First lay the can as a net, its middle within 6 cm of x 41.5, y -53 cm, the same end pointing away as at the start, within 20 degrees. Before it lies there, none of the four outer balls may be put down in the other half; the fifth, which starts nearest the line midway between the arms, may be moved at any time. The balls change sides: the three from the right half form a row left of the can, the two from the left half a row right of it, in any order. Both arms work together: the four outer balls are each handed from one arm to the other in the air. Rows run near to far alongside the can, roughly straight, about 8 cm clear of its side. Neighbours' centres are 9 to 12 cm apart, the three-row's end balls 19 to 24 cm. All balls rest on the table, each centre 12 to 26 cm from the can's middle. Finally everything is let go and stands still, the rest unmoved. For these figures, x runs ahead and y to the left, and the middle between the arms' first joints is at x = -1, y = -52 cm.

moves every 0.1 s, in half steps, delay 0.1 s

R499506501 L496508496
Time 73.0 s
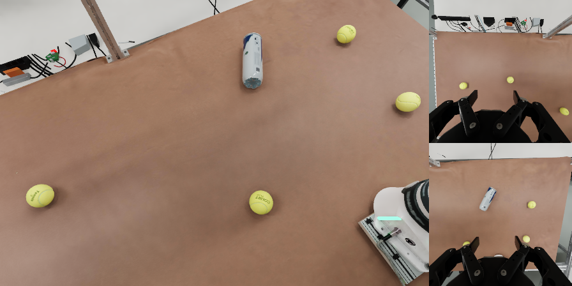C566 R572564395504600494589499545090e618511292 L333558283497599510589498545089e384510169

R496514501500502500500 L490514490500504500500
R490534504500506500500 L475536476500508500500
R484552507501510501500 L463556463499514501500
R479566506501514501500 L455568452499518501500
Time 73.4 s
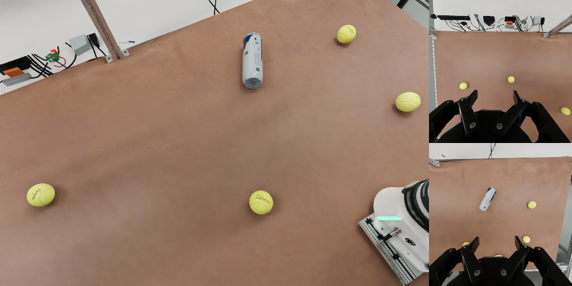C566 R571566396504600494590499545090e618511292 L331561283497599510590498544089e384510169

R474572505501514501500 L455572443500520500500
R472572502501516501500 L460570439500520500500
R472568502501516501500 L466566436500520500500
R472568502501516501500 L468564437501520499500
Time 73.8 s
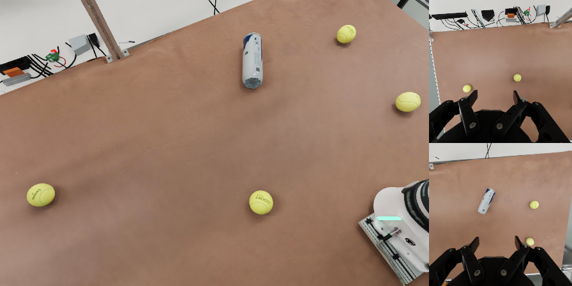C566 R569576398504600495592498540090e617511293 L322572277498600507593500536089e383510168

R472566502501516501500 L468564437503520500500
R472566502503516503500 L468564439503520500500
R472566502503516503500 L468564439503520500500
R472568502503516503500 L470564441501520499500
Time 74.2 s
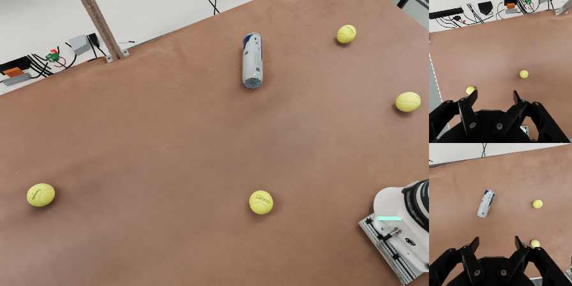C566 R566587399504600496594498534090e616512294 L315583269498600506596500528089e383509165

R473566500501516501500 L468564442501520499500
R470566500500516503500 L467564444503520500500
R472566502500516503500 L467564444503520500500
R470566503501516504500 L467564446503520500500
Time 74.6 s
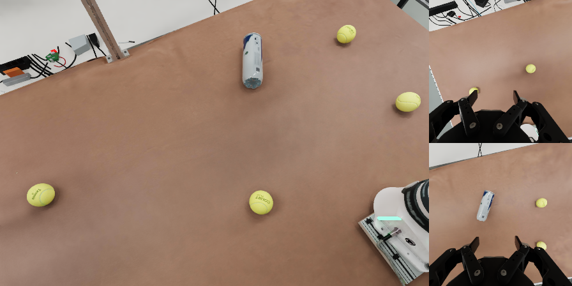C566 R563597400504600496596498528090e615512296 L308594261498600505598501519089e382509164

R470568503501516504500 L467564446501520499500
R469568502501518504500 L465566448501520499500
R469566502500518503500 L462568451501520499500
R469566502500516503500 L461570455501520499500
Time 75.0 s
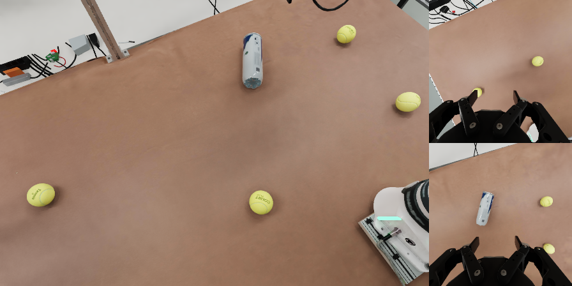C566 R560607401503600497598498522090e613514299 L302604253499600504600501510089e380509164

R469566502501516504500 L459572456501520499500
R470566503501516504500 L458572457501520499500
R469566502501518504500 L458574457501520499500
R469564502500518503500 L456574459501520499500
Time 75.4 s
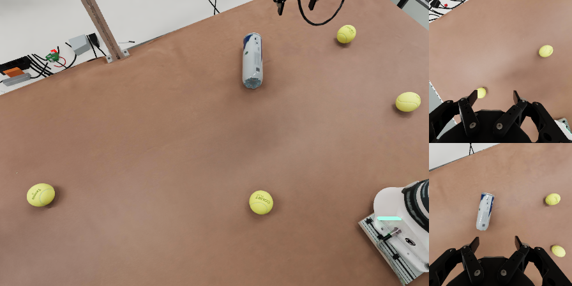C566 R557617403502600498599498516089e611516303 L295615246499600503600501500089e378510165

R467564503500516503500 L458572460501518499500
R466564504500516503500 L458572460501518499500
R464564506503516503500 L458572460501518499500
R463564507503516503500 L458572460501520499500
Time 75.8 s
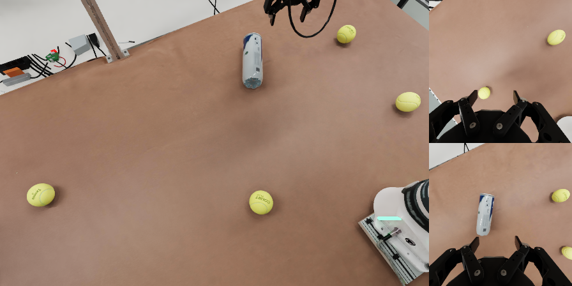C566 R553627404502600498600498509089e608519307 L288626238499600501600501491089e373512168

R461562509503516503500 L456572459501520499500
R461560509501516501500 L455572457501520499500
R461558511501516501500 L453570456501518499500
R457556515501516501500 L452570454501518499500
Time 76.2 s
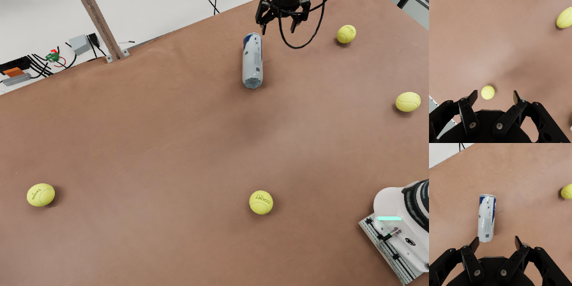C566 R549637405501600499600499503089e605522311 L282637231500600500598500482089e368514171

R452554522501516501500 L452568454501518499500
R450550525501516501500 L452564457503518500500
R460534524501514501500 L464546473503514500500
R461528523501510501500 L465536478503510500500
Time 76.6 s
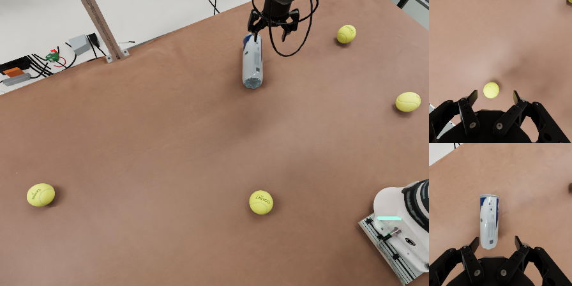C566 R544646406501600499600499497089e601526315 L275647223500600499596500474089e362517174

R465520521501508501500 L470528482503508500500
R465516521501506501500 L468524483503508500500
R468516519501506501500 L467522485503506500500
R470514517501506501500 L469520488
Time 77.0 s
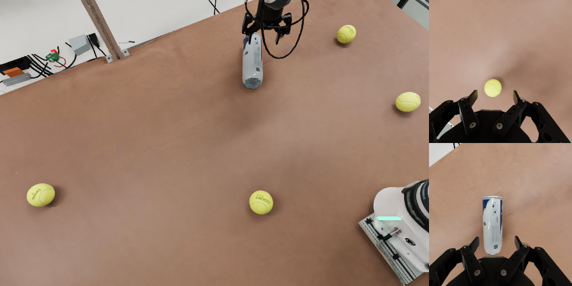C566 R540649408500600499600500495089e599530318 L272652219500600499595500470089e359519176

R473512515500506500500 L473518492
R477510513 L476516495503504500500
R478508512 L477514496
R480508511 L477512496
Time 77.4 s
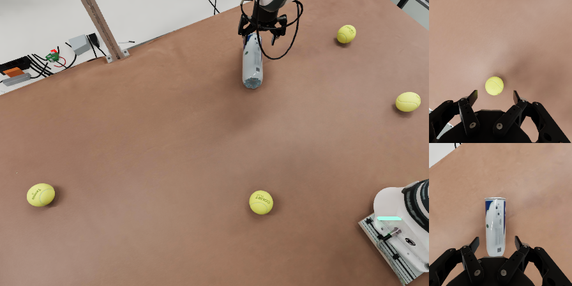C566 R537652410500600499600500494089e597532320 L269655217500600499595500469089e357520176

R481506509 L477512496503504500500
R483504508 L480508499
R487502507 L484506501
R491500505 L487502504
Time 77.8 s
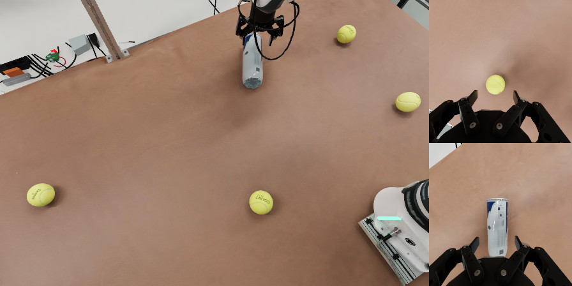C566 R535653410500600500600500494089e596534321 L267657215500600498595500468089e355521177

R493498504 L490500507
R494498503 L490498507
R494498503 L490498507
L491500505
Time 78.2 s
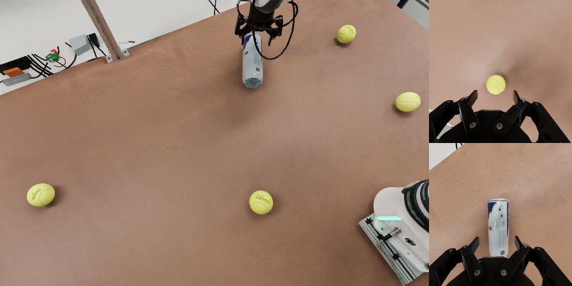C566 R535653411500600500600500493089e596534321 L267657216500600499595500468089e355522177

L494502503
L496502501
hold
hold
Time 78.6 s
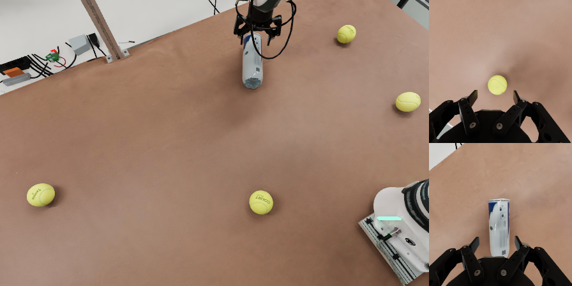C566 R534653411500600499600500492089e595535321 L266657216500600500594500467089e354522177

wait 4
R502528496 L503526497
R503558497 L503552497
R504576496 L503568494
R501584499 L504576496
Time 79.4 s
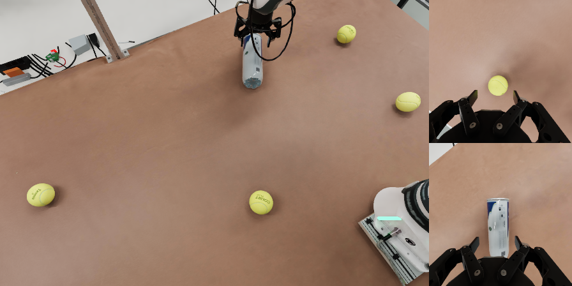C566 R534656411501600498600499492089e595536322 L265660216500600500594500467089e353523178

R501576499 L506568497
R500562500 L504556499
R500546500 L504540502
R500534503 L503530503
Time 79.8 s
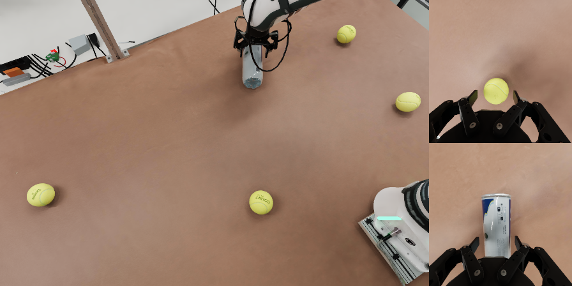C566 R535668410501600498600499492089e593541325 L266670215500600499595500467089e349527181

R500526503 L500522503
R498522504 L500518503
R498520504 L500518503
R498520504 L500518503
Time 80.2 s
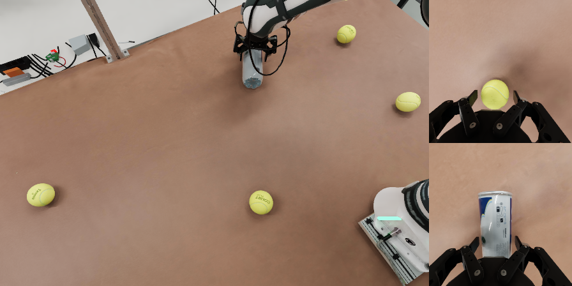C566 R535672410501600498600499492089e592543326 L266674215500600499595500467089e347529183

R498522504 L501518504
R498518504 L501516504
R498514504 L500510506
R497508506 L498506504
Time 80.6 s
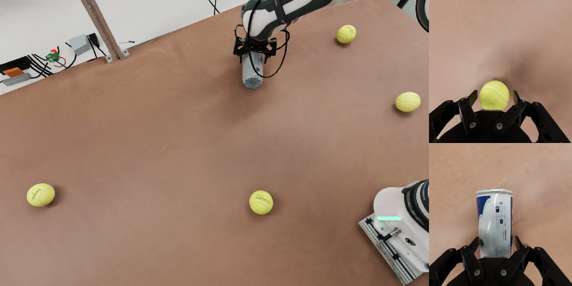C566 R535674410501600498600499492089e591544327 L266676215500600499595500467089e346530183

R497504506 L498502504
R497502506
R497502506
R498502504 L503502503
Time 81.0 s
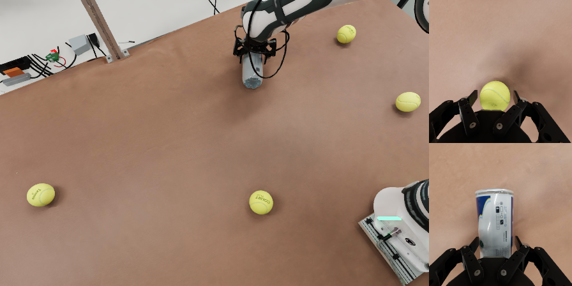C566 R535675410501600498600499492089e591544327 L266676215500600499595500467089e346531183

L503502503
hold
hold
hold
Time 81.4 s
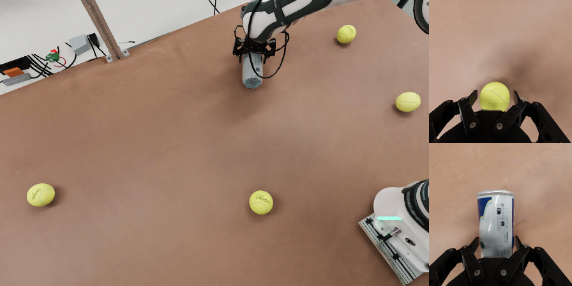C566 R534675411500600499600500492089e591545327 L266676215500600500594500467089e346531183

hold
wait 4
R503498497500500500460 L501500499500500500460
R501498499500500500460 L501500499500500500460
R501498499500500500460 L501500499500500500460
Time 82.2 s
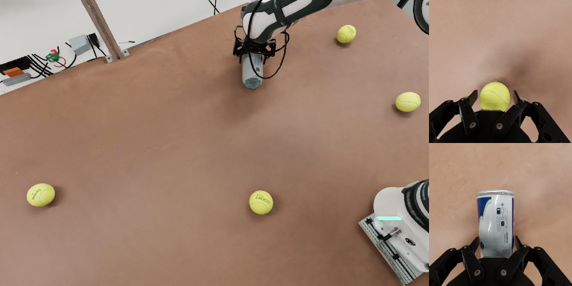C566 R535675411500600499600500492083e591545327 L266677215500600500594500467081e345531183

R501498499500500500460 L501500499500500500460
R501496499501500501460 L500500500500500500460
R501496499501500501460 L500498500500500500460
R501466499 L500464500500500500460
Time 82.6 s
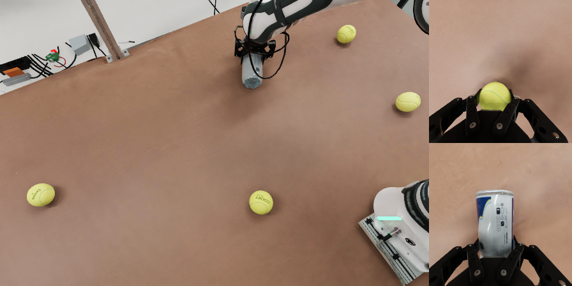C566 R535676411500600500600500492076e591544327 L266677215500600500594500467069e346531183

R501436499 L500428500
R496396490500498500490 L513382505503500494490
R495366477499496499490 L528342504505500487490
R483364453497492497490 L555336509508500482490
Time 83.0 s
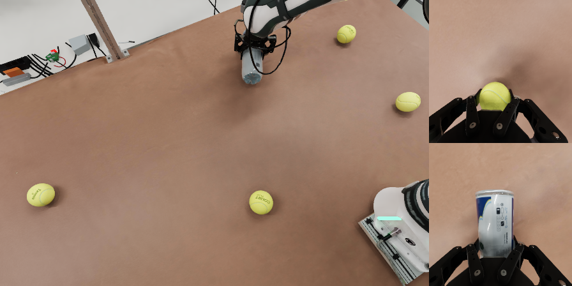C566 R534668412499600501600501492077e592541325 L265670217501600501594500467069e348528181

R471376434497488497490 L577348513509500478490
R462412418497486497490 L596390518511500476490
R459446412496488498490 L608428522509500478490
R461468414496490498490 L611458522509500481490
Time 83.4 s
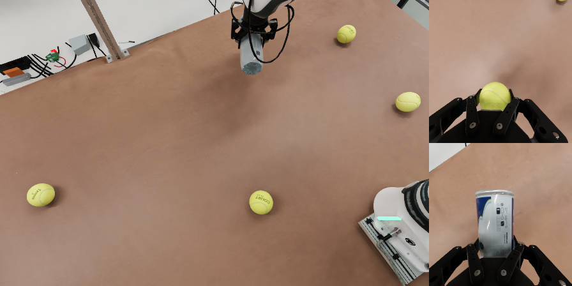C566 R529650405499600501600501497077e594532317 L273650221511599506594492467069e357519174

R461484416496490498490 L612474521509500481490
R459490418497492497490 L612480521509500481490
R456490421499492499490 L612480521508500479490
R453490420499494499490 L612478521508500479490
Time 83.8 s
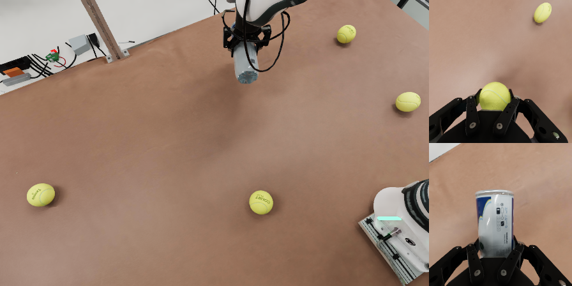C566 R522648393500600500600500504077e594528312 L287647226520597512593485466069e362516172

R452490422500494500490 L614476523509500481490
R453490423500494500490 L612476521508500482490
R453492423501492501490 L615476521508502482490
R455492425501492501490 L615476521508502482490
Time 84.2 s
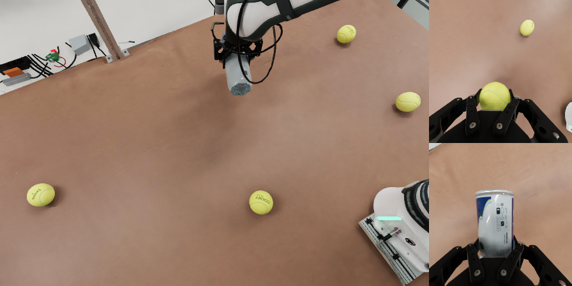C566 R515648382500600499600500509077e593526308 L301647231530594516591477465069e365515170

R453492426501492501490 L614476523508500482490
R453490426500494500490 L614476523508500482490
R452490425500494500490 L615478521509500481490
R450490426500494500490 L614478520509500481490
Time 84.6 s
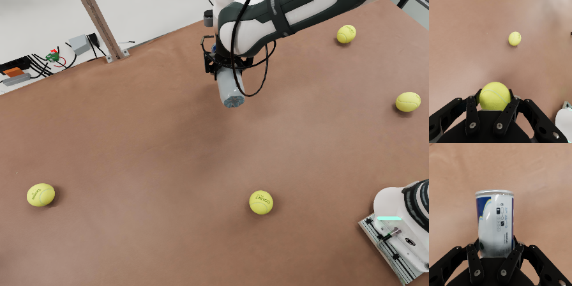C566 R508648371500600499599500514077e591525305 L315646237538590521589471464069e369513169

R452490425500492500490 L614478520508500482490
R452490425501492501490 L611476520508500482490
R452490427503492500490 L612476521508500482490
R452490427503494500490 L612476521508502482490
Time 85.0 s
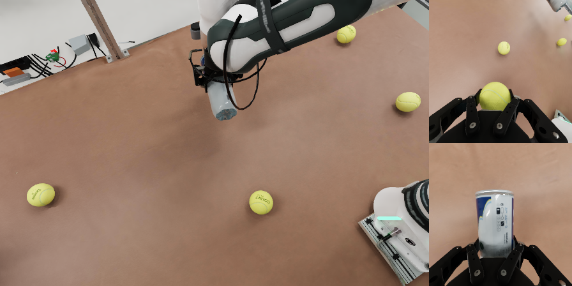C566 R500648359500600499598500520077e589525302 L330645242547585525585464462069e372512169

R452490427500494500490 L611476520508502482490
R450492426500494500490 L611478520508500482490
R452492427500494500490 L610478518508500482490
R450492429500494500490 L611478517508500482490
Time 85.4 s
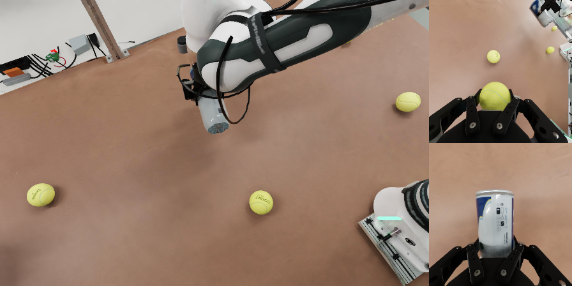C566 R493647348500600500597500524077e587524299 L344644248554579529582458460069e374511169

R447492429500494500490 L610476518508502482490
R447492429500492500490 L610476518509502481490
R443494430500492500490 L610476518509502481490
R442494431500494500490 L610476518508500482490
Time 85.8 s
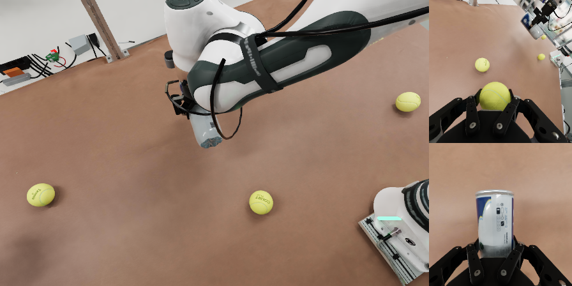C566 R487647337500600500596500530077e585524296 L358643253561572533578453458069e376511169

R437494433500494500490 L610478518508500482490
R435496433499494499490 L610476518508502482490
R435500433499494499490 L608476517508502482490
R435508433499494499490 L608476517508502482490
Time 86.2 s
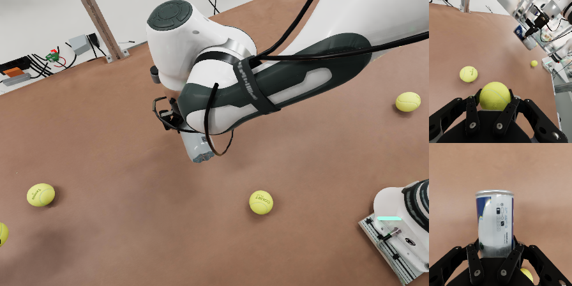C566 R480646326499600501594500534077e583525293 L372642258568564537573448456069e378511171

R433514434497494497490 L607478518508502482490
R436518434497494497490 L607480518508502479490
R437532438497494497490 L607482518508502479490
R438544443497494497490 L605486519508502479490
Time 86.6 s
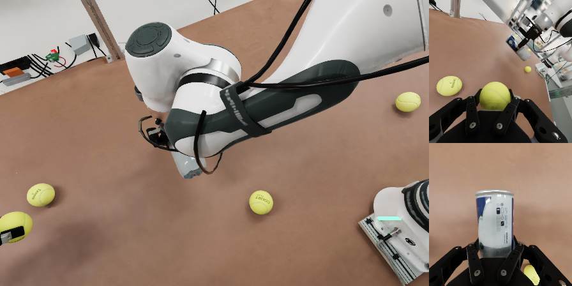C566 R473647315499600501592500539077e579527291 L386640263573556540568444453069e380511172

R442554447497494497490 L605490519506502480490
R448568458499494499490 L604492521506502480490
R452578469497494500490 L605492522506504478490
R457580477499494501490 L601492521508504479490
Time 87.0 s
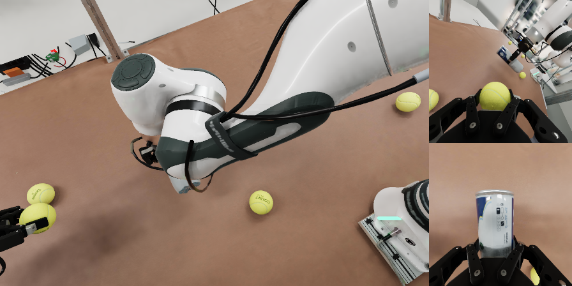C566 R468655307500600501590499544077e574532291 L400638268577547543564441450069e381512174

R464562487 L575494513503504483490
R469554493 L565496511503504486490
R472546499 L558492512503502486490
R474542502 L557490515503502486490
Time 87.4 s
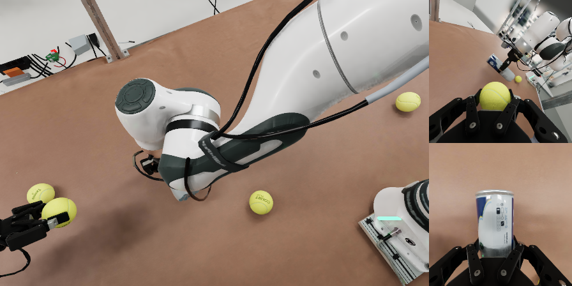C566 R466665304500600500588499547077e569537292 L411638271580540544559439448069e381513178

R476540503 L556492513502504487490
R477536502 L549492512502504490490
R479530503 L541492511502504490490
R479526503 L536492510502504490490
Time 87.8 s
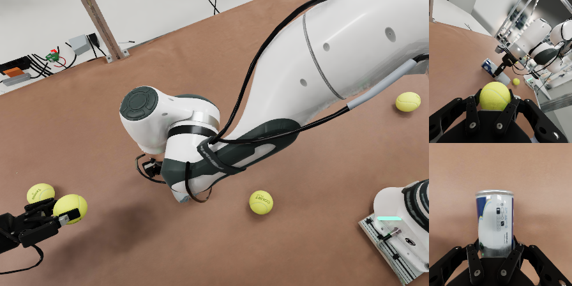C566 R466670304500600500588500548077e567540292 L417637273582536545557437447069e381513180

R477524505 L534492510502504490490
R477524505 L534494510502502490490
R477524505 L534494510500502492490
R479522503 L531494507502504493490
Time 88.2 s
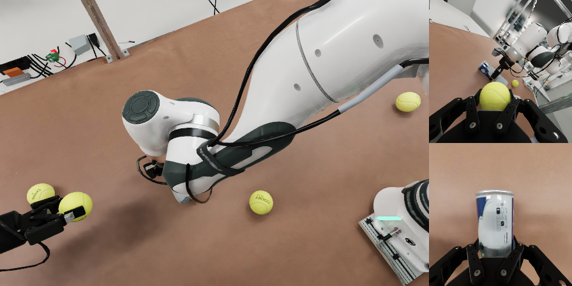C566 R466673304500600500588500548077e566541293 L420637274582533546555437446069e381514181

R479516503 L525494504500504494490
R479510503 L520492504500504494490
R479506503 L515492502500504494490
R479506503 L515492502
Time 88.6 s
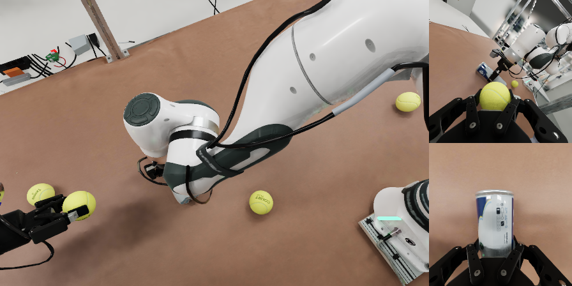C566 R466674304500600500588500547077e565542293 L421637274583533545555436446069e381514182

R481506504 L515494502
R489508502 L514496501
R496506501 L508498500
hold
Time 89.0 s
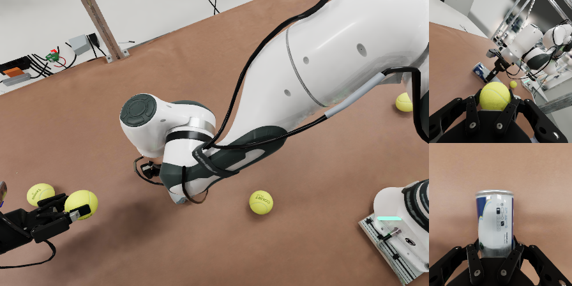C566 R463675304499600500589501546077e564544293 L423636275584531544553436445069e381515182

R506498500
R506496500
R506496500
R504496499
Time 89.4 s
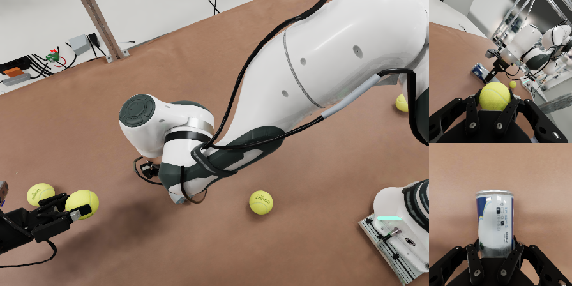C566 R463675304500600500589500546077e564545293 L423636275584530544552435444069e381515183

R503496500
R503496500
R503496500
R503496500
R503496500
R503496500500500500514
R503496500500500500513
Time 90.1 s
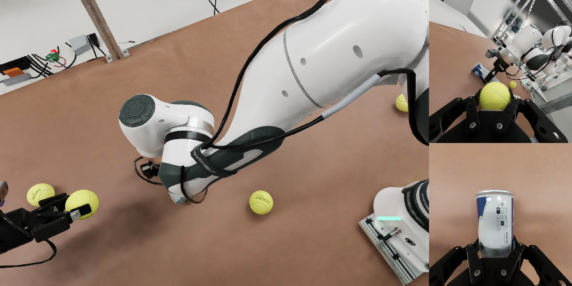C566 R463675304500600500589500546077e564545293 L423636275584530544552435445069e381515183

R503496500500500500513
R503496500500500500509
hold
hold
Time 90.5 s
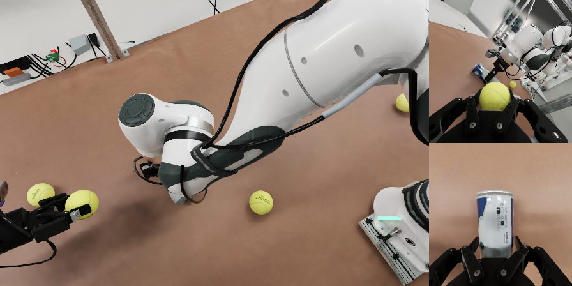C566 R463675305500600500589500546089e564545293 L423636275584530544552435445069e381515183

hold
hold
R503502497
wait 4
R500470500
R500438500
R501426499
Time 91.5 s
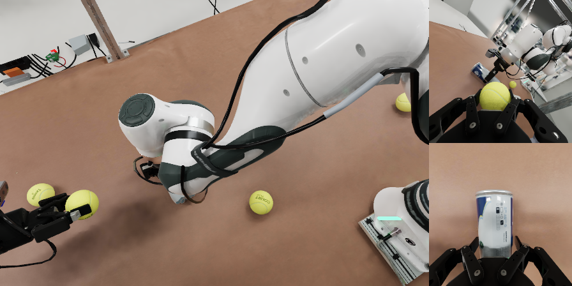C566 R463674305500600501589500546089e564544293 L423636275584530544552435445069e381515183

R504410496494502503500
R506404489488504505500
R509420486486506505500
R510434485477512513500
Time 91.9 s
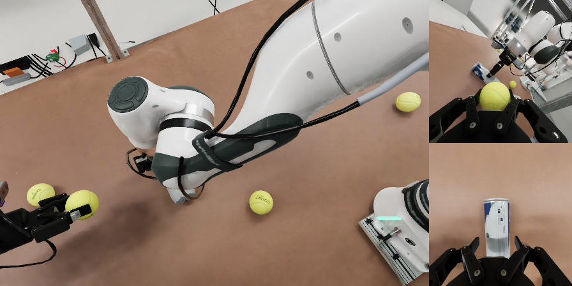C566 R463661305499600501590501545089e569538292 L423636275584531544552435445069e381515183

R510450485467516520500
R509458486459520530500 L504500502
R507460490458522534500 L510500505
R507458493459524535500 L525502512
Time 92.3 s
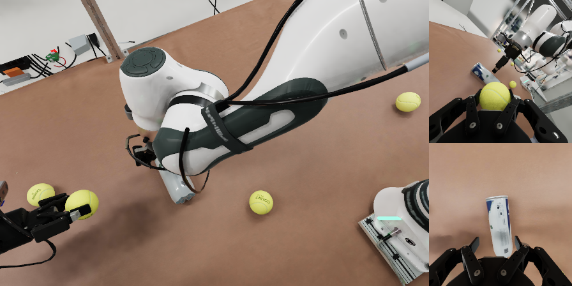C566 R464653303489599488593515535089e575532294 L423636275584531544552435445069e381515183

R506454492459524535500 L537502520
R505450490461526534500 L548502529
R505448490461526534500 L552504536
R504446493462526535500 L552504539500494500490
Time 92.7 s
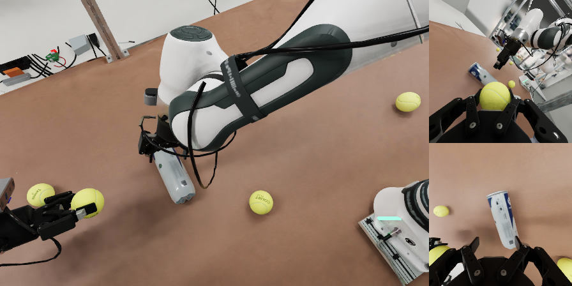C566 R465648302471591470592535517089e584527299 L428635276585531542551435443069e382515183

R504446496462526535500 L552506539500494500490
R504446499465528536500 L551508540499492499490
R504446502465528536500 L551508540499492499490
R501444501465528536500 L552508542499494499490
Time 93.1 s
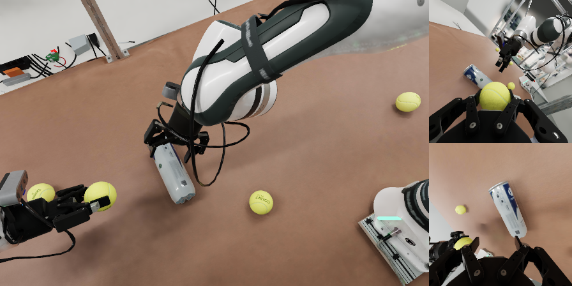C566 R466641300452577458586551495089e591525304 L435634279585532542552436443069e385515184

R500444503465528536500 L552508542499494499490
R493444501463530534500 L551508543499494496490
R484444501462530535500 L551508543499494496490
R472448496460530537500 L551510543499494496490
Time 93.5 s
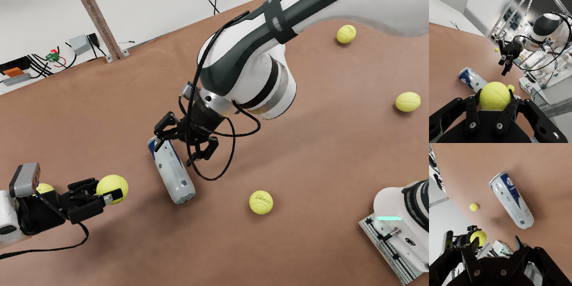C566 R469635297436561453576560474089e599524309 L443632283585532542552436443069e387515185

R462450497459532538500 L551508543499492499490
R446456492462530535500 L552506544499492499490
R437462491465526533500 L552504542497494497490
R425474490476520525500 L547504538497494497490
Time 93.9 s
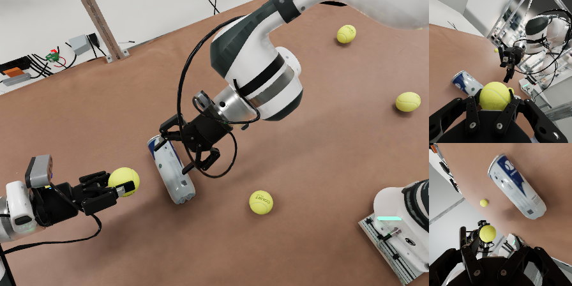C566 R467631293423542453562564455089e603528318 L449630287585532542552436443069e388515186

R419478496484514518500 L540508537499494496490
R419482501491512514500 L531512534499492496490
R423486506494510508500 L527514529499492496490
R432492509497510506500 L522516526497492497490
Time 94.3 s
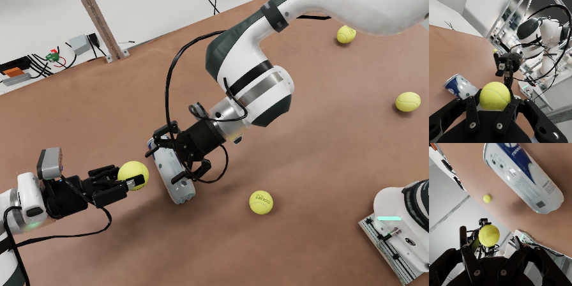C566 R461630288418533453556564447089e601535324 L455628289585532542552436443069e390516187

R441494513498510504500 L520516525497494497490
R447494516498510504500 L519516523497494497490
R451494518500508506500 L518514522497494497490
R451494515498508504500 L522510523499494496490
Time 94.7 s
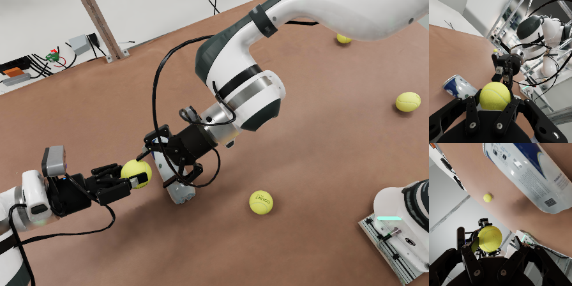C566 R456630287418533453556564447089e597537324 L456628290585532542552436444069e390516188

R450496511498508504500 L523508525499494496490
R454498510498508504500 L523508525499494496490
R460498513498508504500 L520508525499494496490
R467500514498508504500 L516508523499494496490
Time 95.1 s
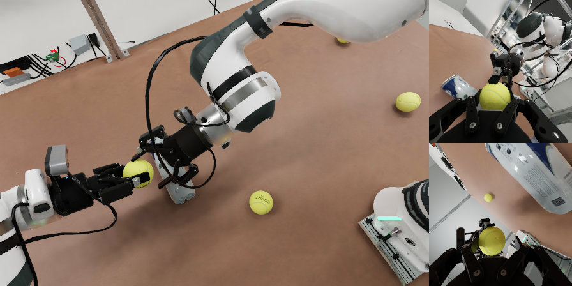C566 R454630286418532453555564447089e595538324 L457628291585533542552436444069e390516188

R471500519497508503500 L513510523500494497490
R474500519497508503500 L509510522500494497490
R474500519497508503500 L509510522499494496490
R477500516498506504500 L508512517500494497490
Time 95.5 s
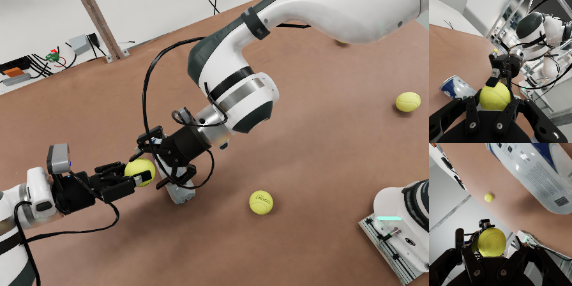C566 R452630286417532454555564446089e594539324 L458628292585532542552436444069e390517189

R481498512 L505514512
R488496511 L501514504
R496496507 L499508499
R500494503 L497502497
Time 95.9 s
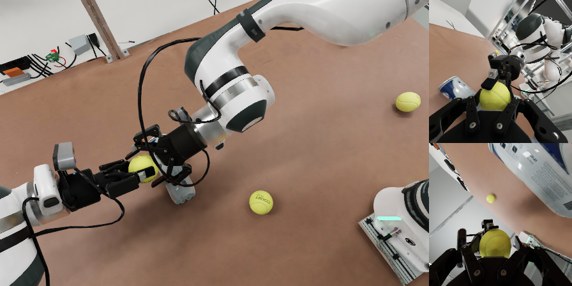C566 R450631288416530456552565445089e593541326 L459630294584531544553434446069e390518191

R503494500 L497498497
R504496499 L497496497
R504496499 L497496497
R506496497 L497496497
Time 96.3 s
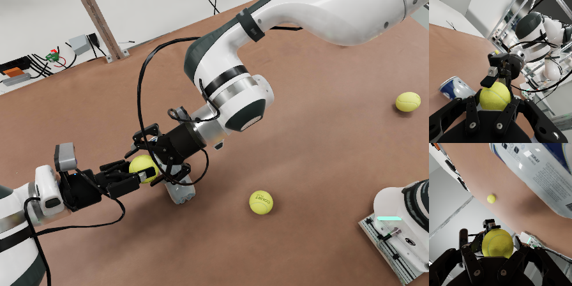C566 R449631288415530456552565444089e593542326 L459630294584531544553435445069e390518192

R504496499 L497496497
R506496497 L497496497
R504496499 L497496497
R506496497 L497496497
R506496497 L497496497
R506498497 L497496497
R504500496 L499496496
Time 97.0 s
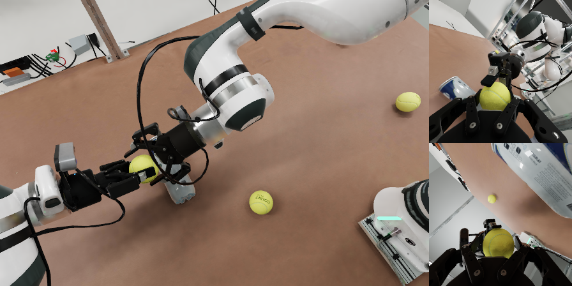C566 R449630289415530456552565445089e593541326 L459630294584531544553435445069e390518192

R504500496 L499496496
R503502497 L499498496
L499500493
L499502493
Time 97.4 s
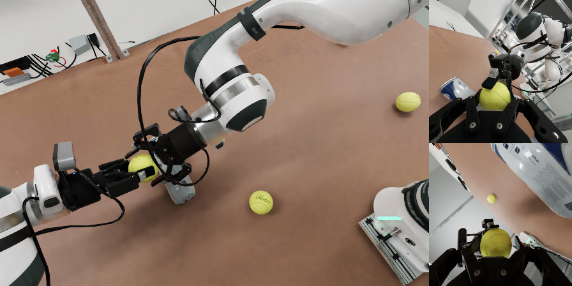C566 R450630288416531456553565446089e593541325 L459629294584531545553436445069e390518191

L500502494
hold
hold
hold
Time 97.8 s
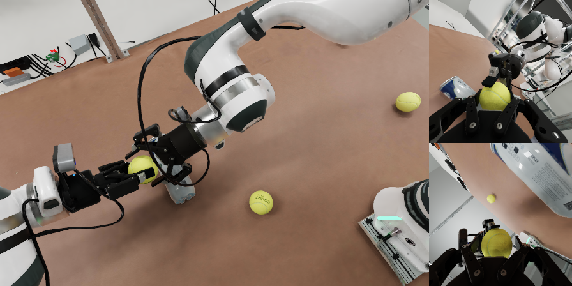C566 R450630288416531456553565445089e593541325 L459630293584532544553436445069e390518191

hold
R499498501500500500460
R499498501500500500460
R500498503500500500460
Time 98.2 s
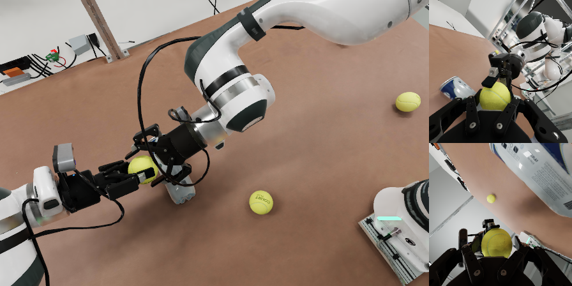C566 R450630288416531456553565445079e593541325 L459630293584532544553436445069e390518191

R499498501500500500460
R499498501500500500460
R499498501500500500460
R499498501500500500460
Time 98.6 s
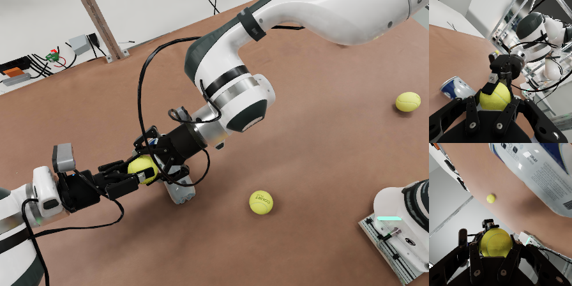C566 R450630288416531456553565445069e593541325 L459630294584532545553436445069e390518191

hold
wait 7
L501500499501502499521
L501500499501502499521
L501500499500502500521
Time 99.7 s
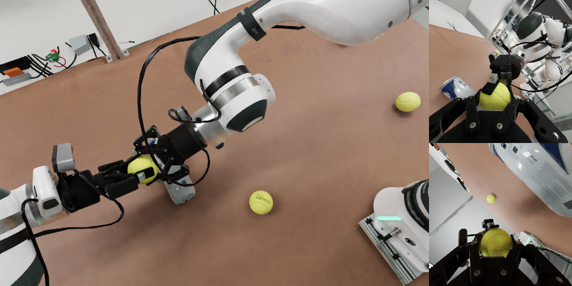C566 R450630288416531456553564445069e593541325 L459629294584531545553435445071e390518191

L500502500500500500516
L496506501
R501504499 L496506501
R501504499 L496506501
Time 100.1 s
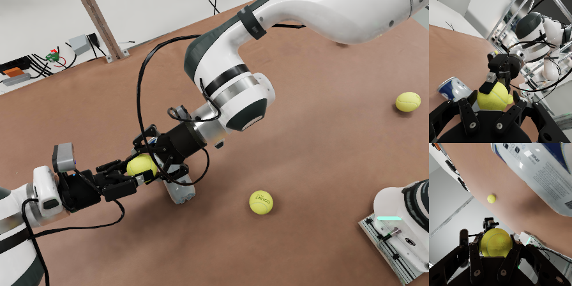C566 R450630288416531456553565445069e593540325 L460629293584531544552435445089e390518191

R501504499 L496506501
R501504499 L496506501
R501504499 L494504503
R501504499 L494504503
R501504499 L497502503
R501504499
R500504497
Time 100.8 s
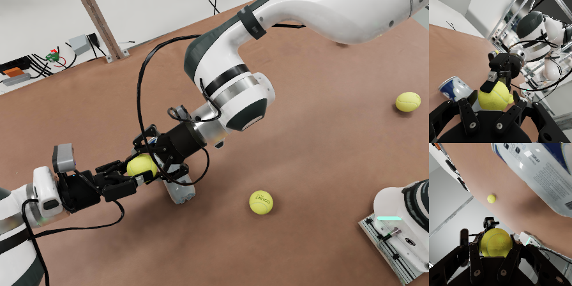C566 R450630289416531456553565445069e593540325 L459629293584531544553435445089e390518190

R508506500 L490498498
R514508503 L483494494
R535514514502500496490 L457490483
R553518525505500490490 L433482469499502501500
R568520532508500488490 L417474457
R577520535512502478490 L407474456492504512500
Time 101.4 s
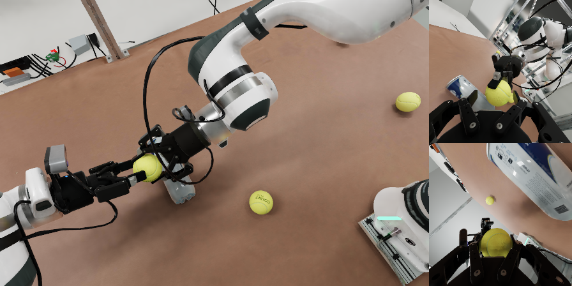C566 R453633290417533456554564445069e595540325 L453630293583532545554435446089e389517189

R579518533520500468490 L405478454486504524500
R583516527523500460490 L408486460482502533500
R581512523526500457490 L409494467480502537500
R583512521528502457490 L409504473479502539500
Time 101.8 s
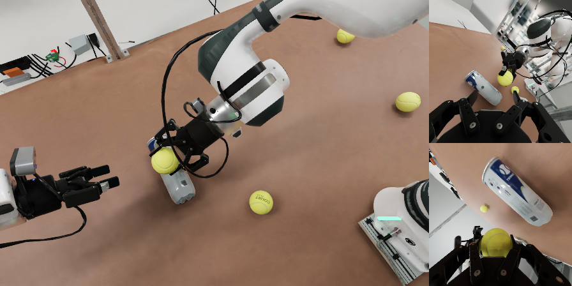C566 R463638296423547458563558449069e598534322 L438630289579544542561439450089e389514182

R585516524528502457490 L407512477479500539500
R585520527530502456490 L404520482479500539500
R584522531530502456490 L404524485479500539500
R581520531531502457490 L406524490480500537500
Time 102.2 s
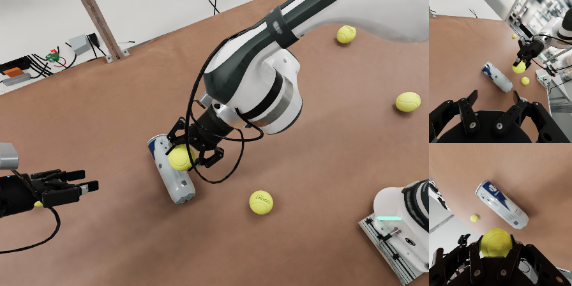C566 R474642299435567463575548455069e600524310 L424633286568564536573447456089e390512177

R578516528530500459490 L407522497480500537500
R577516527528500460490 L407520502480500537500
R575518528526500460490 L406520505480500537500
R571524527524500461490 L406522508480500537500
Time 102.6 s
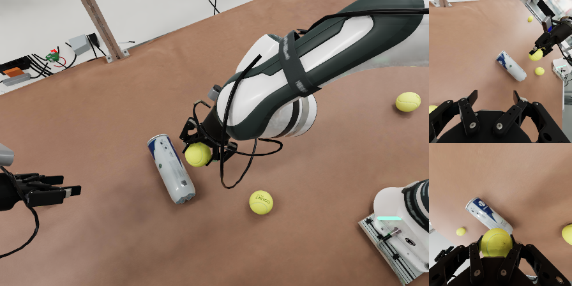C566 R485647304453584473585536461069e599517296 L410638284554580528582459460089e389511176

R567528525524500461490 L406526508480500537500
R560536523525500463490 L406532511480500537500
R553542519524500464490 L406538514479500536500
R545548516523500463490 L409544517479500536500
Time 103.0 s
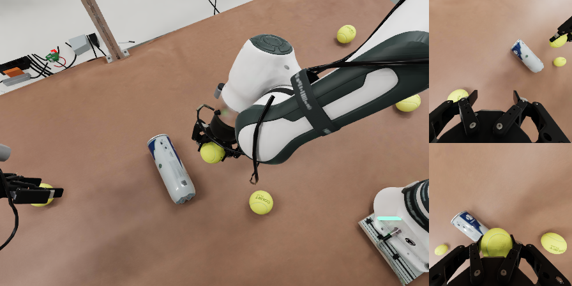C566 R496653308473595485591520465069e598516291 L395641283536591519589473464089e388512177

R538554511521498464490 L410546518479500536500
R524560508520498465490 L412550519480500537500
R505566506515498469490 L419550518480500535500
R490556501508498479490 L444540519485500525500
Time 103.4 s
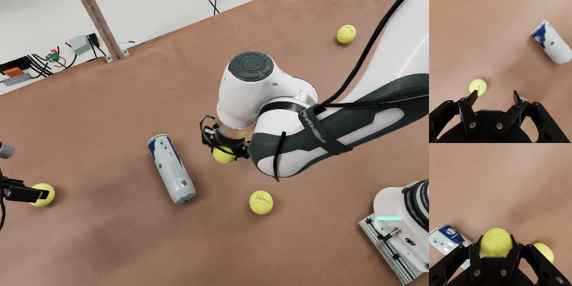C566 R505660311493600497594506465069e595517289 L381646283517598509593487466089e385514182

R477558499503496489490 L453538517489500518500
R476554501499496496490 L458536514491500514500
R479552501 L457532513492500512500
R477546499 L460530513492500512500
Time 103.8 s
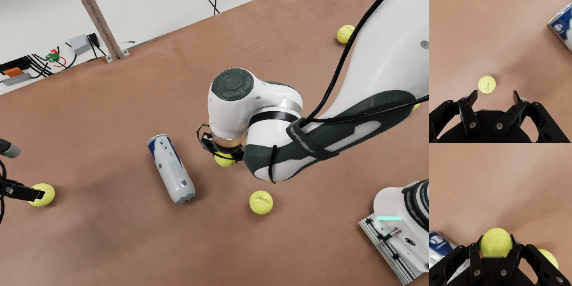C566 R506667311501600500594499465069e590520291 L373652284508600505594494467089e384516187

R476540498 L466526513493500510500
R473536495 L473522515494500508500
R475532493 L477520513494500508500
R475530493500496503490 L478518512494500508500
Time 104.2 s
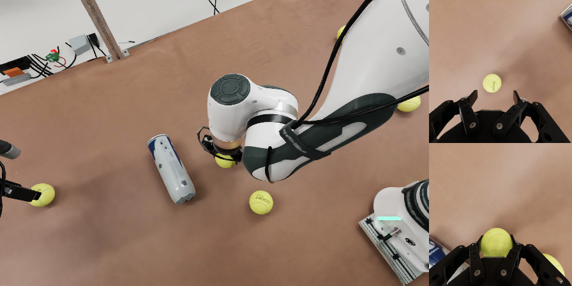C566 R506671311502600500594498465069e587522293 L369655284505600502594496467089e382518189

R476528495501496504490 L478518512494502508500
R475528496501496504490 L478518512496502507500
R476524495498496504490 L481516509496500507500
R476520495498496504490 L485512511497500506500
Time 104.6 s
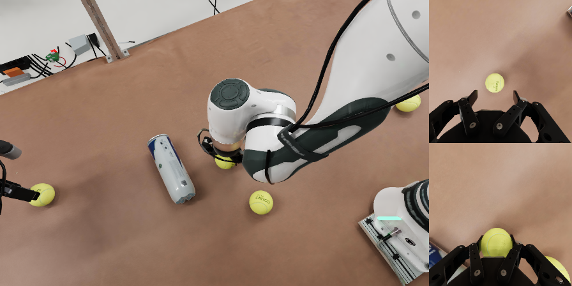C566 R506674311502600500594499465069e585523294 L366656284503600501594498467089e382519191

R476516495498496504490 L490510510497500506500
R475514496498496504490 L492506512
R477512496500496503490 L494506511
R477512496 L494506511
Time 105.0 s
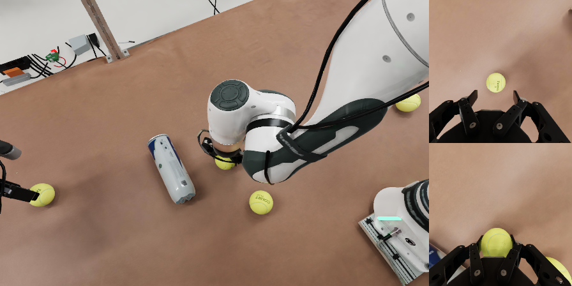C566 R506675311501600500594499465069e585524294 L366657284502600501595498467089e382519192

R480512496 L495506510
R486510497 L497506506
R492506500 L497504503
hold
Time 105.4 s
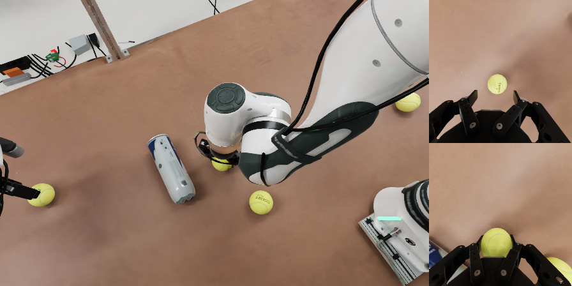C566 R503676310500600500594500466069e583525294 L365658285500600500594500467089e381520193

hold
R504496502 L500496497
R503496500 L502496496
R504496499 L502496496
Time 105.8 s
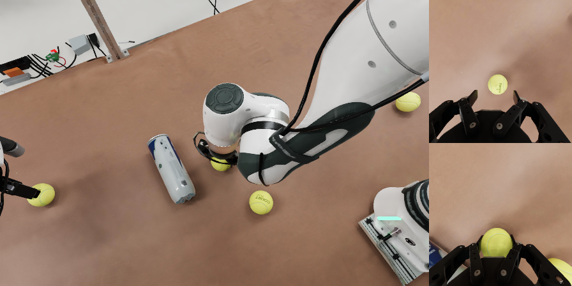C566 R503677311500600500594500466069e582526295 L365658286500600500594500467089e381520194

R504496499 L502496496
R504496499 L502496496
R504496499 L502496496
R504496499 L502496496
R504496499 L502496496
R504496499500500500521 L502496496
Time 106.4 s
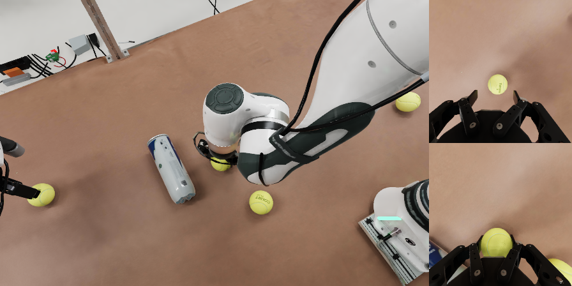C566 R503677311500600500594500466069e582526295 L365658286500600500594500467089e381520194

R504496499500500500521 L502496496
R504496499500500500521 L502496496
R504496499500500500515 L502498496
R504468499 L503524497
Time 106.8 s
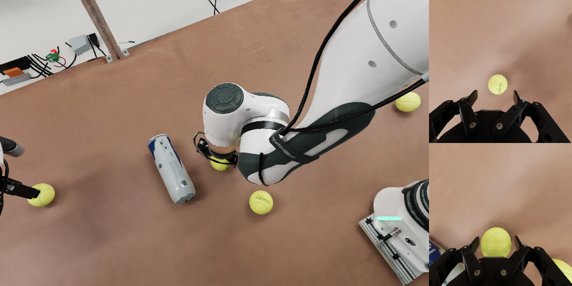C566 R503676311500600500594500466089e583526294 L365658286500600500594500467089e381520194

R506440497 L504552499
R506416497 L506574503
R507420493 L504576510
R509424492 L502576514
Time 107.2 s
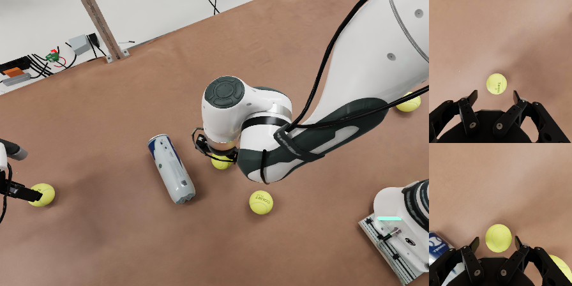C566 R502669312500600502595501467089e586523292 L365661284500600499594500467089e381521195

R510438490 L501568516
R510450490494502500500 L498558515
R509460492494502500500 L497550517
R506466492493502498500 L495542518
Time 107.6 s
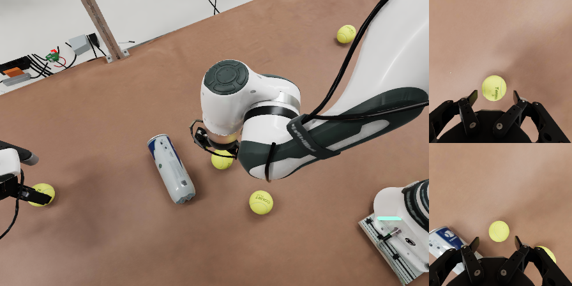C566 R502659312500600503595501468089e592518288 L366669283500600499594499467089e380524199

R506472492493502498500 L495538518
R503476492493502498500 L494534520
R502478493494502500500 L494534520
R500480492494502500500 L494534520
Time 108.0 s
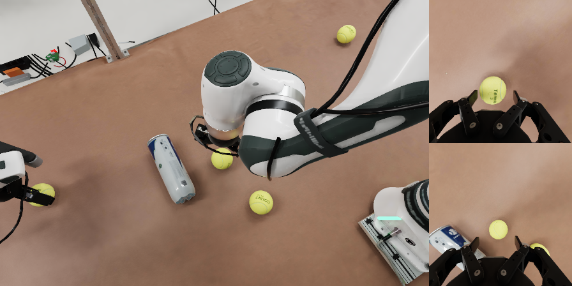C566 R503655312500600503595501468089e594516286 L366672283501600499594499467089e379526201

R500480492494504500500 L494534520
R502484490493504501500 L494532520
R500488492492502500500 L492528521
R503494492493502498500 L492524521
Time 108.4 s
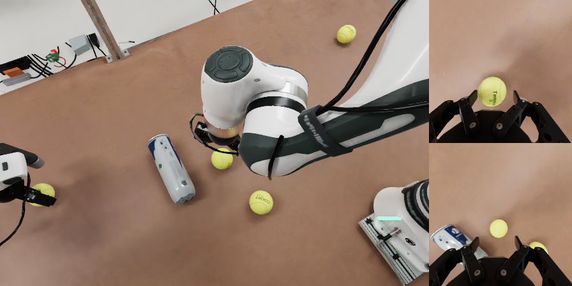C566 R503652312500600503595501468089e596515285 L366674283501600499594499467089e379526201

R502498493493502498500 L492522521
R500498492494502500500 L494520522
R499498493494502500500 L492520521
R499498493 L495520518
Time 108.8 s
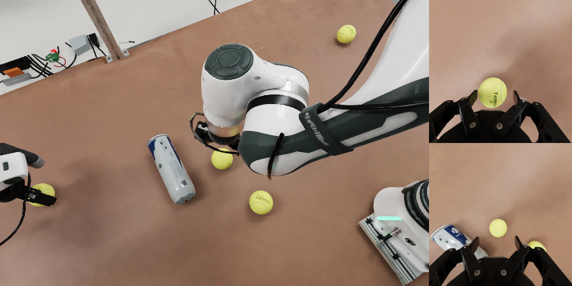C566 R503652311500600502595501468089e596515285 L366674284500600499594499467089e379527202

L497516514
L498510507
hold
L500496500
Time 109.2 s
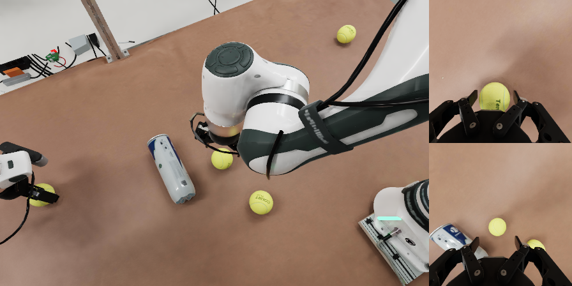C566 R504652310500600500594500467089e596515286 L365678286500600500594500467089e379529205

L500492497
L502492496
L500492494
L500492494
L500492494
L500494494
L500494494
L502494493
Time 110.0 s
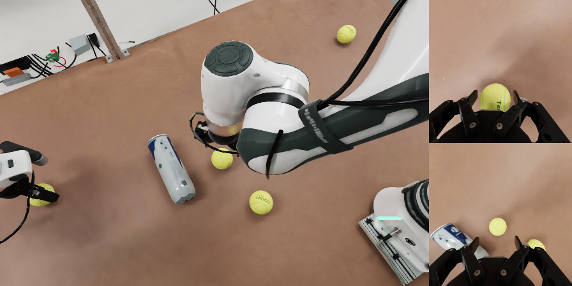C566 R503652311500600500594500467089e596515286 L365677287500600500594500467089e378529205

L502496493
L502498490
L502500490
L502500493
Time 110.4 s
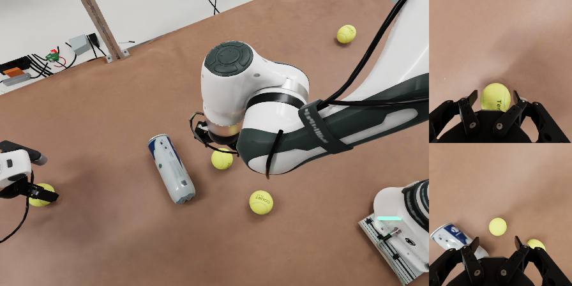C566 R503652311500600500594500467089e596515286 L365677287500600500594500467089e379529205

L502500496
hold
hold
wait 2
L500500500500500500460
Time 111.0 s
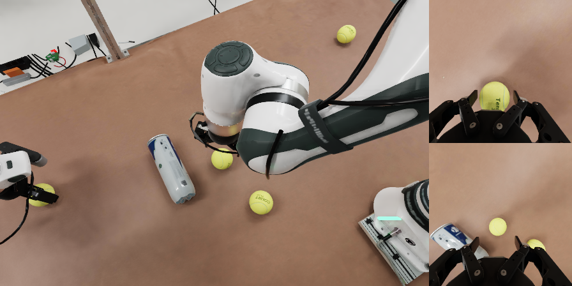C566 R503652311500600500594500467089e596515286 L365677286500600500594500467089e379529204

L500500500500500500460
L500500500500500500460
L500500500500500500460
L500502500500500500460
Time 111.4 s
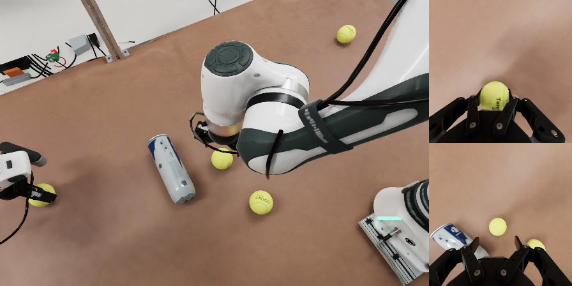C566 R503652311500600500594500467089e596515286 L365677286500600500594500467063e379529204

L500502500500500500460
R483492505495500510500 L500472500500500500460
R467484509491500519500 L500442500
R464482511489500521500 L500436500
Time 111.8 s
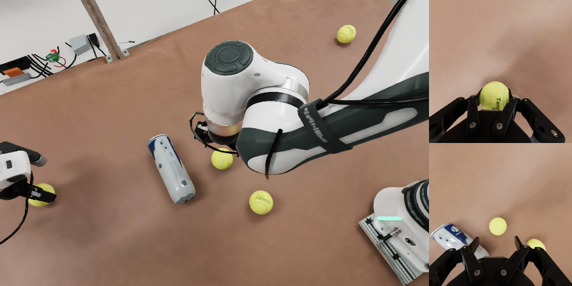C566 R502651310498600498594501467089e596515286 L365676286500600500594500467063e379528203

R464478517489502524500 L504416502504500493490
R463476518491502525500 L510408502508500488490
R458474517489502526500 L513406499509500481490
R457472518489502529500 L525406504514502471490
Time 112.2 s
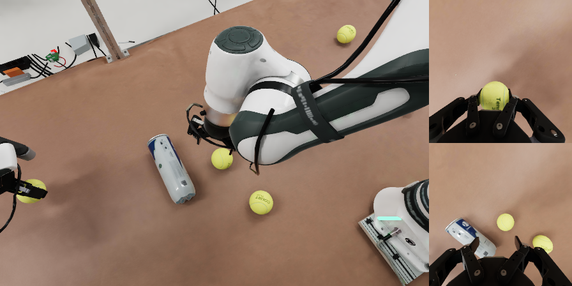C566 R496649311487599491594509467089e597515287 L365665287501600501595499468063e380523197

R453470520488502531500 L537406507518502464490
R458474520489502526500 L538422508520502465490
R455472522489502529500 L552434515521502464490
R447470522486502532500 L567444522521502461490
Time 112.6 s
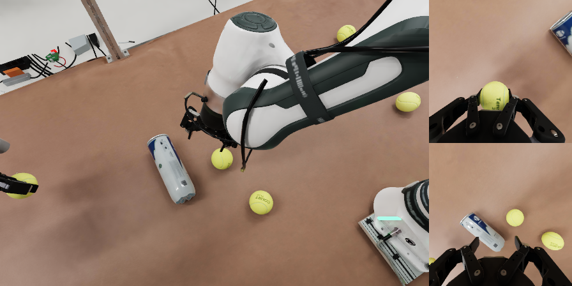C566 R490645312473595484592520465089e598515288 L370652288516598508594488468063e380518189

R457478521491502525500 L557462520517504471490
R452478525489502526500 L564470525518504470490
R444478525488504531500 L572474531520502465490
R434474526485502536500 L586476537523502460490
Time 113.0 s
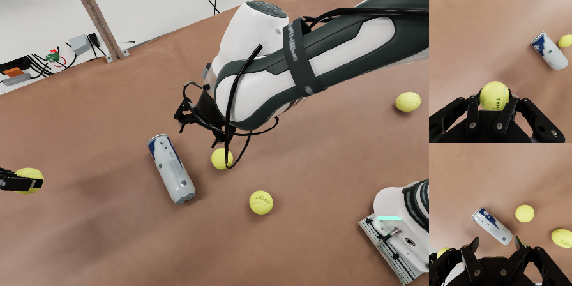C566 R484640313461589477588530464089e599515290 L379646290531594515591476466063e380516186

R431472531483504538500 L589476540524500458490
R431472534482504539500 L589478543524500458490
R429470536482504539500 L589482546526500457490
R428472531479502539500 L589484548526500457490
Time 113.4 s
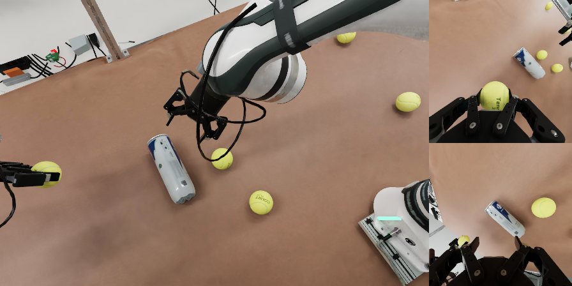C566 R474634315444577470581543460089e598517295 L393643293548584524585462463063e380516186

R428470529479502539500 L589486551526500457490
R425472526479502539500 L587488556527498456490
R424476524479504539500 L588484560527498456490
R424482518477504537500 L585480565529498454490
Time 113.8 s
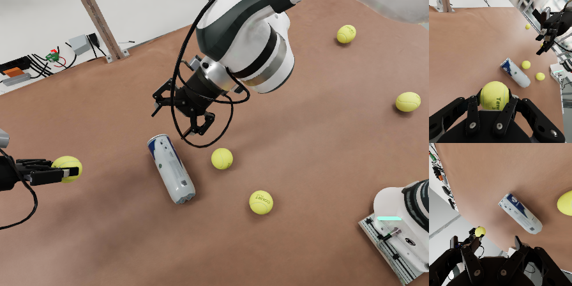C566 R464629317430561463571554456089e597521303 L408641296564571531576450458063e379518188

R423486514476502539500 L585476571529498454490
R423494511476502539500 L582472577529496454490
R422498507476504539500 L581470581527494453490
R422508504482504528500 L578468583527494456490
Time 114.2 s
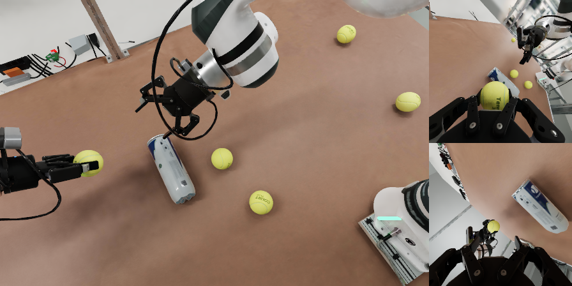C566 R454626317420542457560562450089e594529313 L422638300576553537564441452063e376521192

R425514499487504518500 L572468583527494459490
R443512501493504510500 L550474574522492468490
R449514495497504503500 L538474571516492477490
R458516493 L533474568512492486490
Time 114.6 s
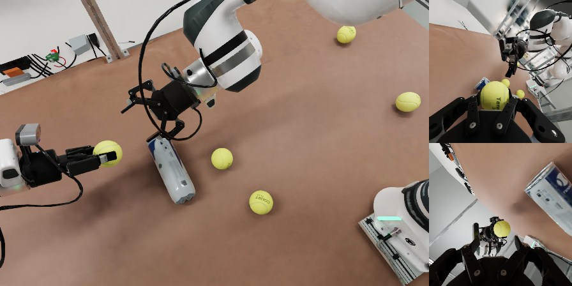C566 R444626316416530454553565446089e590537320 L434636306584537539554435446063e373525198

R462520492 L530470565510492490490
R468524495502506496500 L530472562509492492490
R472526499500506494500 L528480556507490493490
R477528505499506496500 L522486553506490495490
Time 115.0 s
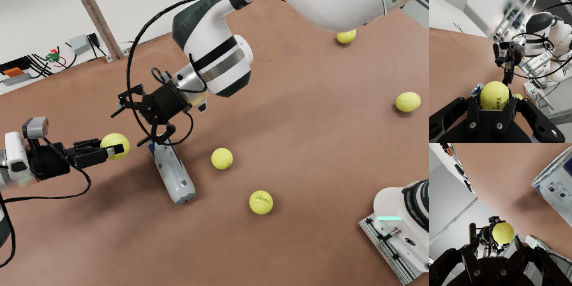C566 R439626312416529454553566446089e587540320 L439632309585534540552435444063e373527200

R480526508499506496500 L518490552503490494490
R484528509500506494500 L514492553503490494490
R484528509500506494500 L512490551503488494490
R483526505502504496500 L518488552503490492490
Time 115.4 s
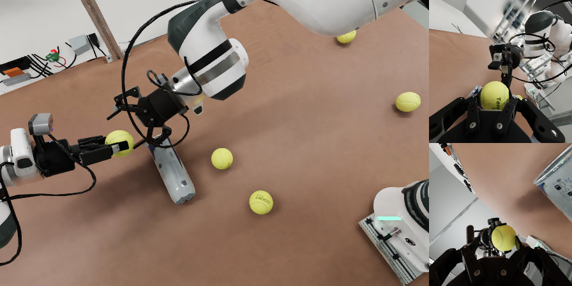C566 R437627312416529454552565445089e585542321 L441631311585534540552436444063e374527201

R483524505502504496500 L520488547503490492490
R486522505502504496500 L518490546503490492490
R488518508502504496500 L517492542503490492490
R490518510502504496500 L513496540502490493490
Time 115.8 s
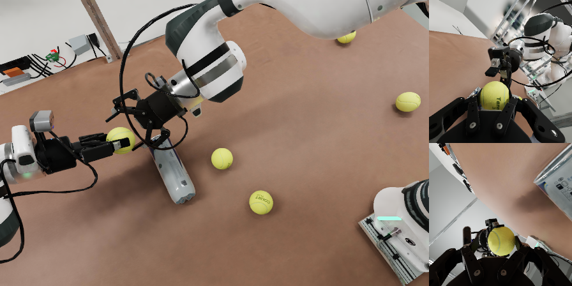C566 R435628311416529454552565445089e584543321 L442630312585534541552436444063e374527201

R491518514502504496500 L509496539502490493490
R492518515502504496500 L507498537502490493490
R494516511502504496500 L506498533503494494490
R497514506 L501502524
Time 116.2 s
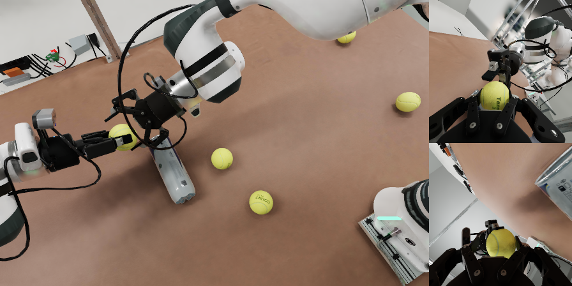C566 R434629312416529455552565445089e583544321 L444630315585532543552435445063e374528202

R501508501 L497502514
R503504500 L493500507
R504502499 L493498501
R504500499 L494496497
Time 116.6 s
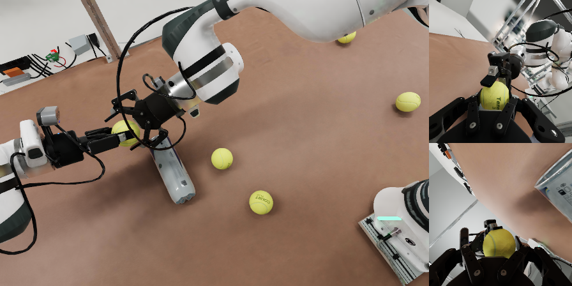C566 R434630312415530456552565445089e583545321 L444630318585530544552434445063e373530204

R504500499 L496496496
R504498499 L495496494
R504498499 L495496494
R504498499 L495496494
R504498499 L496496493
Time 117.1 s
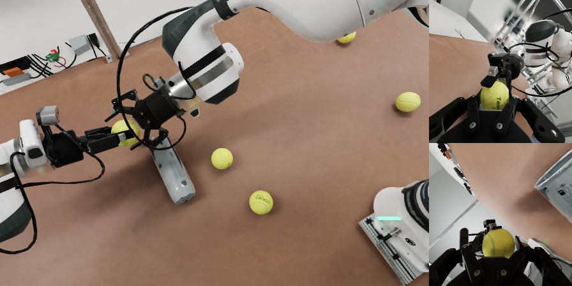C566 R434630312415530456552565444089e583545321 L444630318584530544552435445063e373530204

R504498499 L497496494
R504500499 L499496493
R504500499 L500496492
R504500499 L500498492
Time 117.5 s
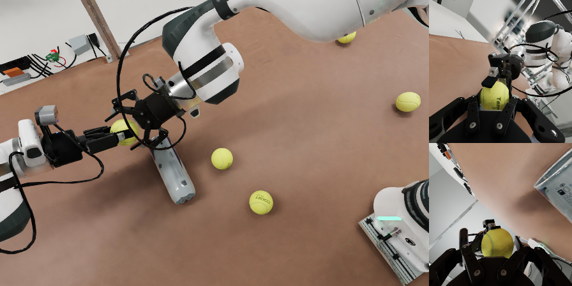C566 R434630312415530456552564444089e583545321 L443630318584530544552435445063e373530204

R504498499 L500500492
R504498499 L502502493
R504498499 L500500494
R504498499
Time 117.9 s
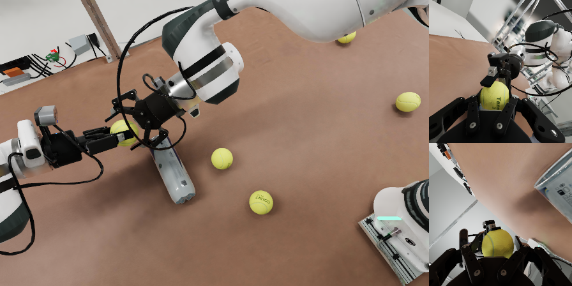C566 R434630312416531456552565444089e583545321 L444630317584531544553435445063e373530204

R504500499
R504500499
R504500499
hold
R501500499500500500460
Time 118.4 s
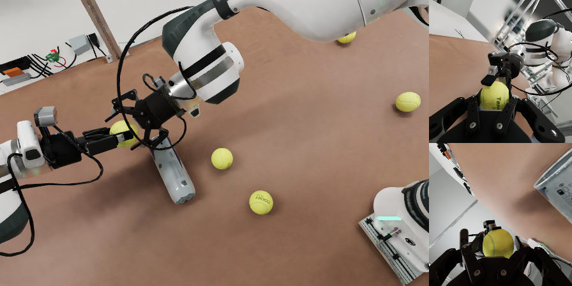C566 R434630312416531456553565445089e583544321 L443630317584531544553435445062e373529203

R501500499500500500460
R500500500500500500460
R499498501500500500460
R497496503499500501460 L506500500
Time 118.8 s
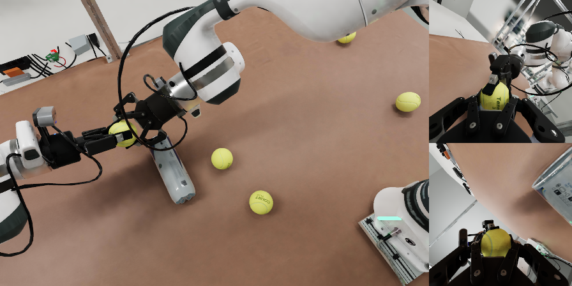C566 R435631312416531456553564445063e583544321 L443630317584531544553435445062e373529203

R497498503499500501460 L506500500
R497498503499500501460 L506500500
R497498503 L506500500
R497498503 L506500500
R497498503 L506500500
R497498503 L506500500
R497498503 L506500500
R497498503 L506502500
R497498503 L504502502
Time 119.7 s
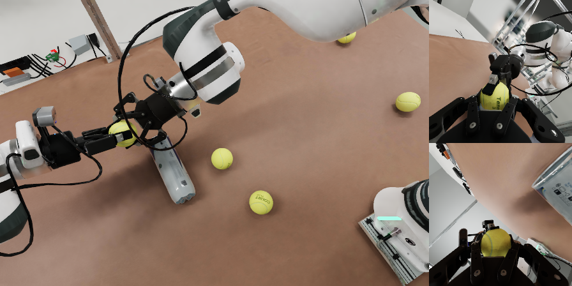C566 R435631312416531456553564445063e583544321 L443630317584531544553435445062e373529203

R497498503 L504502502
R497498503 L504502502
R497498503 L504502502
L506502500
L504502499
L504504499
L504504499
L504504499
L504504499
L504504499
L504502499500500500527
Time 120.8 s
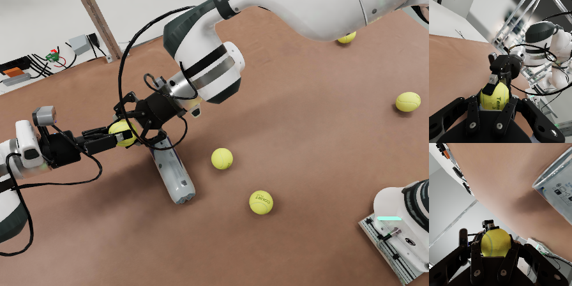C566 R435630312416531455553564445063e583544321 L443630317584531544553435445062e373529203

L504502499500500500527
L504502499500500500527
L501504501499500501522
R499504499 L488504505499498501509
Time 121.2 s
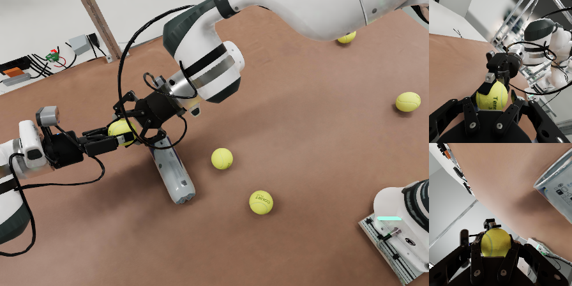C566 R434630313416530456553565445063e583544321 L446629316585530543551435444085e374529203

R500506494 L477504508
R502508493 L476502509
R502508493 L477502508
R502506493 L484500507
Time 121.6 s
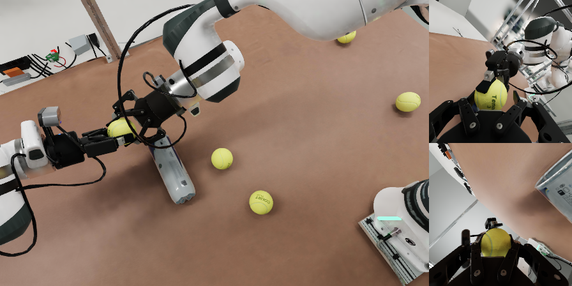C566 R434630313416530456552564444063e583544321 L445630317585531543552435445089e374529204

R500502494 L493498504
R500500494 L499498501
R502498496
hold
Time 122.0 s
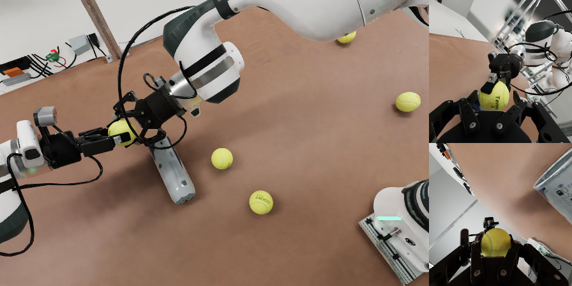C566 R434630313416530455553564444063e583545321 L443630317584531544553435446089e373529203

hold
R506502500 L499498499
R510504505 L494498497
R536514515506500492490 L474490481
R561524528509500486490 L453484464
R585530536512500481490 L438476448
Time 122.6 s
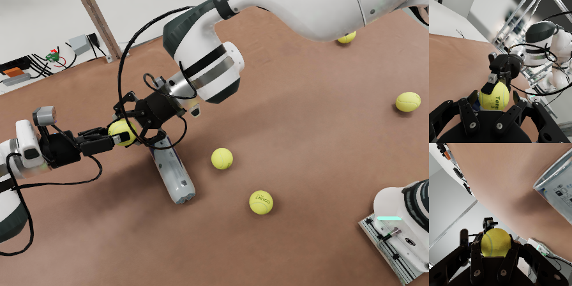C566 R435631313416531456553564444063e583544321 L442630318584531545553435446089e373529203

R602530539517500468490 L441476421497502508500
R610528539521498458490 L450480402491504517500
R613526537526498451490 L470486386486504526500
R614522531529500446490 L487488378482504533500
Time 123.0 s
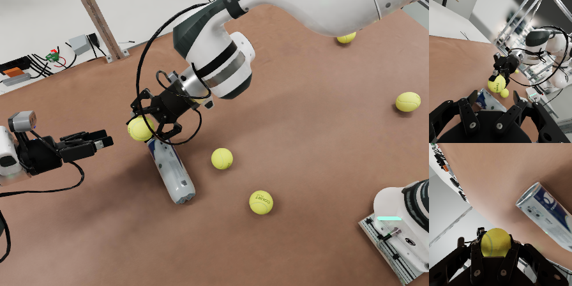C566 R446638319421545458562560449063e586539319 L433628312583534545555436447089e373524196

R612522530530502444490 L496492375480504537500
R611522528530502444490 L502498376479502539500
R611522528530502447490 L506504377480502540500
R611524531530502447490 L509508380480502540500
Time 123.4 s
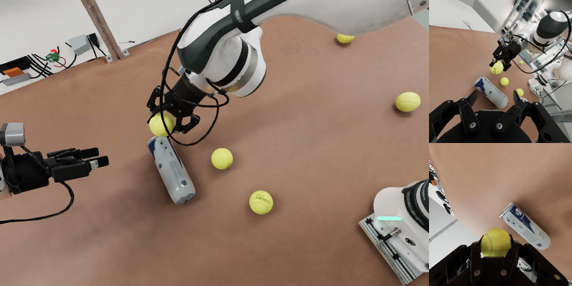C566 R459643324437570465577548458063e588530310 L433627298577549540564440452089e383515184

R611528534529502449490 L511510383480502540500
R609532532529504449490 L511508386482500539500
R605538531526502449490 L508508389482500539500
R602542528526502449490 L508508389482500539500
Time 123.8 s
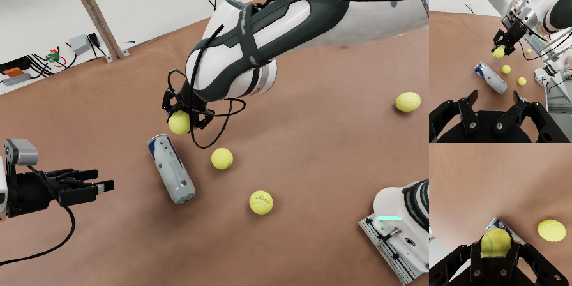C566 R472649329458588478587533464063e587526301 L437628284567566534573448457089e394510172

R592550526526502449490 L505508388482500539500
R583558524526504449490 L505506391484500539500
R569566521524504450490 L503506391484500539500
R552572517523502454490 L502506397486498538500
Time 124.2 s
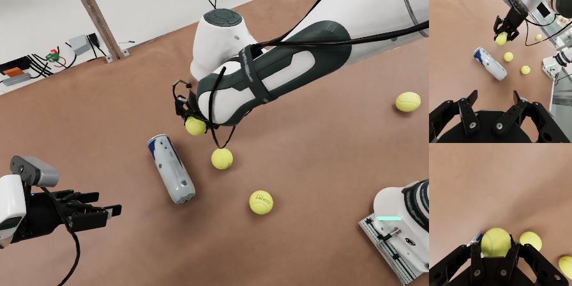C566 R484658332482598491593514467063e584526296 L440630271555580526581457461089e404509160

R530558518517502465490 L496502419489498529500
R513554520511502479490 L494502429492498527500
R508546523506502489490 L491502437492500521500
R509540524503502492490 L492502442491500519500
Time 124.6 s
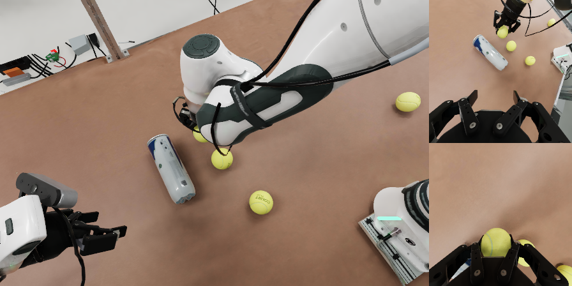C566 R489668331497600498595502468063e578529294 L442631261543588522587467463089e411510148

R508532526503502494490 L493502446491500517500
R505526523504502496490 L495500453492500515500
R501520521506502497490 L495498456495502513500
R502518520 L494498459495502513500
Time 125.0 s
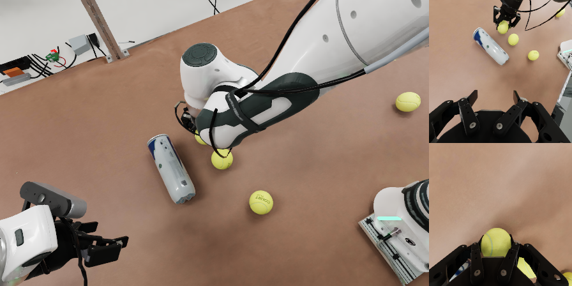C566 R490673332499600498595500468063e575533295 L442632256537591519589471465089e414511143

R502516520 L493498460494502511500
R504516519 L494498462494500511500
R504514519 L494498464495500510500
R502510520 L493498469497500508500
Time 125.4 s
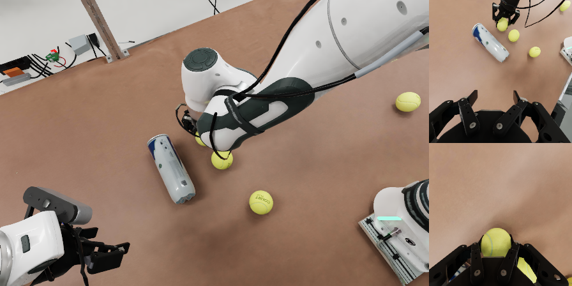C566 R490676332499600498595501468063e574534296 L443632253534593517590474465089e416512140

R502504520 L491496473498500507500
R502500520 L490496477498502507500
R502500520 L491496478497502506500
R504500519 L492496480
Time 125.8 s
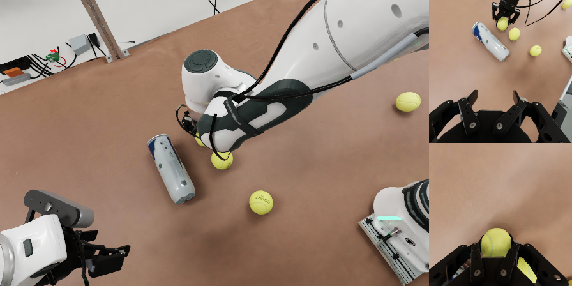C566 R490677332499600498595501468063e573535296 L443632252532593517590475465089e417512139

R504500519 L492496480
R504500516 L491496484
R504502510 L492496488
R503502506 L495496494
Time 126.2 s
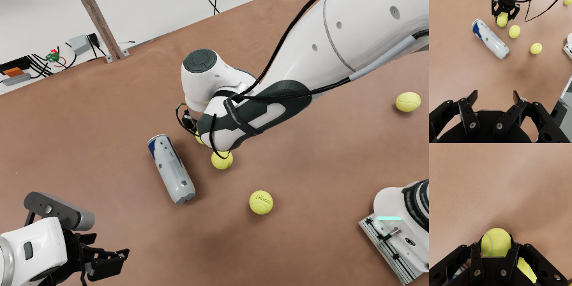C566 R490677334499600500594501467063e573535296 L443632250531594515591476465089e418513137

L497498497
hold
hold
hold
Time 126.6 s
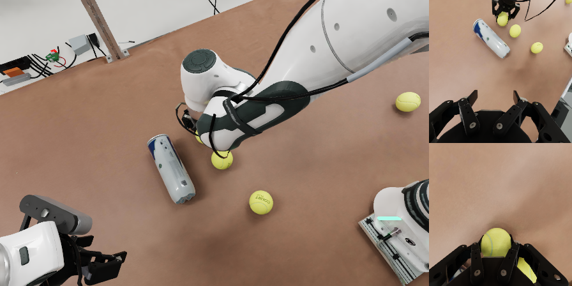C566 R490677335499600501594501467063e573535295 L442631249530594516591477465089e419513135

L503502503
L504502502
L504502502
L504502502
L503502503
L503502503
R500498497499500499527 L503502503
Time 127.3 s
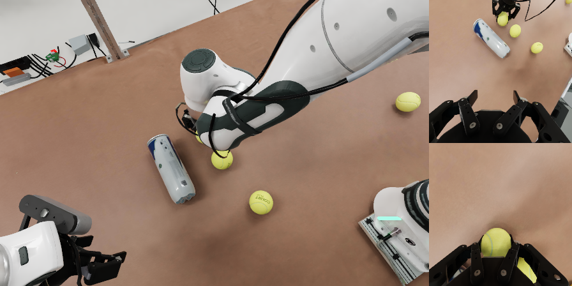C566 R490677335500600501594500467063e572535295 L442631249530594516591477465089e418513135

R500498497500500500527 L503502503
R500498497499500501527 L503502503
R499500499499500501520 L503502503
R501470499499500501506 L503500503
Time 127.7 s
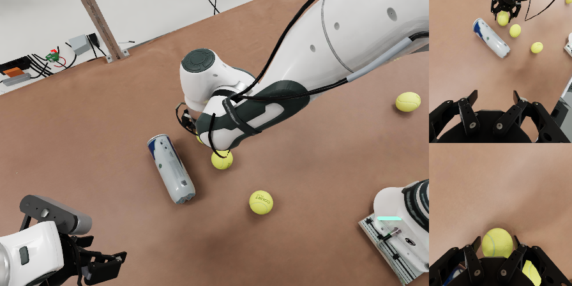C566 R490677335500600500594500467086e573535295 L442632249530594515591477465089e418513135

R501440499 L503498506
R504410499 L503498506
R504418499 L503496506
R521412499 L501498504
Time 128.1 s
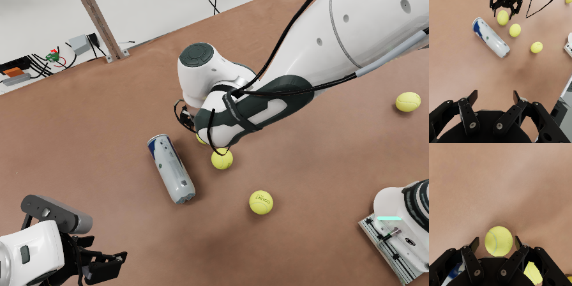C566 R490672335500600500594500467089e574533295 L442632249530594515591476465089e418513136

R540414501
R557412502
R555432501
R569438501 L513504505
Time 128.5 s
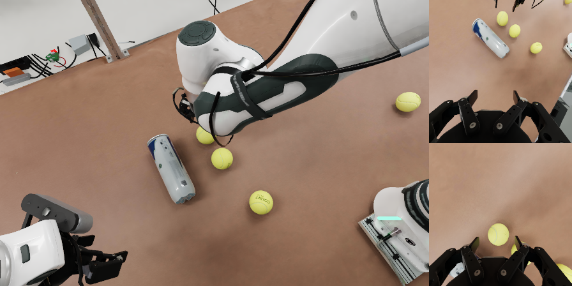C566 R492661336500600500594500466089e580527293 L442632249530594515591476465089e418513136

R583448502 L528506510500500503500
R602460504 L542510513
R613466507 L553512516497498506500
R616470507 L555514518497498506500
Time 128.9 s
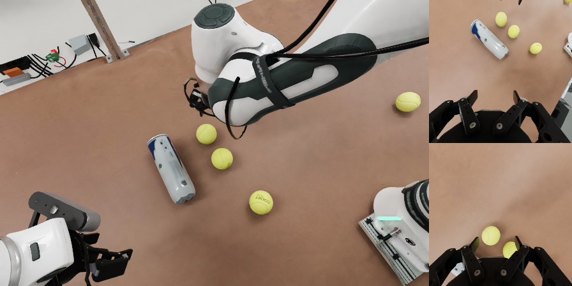C566 R501655338501600500594499465089e588521291 L445632250529594516591478464089e418512138

R616474507 L554514520496498504500
R613480507500496506500 L553514522
R610482504500496506500 L550514522497496503500
R610484504501496507500 L550514522496496504500
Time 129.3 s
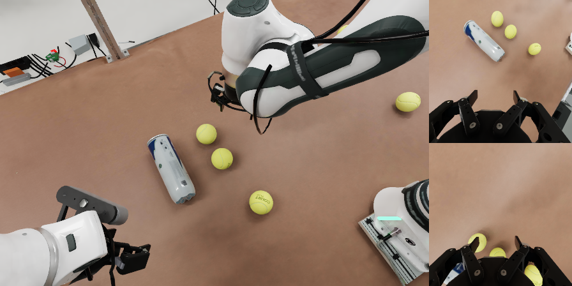C566 R517653340503600500594497465089e596516289 L453634253527595515591480464089e417512143

R609484505501496507500 L552514520496496504500
R607484507501496507500 L553512519494496503500
R607482507501496507500 L553512519
R607482507501496507500 L553514519496498501500
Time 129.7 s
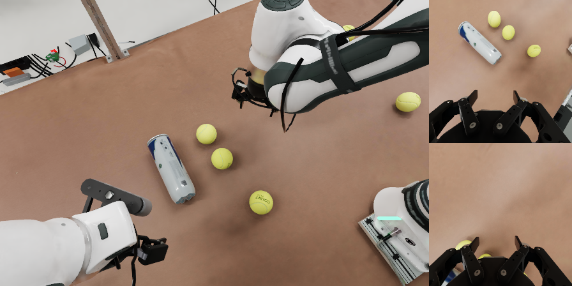C566 R531652343503600499594497465089e604512287 L461635255524596514592483465089e416511151

R606482505501496507500 L553514519
R606482505501496507500 L556514516496498501500e488502563
R606482508503496506500 L556512516494496500500e504506551
R606482508504494507500 L555512515494496503500
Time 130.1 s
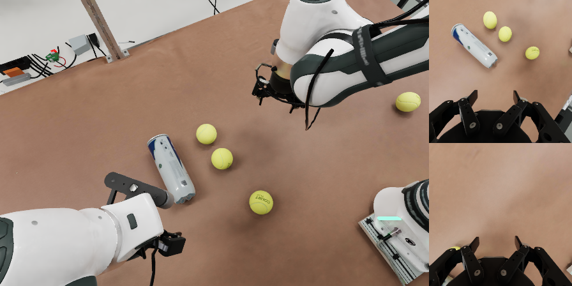C566 R546652345503600498594497465089e612510284 L469637258522597513592484464089e414511159

R604484509504494507500 L549512517496496504500
R606484508504494507500 L545518513496498507500
R604484507504496507500 L542526510494496511500
R603482508504496507500 L541536511494494514500
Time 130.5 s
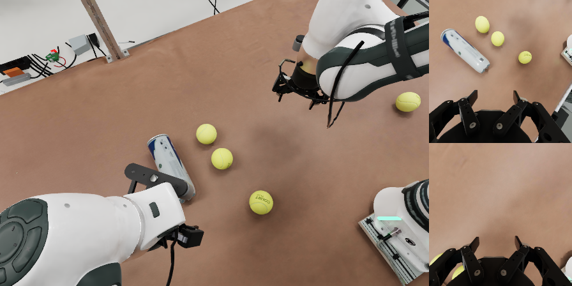C566 R561651347503600498594497465089e620508281 L478635261525596512591481464089e417512163

R602482507504496507500 L541542514497494517500
R600482508504494507500 L540546517497496517500
R600484508504494507500 L540548520497496517500
R602484507504496507500 L543548520495494515500
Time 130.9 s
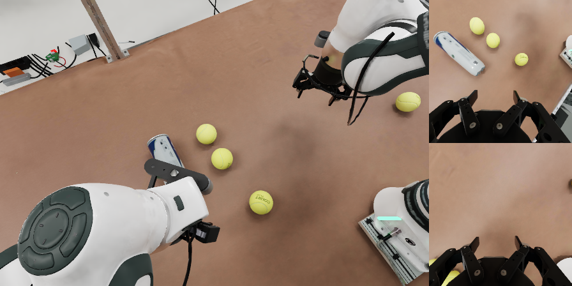C566 R576651350503600498594497465089e626507278 L485635263522597511592483464089e425515163

R599484506504496507500 L543548520494494514500
R597484505504496507500 L545548519494494514500
R597484505504494507500 L546550520494494511500
R596484503504494507500 L547550519494494511500
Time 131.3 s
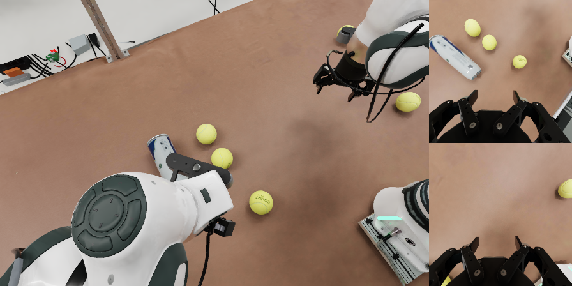C566 R591650353502600498594497465089e632507274 L492637265518598511592487463089e434520163

R596484503503496506500 L547552519494494511500
R595484502503496506500 L547554519494494511500
R595484502503496506500 L550554519493492510500
R595484502503494506500 L550556519493492510500
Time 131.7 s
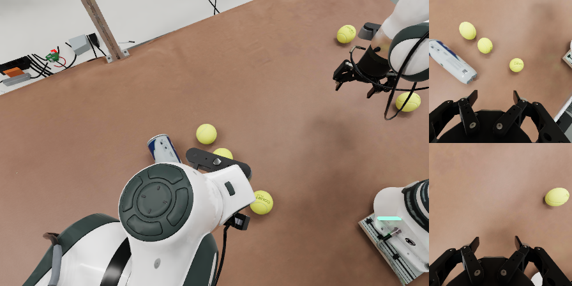C566 R606650356502600498594497465089e636507271 L499638268516598510592489464089e441525164

R595484502504494504500 L550558519493494510500
R592484502505496506500 L550560519493494510500
R590486503504496507500 L552562517493494510500
R589486502504496507500 L552564517491494508500
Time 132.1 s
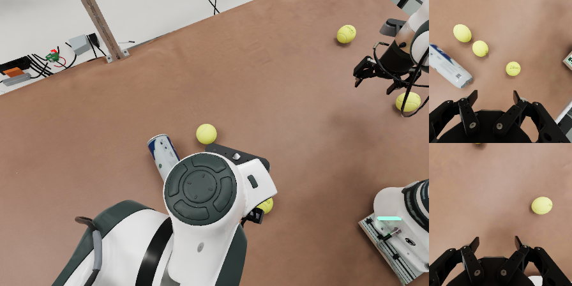C566 R621649358502600498594497465089e639507269 L506640271513599510593492464089e447530166

R590486503503494506500 L550564516491494508500
R589488507504494504500 L550566516491494508500
R590490512504494504500 L550568516491494508500
R590492515504496504500 L550568516491494508500
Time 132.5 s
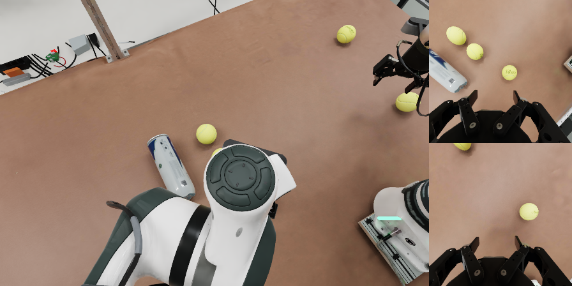C566 R635649359501600498594498465089e641508268 L513643273510599509593494464089e453536169

R594502516503496503500 L549572515490494507500
R597512519 L549574515490494507500
R594520519 L545576513490496507500e547588536
R569520518 L534570510491496505500
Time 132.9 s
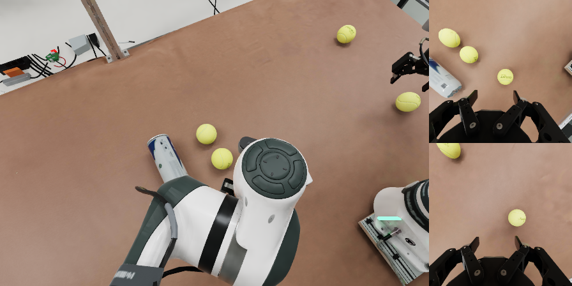C566 R649649360499600499594500465089e642508268 L520646275507599508594496465089e457543172

R556526519 L529568508493496504500
R545528519 L525566504493494504500
R540530520 L523562501491494503500
R536528518 L520560501491494503500
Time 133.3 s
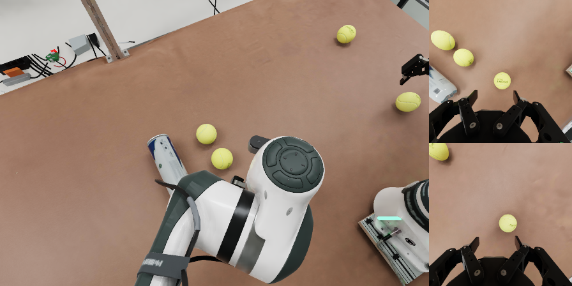C566 R658652361501600499594499466089e641508274 L525649277506600508593498464089e460549175

R530524518 L517558501490494501500
R522518518 L514556498490494501500
R516514518 L511556498490494501500
R514512517 L512556495492496500500
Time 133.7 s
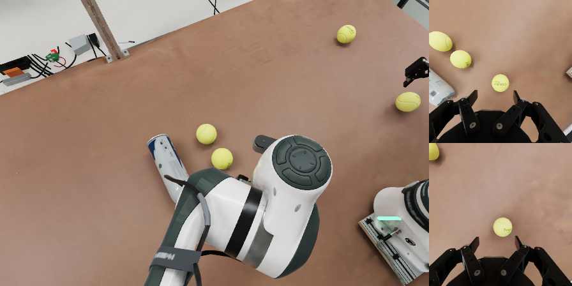C566 R663656362501600498594499466089e639508280 L527651279505600508594498465089e461552176

R514512517506498503500 L510556493492496500500
R515512516504498502500 L510556493492496500500
R512510516 L509554495492494500500
R508508514 L506552495492494500500
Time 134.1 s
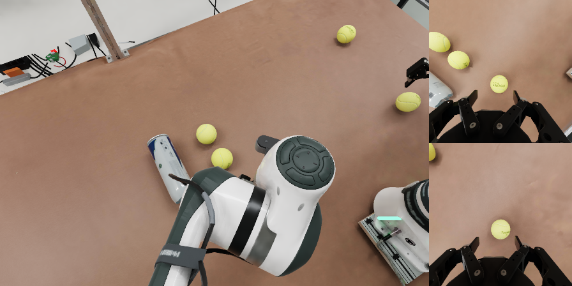C566 R665657362501600498594499466089e638508283 L528652279505600508593498464089e462554177

R502504514504496502500 L503550494490494501500
R500502511506496503500 L502548493490494501500
R498502513506498503500 L500548492490494501500
R497502511506498503500 L500548492492494500500
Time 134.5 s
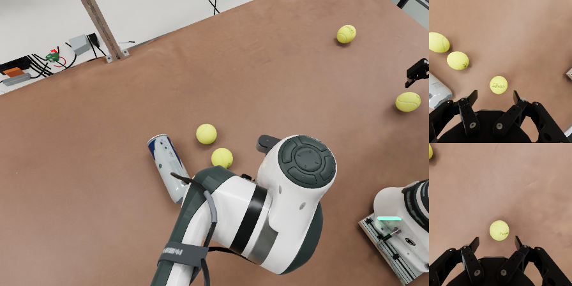C566 R666658363501600498594498466089e637509285 L529652279505600508594498465089e462555178

R497502508 L500544494493496501500
R498502504 L500532497
L501514499
hold
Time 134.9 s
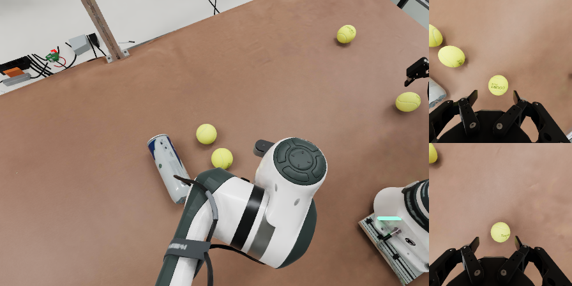C566 R666658364500600500594500467089e637509285 L529659278504600505594498467089e463558179

L501490499
L499488499
L496490498
L494492497
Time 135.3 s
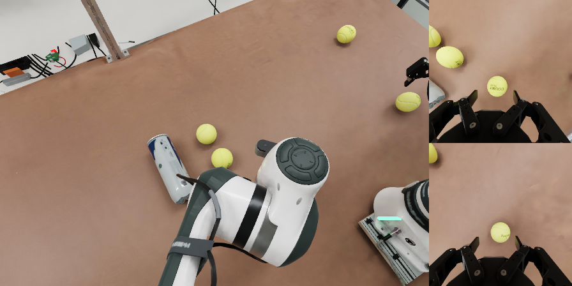C566 R666658364500600500594500467089e637509286 L530659278504600505594498467089e463559180

L496494496
L496494496
L496496496
L496498496
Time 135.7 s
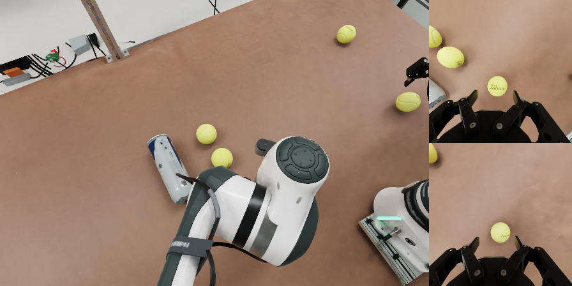C566 R666658364500600500594500467089e637509286 L530658279504600505594497467089e463559180

L494500497
L494502497
L494502497
L496502496
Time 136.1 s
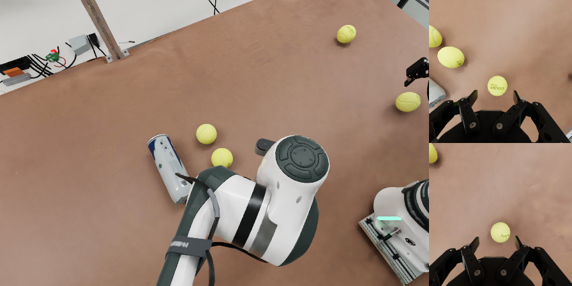C566 R666658364500600500594500467089e637509286 L529658278504600504594497467089e463559180

L497500497
hold
hold
hold
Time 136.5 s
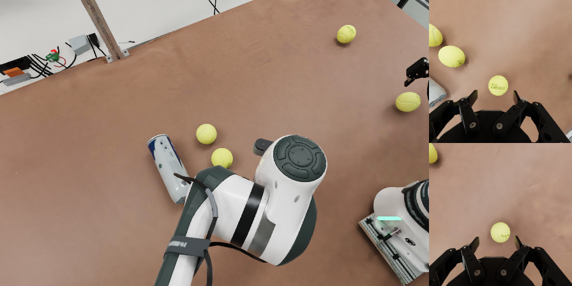C566 R666658364500600500594500467089e637509286 L529658278504600504595497467089e463558179

hold
hold
hold
hold
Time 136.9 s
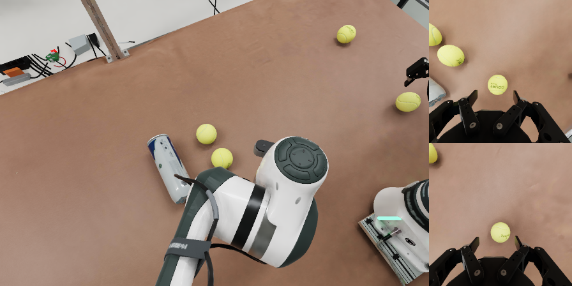C566 R666658364500600500594500467089e637509286 L529658278504600504594497467089e463558179

hold
hold
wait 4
R504524493 L503526500
R509546486 L506550500
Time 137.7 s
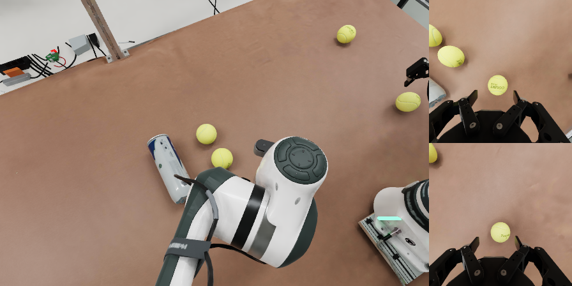C566 R666658364500600500594500467089e637509286 L529658278505600504594497467089e463558179

R512546486 L507550502
R516558488 L508560506
R513558496496498496500 L508562512
R507558502496498496500 L508562514
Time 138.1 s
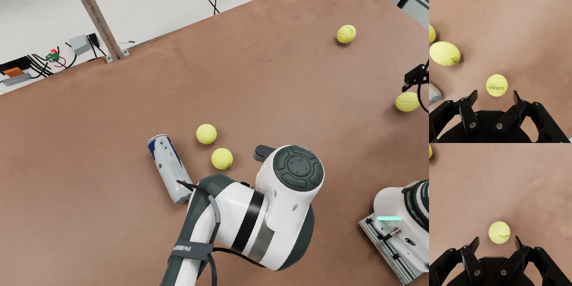C566 R666663362497600502594503466089e634510291 L529664276504600504594498466089e464560179

R508556503496496493500 L509558516
R513548505496498493500 L512550516
R514540506496498496500 L516542515
R514532509 L519536515
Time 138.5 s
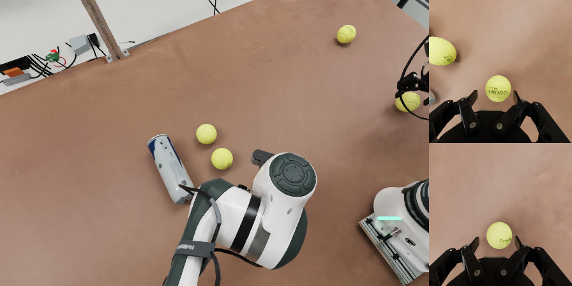C566 R665670361499600501594502466089e630513300 L528670277503600505594499467089e465563180

R512526510 L522534515
R512526510 L522534515
R510526510 L522534518
R508524509 L521532516
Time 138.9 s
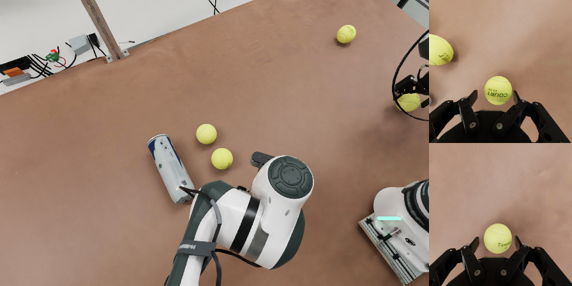C566 R666674361499600501594502466089e628514304 L528673276502600505594499467089e465564180

R508518509 L521526516
R508514509 L521522516
R507510510 L522518515
R507508510 L522516515
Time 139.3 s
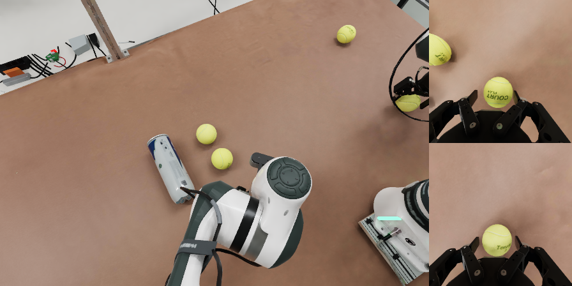C566 R666675360499600500594501466089e628515306 L528675277503600505594499467089e465566181

R505508509 L521514513
R507508507 L517508509
R504508504 L514500503
R503506503 L510494499
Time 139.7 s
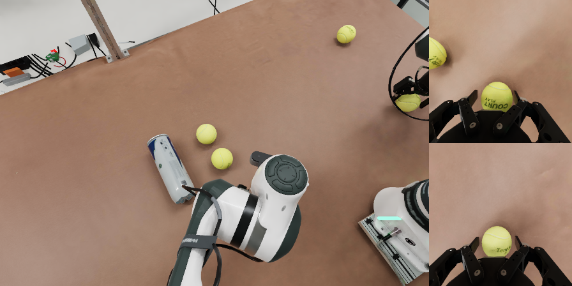C566 R667676361499600500594501466089e628516307 L529678279504600505594498467089e465569182

L504490496
L499490496
L494494497
R497496500 L493494498
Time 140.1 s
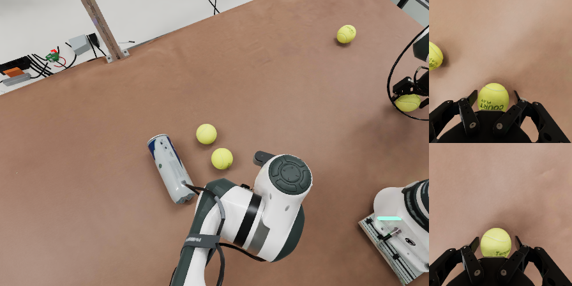C566 R667677362500600500594500467089e627517309 L531677279505600505594497466089e465570183

R499496499 L494494497
R499496499 L494494497
R497496500 L497496497
R499496499 L499496496
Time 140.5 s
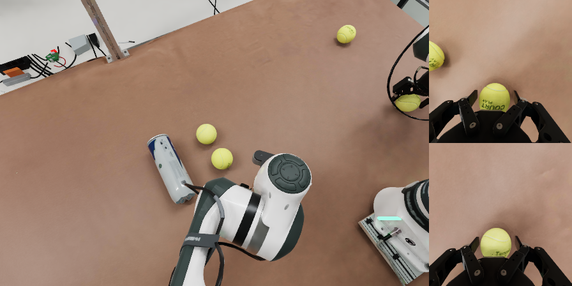C566 R667677362500600500594500467089e627517309 L531677279504600504594497466089e465569183

R499496499 L499496496
R499496499 L499498496
R499496499 L499498496
R499496499 L496500496
R497496500 L496502496
R497496500 L496502496
R496496498 L499502496
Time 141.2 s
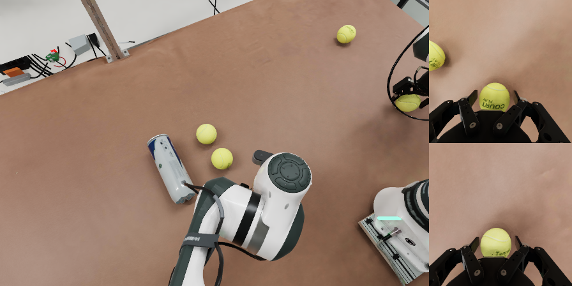C566 R667677362500600500594500467089e628517309 L531676279504600504594497467089e465569183

R497496497
R497498497
R497498497
R497500494
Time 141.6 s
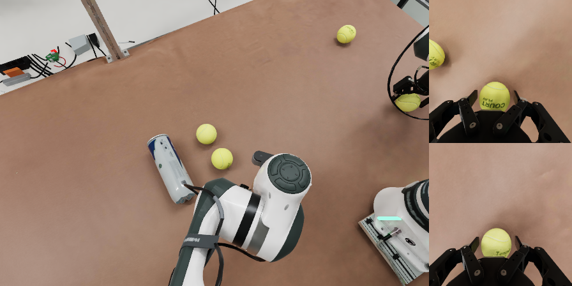C566 R667676362500600500594500467089e628517309 L530677278504600504594497467089e465569183

R497500494
R499500496
hold
hold
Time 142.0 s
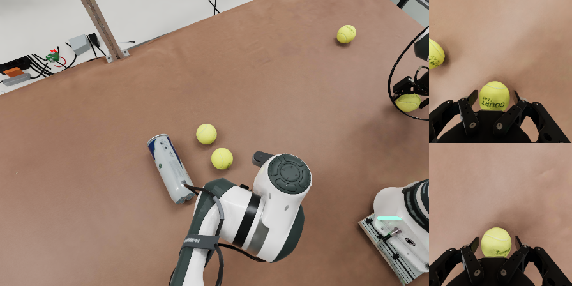C566 R667676362499600500594501466089e628517308 L530677278504600504594497467089e465569182

hold
hold
R500500500499498499460 L500500503501500499460
R500500500499498499460 L499500501500500500460
R500500500499498499460 L500500500500500500460
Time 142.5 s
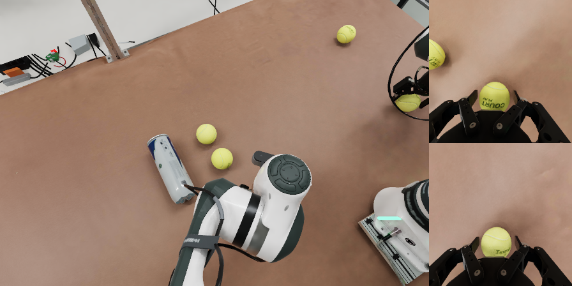C566 R667676362499600500594501466080e628516308 L530677279504600504594497467081e465569182

R500500500499498499460 L500500500500500500460
R500500500500500497460 L500500500500500500460
R500500500501500499460 L500500500500500500460
R499462501501500499460 L499468499500500500460
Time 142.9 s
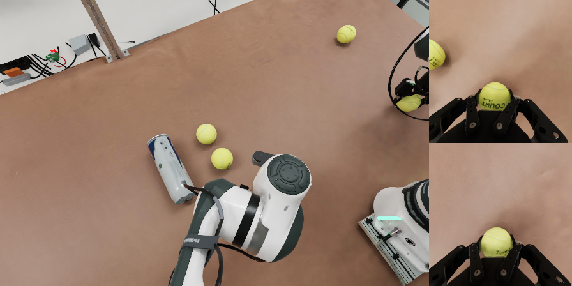C566 R667676362499600500594501467069e628516307 L530677279505600504594497467068e465568182

R500420500 L497436497
R480378499497504508490 L488398492
R453348497496506523490 L475372488
R421354491496506534490 L448368483
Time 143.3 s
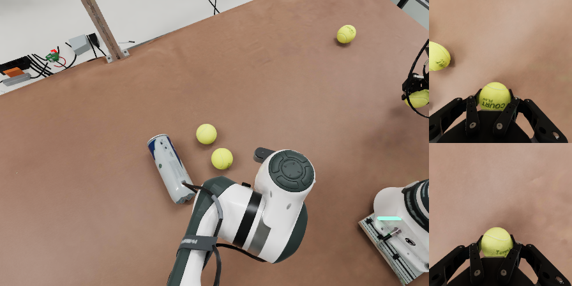C566 R669667361503600495595496469069e631513298 L531669279506600505594496467068e464564181

R407366491496506537490 L427376478497502506490
R404400494497506532490 L413410474496502507490
R410430494493504525490 L406438473496504507490
R415452494491504519490 L406460473496506507490
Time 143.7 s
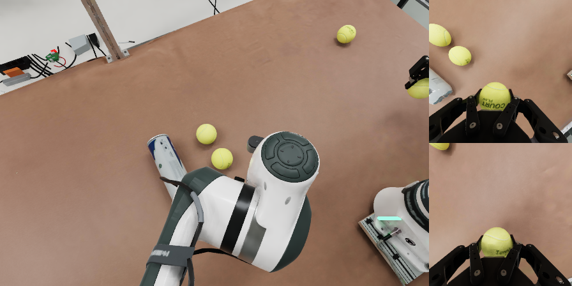C566 R655650357484598491594513468069e644508274 L524651278506600505595495469068e461552176

R410472494489504518490 L406476475498506507490
R401480496489506521490 L407484480500506506490e480454461
R397484495489506521490 L409486484501506504490e480458464
R397484495489506521490 L410488485501506504490
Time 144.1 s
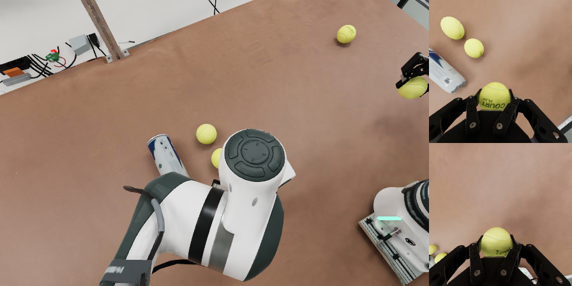C566 R642646354474595485592520468069e646509269 L511648274504600502595496469068e457543172

R395482496491506522490 L414490484
R395480496489506524490 L418490486
R395480496489506524490 L417490487
R395480496491506525490 L417488487
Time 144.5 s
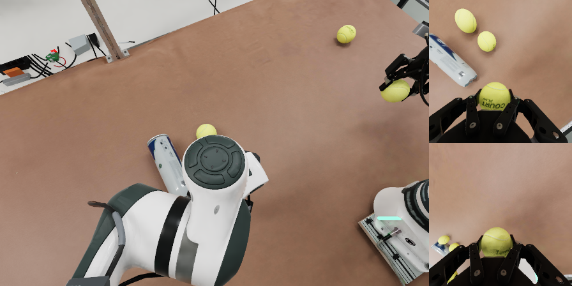C566 R628645350464591479590527465069e646509271 L498648272503600502595498469068e454538168

R397482498492506524490 L417488487501506501490
R398484496492504524490 L417486487
R398484496492504524490 L417486487500506503490
R400486498491502522490 L418486489501506504490
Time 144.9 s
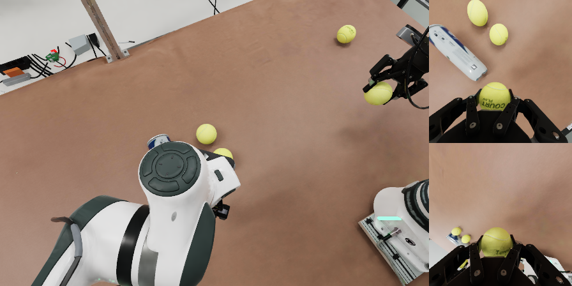C566 R613643347453584474585536462069e646509272 L486649270503600501595497469068e450533166

R400488498491502522490 L417484490501506504490
R401492499491502522490 L418484491503506503490
R404496499491502519490 L418484491501506501490
R405500501489502518490 L418486491501506501490
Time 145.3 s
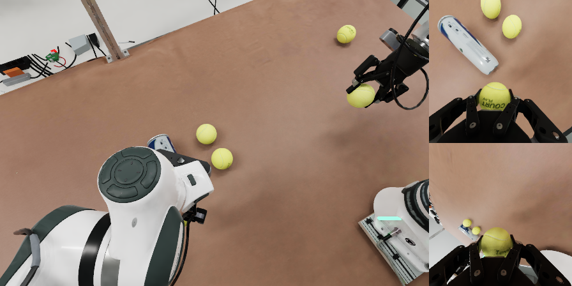C566 R597640343442576469580545460069e645509275 L474649268502600501595498470068e446529165

R407504502489502518490 L418486491501506501490
R407504502489502518490 L421486491501506501490
R406506505489502518490 L422492493501508501490
R405506506491502517490 L424498494501508501490
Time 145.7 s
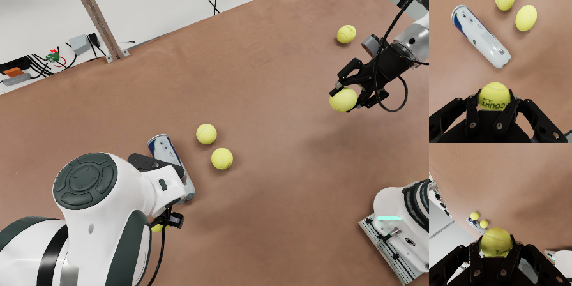C566 R583638339434566465574551457069e641508279 L461649265501600500595499470068e442525164

R403506511491502517490 L425504496504508502490e480484496
R403506513491502517490 L431518499504506502490e489494502
R402506515491502517490 L438528501504506502490
R402510515491502517490 L448538502503506500490
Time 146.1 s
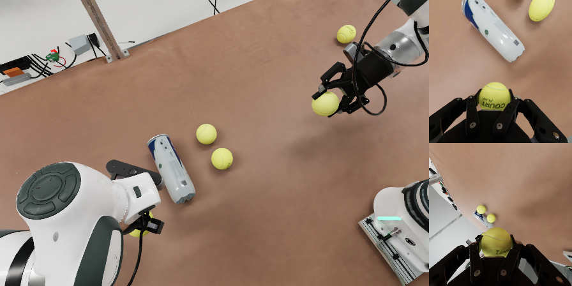C566 R569637335427555461568557453069e634508284 L449653263500600499595500469068e438523164

R400512513491502517490 L463550510
R398514513491502517490 L472560517
R400516513492502515490 L479564522
R426518520497502511490 L485548525504502502490
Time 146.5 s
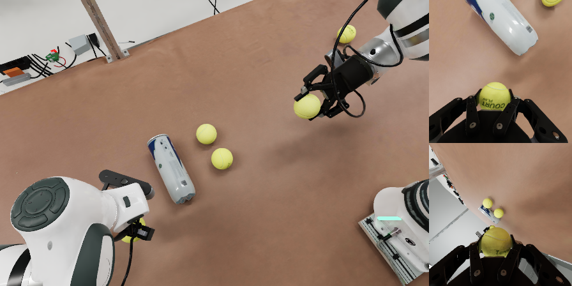C566 R555635332421544457561561449069e625509289 L443661260501600498595498468068e439523167

R434520520498502510490 L488546528504502504490
R438518522498504510490 L492542529505502506490
R441514522497506511490 L495544532505504506490
R443516521497504508490 L493542534505504506490
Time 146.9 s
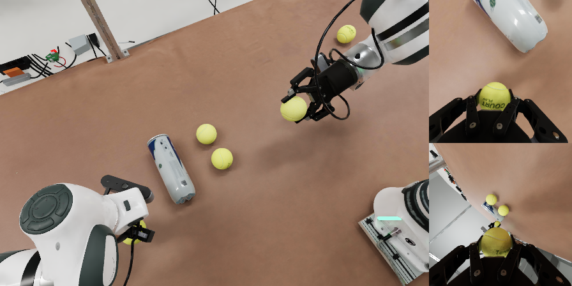C566 R546634330419538455558563448069e617511292 L442667259502600498595497469068e440525171

R450518522498504507490 L494536535505504506490
R455520522500504506490 L496530537504504504490
R460522524 L499524540504504504490
R461522523500504503490 L500522541506504503490
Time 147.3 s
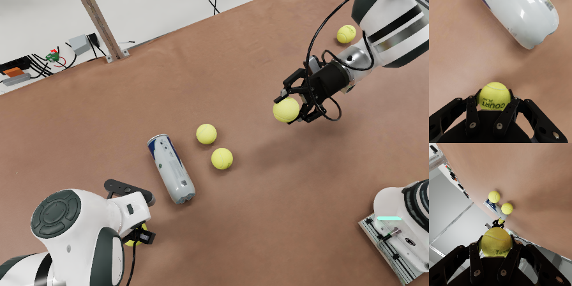C566 R541634329417533455555564446069e614512294 L441672258501600498595498469068e442528172

R462520521500504503490 L501522543506504503490
R462520521501504504490 L501522540506504503490
R467520523 L501520540504504502490
R471522524 L501516540504504502490
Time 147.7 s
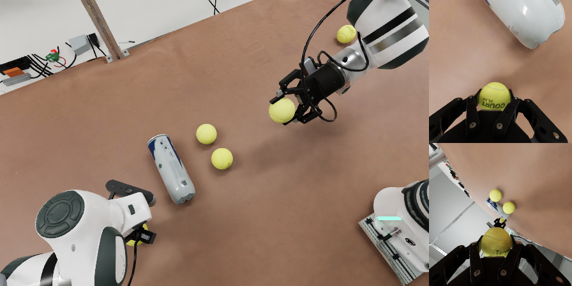C566 R538633329417531454554564446069e612512294 L441674258501600498595498469068e444529173

R475522526 L501512540504504502490
R478522526 L501508540506504503490
R481522526 L503508538506504503490
R481522526 L502508534504504504490
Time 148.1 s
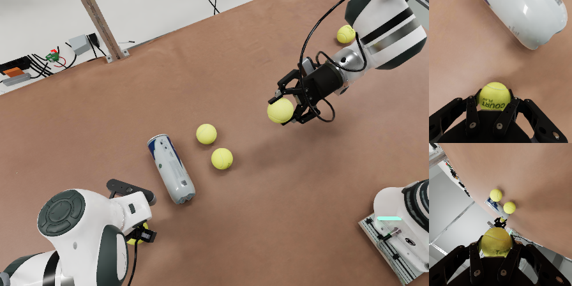C566 R537633329417531454554565446069e611513295 L441675260501600499595498468068e445530174

R484524521 L499508523
R491520514 L498506513
R497514508
R503504506 L502498496
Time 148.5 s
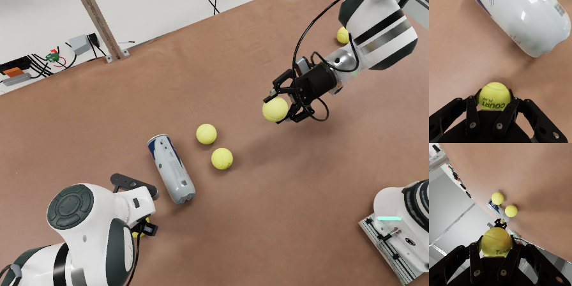C566 R535636331416532456553565446069e607514297 L441676264499600501594502467068e447533175

R504496504 L502496493
R504490502 L503494492
R503490500 L503494492
R503490497 L503494492
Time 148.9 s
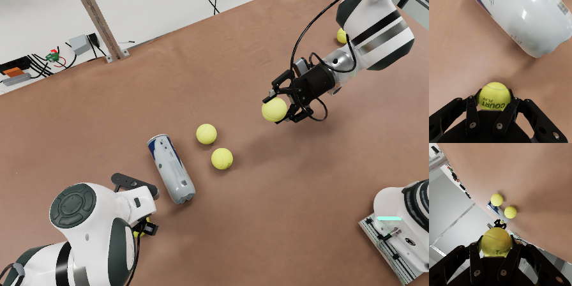C566 R535637332416532456553565446069e606515298 L441677264498600501594502466068e448534175

R502492496 L502494493
R502492496 L503494494
R500492494 L503494494
R502492496 L502494496
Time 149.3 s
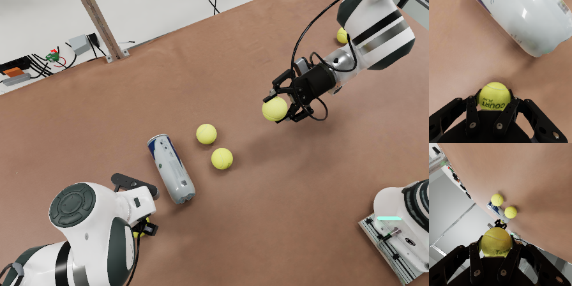C566 R535637332416532456553565445069e606515298 L441677264499600500594501467068e448534175

R502494496 L502494496
R503496494 L500496497
R503500494 L497498497
R504502496 L496500496
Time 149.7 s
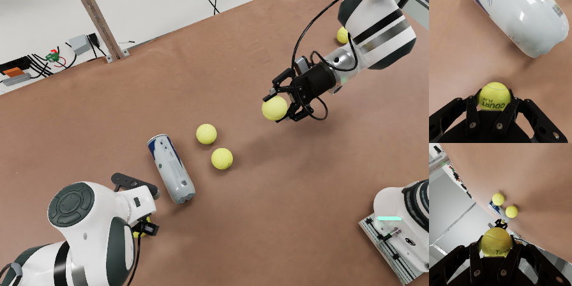C566 R534636332416531456552565445069e607515297 L442676264500600500594500467068e447533175

R503504497 L494500497
R503504500 L496500498
hold
hold
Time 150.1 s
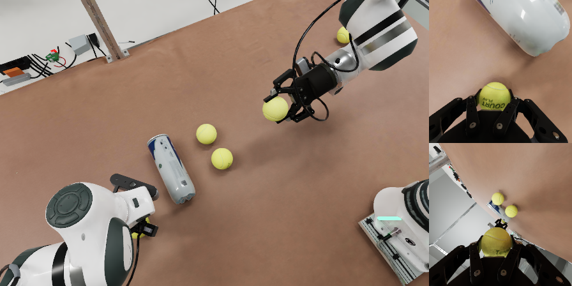C566 R535636332415531456552565445069e607515297 L441676263500600500594500467068e447533175

hold
hold
hold
hold
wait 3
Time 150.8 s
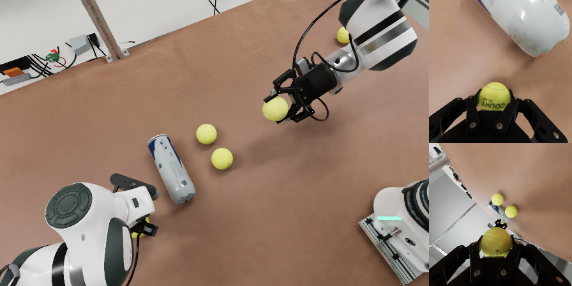C566 R535636332416531456552565445069e607515297 L441676263500600500594500467068e447533175

L499500499500500500521
L499500499500500500521
L499500499500500500521
L500500500500500500516
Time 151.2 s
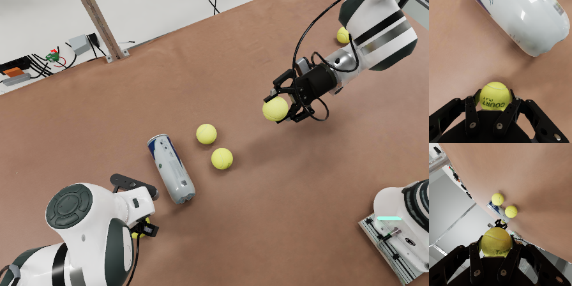C566 R535636332416531456552565445069e607515297 L441676263500600500594500467079e447533175

hold
hold
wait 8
R486500494 L500470500
R474500486 L500440500
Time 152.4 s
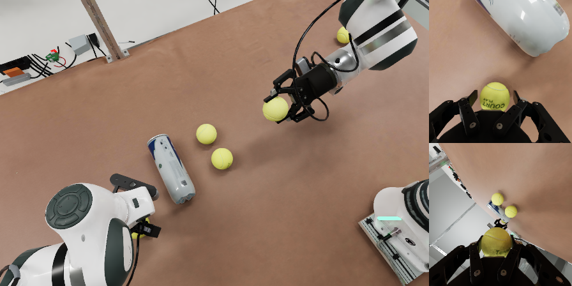C566 R535636332416531456553565446069e607514297 L441676263500600500594501467089e447532175

R463500480 L504414502502498493500
R454500480 L513400499503496486500
R453500481 L516406496503496483500
R447500481496506501490 L523410501507496472500
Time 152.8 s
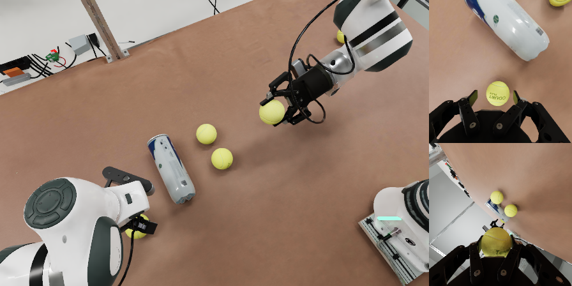C566 R532636329417532454554565447069e607514296 L441664266501600504594500465089e442527171

R444502478496506501490 L529412511511496462500
R454502483497506500490 L525434512511498468500
R453504481 L535436522514500462500
R450502481499506501490 L545436534517500460500
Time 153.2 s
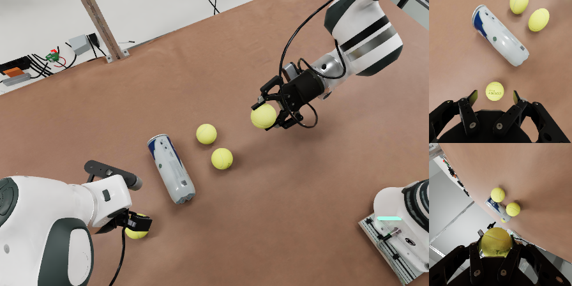C566 R526636326417532454554565447069e606514295 L444653268515598509593489466089e429518168

R455500487499506501490 L543448534517498465500
R451502483499506501490 L546448547517498462500
R447502481497506500490 L553448557520498460500
R441500478497506500490 L560446570524498456500
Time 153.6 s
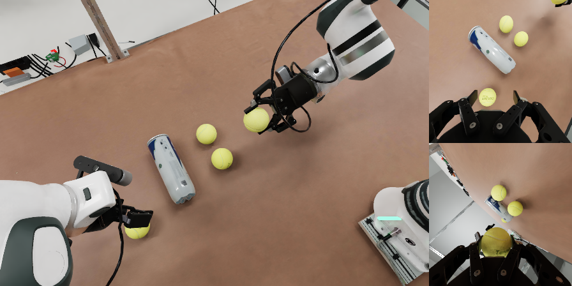C566 R521636323417532454554565447069e604514294 L450646271533593516590475464089e418514170

R436500475 L564440583526498454500
R434498474 L567436590527498453500
R434496474 L570434590524498453500
R436496472 L570436593524500453500
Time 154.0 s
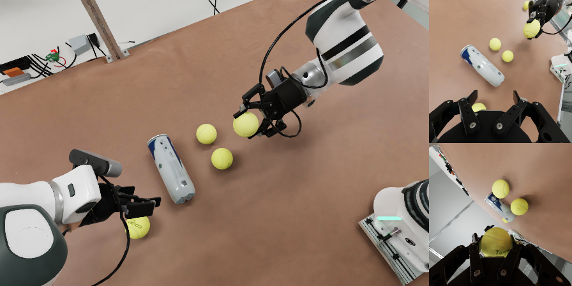C566 R513636319417532454554565447069e603514292 L458639279553580527582459461089e415513172

R437494474 L569440594526500454500
R437494474 L571452597527498456500
R437494474499506501490 L573464599527498459500e583546543
R439492472497506500490 L578478599526498460500e600558552
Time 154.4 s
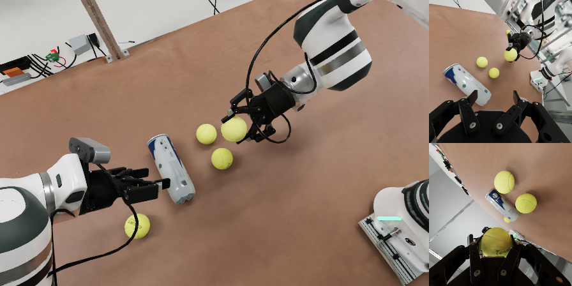C566 R505634315417532454554565447069e601514290 L468628288572560536569444455089e416515175

R439492472 L581490599527498461500
R440490474 L584506599524500467500
R441490475 L584516594521500472500
R455494481 L564520577515500481500
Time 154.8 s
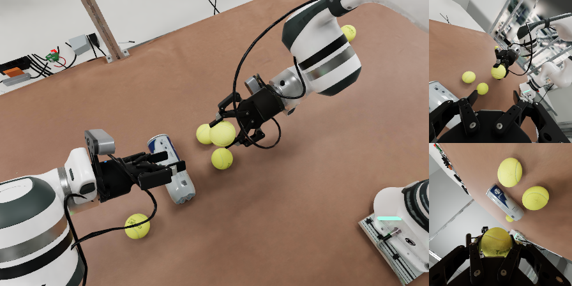C566 R497632311417532454554565447069e600514289 L478624297582539542557436449089e425520180

R460496483 L558524569510500490500
R464498485497506500490 L553522563506500495500
R465498486497506500490 L552516558504500496500
R467498485 L549514553
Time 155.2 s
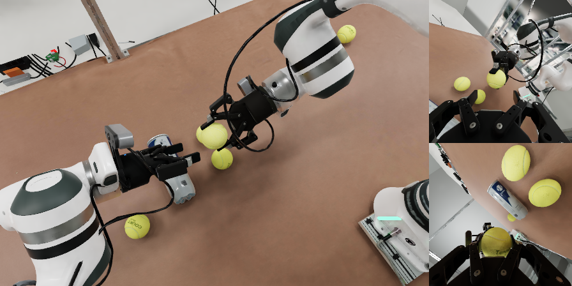C566 R492631309417532454554565447069e599514287 L486627303584533543554435446089e433526185

R471500486 L543516550e547550524
R475500488 L535518547e546548523
R476502489497506500490 L532518544
R478502491497506500490 L534518539
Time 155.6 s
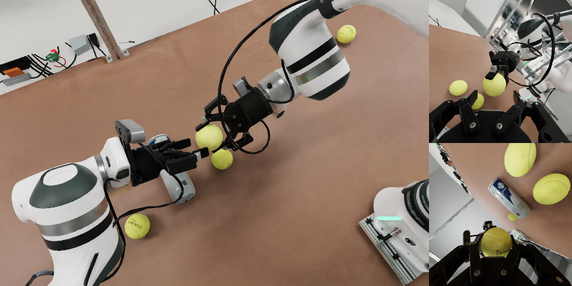C566 R490630308417532454554565447069e599514287 L490627306584532544553436445089e436529186

R479504489497506500490 L534516537
R479504489 L536516535
R481504491 L531514534
R485504492 L526514531
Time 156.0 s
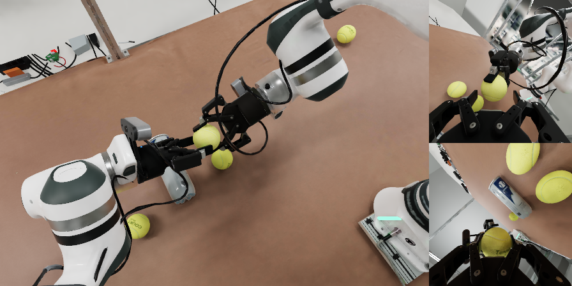C566 R488629307417532455554565447069e599514286 L493628308584532544553436445089e438531187

R486506494 L522512529
R487506495497506500490 L517510528
R489508494497506500490 L516510526
R489508494 L516508526
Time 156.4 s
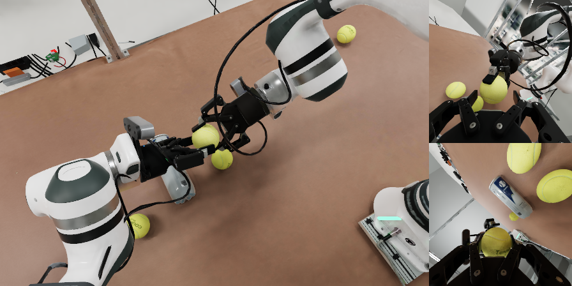C566 R487629307417532455554565447069e599514286 L494628308584532544553436445089e439532187

R490508493 L515512522
R495510494 L509514516
R500510497 L504510510
R504510502 L498504507
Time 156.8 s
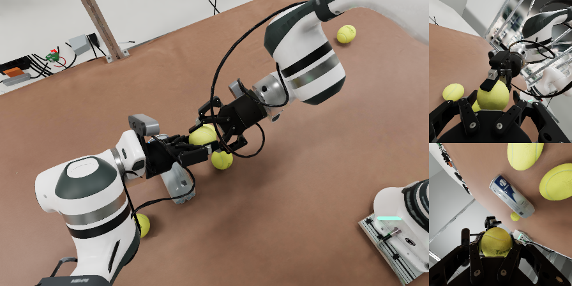C566 R486628306416531456553565445069e598514286 L496630311584531544553435445089e441535188

R504510504 L496496501
R503506503 L496490498
R501504504 L499490496
R501500504 L500490494
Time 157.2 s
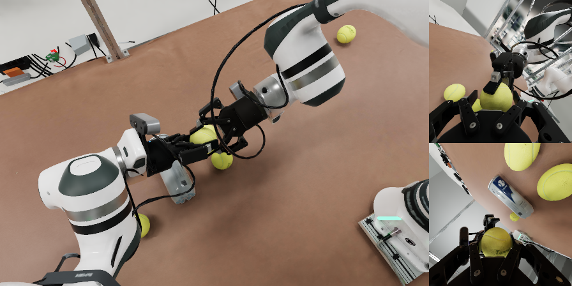C566 R486630306416532456553564444069e598514286 L496631312584532544553435445089e442536190

R500498503 L500492494
L499492493
L499492493
L499492493
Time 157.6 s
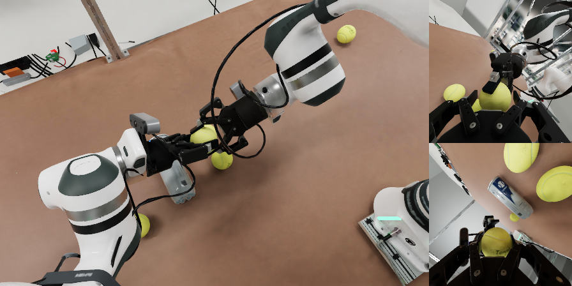C566 R486630306416532457553564444069e598515286 L496631312584531544553435445089e442536190

L499496493
L497500491
L496504493
L496504493
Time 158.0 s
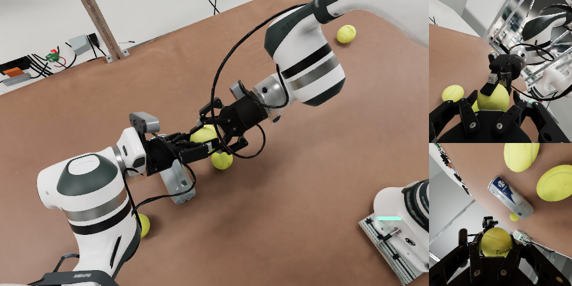C566 R486630306416531456553564444069e598515286 L496629312584531544552435445089e441536189

L496504496
hold
hold
hold
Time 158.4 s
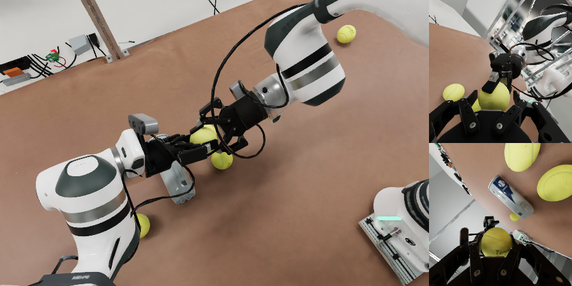C566 R486630306416531456553564445069e598515286 L495630311584531544552434446089e441535189

hold
L501500499501500501460
L501500499501500501460
L501500499501500501460
L500500500501500501460
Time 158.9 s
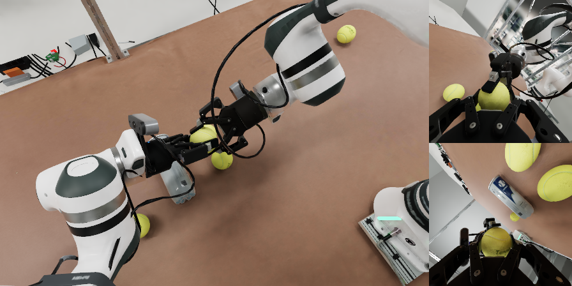C566 R486630306416531456553565445069e598515286 L495630311584531544553435445071e441535189

L504500499500500500460
L504500499500500500460
L504500499500500500460
hold
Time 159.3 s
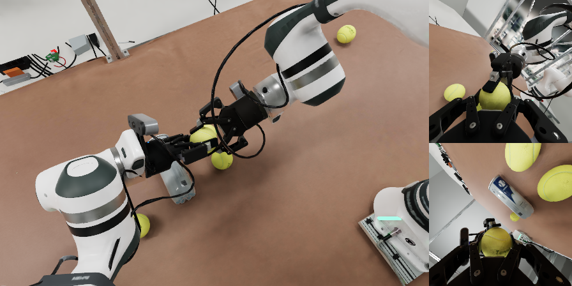C566 R486630306416531456553565445069e598515286 L495630311584531545553435446069e441535189

hold
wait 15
R499500501500500500521
R499500501500500500521 L501498499
R499500501500500500521
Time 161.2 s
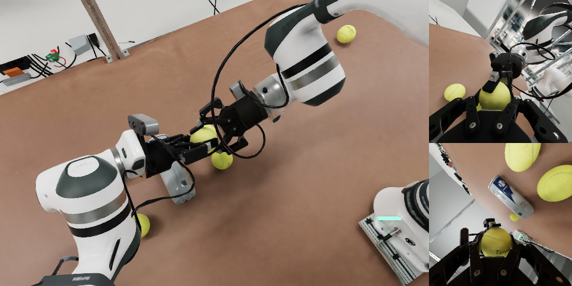C566 R486630306416531456553565445072e598515286 L495630311584531545553435446069e441535189

R499500501500500500515
L485498511
L481500512
L483500511
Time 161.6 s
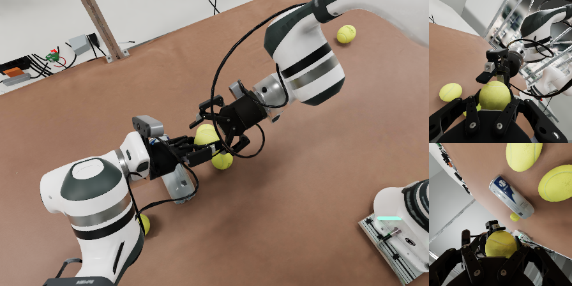C566 R486629306416531456552565445089e598515286 L498630310584531544553435445069e442535188

L483500511
R503504500 L486500508
R503504500 L491500505
hold
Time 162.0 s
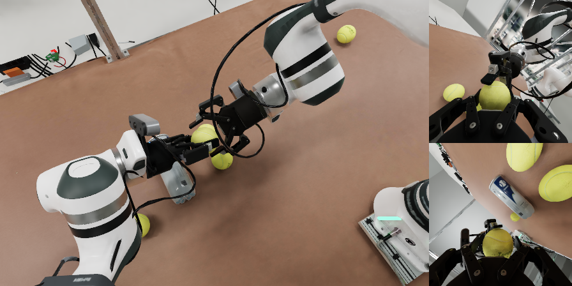C566 R486629306416531456552565445089e598515286 L496630311584531545553435446069e441535189

hold
L504502496
L503502497
R511494503 L503502497
R519492509 L503502497
R545486521 L503502497
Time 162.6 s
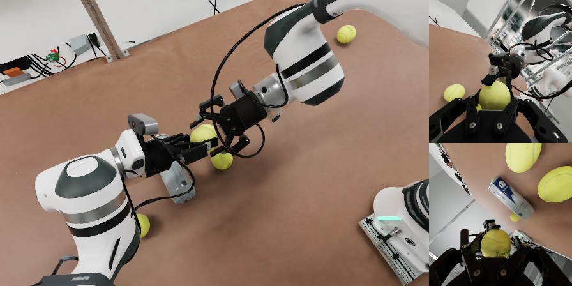C566 R486630307416531457552565445089e598515286 L495630311584531545553435445069e441535189

R568478532
R586472537
R596468542502496496500
R598466540505498490500
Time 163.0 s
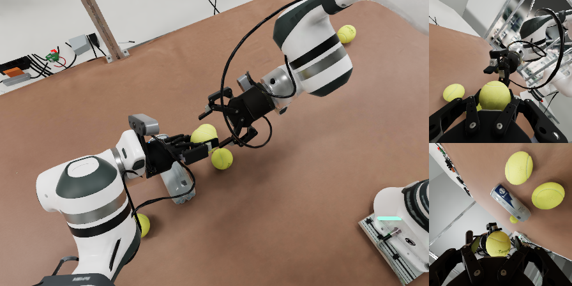C566 R493630314416533457553564445089e600514288 L496630311584531545553435445069e441535189

R593468539506498486500
R589474540508498485500
R588482541509498483500
R586488546510498485500
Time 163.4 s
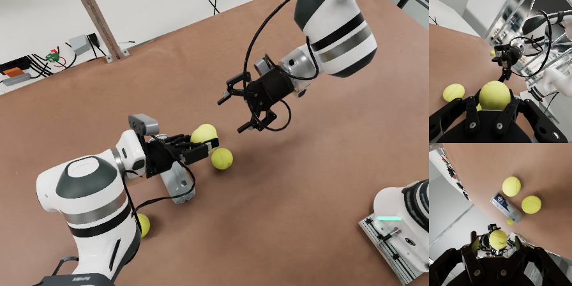C566 R505628323418539458557562447089e607512288 L496630311584531545553435445069e441535189

R585494547510498485500 L490504495
R583498551509498483500 L481508491
R580500551509498483500 L474510486
R576500555511498482500 L464510482500502503490
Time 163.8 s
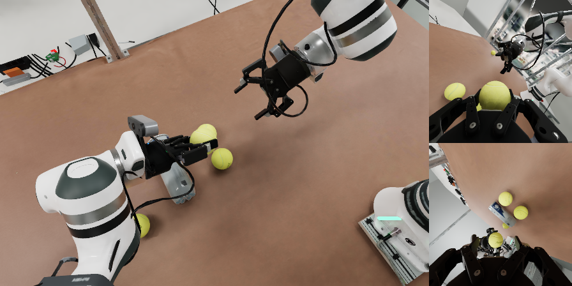C566 R517629332422548459563559449089e612511288 L495631311584532545553435446069e441535189

R574498559512498483500 L455508479500502506490
R570498561512498483500 L450506476497502508490
R570496563512498483500 L447504473494502514490
R570498563511498482500 L449502471492502518490
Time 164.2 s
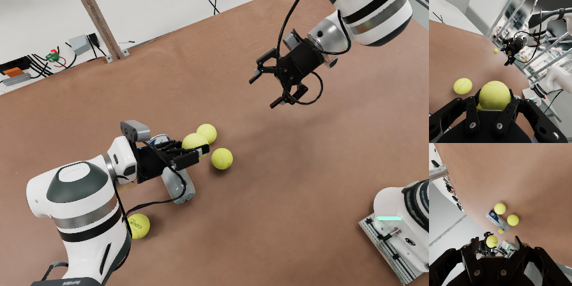C566 R528631342427556462568556452089e615510289 L489634309583535544556436447069e440534189

R570498563511498482500 L449502471489502521490
R570502563511498482500 L450504470486500524490
R570504566511498482500 L452506471485500522490e494478470
R570508566511498482500 L450508473484498523490e497480470
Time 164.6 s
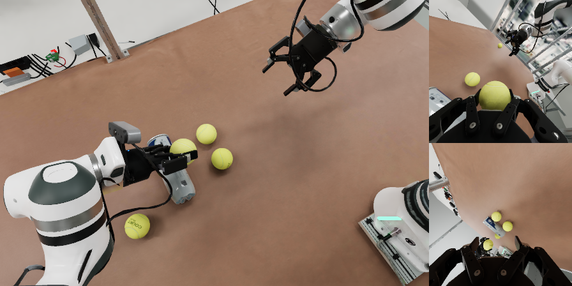C566 R539632352432564465572552454089e616510291 L481636305579545541561440449069e438531187

R568512568512498481500 L449510474485498525490
R568514570511498479500 L447512475485498525490
R568516570511496479500 L448510477485498525490
R570518572511496479500 L448508477485498525490
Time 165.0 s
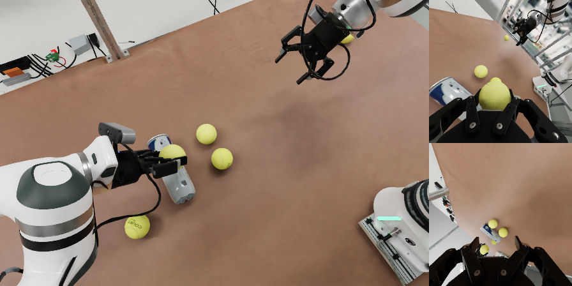C566 R549633362437571468576548456089e617511292 L474639302573558537568445453069e438529184

R568518573511496479500 L447506478486498524490
R570518572508496479500 L447506478488498525490
R570518572508496479500 L447506478488498525490
R570516572508496479500 L447508478488496525490
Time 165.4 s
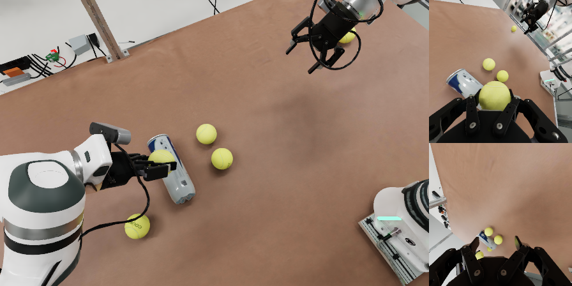C566 R560635372444578472580543459089e616512295 L466641299565569533575451456069e437528182

R570516572508496479500 L448506480488496525490e509496478
R570514572508496479500 L448508480486496526490e511500479
R570514572508496479500 L447508481486498526490
R570514572508496479500 L444510484488498528490
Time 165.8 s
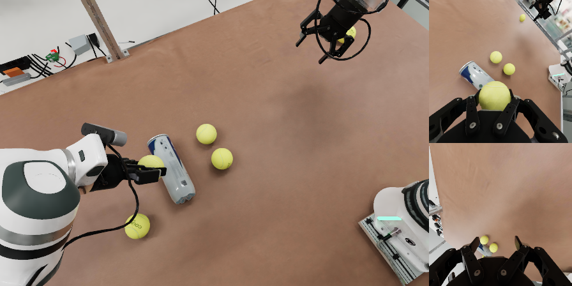C566 R570637383451584476584538461089e614514299 L459643296556578528580457459069e438527180

R570514572508496479500 L444514487488496528490
R571514573508496479500 L442516488489496529490
R571514573508496479500 L442518488488496531490
R571514573508496479500 L441522489489496532490
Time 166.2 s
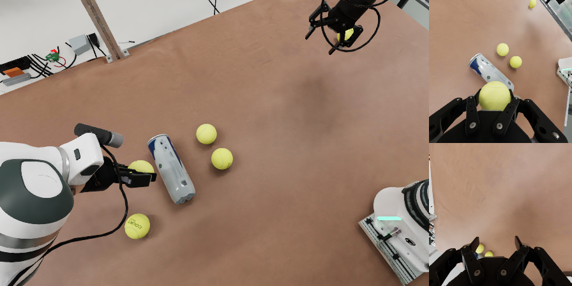C566 R580639393458589480587532462089e611516304 L451644292548585522584463461069e438527178

R571514573509496478500 L441526492489496532490
R571514573509494478500 L439528494490498534490
R571514576509494478500 L441532495489498535490
R572514578509494478500 L442534494487498536490
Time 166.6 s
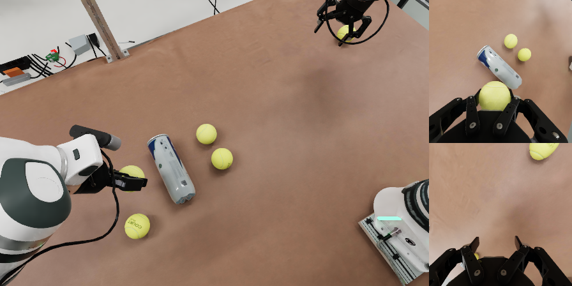C566 R591641403466593484589526462089e609520309 L444647289538591517588470463069e439528178

R574514579509494478500 L444536495487498536490
R574514579511494479500 L449538498489498535490
R574514579511494479500 L452540504489498535490
R574514579511492479500 L454540507489498535490
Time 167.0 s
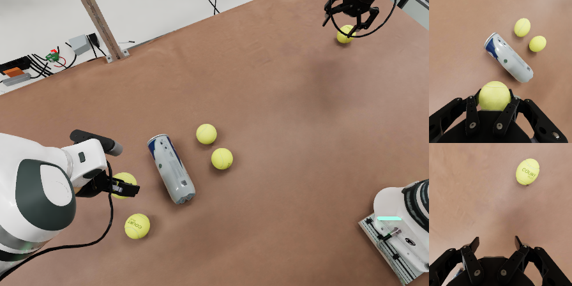C566 R601643414475596488591519462089e608524315 L437653286526596510591479465069e444531178

R574516579509492478500 L460544510487498536490
R574520579509492478500 L463550513487498536490
R572522580509490478500 L467554514489498538490
R572528580509490478500 L470558517492500532490
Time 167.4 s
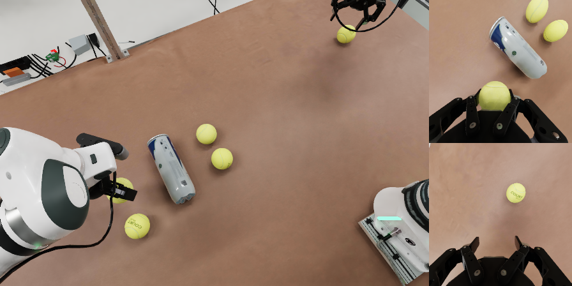C566 R612645424483598492592513462089e607529321 L433658283514599504593488466069e449537179

R572530580511490476500 L472560520493500525490
R568532576509490478500 L472558520495500521490
R550524557508490482500 L477542522497498517490
R541524550506490486500 L484536523498498513490
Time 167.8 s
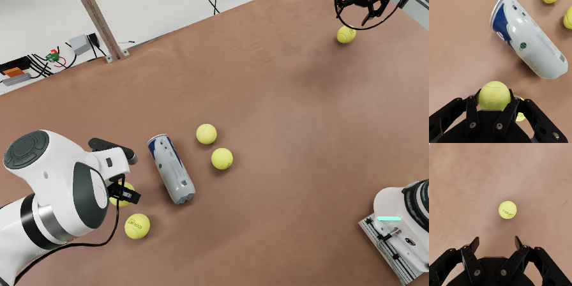C566 R622650434492600497593506463089e606535327 L431667283505600500594496466069e454544181

R535522544505490490500 L489530524501498510490
R532520541503492492500 L492530524501498507490
R528518539503492492500 L492528524503498506490
R521516535503492494500 L492526527503496506490
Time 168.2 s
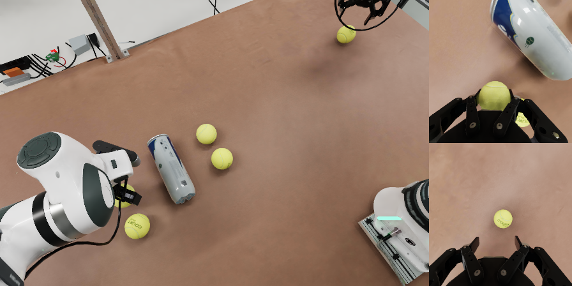C566 R627654438496600498593503463089e606540331 L430671282502600498594497465069e455547183

R513514532503490494500 L493524528505496506490
R509510527503490497500 L495522530505496506490
R508508526503492497500 L495520530505498506490
R508508526503492497500 L496520528507498504490
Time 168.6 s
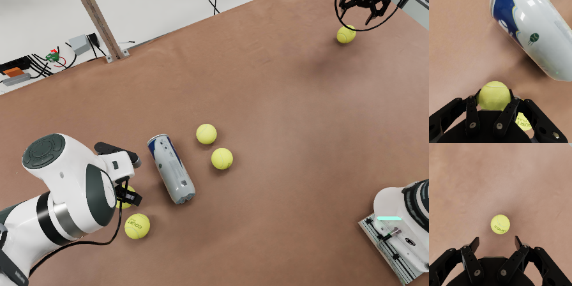C566 R630656441499600498593501463089e606543334 L430673282502600497594497466069e455548184

R508508526503492497500 L495520530507496504490
R505506523503492497500 L495518530507498504490
R502504520503492497500 L493514528507498504490
R498500515504492499500 L495512530507498504490
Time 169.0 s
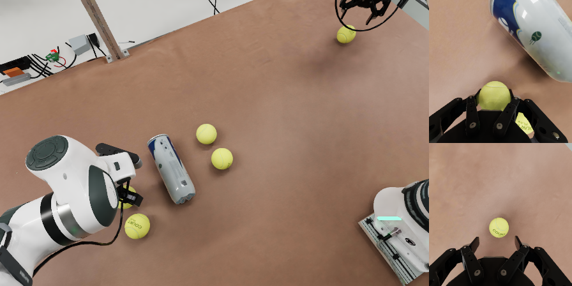C566 R632658443500600498593500463089e607545335 L430674282502600497594497466069e455548185

R497498514503492500500 L495510530507498504490
R494498511503492500500 L496510528506498503490
R494496511503492500500 L496510528506498503490
R495498510503492500500 L495510524504498504490
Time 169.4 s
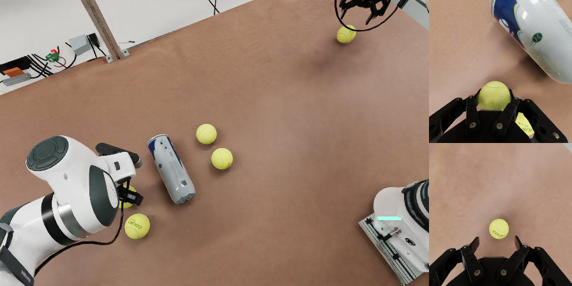C566 R632658444500600499593500464089e607546336 L430675283502600498594498466069e456549185

R497498506 L495508518
L495506510
L500502503
hold
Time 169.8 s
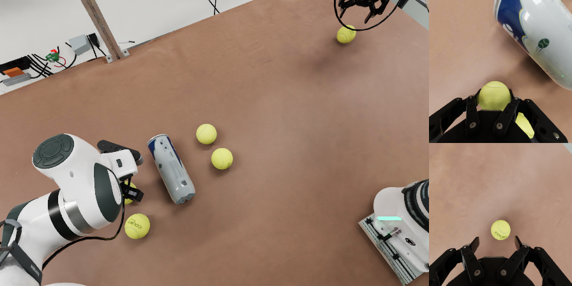C566 R631658445499600500594501467089e607546336 L429676286500600500594500466069e457552186

L503494497
L503492497
L502494496
L502494496
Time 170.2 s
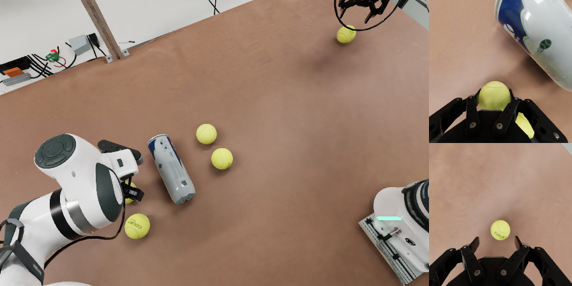C566 R632658445500600500595500467089e607546336 L429677286499600500594501467069e457553186

L502494496
L502494496
L502494496
L503494494
L503494494
L503496494
L502498493
L499500493
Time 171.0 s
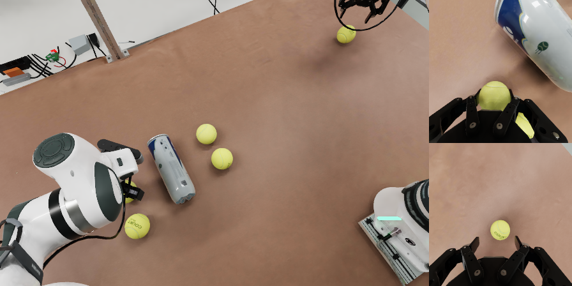C566 R632658445500600500595500467089e607546336 L429676287500600500594500467069e457552186

L496500493
L496502493
L497500494
L499500496
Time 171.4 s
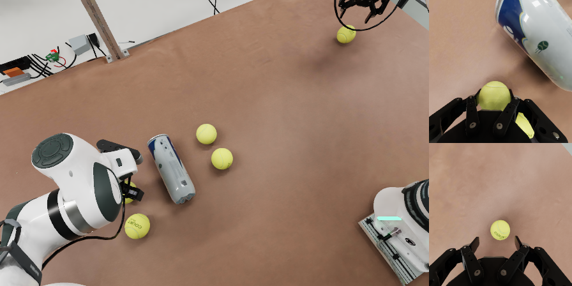C566 R632658445500600500595500467089e607546336 L429676286500600500595500468069e457552186

hold
hold
hold
L500500497500502500521
L500500497500502500521
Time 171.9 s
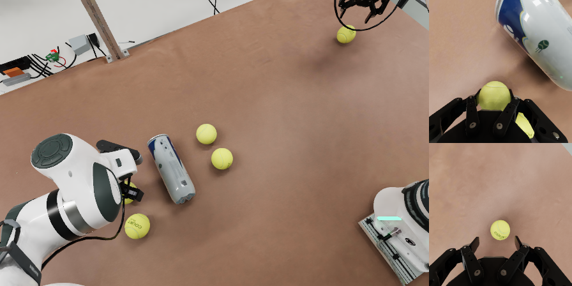C566 R632658445500600500595500467089e607546336 L429676286500600500595500468069e457552186

L499500499500502500521
L500500500500502500516
R504524499 L500470500
R509550497 L497440500
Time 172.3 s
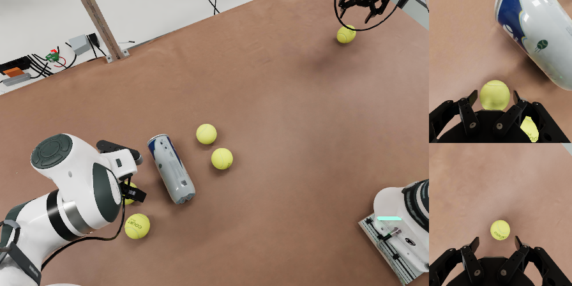C566 R632658445500600500595500467089e607546336 L429676286500600500595500467089e457551185

R513572496 L499416499
R514572498 L501422499
R511568500 L504428496
R507558504 L503442494
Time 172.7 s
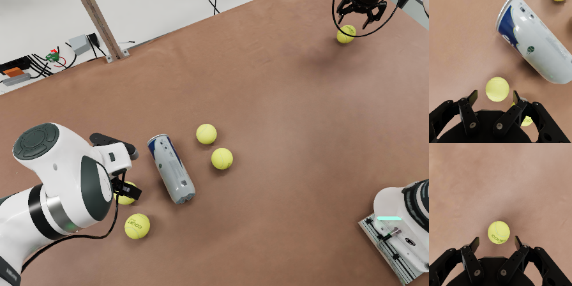C566 R633665444500600500594500467089e608548337 L429665286500600500594500465089e455547182

R503548506 L502450496
R500540508 L500458497
R500534508 L500464500
R500530508 L501470501
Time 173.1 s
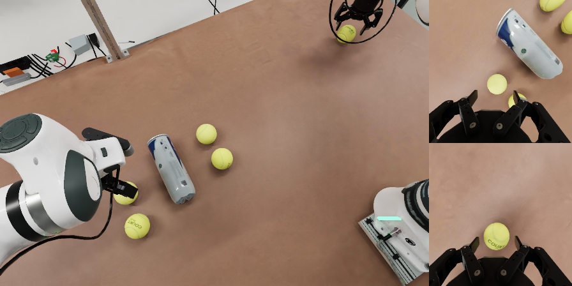C566 R633671443501600499594499467089e608551339 L429658285501600500594499465089e454543180

R500528511 L500474503
R500528511 L500476503
R500528511 L500478503
R500528511 L501476501
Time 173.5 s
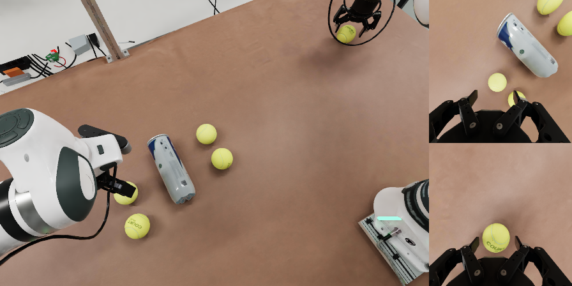C566 R633673443501600499594498467089e608552339 L429654285501600500594499465089e453541178

R498526513 L503480503
R498522513 L503486503
R498518513 L503490503
R498516513 L500494503
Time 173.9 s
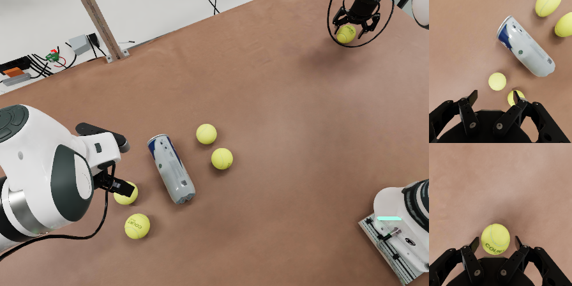C566 R634675443502600499594498467089e608552340 L429652285501600500594499465089e453540178

R498514513 L500494503
R501514513 L500496503
R503510509 L501496504
R503506506
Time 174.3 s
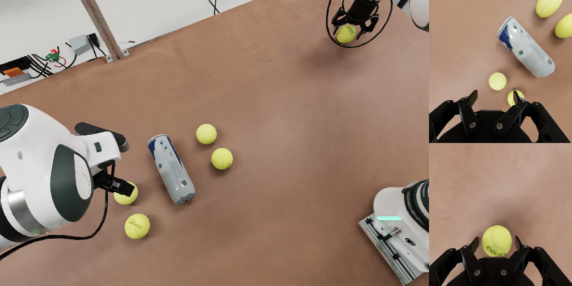C566 R633676444500600500594500467089e608554340 L429652285501600500594499467089e453540177

hold
hold
R501494499
R503496497
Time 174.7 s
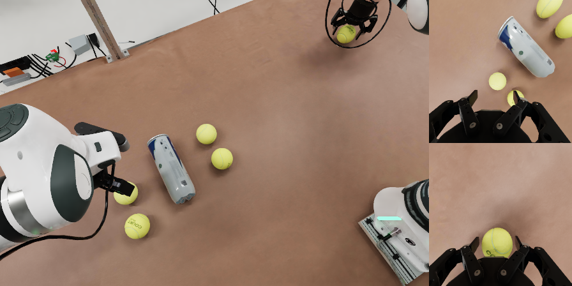C566 R633677445500600500594501467089e608555341 L429651285501600500594499467089e453540177

R502496496
R499498496
R497498494
R496498496
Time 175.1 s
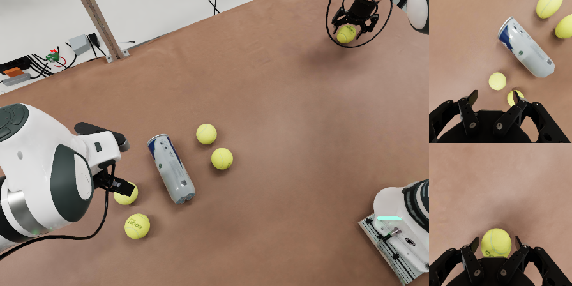C566 R634677445500600501594500467089e608555341 L429651285501600500594499467089e453540177

R496498496
R496498496
R497498494
R499498496
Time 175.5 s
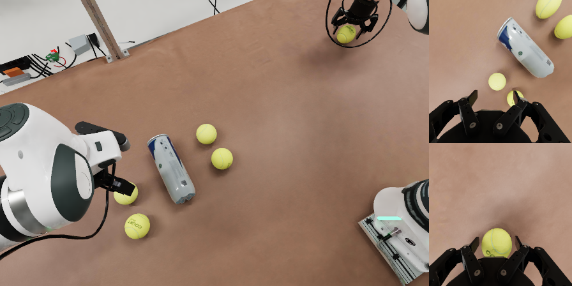C566 R633677445500600501595500467089e608555341 L430651286501600500594499467089e453540177

R500498494
R500500494
R500500497
hold
R500500497500502500460
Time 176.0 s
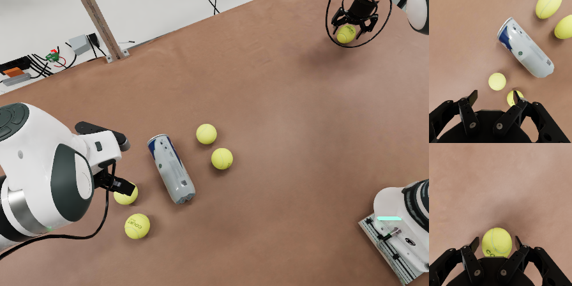C566 R633677445500600500595500467089e608555341 L430651286501600500594499467089e453540177

R500500497500502500460
R500500497500502500460
R500500497500502500460
R500500497500502500460
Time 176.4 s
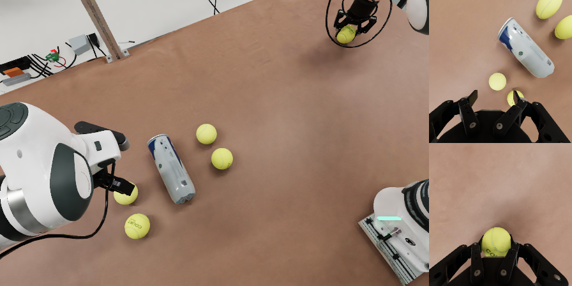C566 R633677445500600500595500467062e608555341 L429651286501600500594499467089e453540177

R500500497500502500460
R499480499500502500460
R499458499
R497428497
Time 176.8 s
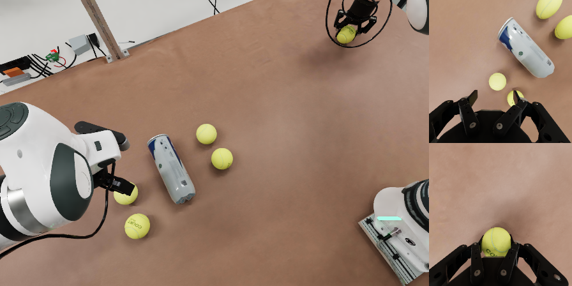C566 R633676445500600500594500467062e608554341 L429651286501600500594499467089e453540177

R497406497497500503490
R497390494
R500412494
R492416486496500504490
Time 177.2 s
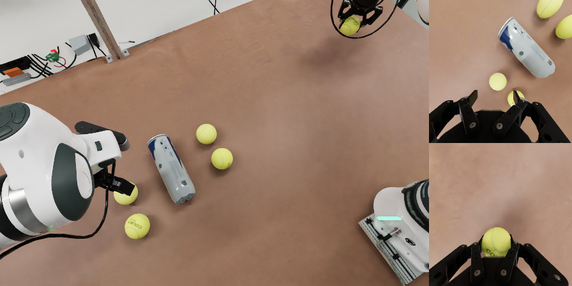C566 R632665445497600500594503466062e608549338 L429651286500600500594500467089e453540177

R482422475493498507490
R473418468490498510490
R481434474491498505490
R470446468493498507490
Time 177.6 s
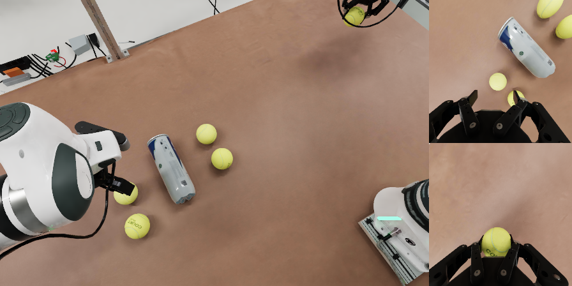C566 R628654442491600497594508466062e609543335 L429651286500600500594500467089e453540177

R458458457491500508490
R442466447490500510490
R427472442491500511490
R420476441491498514490
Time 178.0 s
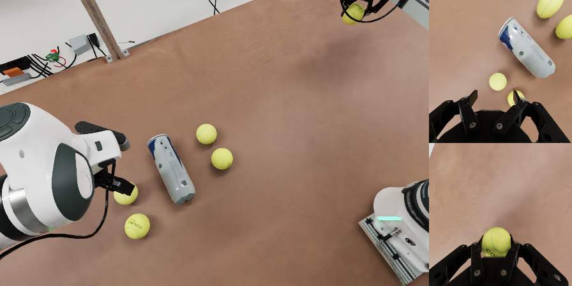C566 R622648437485599493593511466062e610538331 L429651286500600500594500467089e453540177

R419480439491498514490
R419482439492500515490
R419484442494502517490
R419482442492502518490
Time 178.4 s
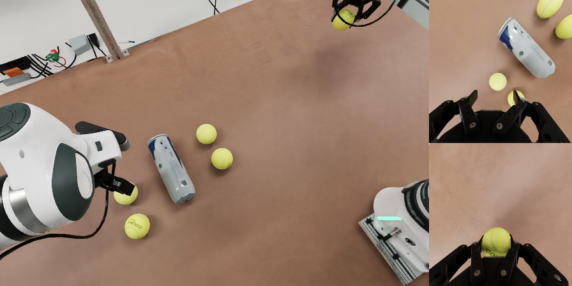C566 R610647428479597487593516466062e609534327 L429651286500600500594500467089e453540177

R419482445492502518490
R419480445492502518490
R418480448494502517490
R417480446494502517490 L507496507503500494500
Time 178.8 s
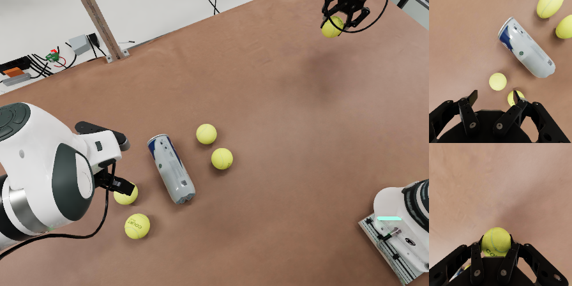C566 R598647419471594483591522465062e608530322 L429651286500600500594500467089e453540177

R417480446495502518490 L514490515505500490500
R417478446495502518490 L519486521508500485500
R418478448494502517490 L529480531512500478500
R418478448494502517490 L536476535515502469500
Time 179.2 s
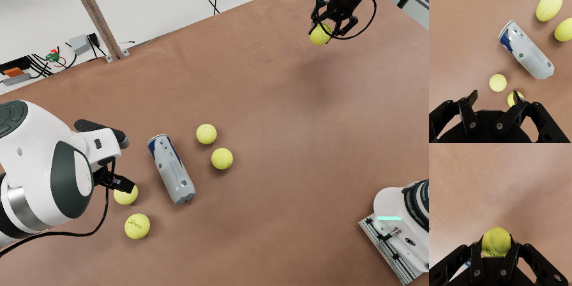C566 R585646410463590479589528464062e608526319 L430650287502600501595499467089e452540178

R418478450494502517490 L540470540517502465500
R418478450492502518490 L542466540518502464500
R420478449492502518490 L545464540518502461500
R421478450494502517490 L547462541518502461500
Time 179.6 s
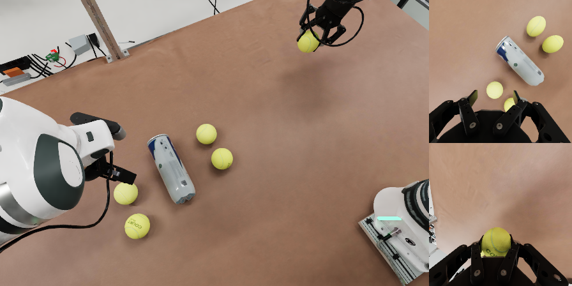C566 R573645401455586474586534462062e608524315 L433648293513599508594490467089e450538180

R421478450494502517490 L545462540520502463500
R418476450495502518490 L544462541520502463500
R420476452495502518490 L545462540518502464500
R420478452495502518490 L545462540518502464500
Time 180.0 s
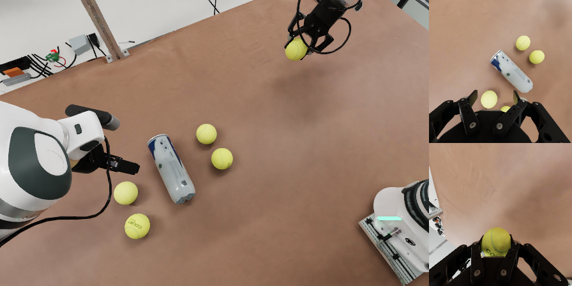C566 R561645392448580470583539460062e607523313 L438644299528595515591478466089e445535183

R421478453497502517490 L544460541520502465500
R422478455497500517490 L542458543520500465500
R422480455497500517490 L540458542520500465500
R421480456497500517490 L540456542521500464500
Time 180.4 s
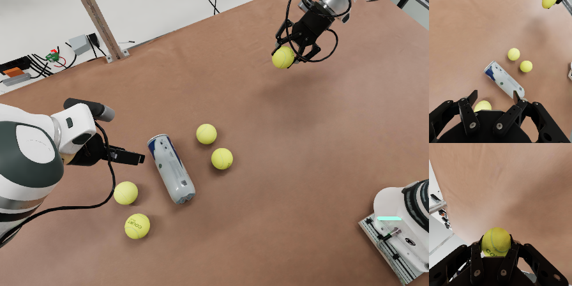C566 R549643383441574467579544457062e607521311 L444641305542588521587467464089e441533186

R421480456498500518490 L541456541521500464500
R421480456498500518490 L541454541520500465500
R421480456498500518490 L541454538520502465500
R422480458499500517490 L541452538520502465500
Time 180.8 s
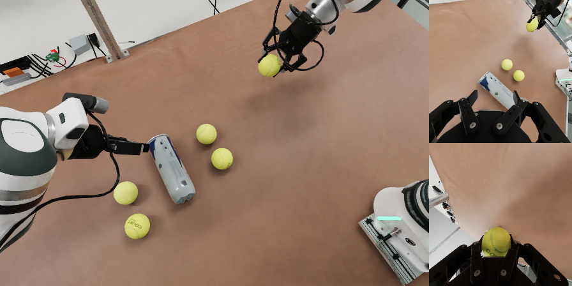C566 R536642374435566463575548454062e605521309 L448637311554579528582458461089e438532189

R422482458499500517490 L540452540520502465500
R422482458501500518490 L540454540520500465500
R422482458501500518490 L541454541520500465500
R421484459499500517490 L542456540520500465500
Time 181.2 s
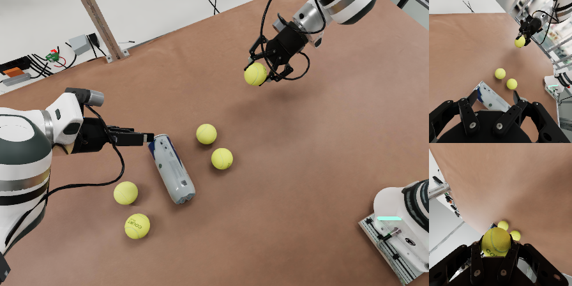C566 R524641365430559460571552452062e603521308 L453633317565568533575449457089e435533192

R421484459499500517490 L544458541520500468500
R419486460499500517490 L542462543520500468500
R418488462498502518490 L542468543521498470500
R418490462498502518490 L544476544521498470500
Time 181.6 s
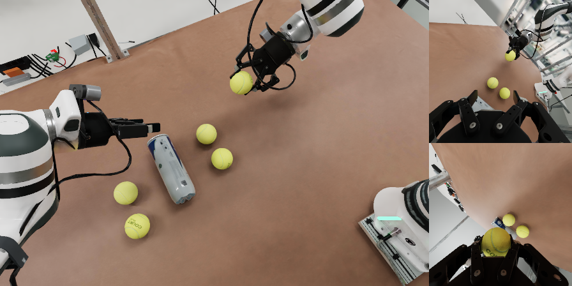C566 R513639356425551458566556450062e601521307 L459629322575554538566442453089e433534196

R418494464498502518490 L542484545519498471500
R416494466499500517490 L545492545518500475500
R412494467498500518490 L544496547515498478500
R411492468497500517490 L545496545515498481500
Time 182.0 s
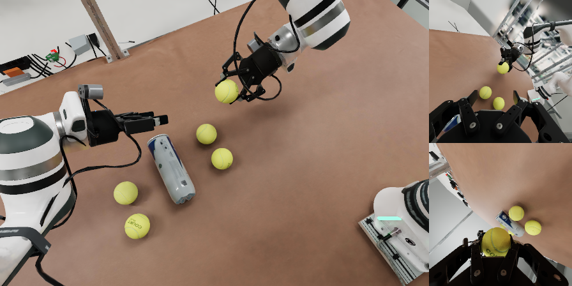C566 R501637347420542457560560447062e599522306 L466627326582540541557436448089e432537200

R409486470497500517490 L547498544512498486500e525544524
R406482473497500517490 L548500543509498492500e526542519
R406478478499500517490 L548500540507498496500
R425484493501500513490 L538498533506498497500
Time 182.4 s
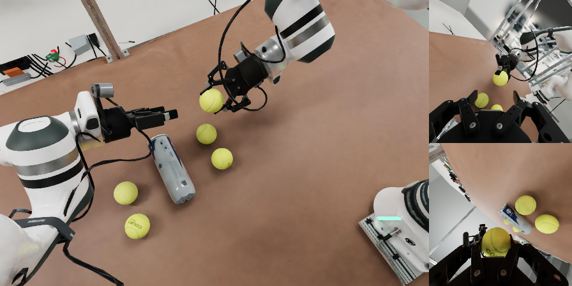C566 R490636339417535455556561444062e596523305 L472628331584533543553435446089e434542203

R431486499503500509490 L536498530
R436486505504500507490 L529498528
R438484506504502504490 L526496528
R440486506506502503490 L523496528501494499500
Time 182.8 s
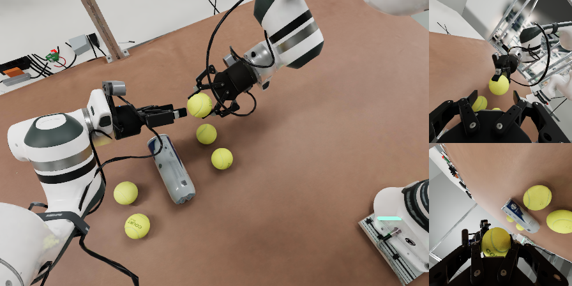C566 R483633334417531454554563444062e593524305 L477630333585532542552435444089e436545205

R446488507 L519494526501494499500
R452488510 L516494526501494499500
R457488513 L513492523503494497500
R460490516 L512492524503494497500
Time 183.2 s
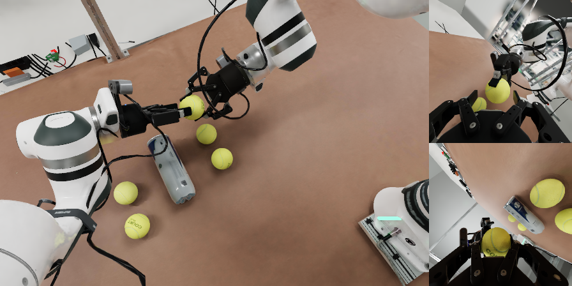C566 R478632332417531455554564445062e592524304 L480631334585532541552435444089e437547206

R460490516 L510492523503492497500
R458490514 L510492523501492499500
R461490514 L509490522501492499500
R465492516 L508488520500494497500
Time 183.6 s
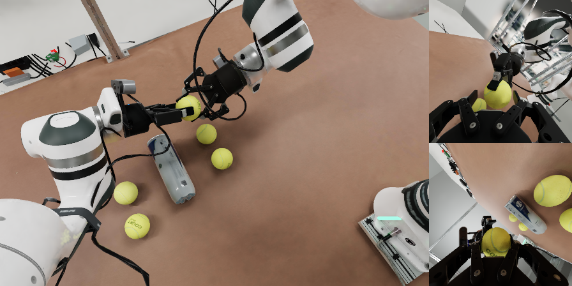C566 R476631331416531455554564445062e592524303 L481631335585532542552436444089e438548206

R471494519 L506488519502494496500
R474494522 L504488519502494496500
R475494523 L502488517503494497500
R477496519 L502486517503494497500
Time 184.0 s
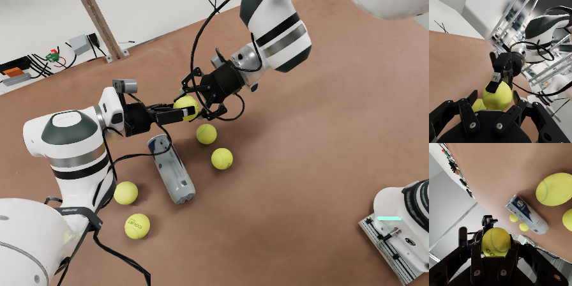C566 R474631331416532455554564445062e591524303 L481631336585532542552435444089e438549206

R484498515 L502488514
R493500510 L503492509
R500500506 L501498504
R504500504
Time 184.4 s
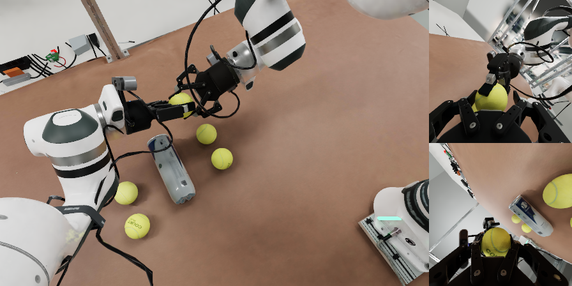C566 R471630333416531456553564445062e590525304 L482630338584531544552435445089e438549206

R506498500
R503496497
R503496494
R503496494
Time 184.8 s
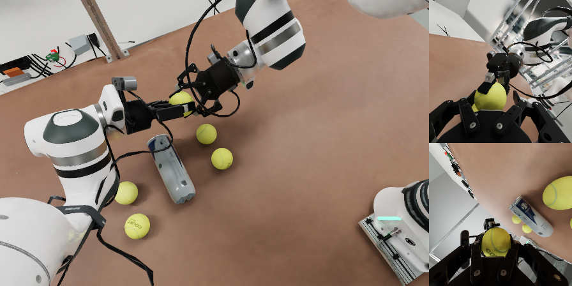C566 R471631334416531456553564444062e590526305 L482630338584531544553435445089e438549206

R504498496
R504498496
R504498496
R504498496
R504498496 L501500499500500500460
R504498496 L501500499500500500460
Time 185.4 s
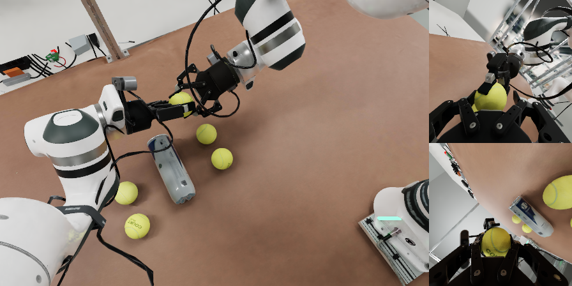C566 R471631334416531456553564444062e590526305 L482630338584531544553435445089e438549206

R504498496 L501500499500500500460
R503498497 L507496496499502499460
L512490492500504497460
L510490493500504497460
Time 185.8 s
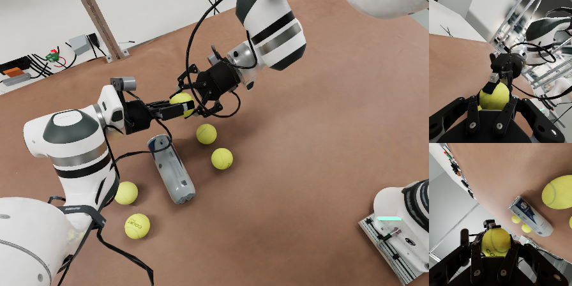C566 R472631333416531456553564444062e590525305 L480631339583532545554436446062e438549206

L510490493500504497460
L510492493
L509492495
L507494496
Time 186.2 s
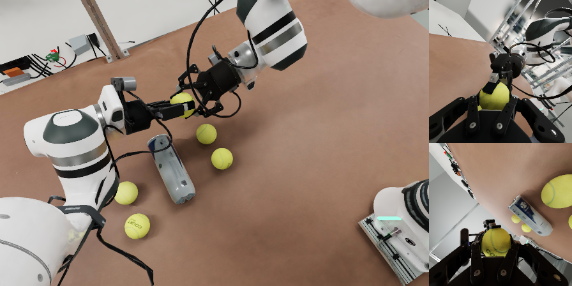C566 R472630333416531456553564444062e591525305 L481631338584531545553435445062e438549206

L507494496
L507496496
R496502501 L507496496
R496502501 L507496496
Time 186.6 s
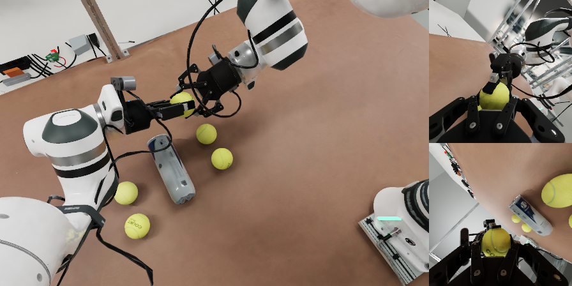C566 R472630333416531456553564444062e591525304 L481630338584531544553435445062e438549206

R496502501 L507498496
R496502501 L507498496
R496504501 L507498496
R496504501 L507498496
R496504501 L506498497
R496504501 L507498496
R496504501 L506498497
R496504501 L506498497
R496504501 L506498497
R496504501 L506498497
R496504501500498500528 L506498497
R496504501500498500528 L506498497
R496504501500500500528 L506498497
R497504503500500500520
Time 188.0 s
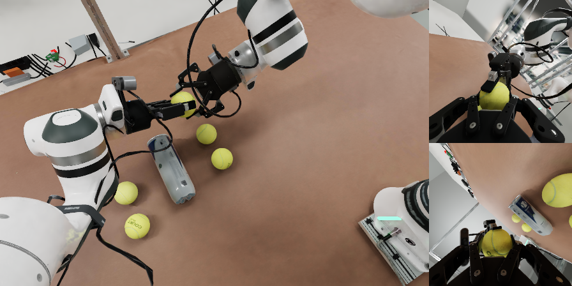C566 R472630333416531456553564444076e591525304 L482629337585530543551435444062e438549206

R499506501500500500507 L486508505
R499506501 L474510508500494503490
R499508501 L474510508500494503490
R499508501 L479508506
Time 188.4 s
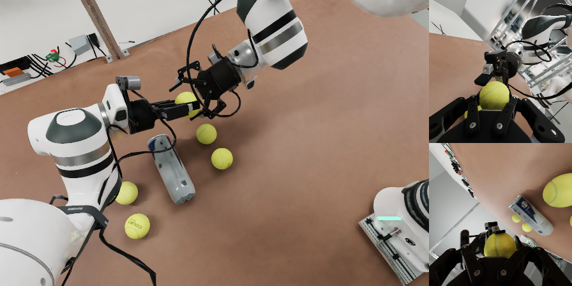C566 R472629333416531456552565445090e591525304 L484629337585530543551435444062e438549206

R499508501 L486506502
R499506501 L493504498
R499506501 L500502497
R497502503 L504500496
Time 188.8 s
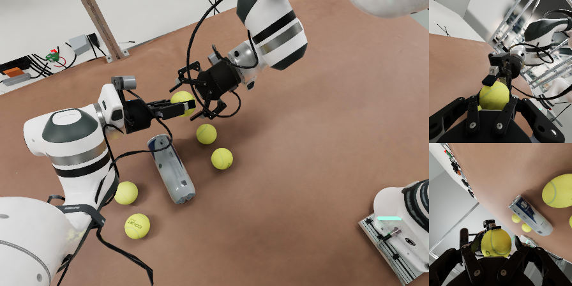C566 R472630333416531456553565445090e591525305 L481630338584531544552435445062e438549206

L504500496
hold
R501498501 L499498496
L496498496
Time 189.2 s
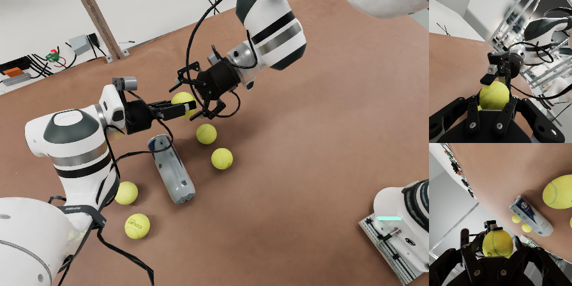C566 R472630333416531456553565445090e591525305 L482630338584531544552435445062e438549206

R518494508 L469508485498500507490
R531490515 L446516471497500511490
R545484521 L424522459492500515490
R556480522 L414522449488502525490
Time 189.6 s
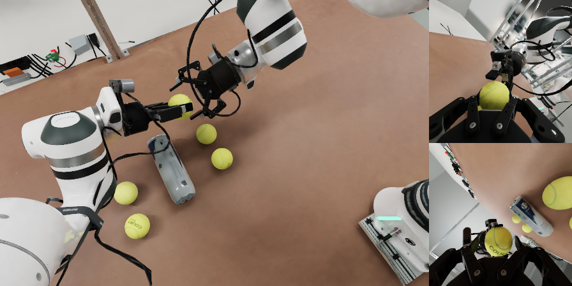C566 R472630335415531456552565444090e591525305 L478633337583534545555436447062e438549206

R564476519 L411520443482504533490
R570472517503498494500 L416516442479502539490
R573470511505498490500 L417516443476500542490e518470458
R573470508508498482500 L419518445474500543490e523478460
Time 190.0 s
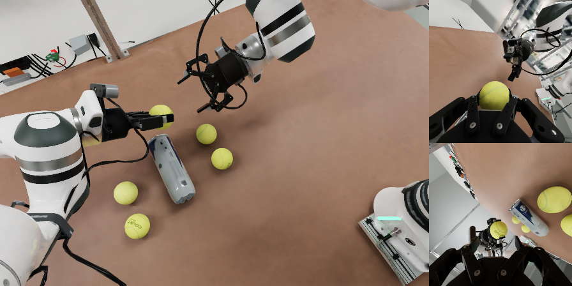C566 R478629340416531456552565445090e593524306 L464637331577550541564442450062e437545204

R573468505508500476500 L417522446473500544490
R575470507511502471500 L414526449474498546490
R575472507511502468500 L411528452474498546490
R576474506511502468500 L410528453474498546490
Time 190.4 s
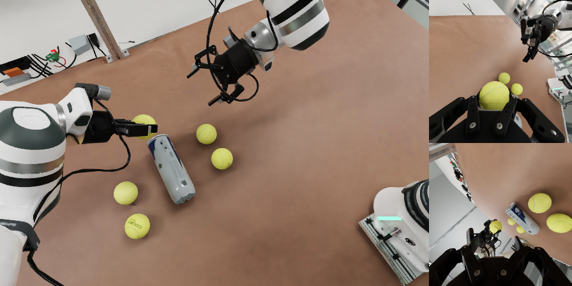C566 R485627343420541457559563450090e597520302 L451641324564570533576452456062e439542199

R576478506512504469500 L408530454474498546490
R575480507514504468500 L407532458474498549490
R575482504514504468500 L404538461476498550490
R572482504514504468500 L405548463475498553490
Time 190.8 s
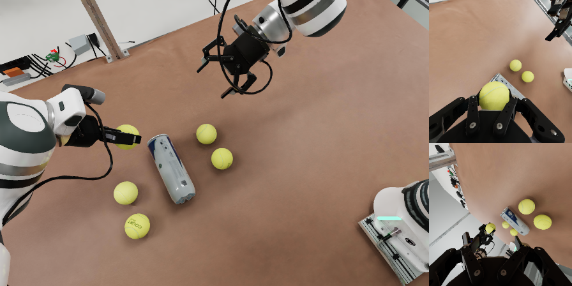C566 R493624346426555460568557454090e603516297 L439644318548585524584463461062e441542197

R572482504514504468500 L408556463475498553490
R572482504514504468500 L414568466474498554490
R572482504515504469500 L418576470474498554490
R572482504515504469500 L430584478473498556490
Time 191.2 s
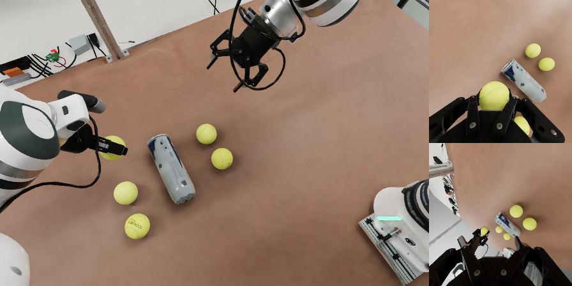C566 R501623348436568465576550458090e607513292 L427651312529595513591478464062e445546197

R569482504514506471500 L441586487474498554490
R557484499511506479500 L456564497481498545490
R551484499509506481500 L469562505487500534490
R550488498508504482500 L477556505492500524490
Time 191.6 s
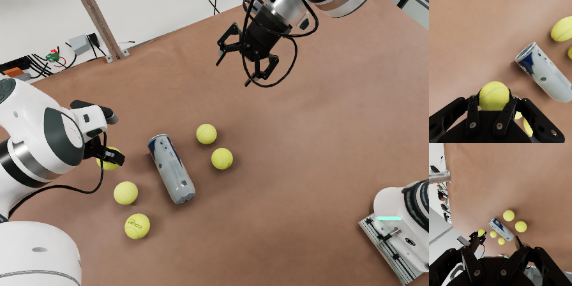C566 R508621350444577469581543461090e610511289 L420662308510599504594492466062e450556199

R548490499508504482500 L479550503492500518490
R543490499508504485500 L481544506494498514490
R538490497508506488500 L481536509497498511490
R535490497506506489500 L483530514498498510490
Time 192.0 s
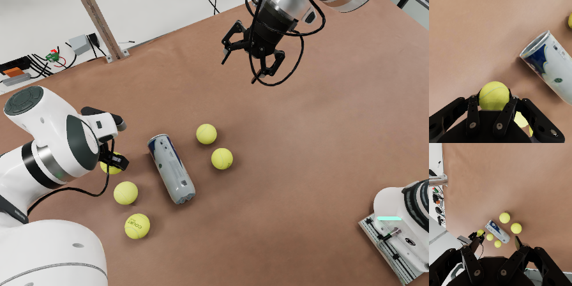C566 R512620351450582472584539463090e612510287 L419670307504600500594496466062e452561200

R534490496506506489500 L484526515500498508490
R533490494506504489500 L487524515500498508490
R531490495506504492500 L487526515500498508490
R531490495506504492500 L487526515500498508490
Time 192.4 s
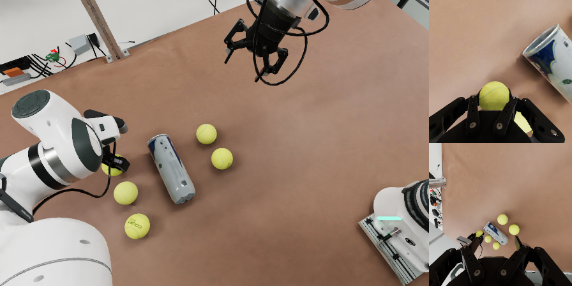C566 R514620352453584473586536463090e613510286 L419673307503600499594497466062e452563201

R530490494506506492500 L487524515501496507490
R527492494504506493500 L488518517501496507490
R523492492503506494500 L488512517501496507490
R520492492502504496500 L489508518501496507490
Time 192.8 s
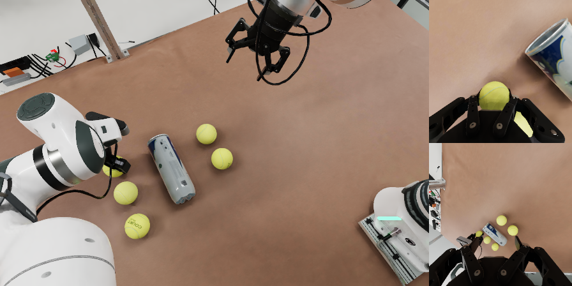C566 R515620352455585474586535464090e614510285 L418675306502600499594497466062e452564202

R520492492502504496500 L491508517503496506490
R520494492502504496500 L489508518503498506490
R517492492 L490508515
R513494493 L492506512
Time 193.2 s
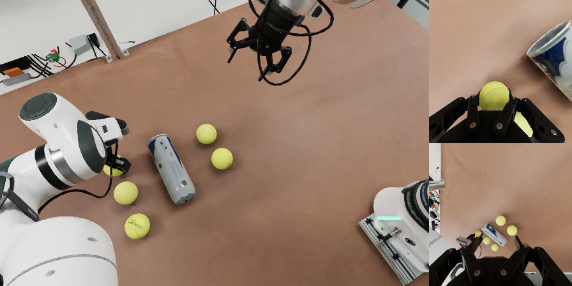C566 R516620352456586475587534463090e614509285 L418676307501600500594499466062e452565202

R507496496 L496502507
hold
L501496499
R497504503 L502494496
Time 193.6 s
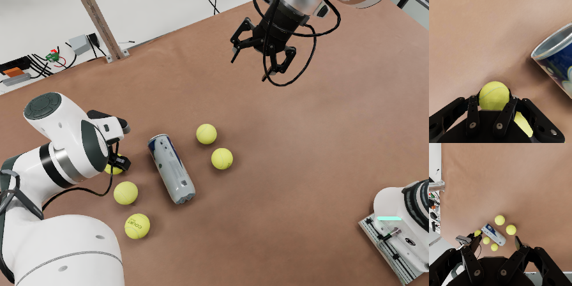C566 R518618351456586476586534462090e616509283 L417677309499600500594501466062e452568203

R497504503 L503494494
R497502503 L504496493
R497502503 L504496493
R497502503 L504498493
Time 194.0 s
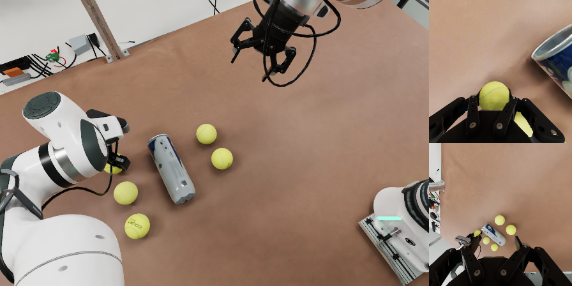C566 R518618351456586476586534462090e616509283 L416677310499600501594501467062e452568203

R497502503 L504496493
R497502503 L503496494
R497502503 L503498494
R497502503 L502498496
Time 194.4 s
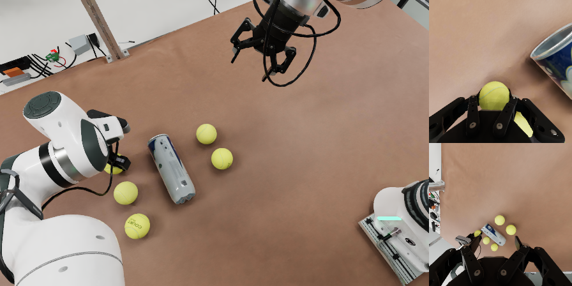C566 R518619351456586476586534462090e616509283 L417677309499600500594501466062e452568203

R497502503 L500498494
R497502503 L499498496
R497502503 L499498496
R496502504 L499498496
R496500504 L500498497
R496498504
hold
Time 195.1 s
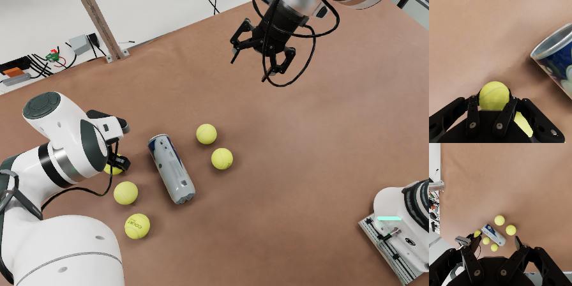C566 R518619351456586476586534462090e616509283 L417676309499600500594501467062e452568203

hold
hold
hold
hold
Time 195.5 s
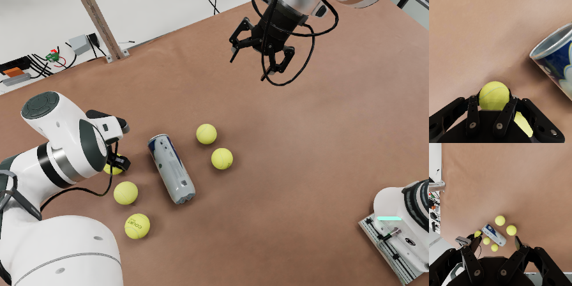C566 R517619351456586476586534462090e616509283 L417676309500600500594500467062e452567203

hold
L500502500500500500527
L500502500500500500527
L500502500500500500527
L500502500500500500523
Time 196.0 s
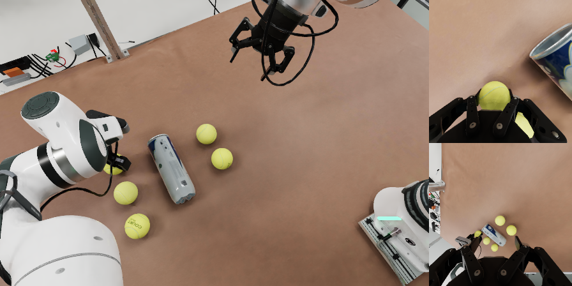C566 R517619351456586476586534462090e616509283 L417676309500600500594500467073e452567203

L500502500500500500510
hold
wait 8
L499460501
L499418501
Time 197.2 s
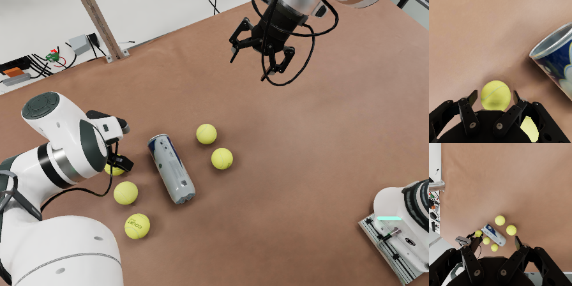C566 R518619351456586476586534462090e616509283 L417676309500600500594500467089e452567202

L489374494
L479344481
L460338463
L444344451
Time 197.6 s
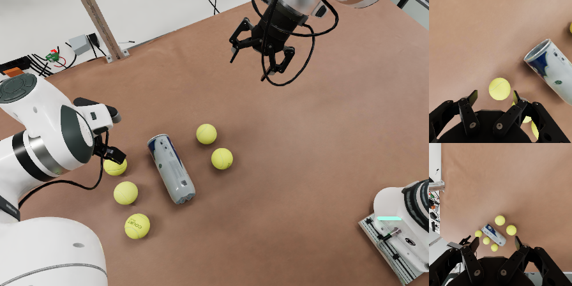C566 R518619351456586476586534462090e616509283 L415660310500600502594501467089e452561200

L426362441494500500500
L412376435493502501500
L434420447494502503500
L463456463494502503500
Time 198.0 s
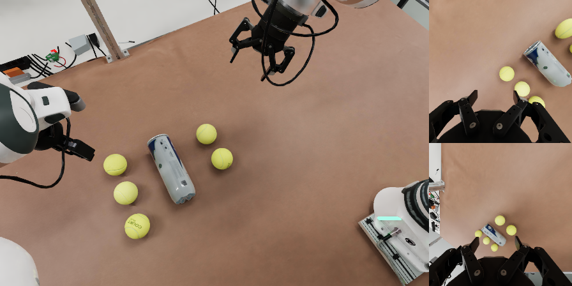C566 R518619351456586476586534462090e616509283 L405639304501600502595499468089e449549195

L490484477496502504500
L498498486496504507500
L496498490494504508500
L493496493497504508500
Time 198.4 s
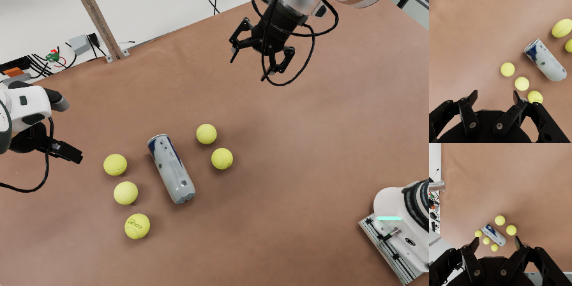C566 R518619351456586476586534462090e616509283 L403636302503600501595497468089e448545193

L492496494496502507500
L492496497
L492496500
L494496503
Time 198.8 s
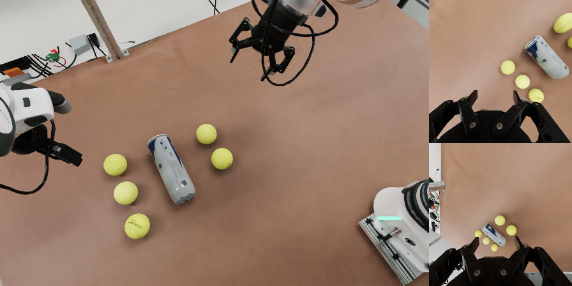C566 R518619351456586476586534462090e616509283 L402636300501600500594499467089e448545193

L497496506
L498498504
L500500506
L498502504
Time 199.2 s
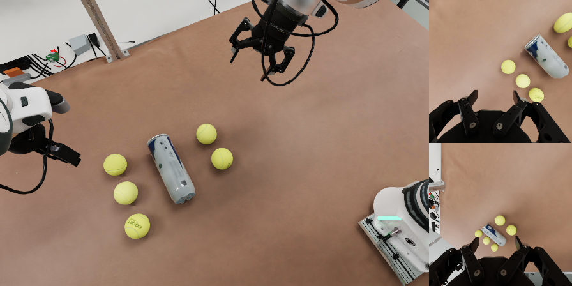C566 R518619351456586476586534462090e616509283 L402635300501600499594499467089e448545193

L498502504
L498502504
hold
hold
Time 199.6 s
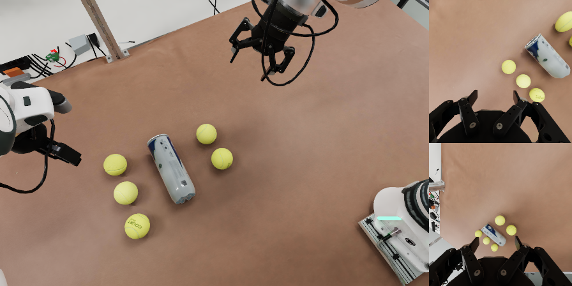C566 R518619351456586476586534462090e616509283 L402635300499600499594500466089e449546193

hold
hold
hold
hold
hold
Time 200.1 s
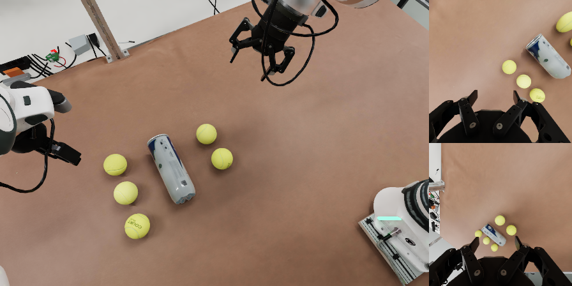C566 R518619351456586476586534462090e616509283 L401635301499600499594500467089e449547193

hold
hold
hold
hold
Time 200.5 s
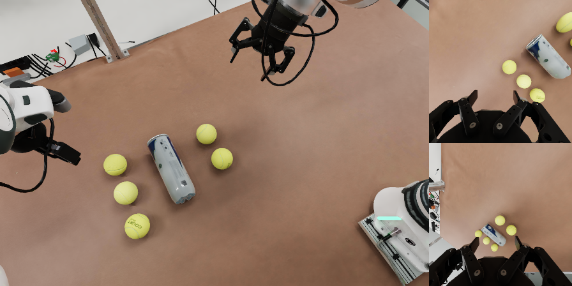C566 R518619351456586476586534462090e616509283 L401635301499600499594500467089e449547193

hold
hold
hold
hold
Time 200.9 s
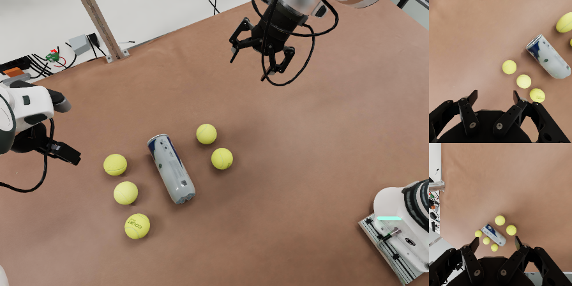C566 R518619351456586476586534462090e616509283 L401635301499600499594500467089e449547193

hold
hold
hold
hold
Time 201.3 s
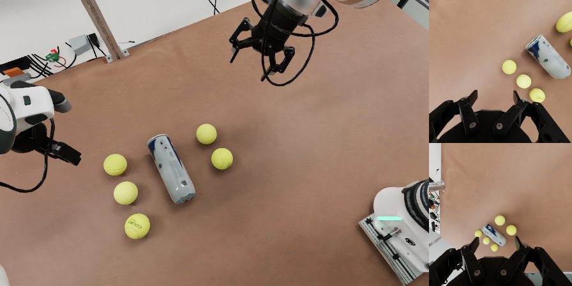C566 R518619351456586476586534462090e616509283 L401635301499600499594500467089e449547193

done
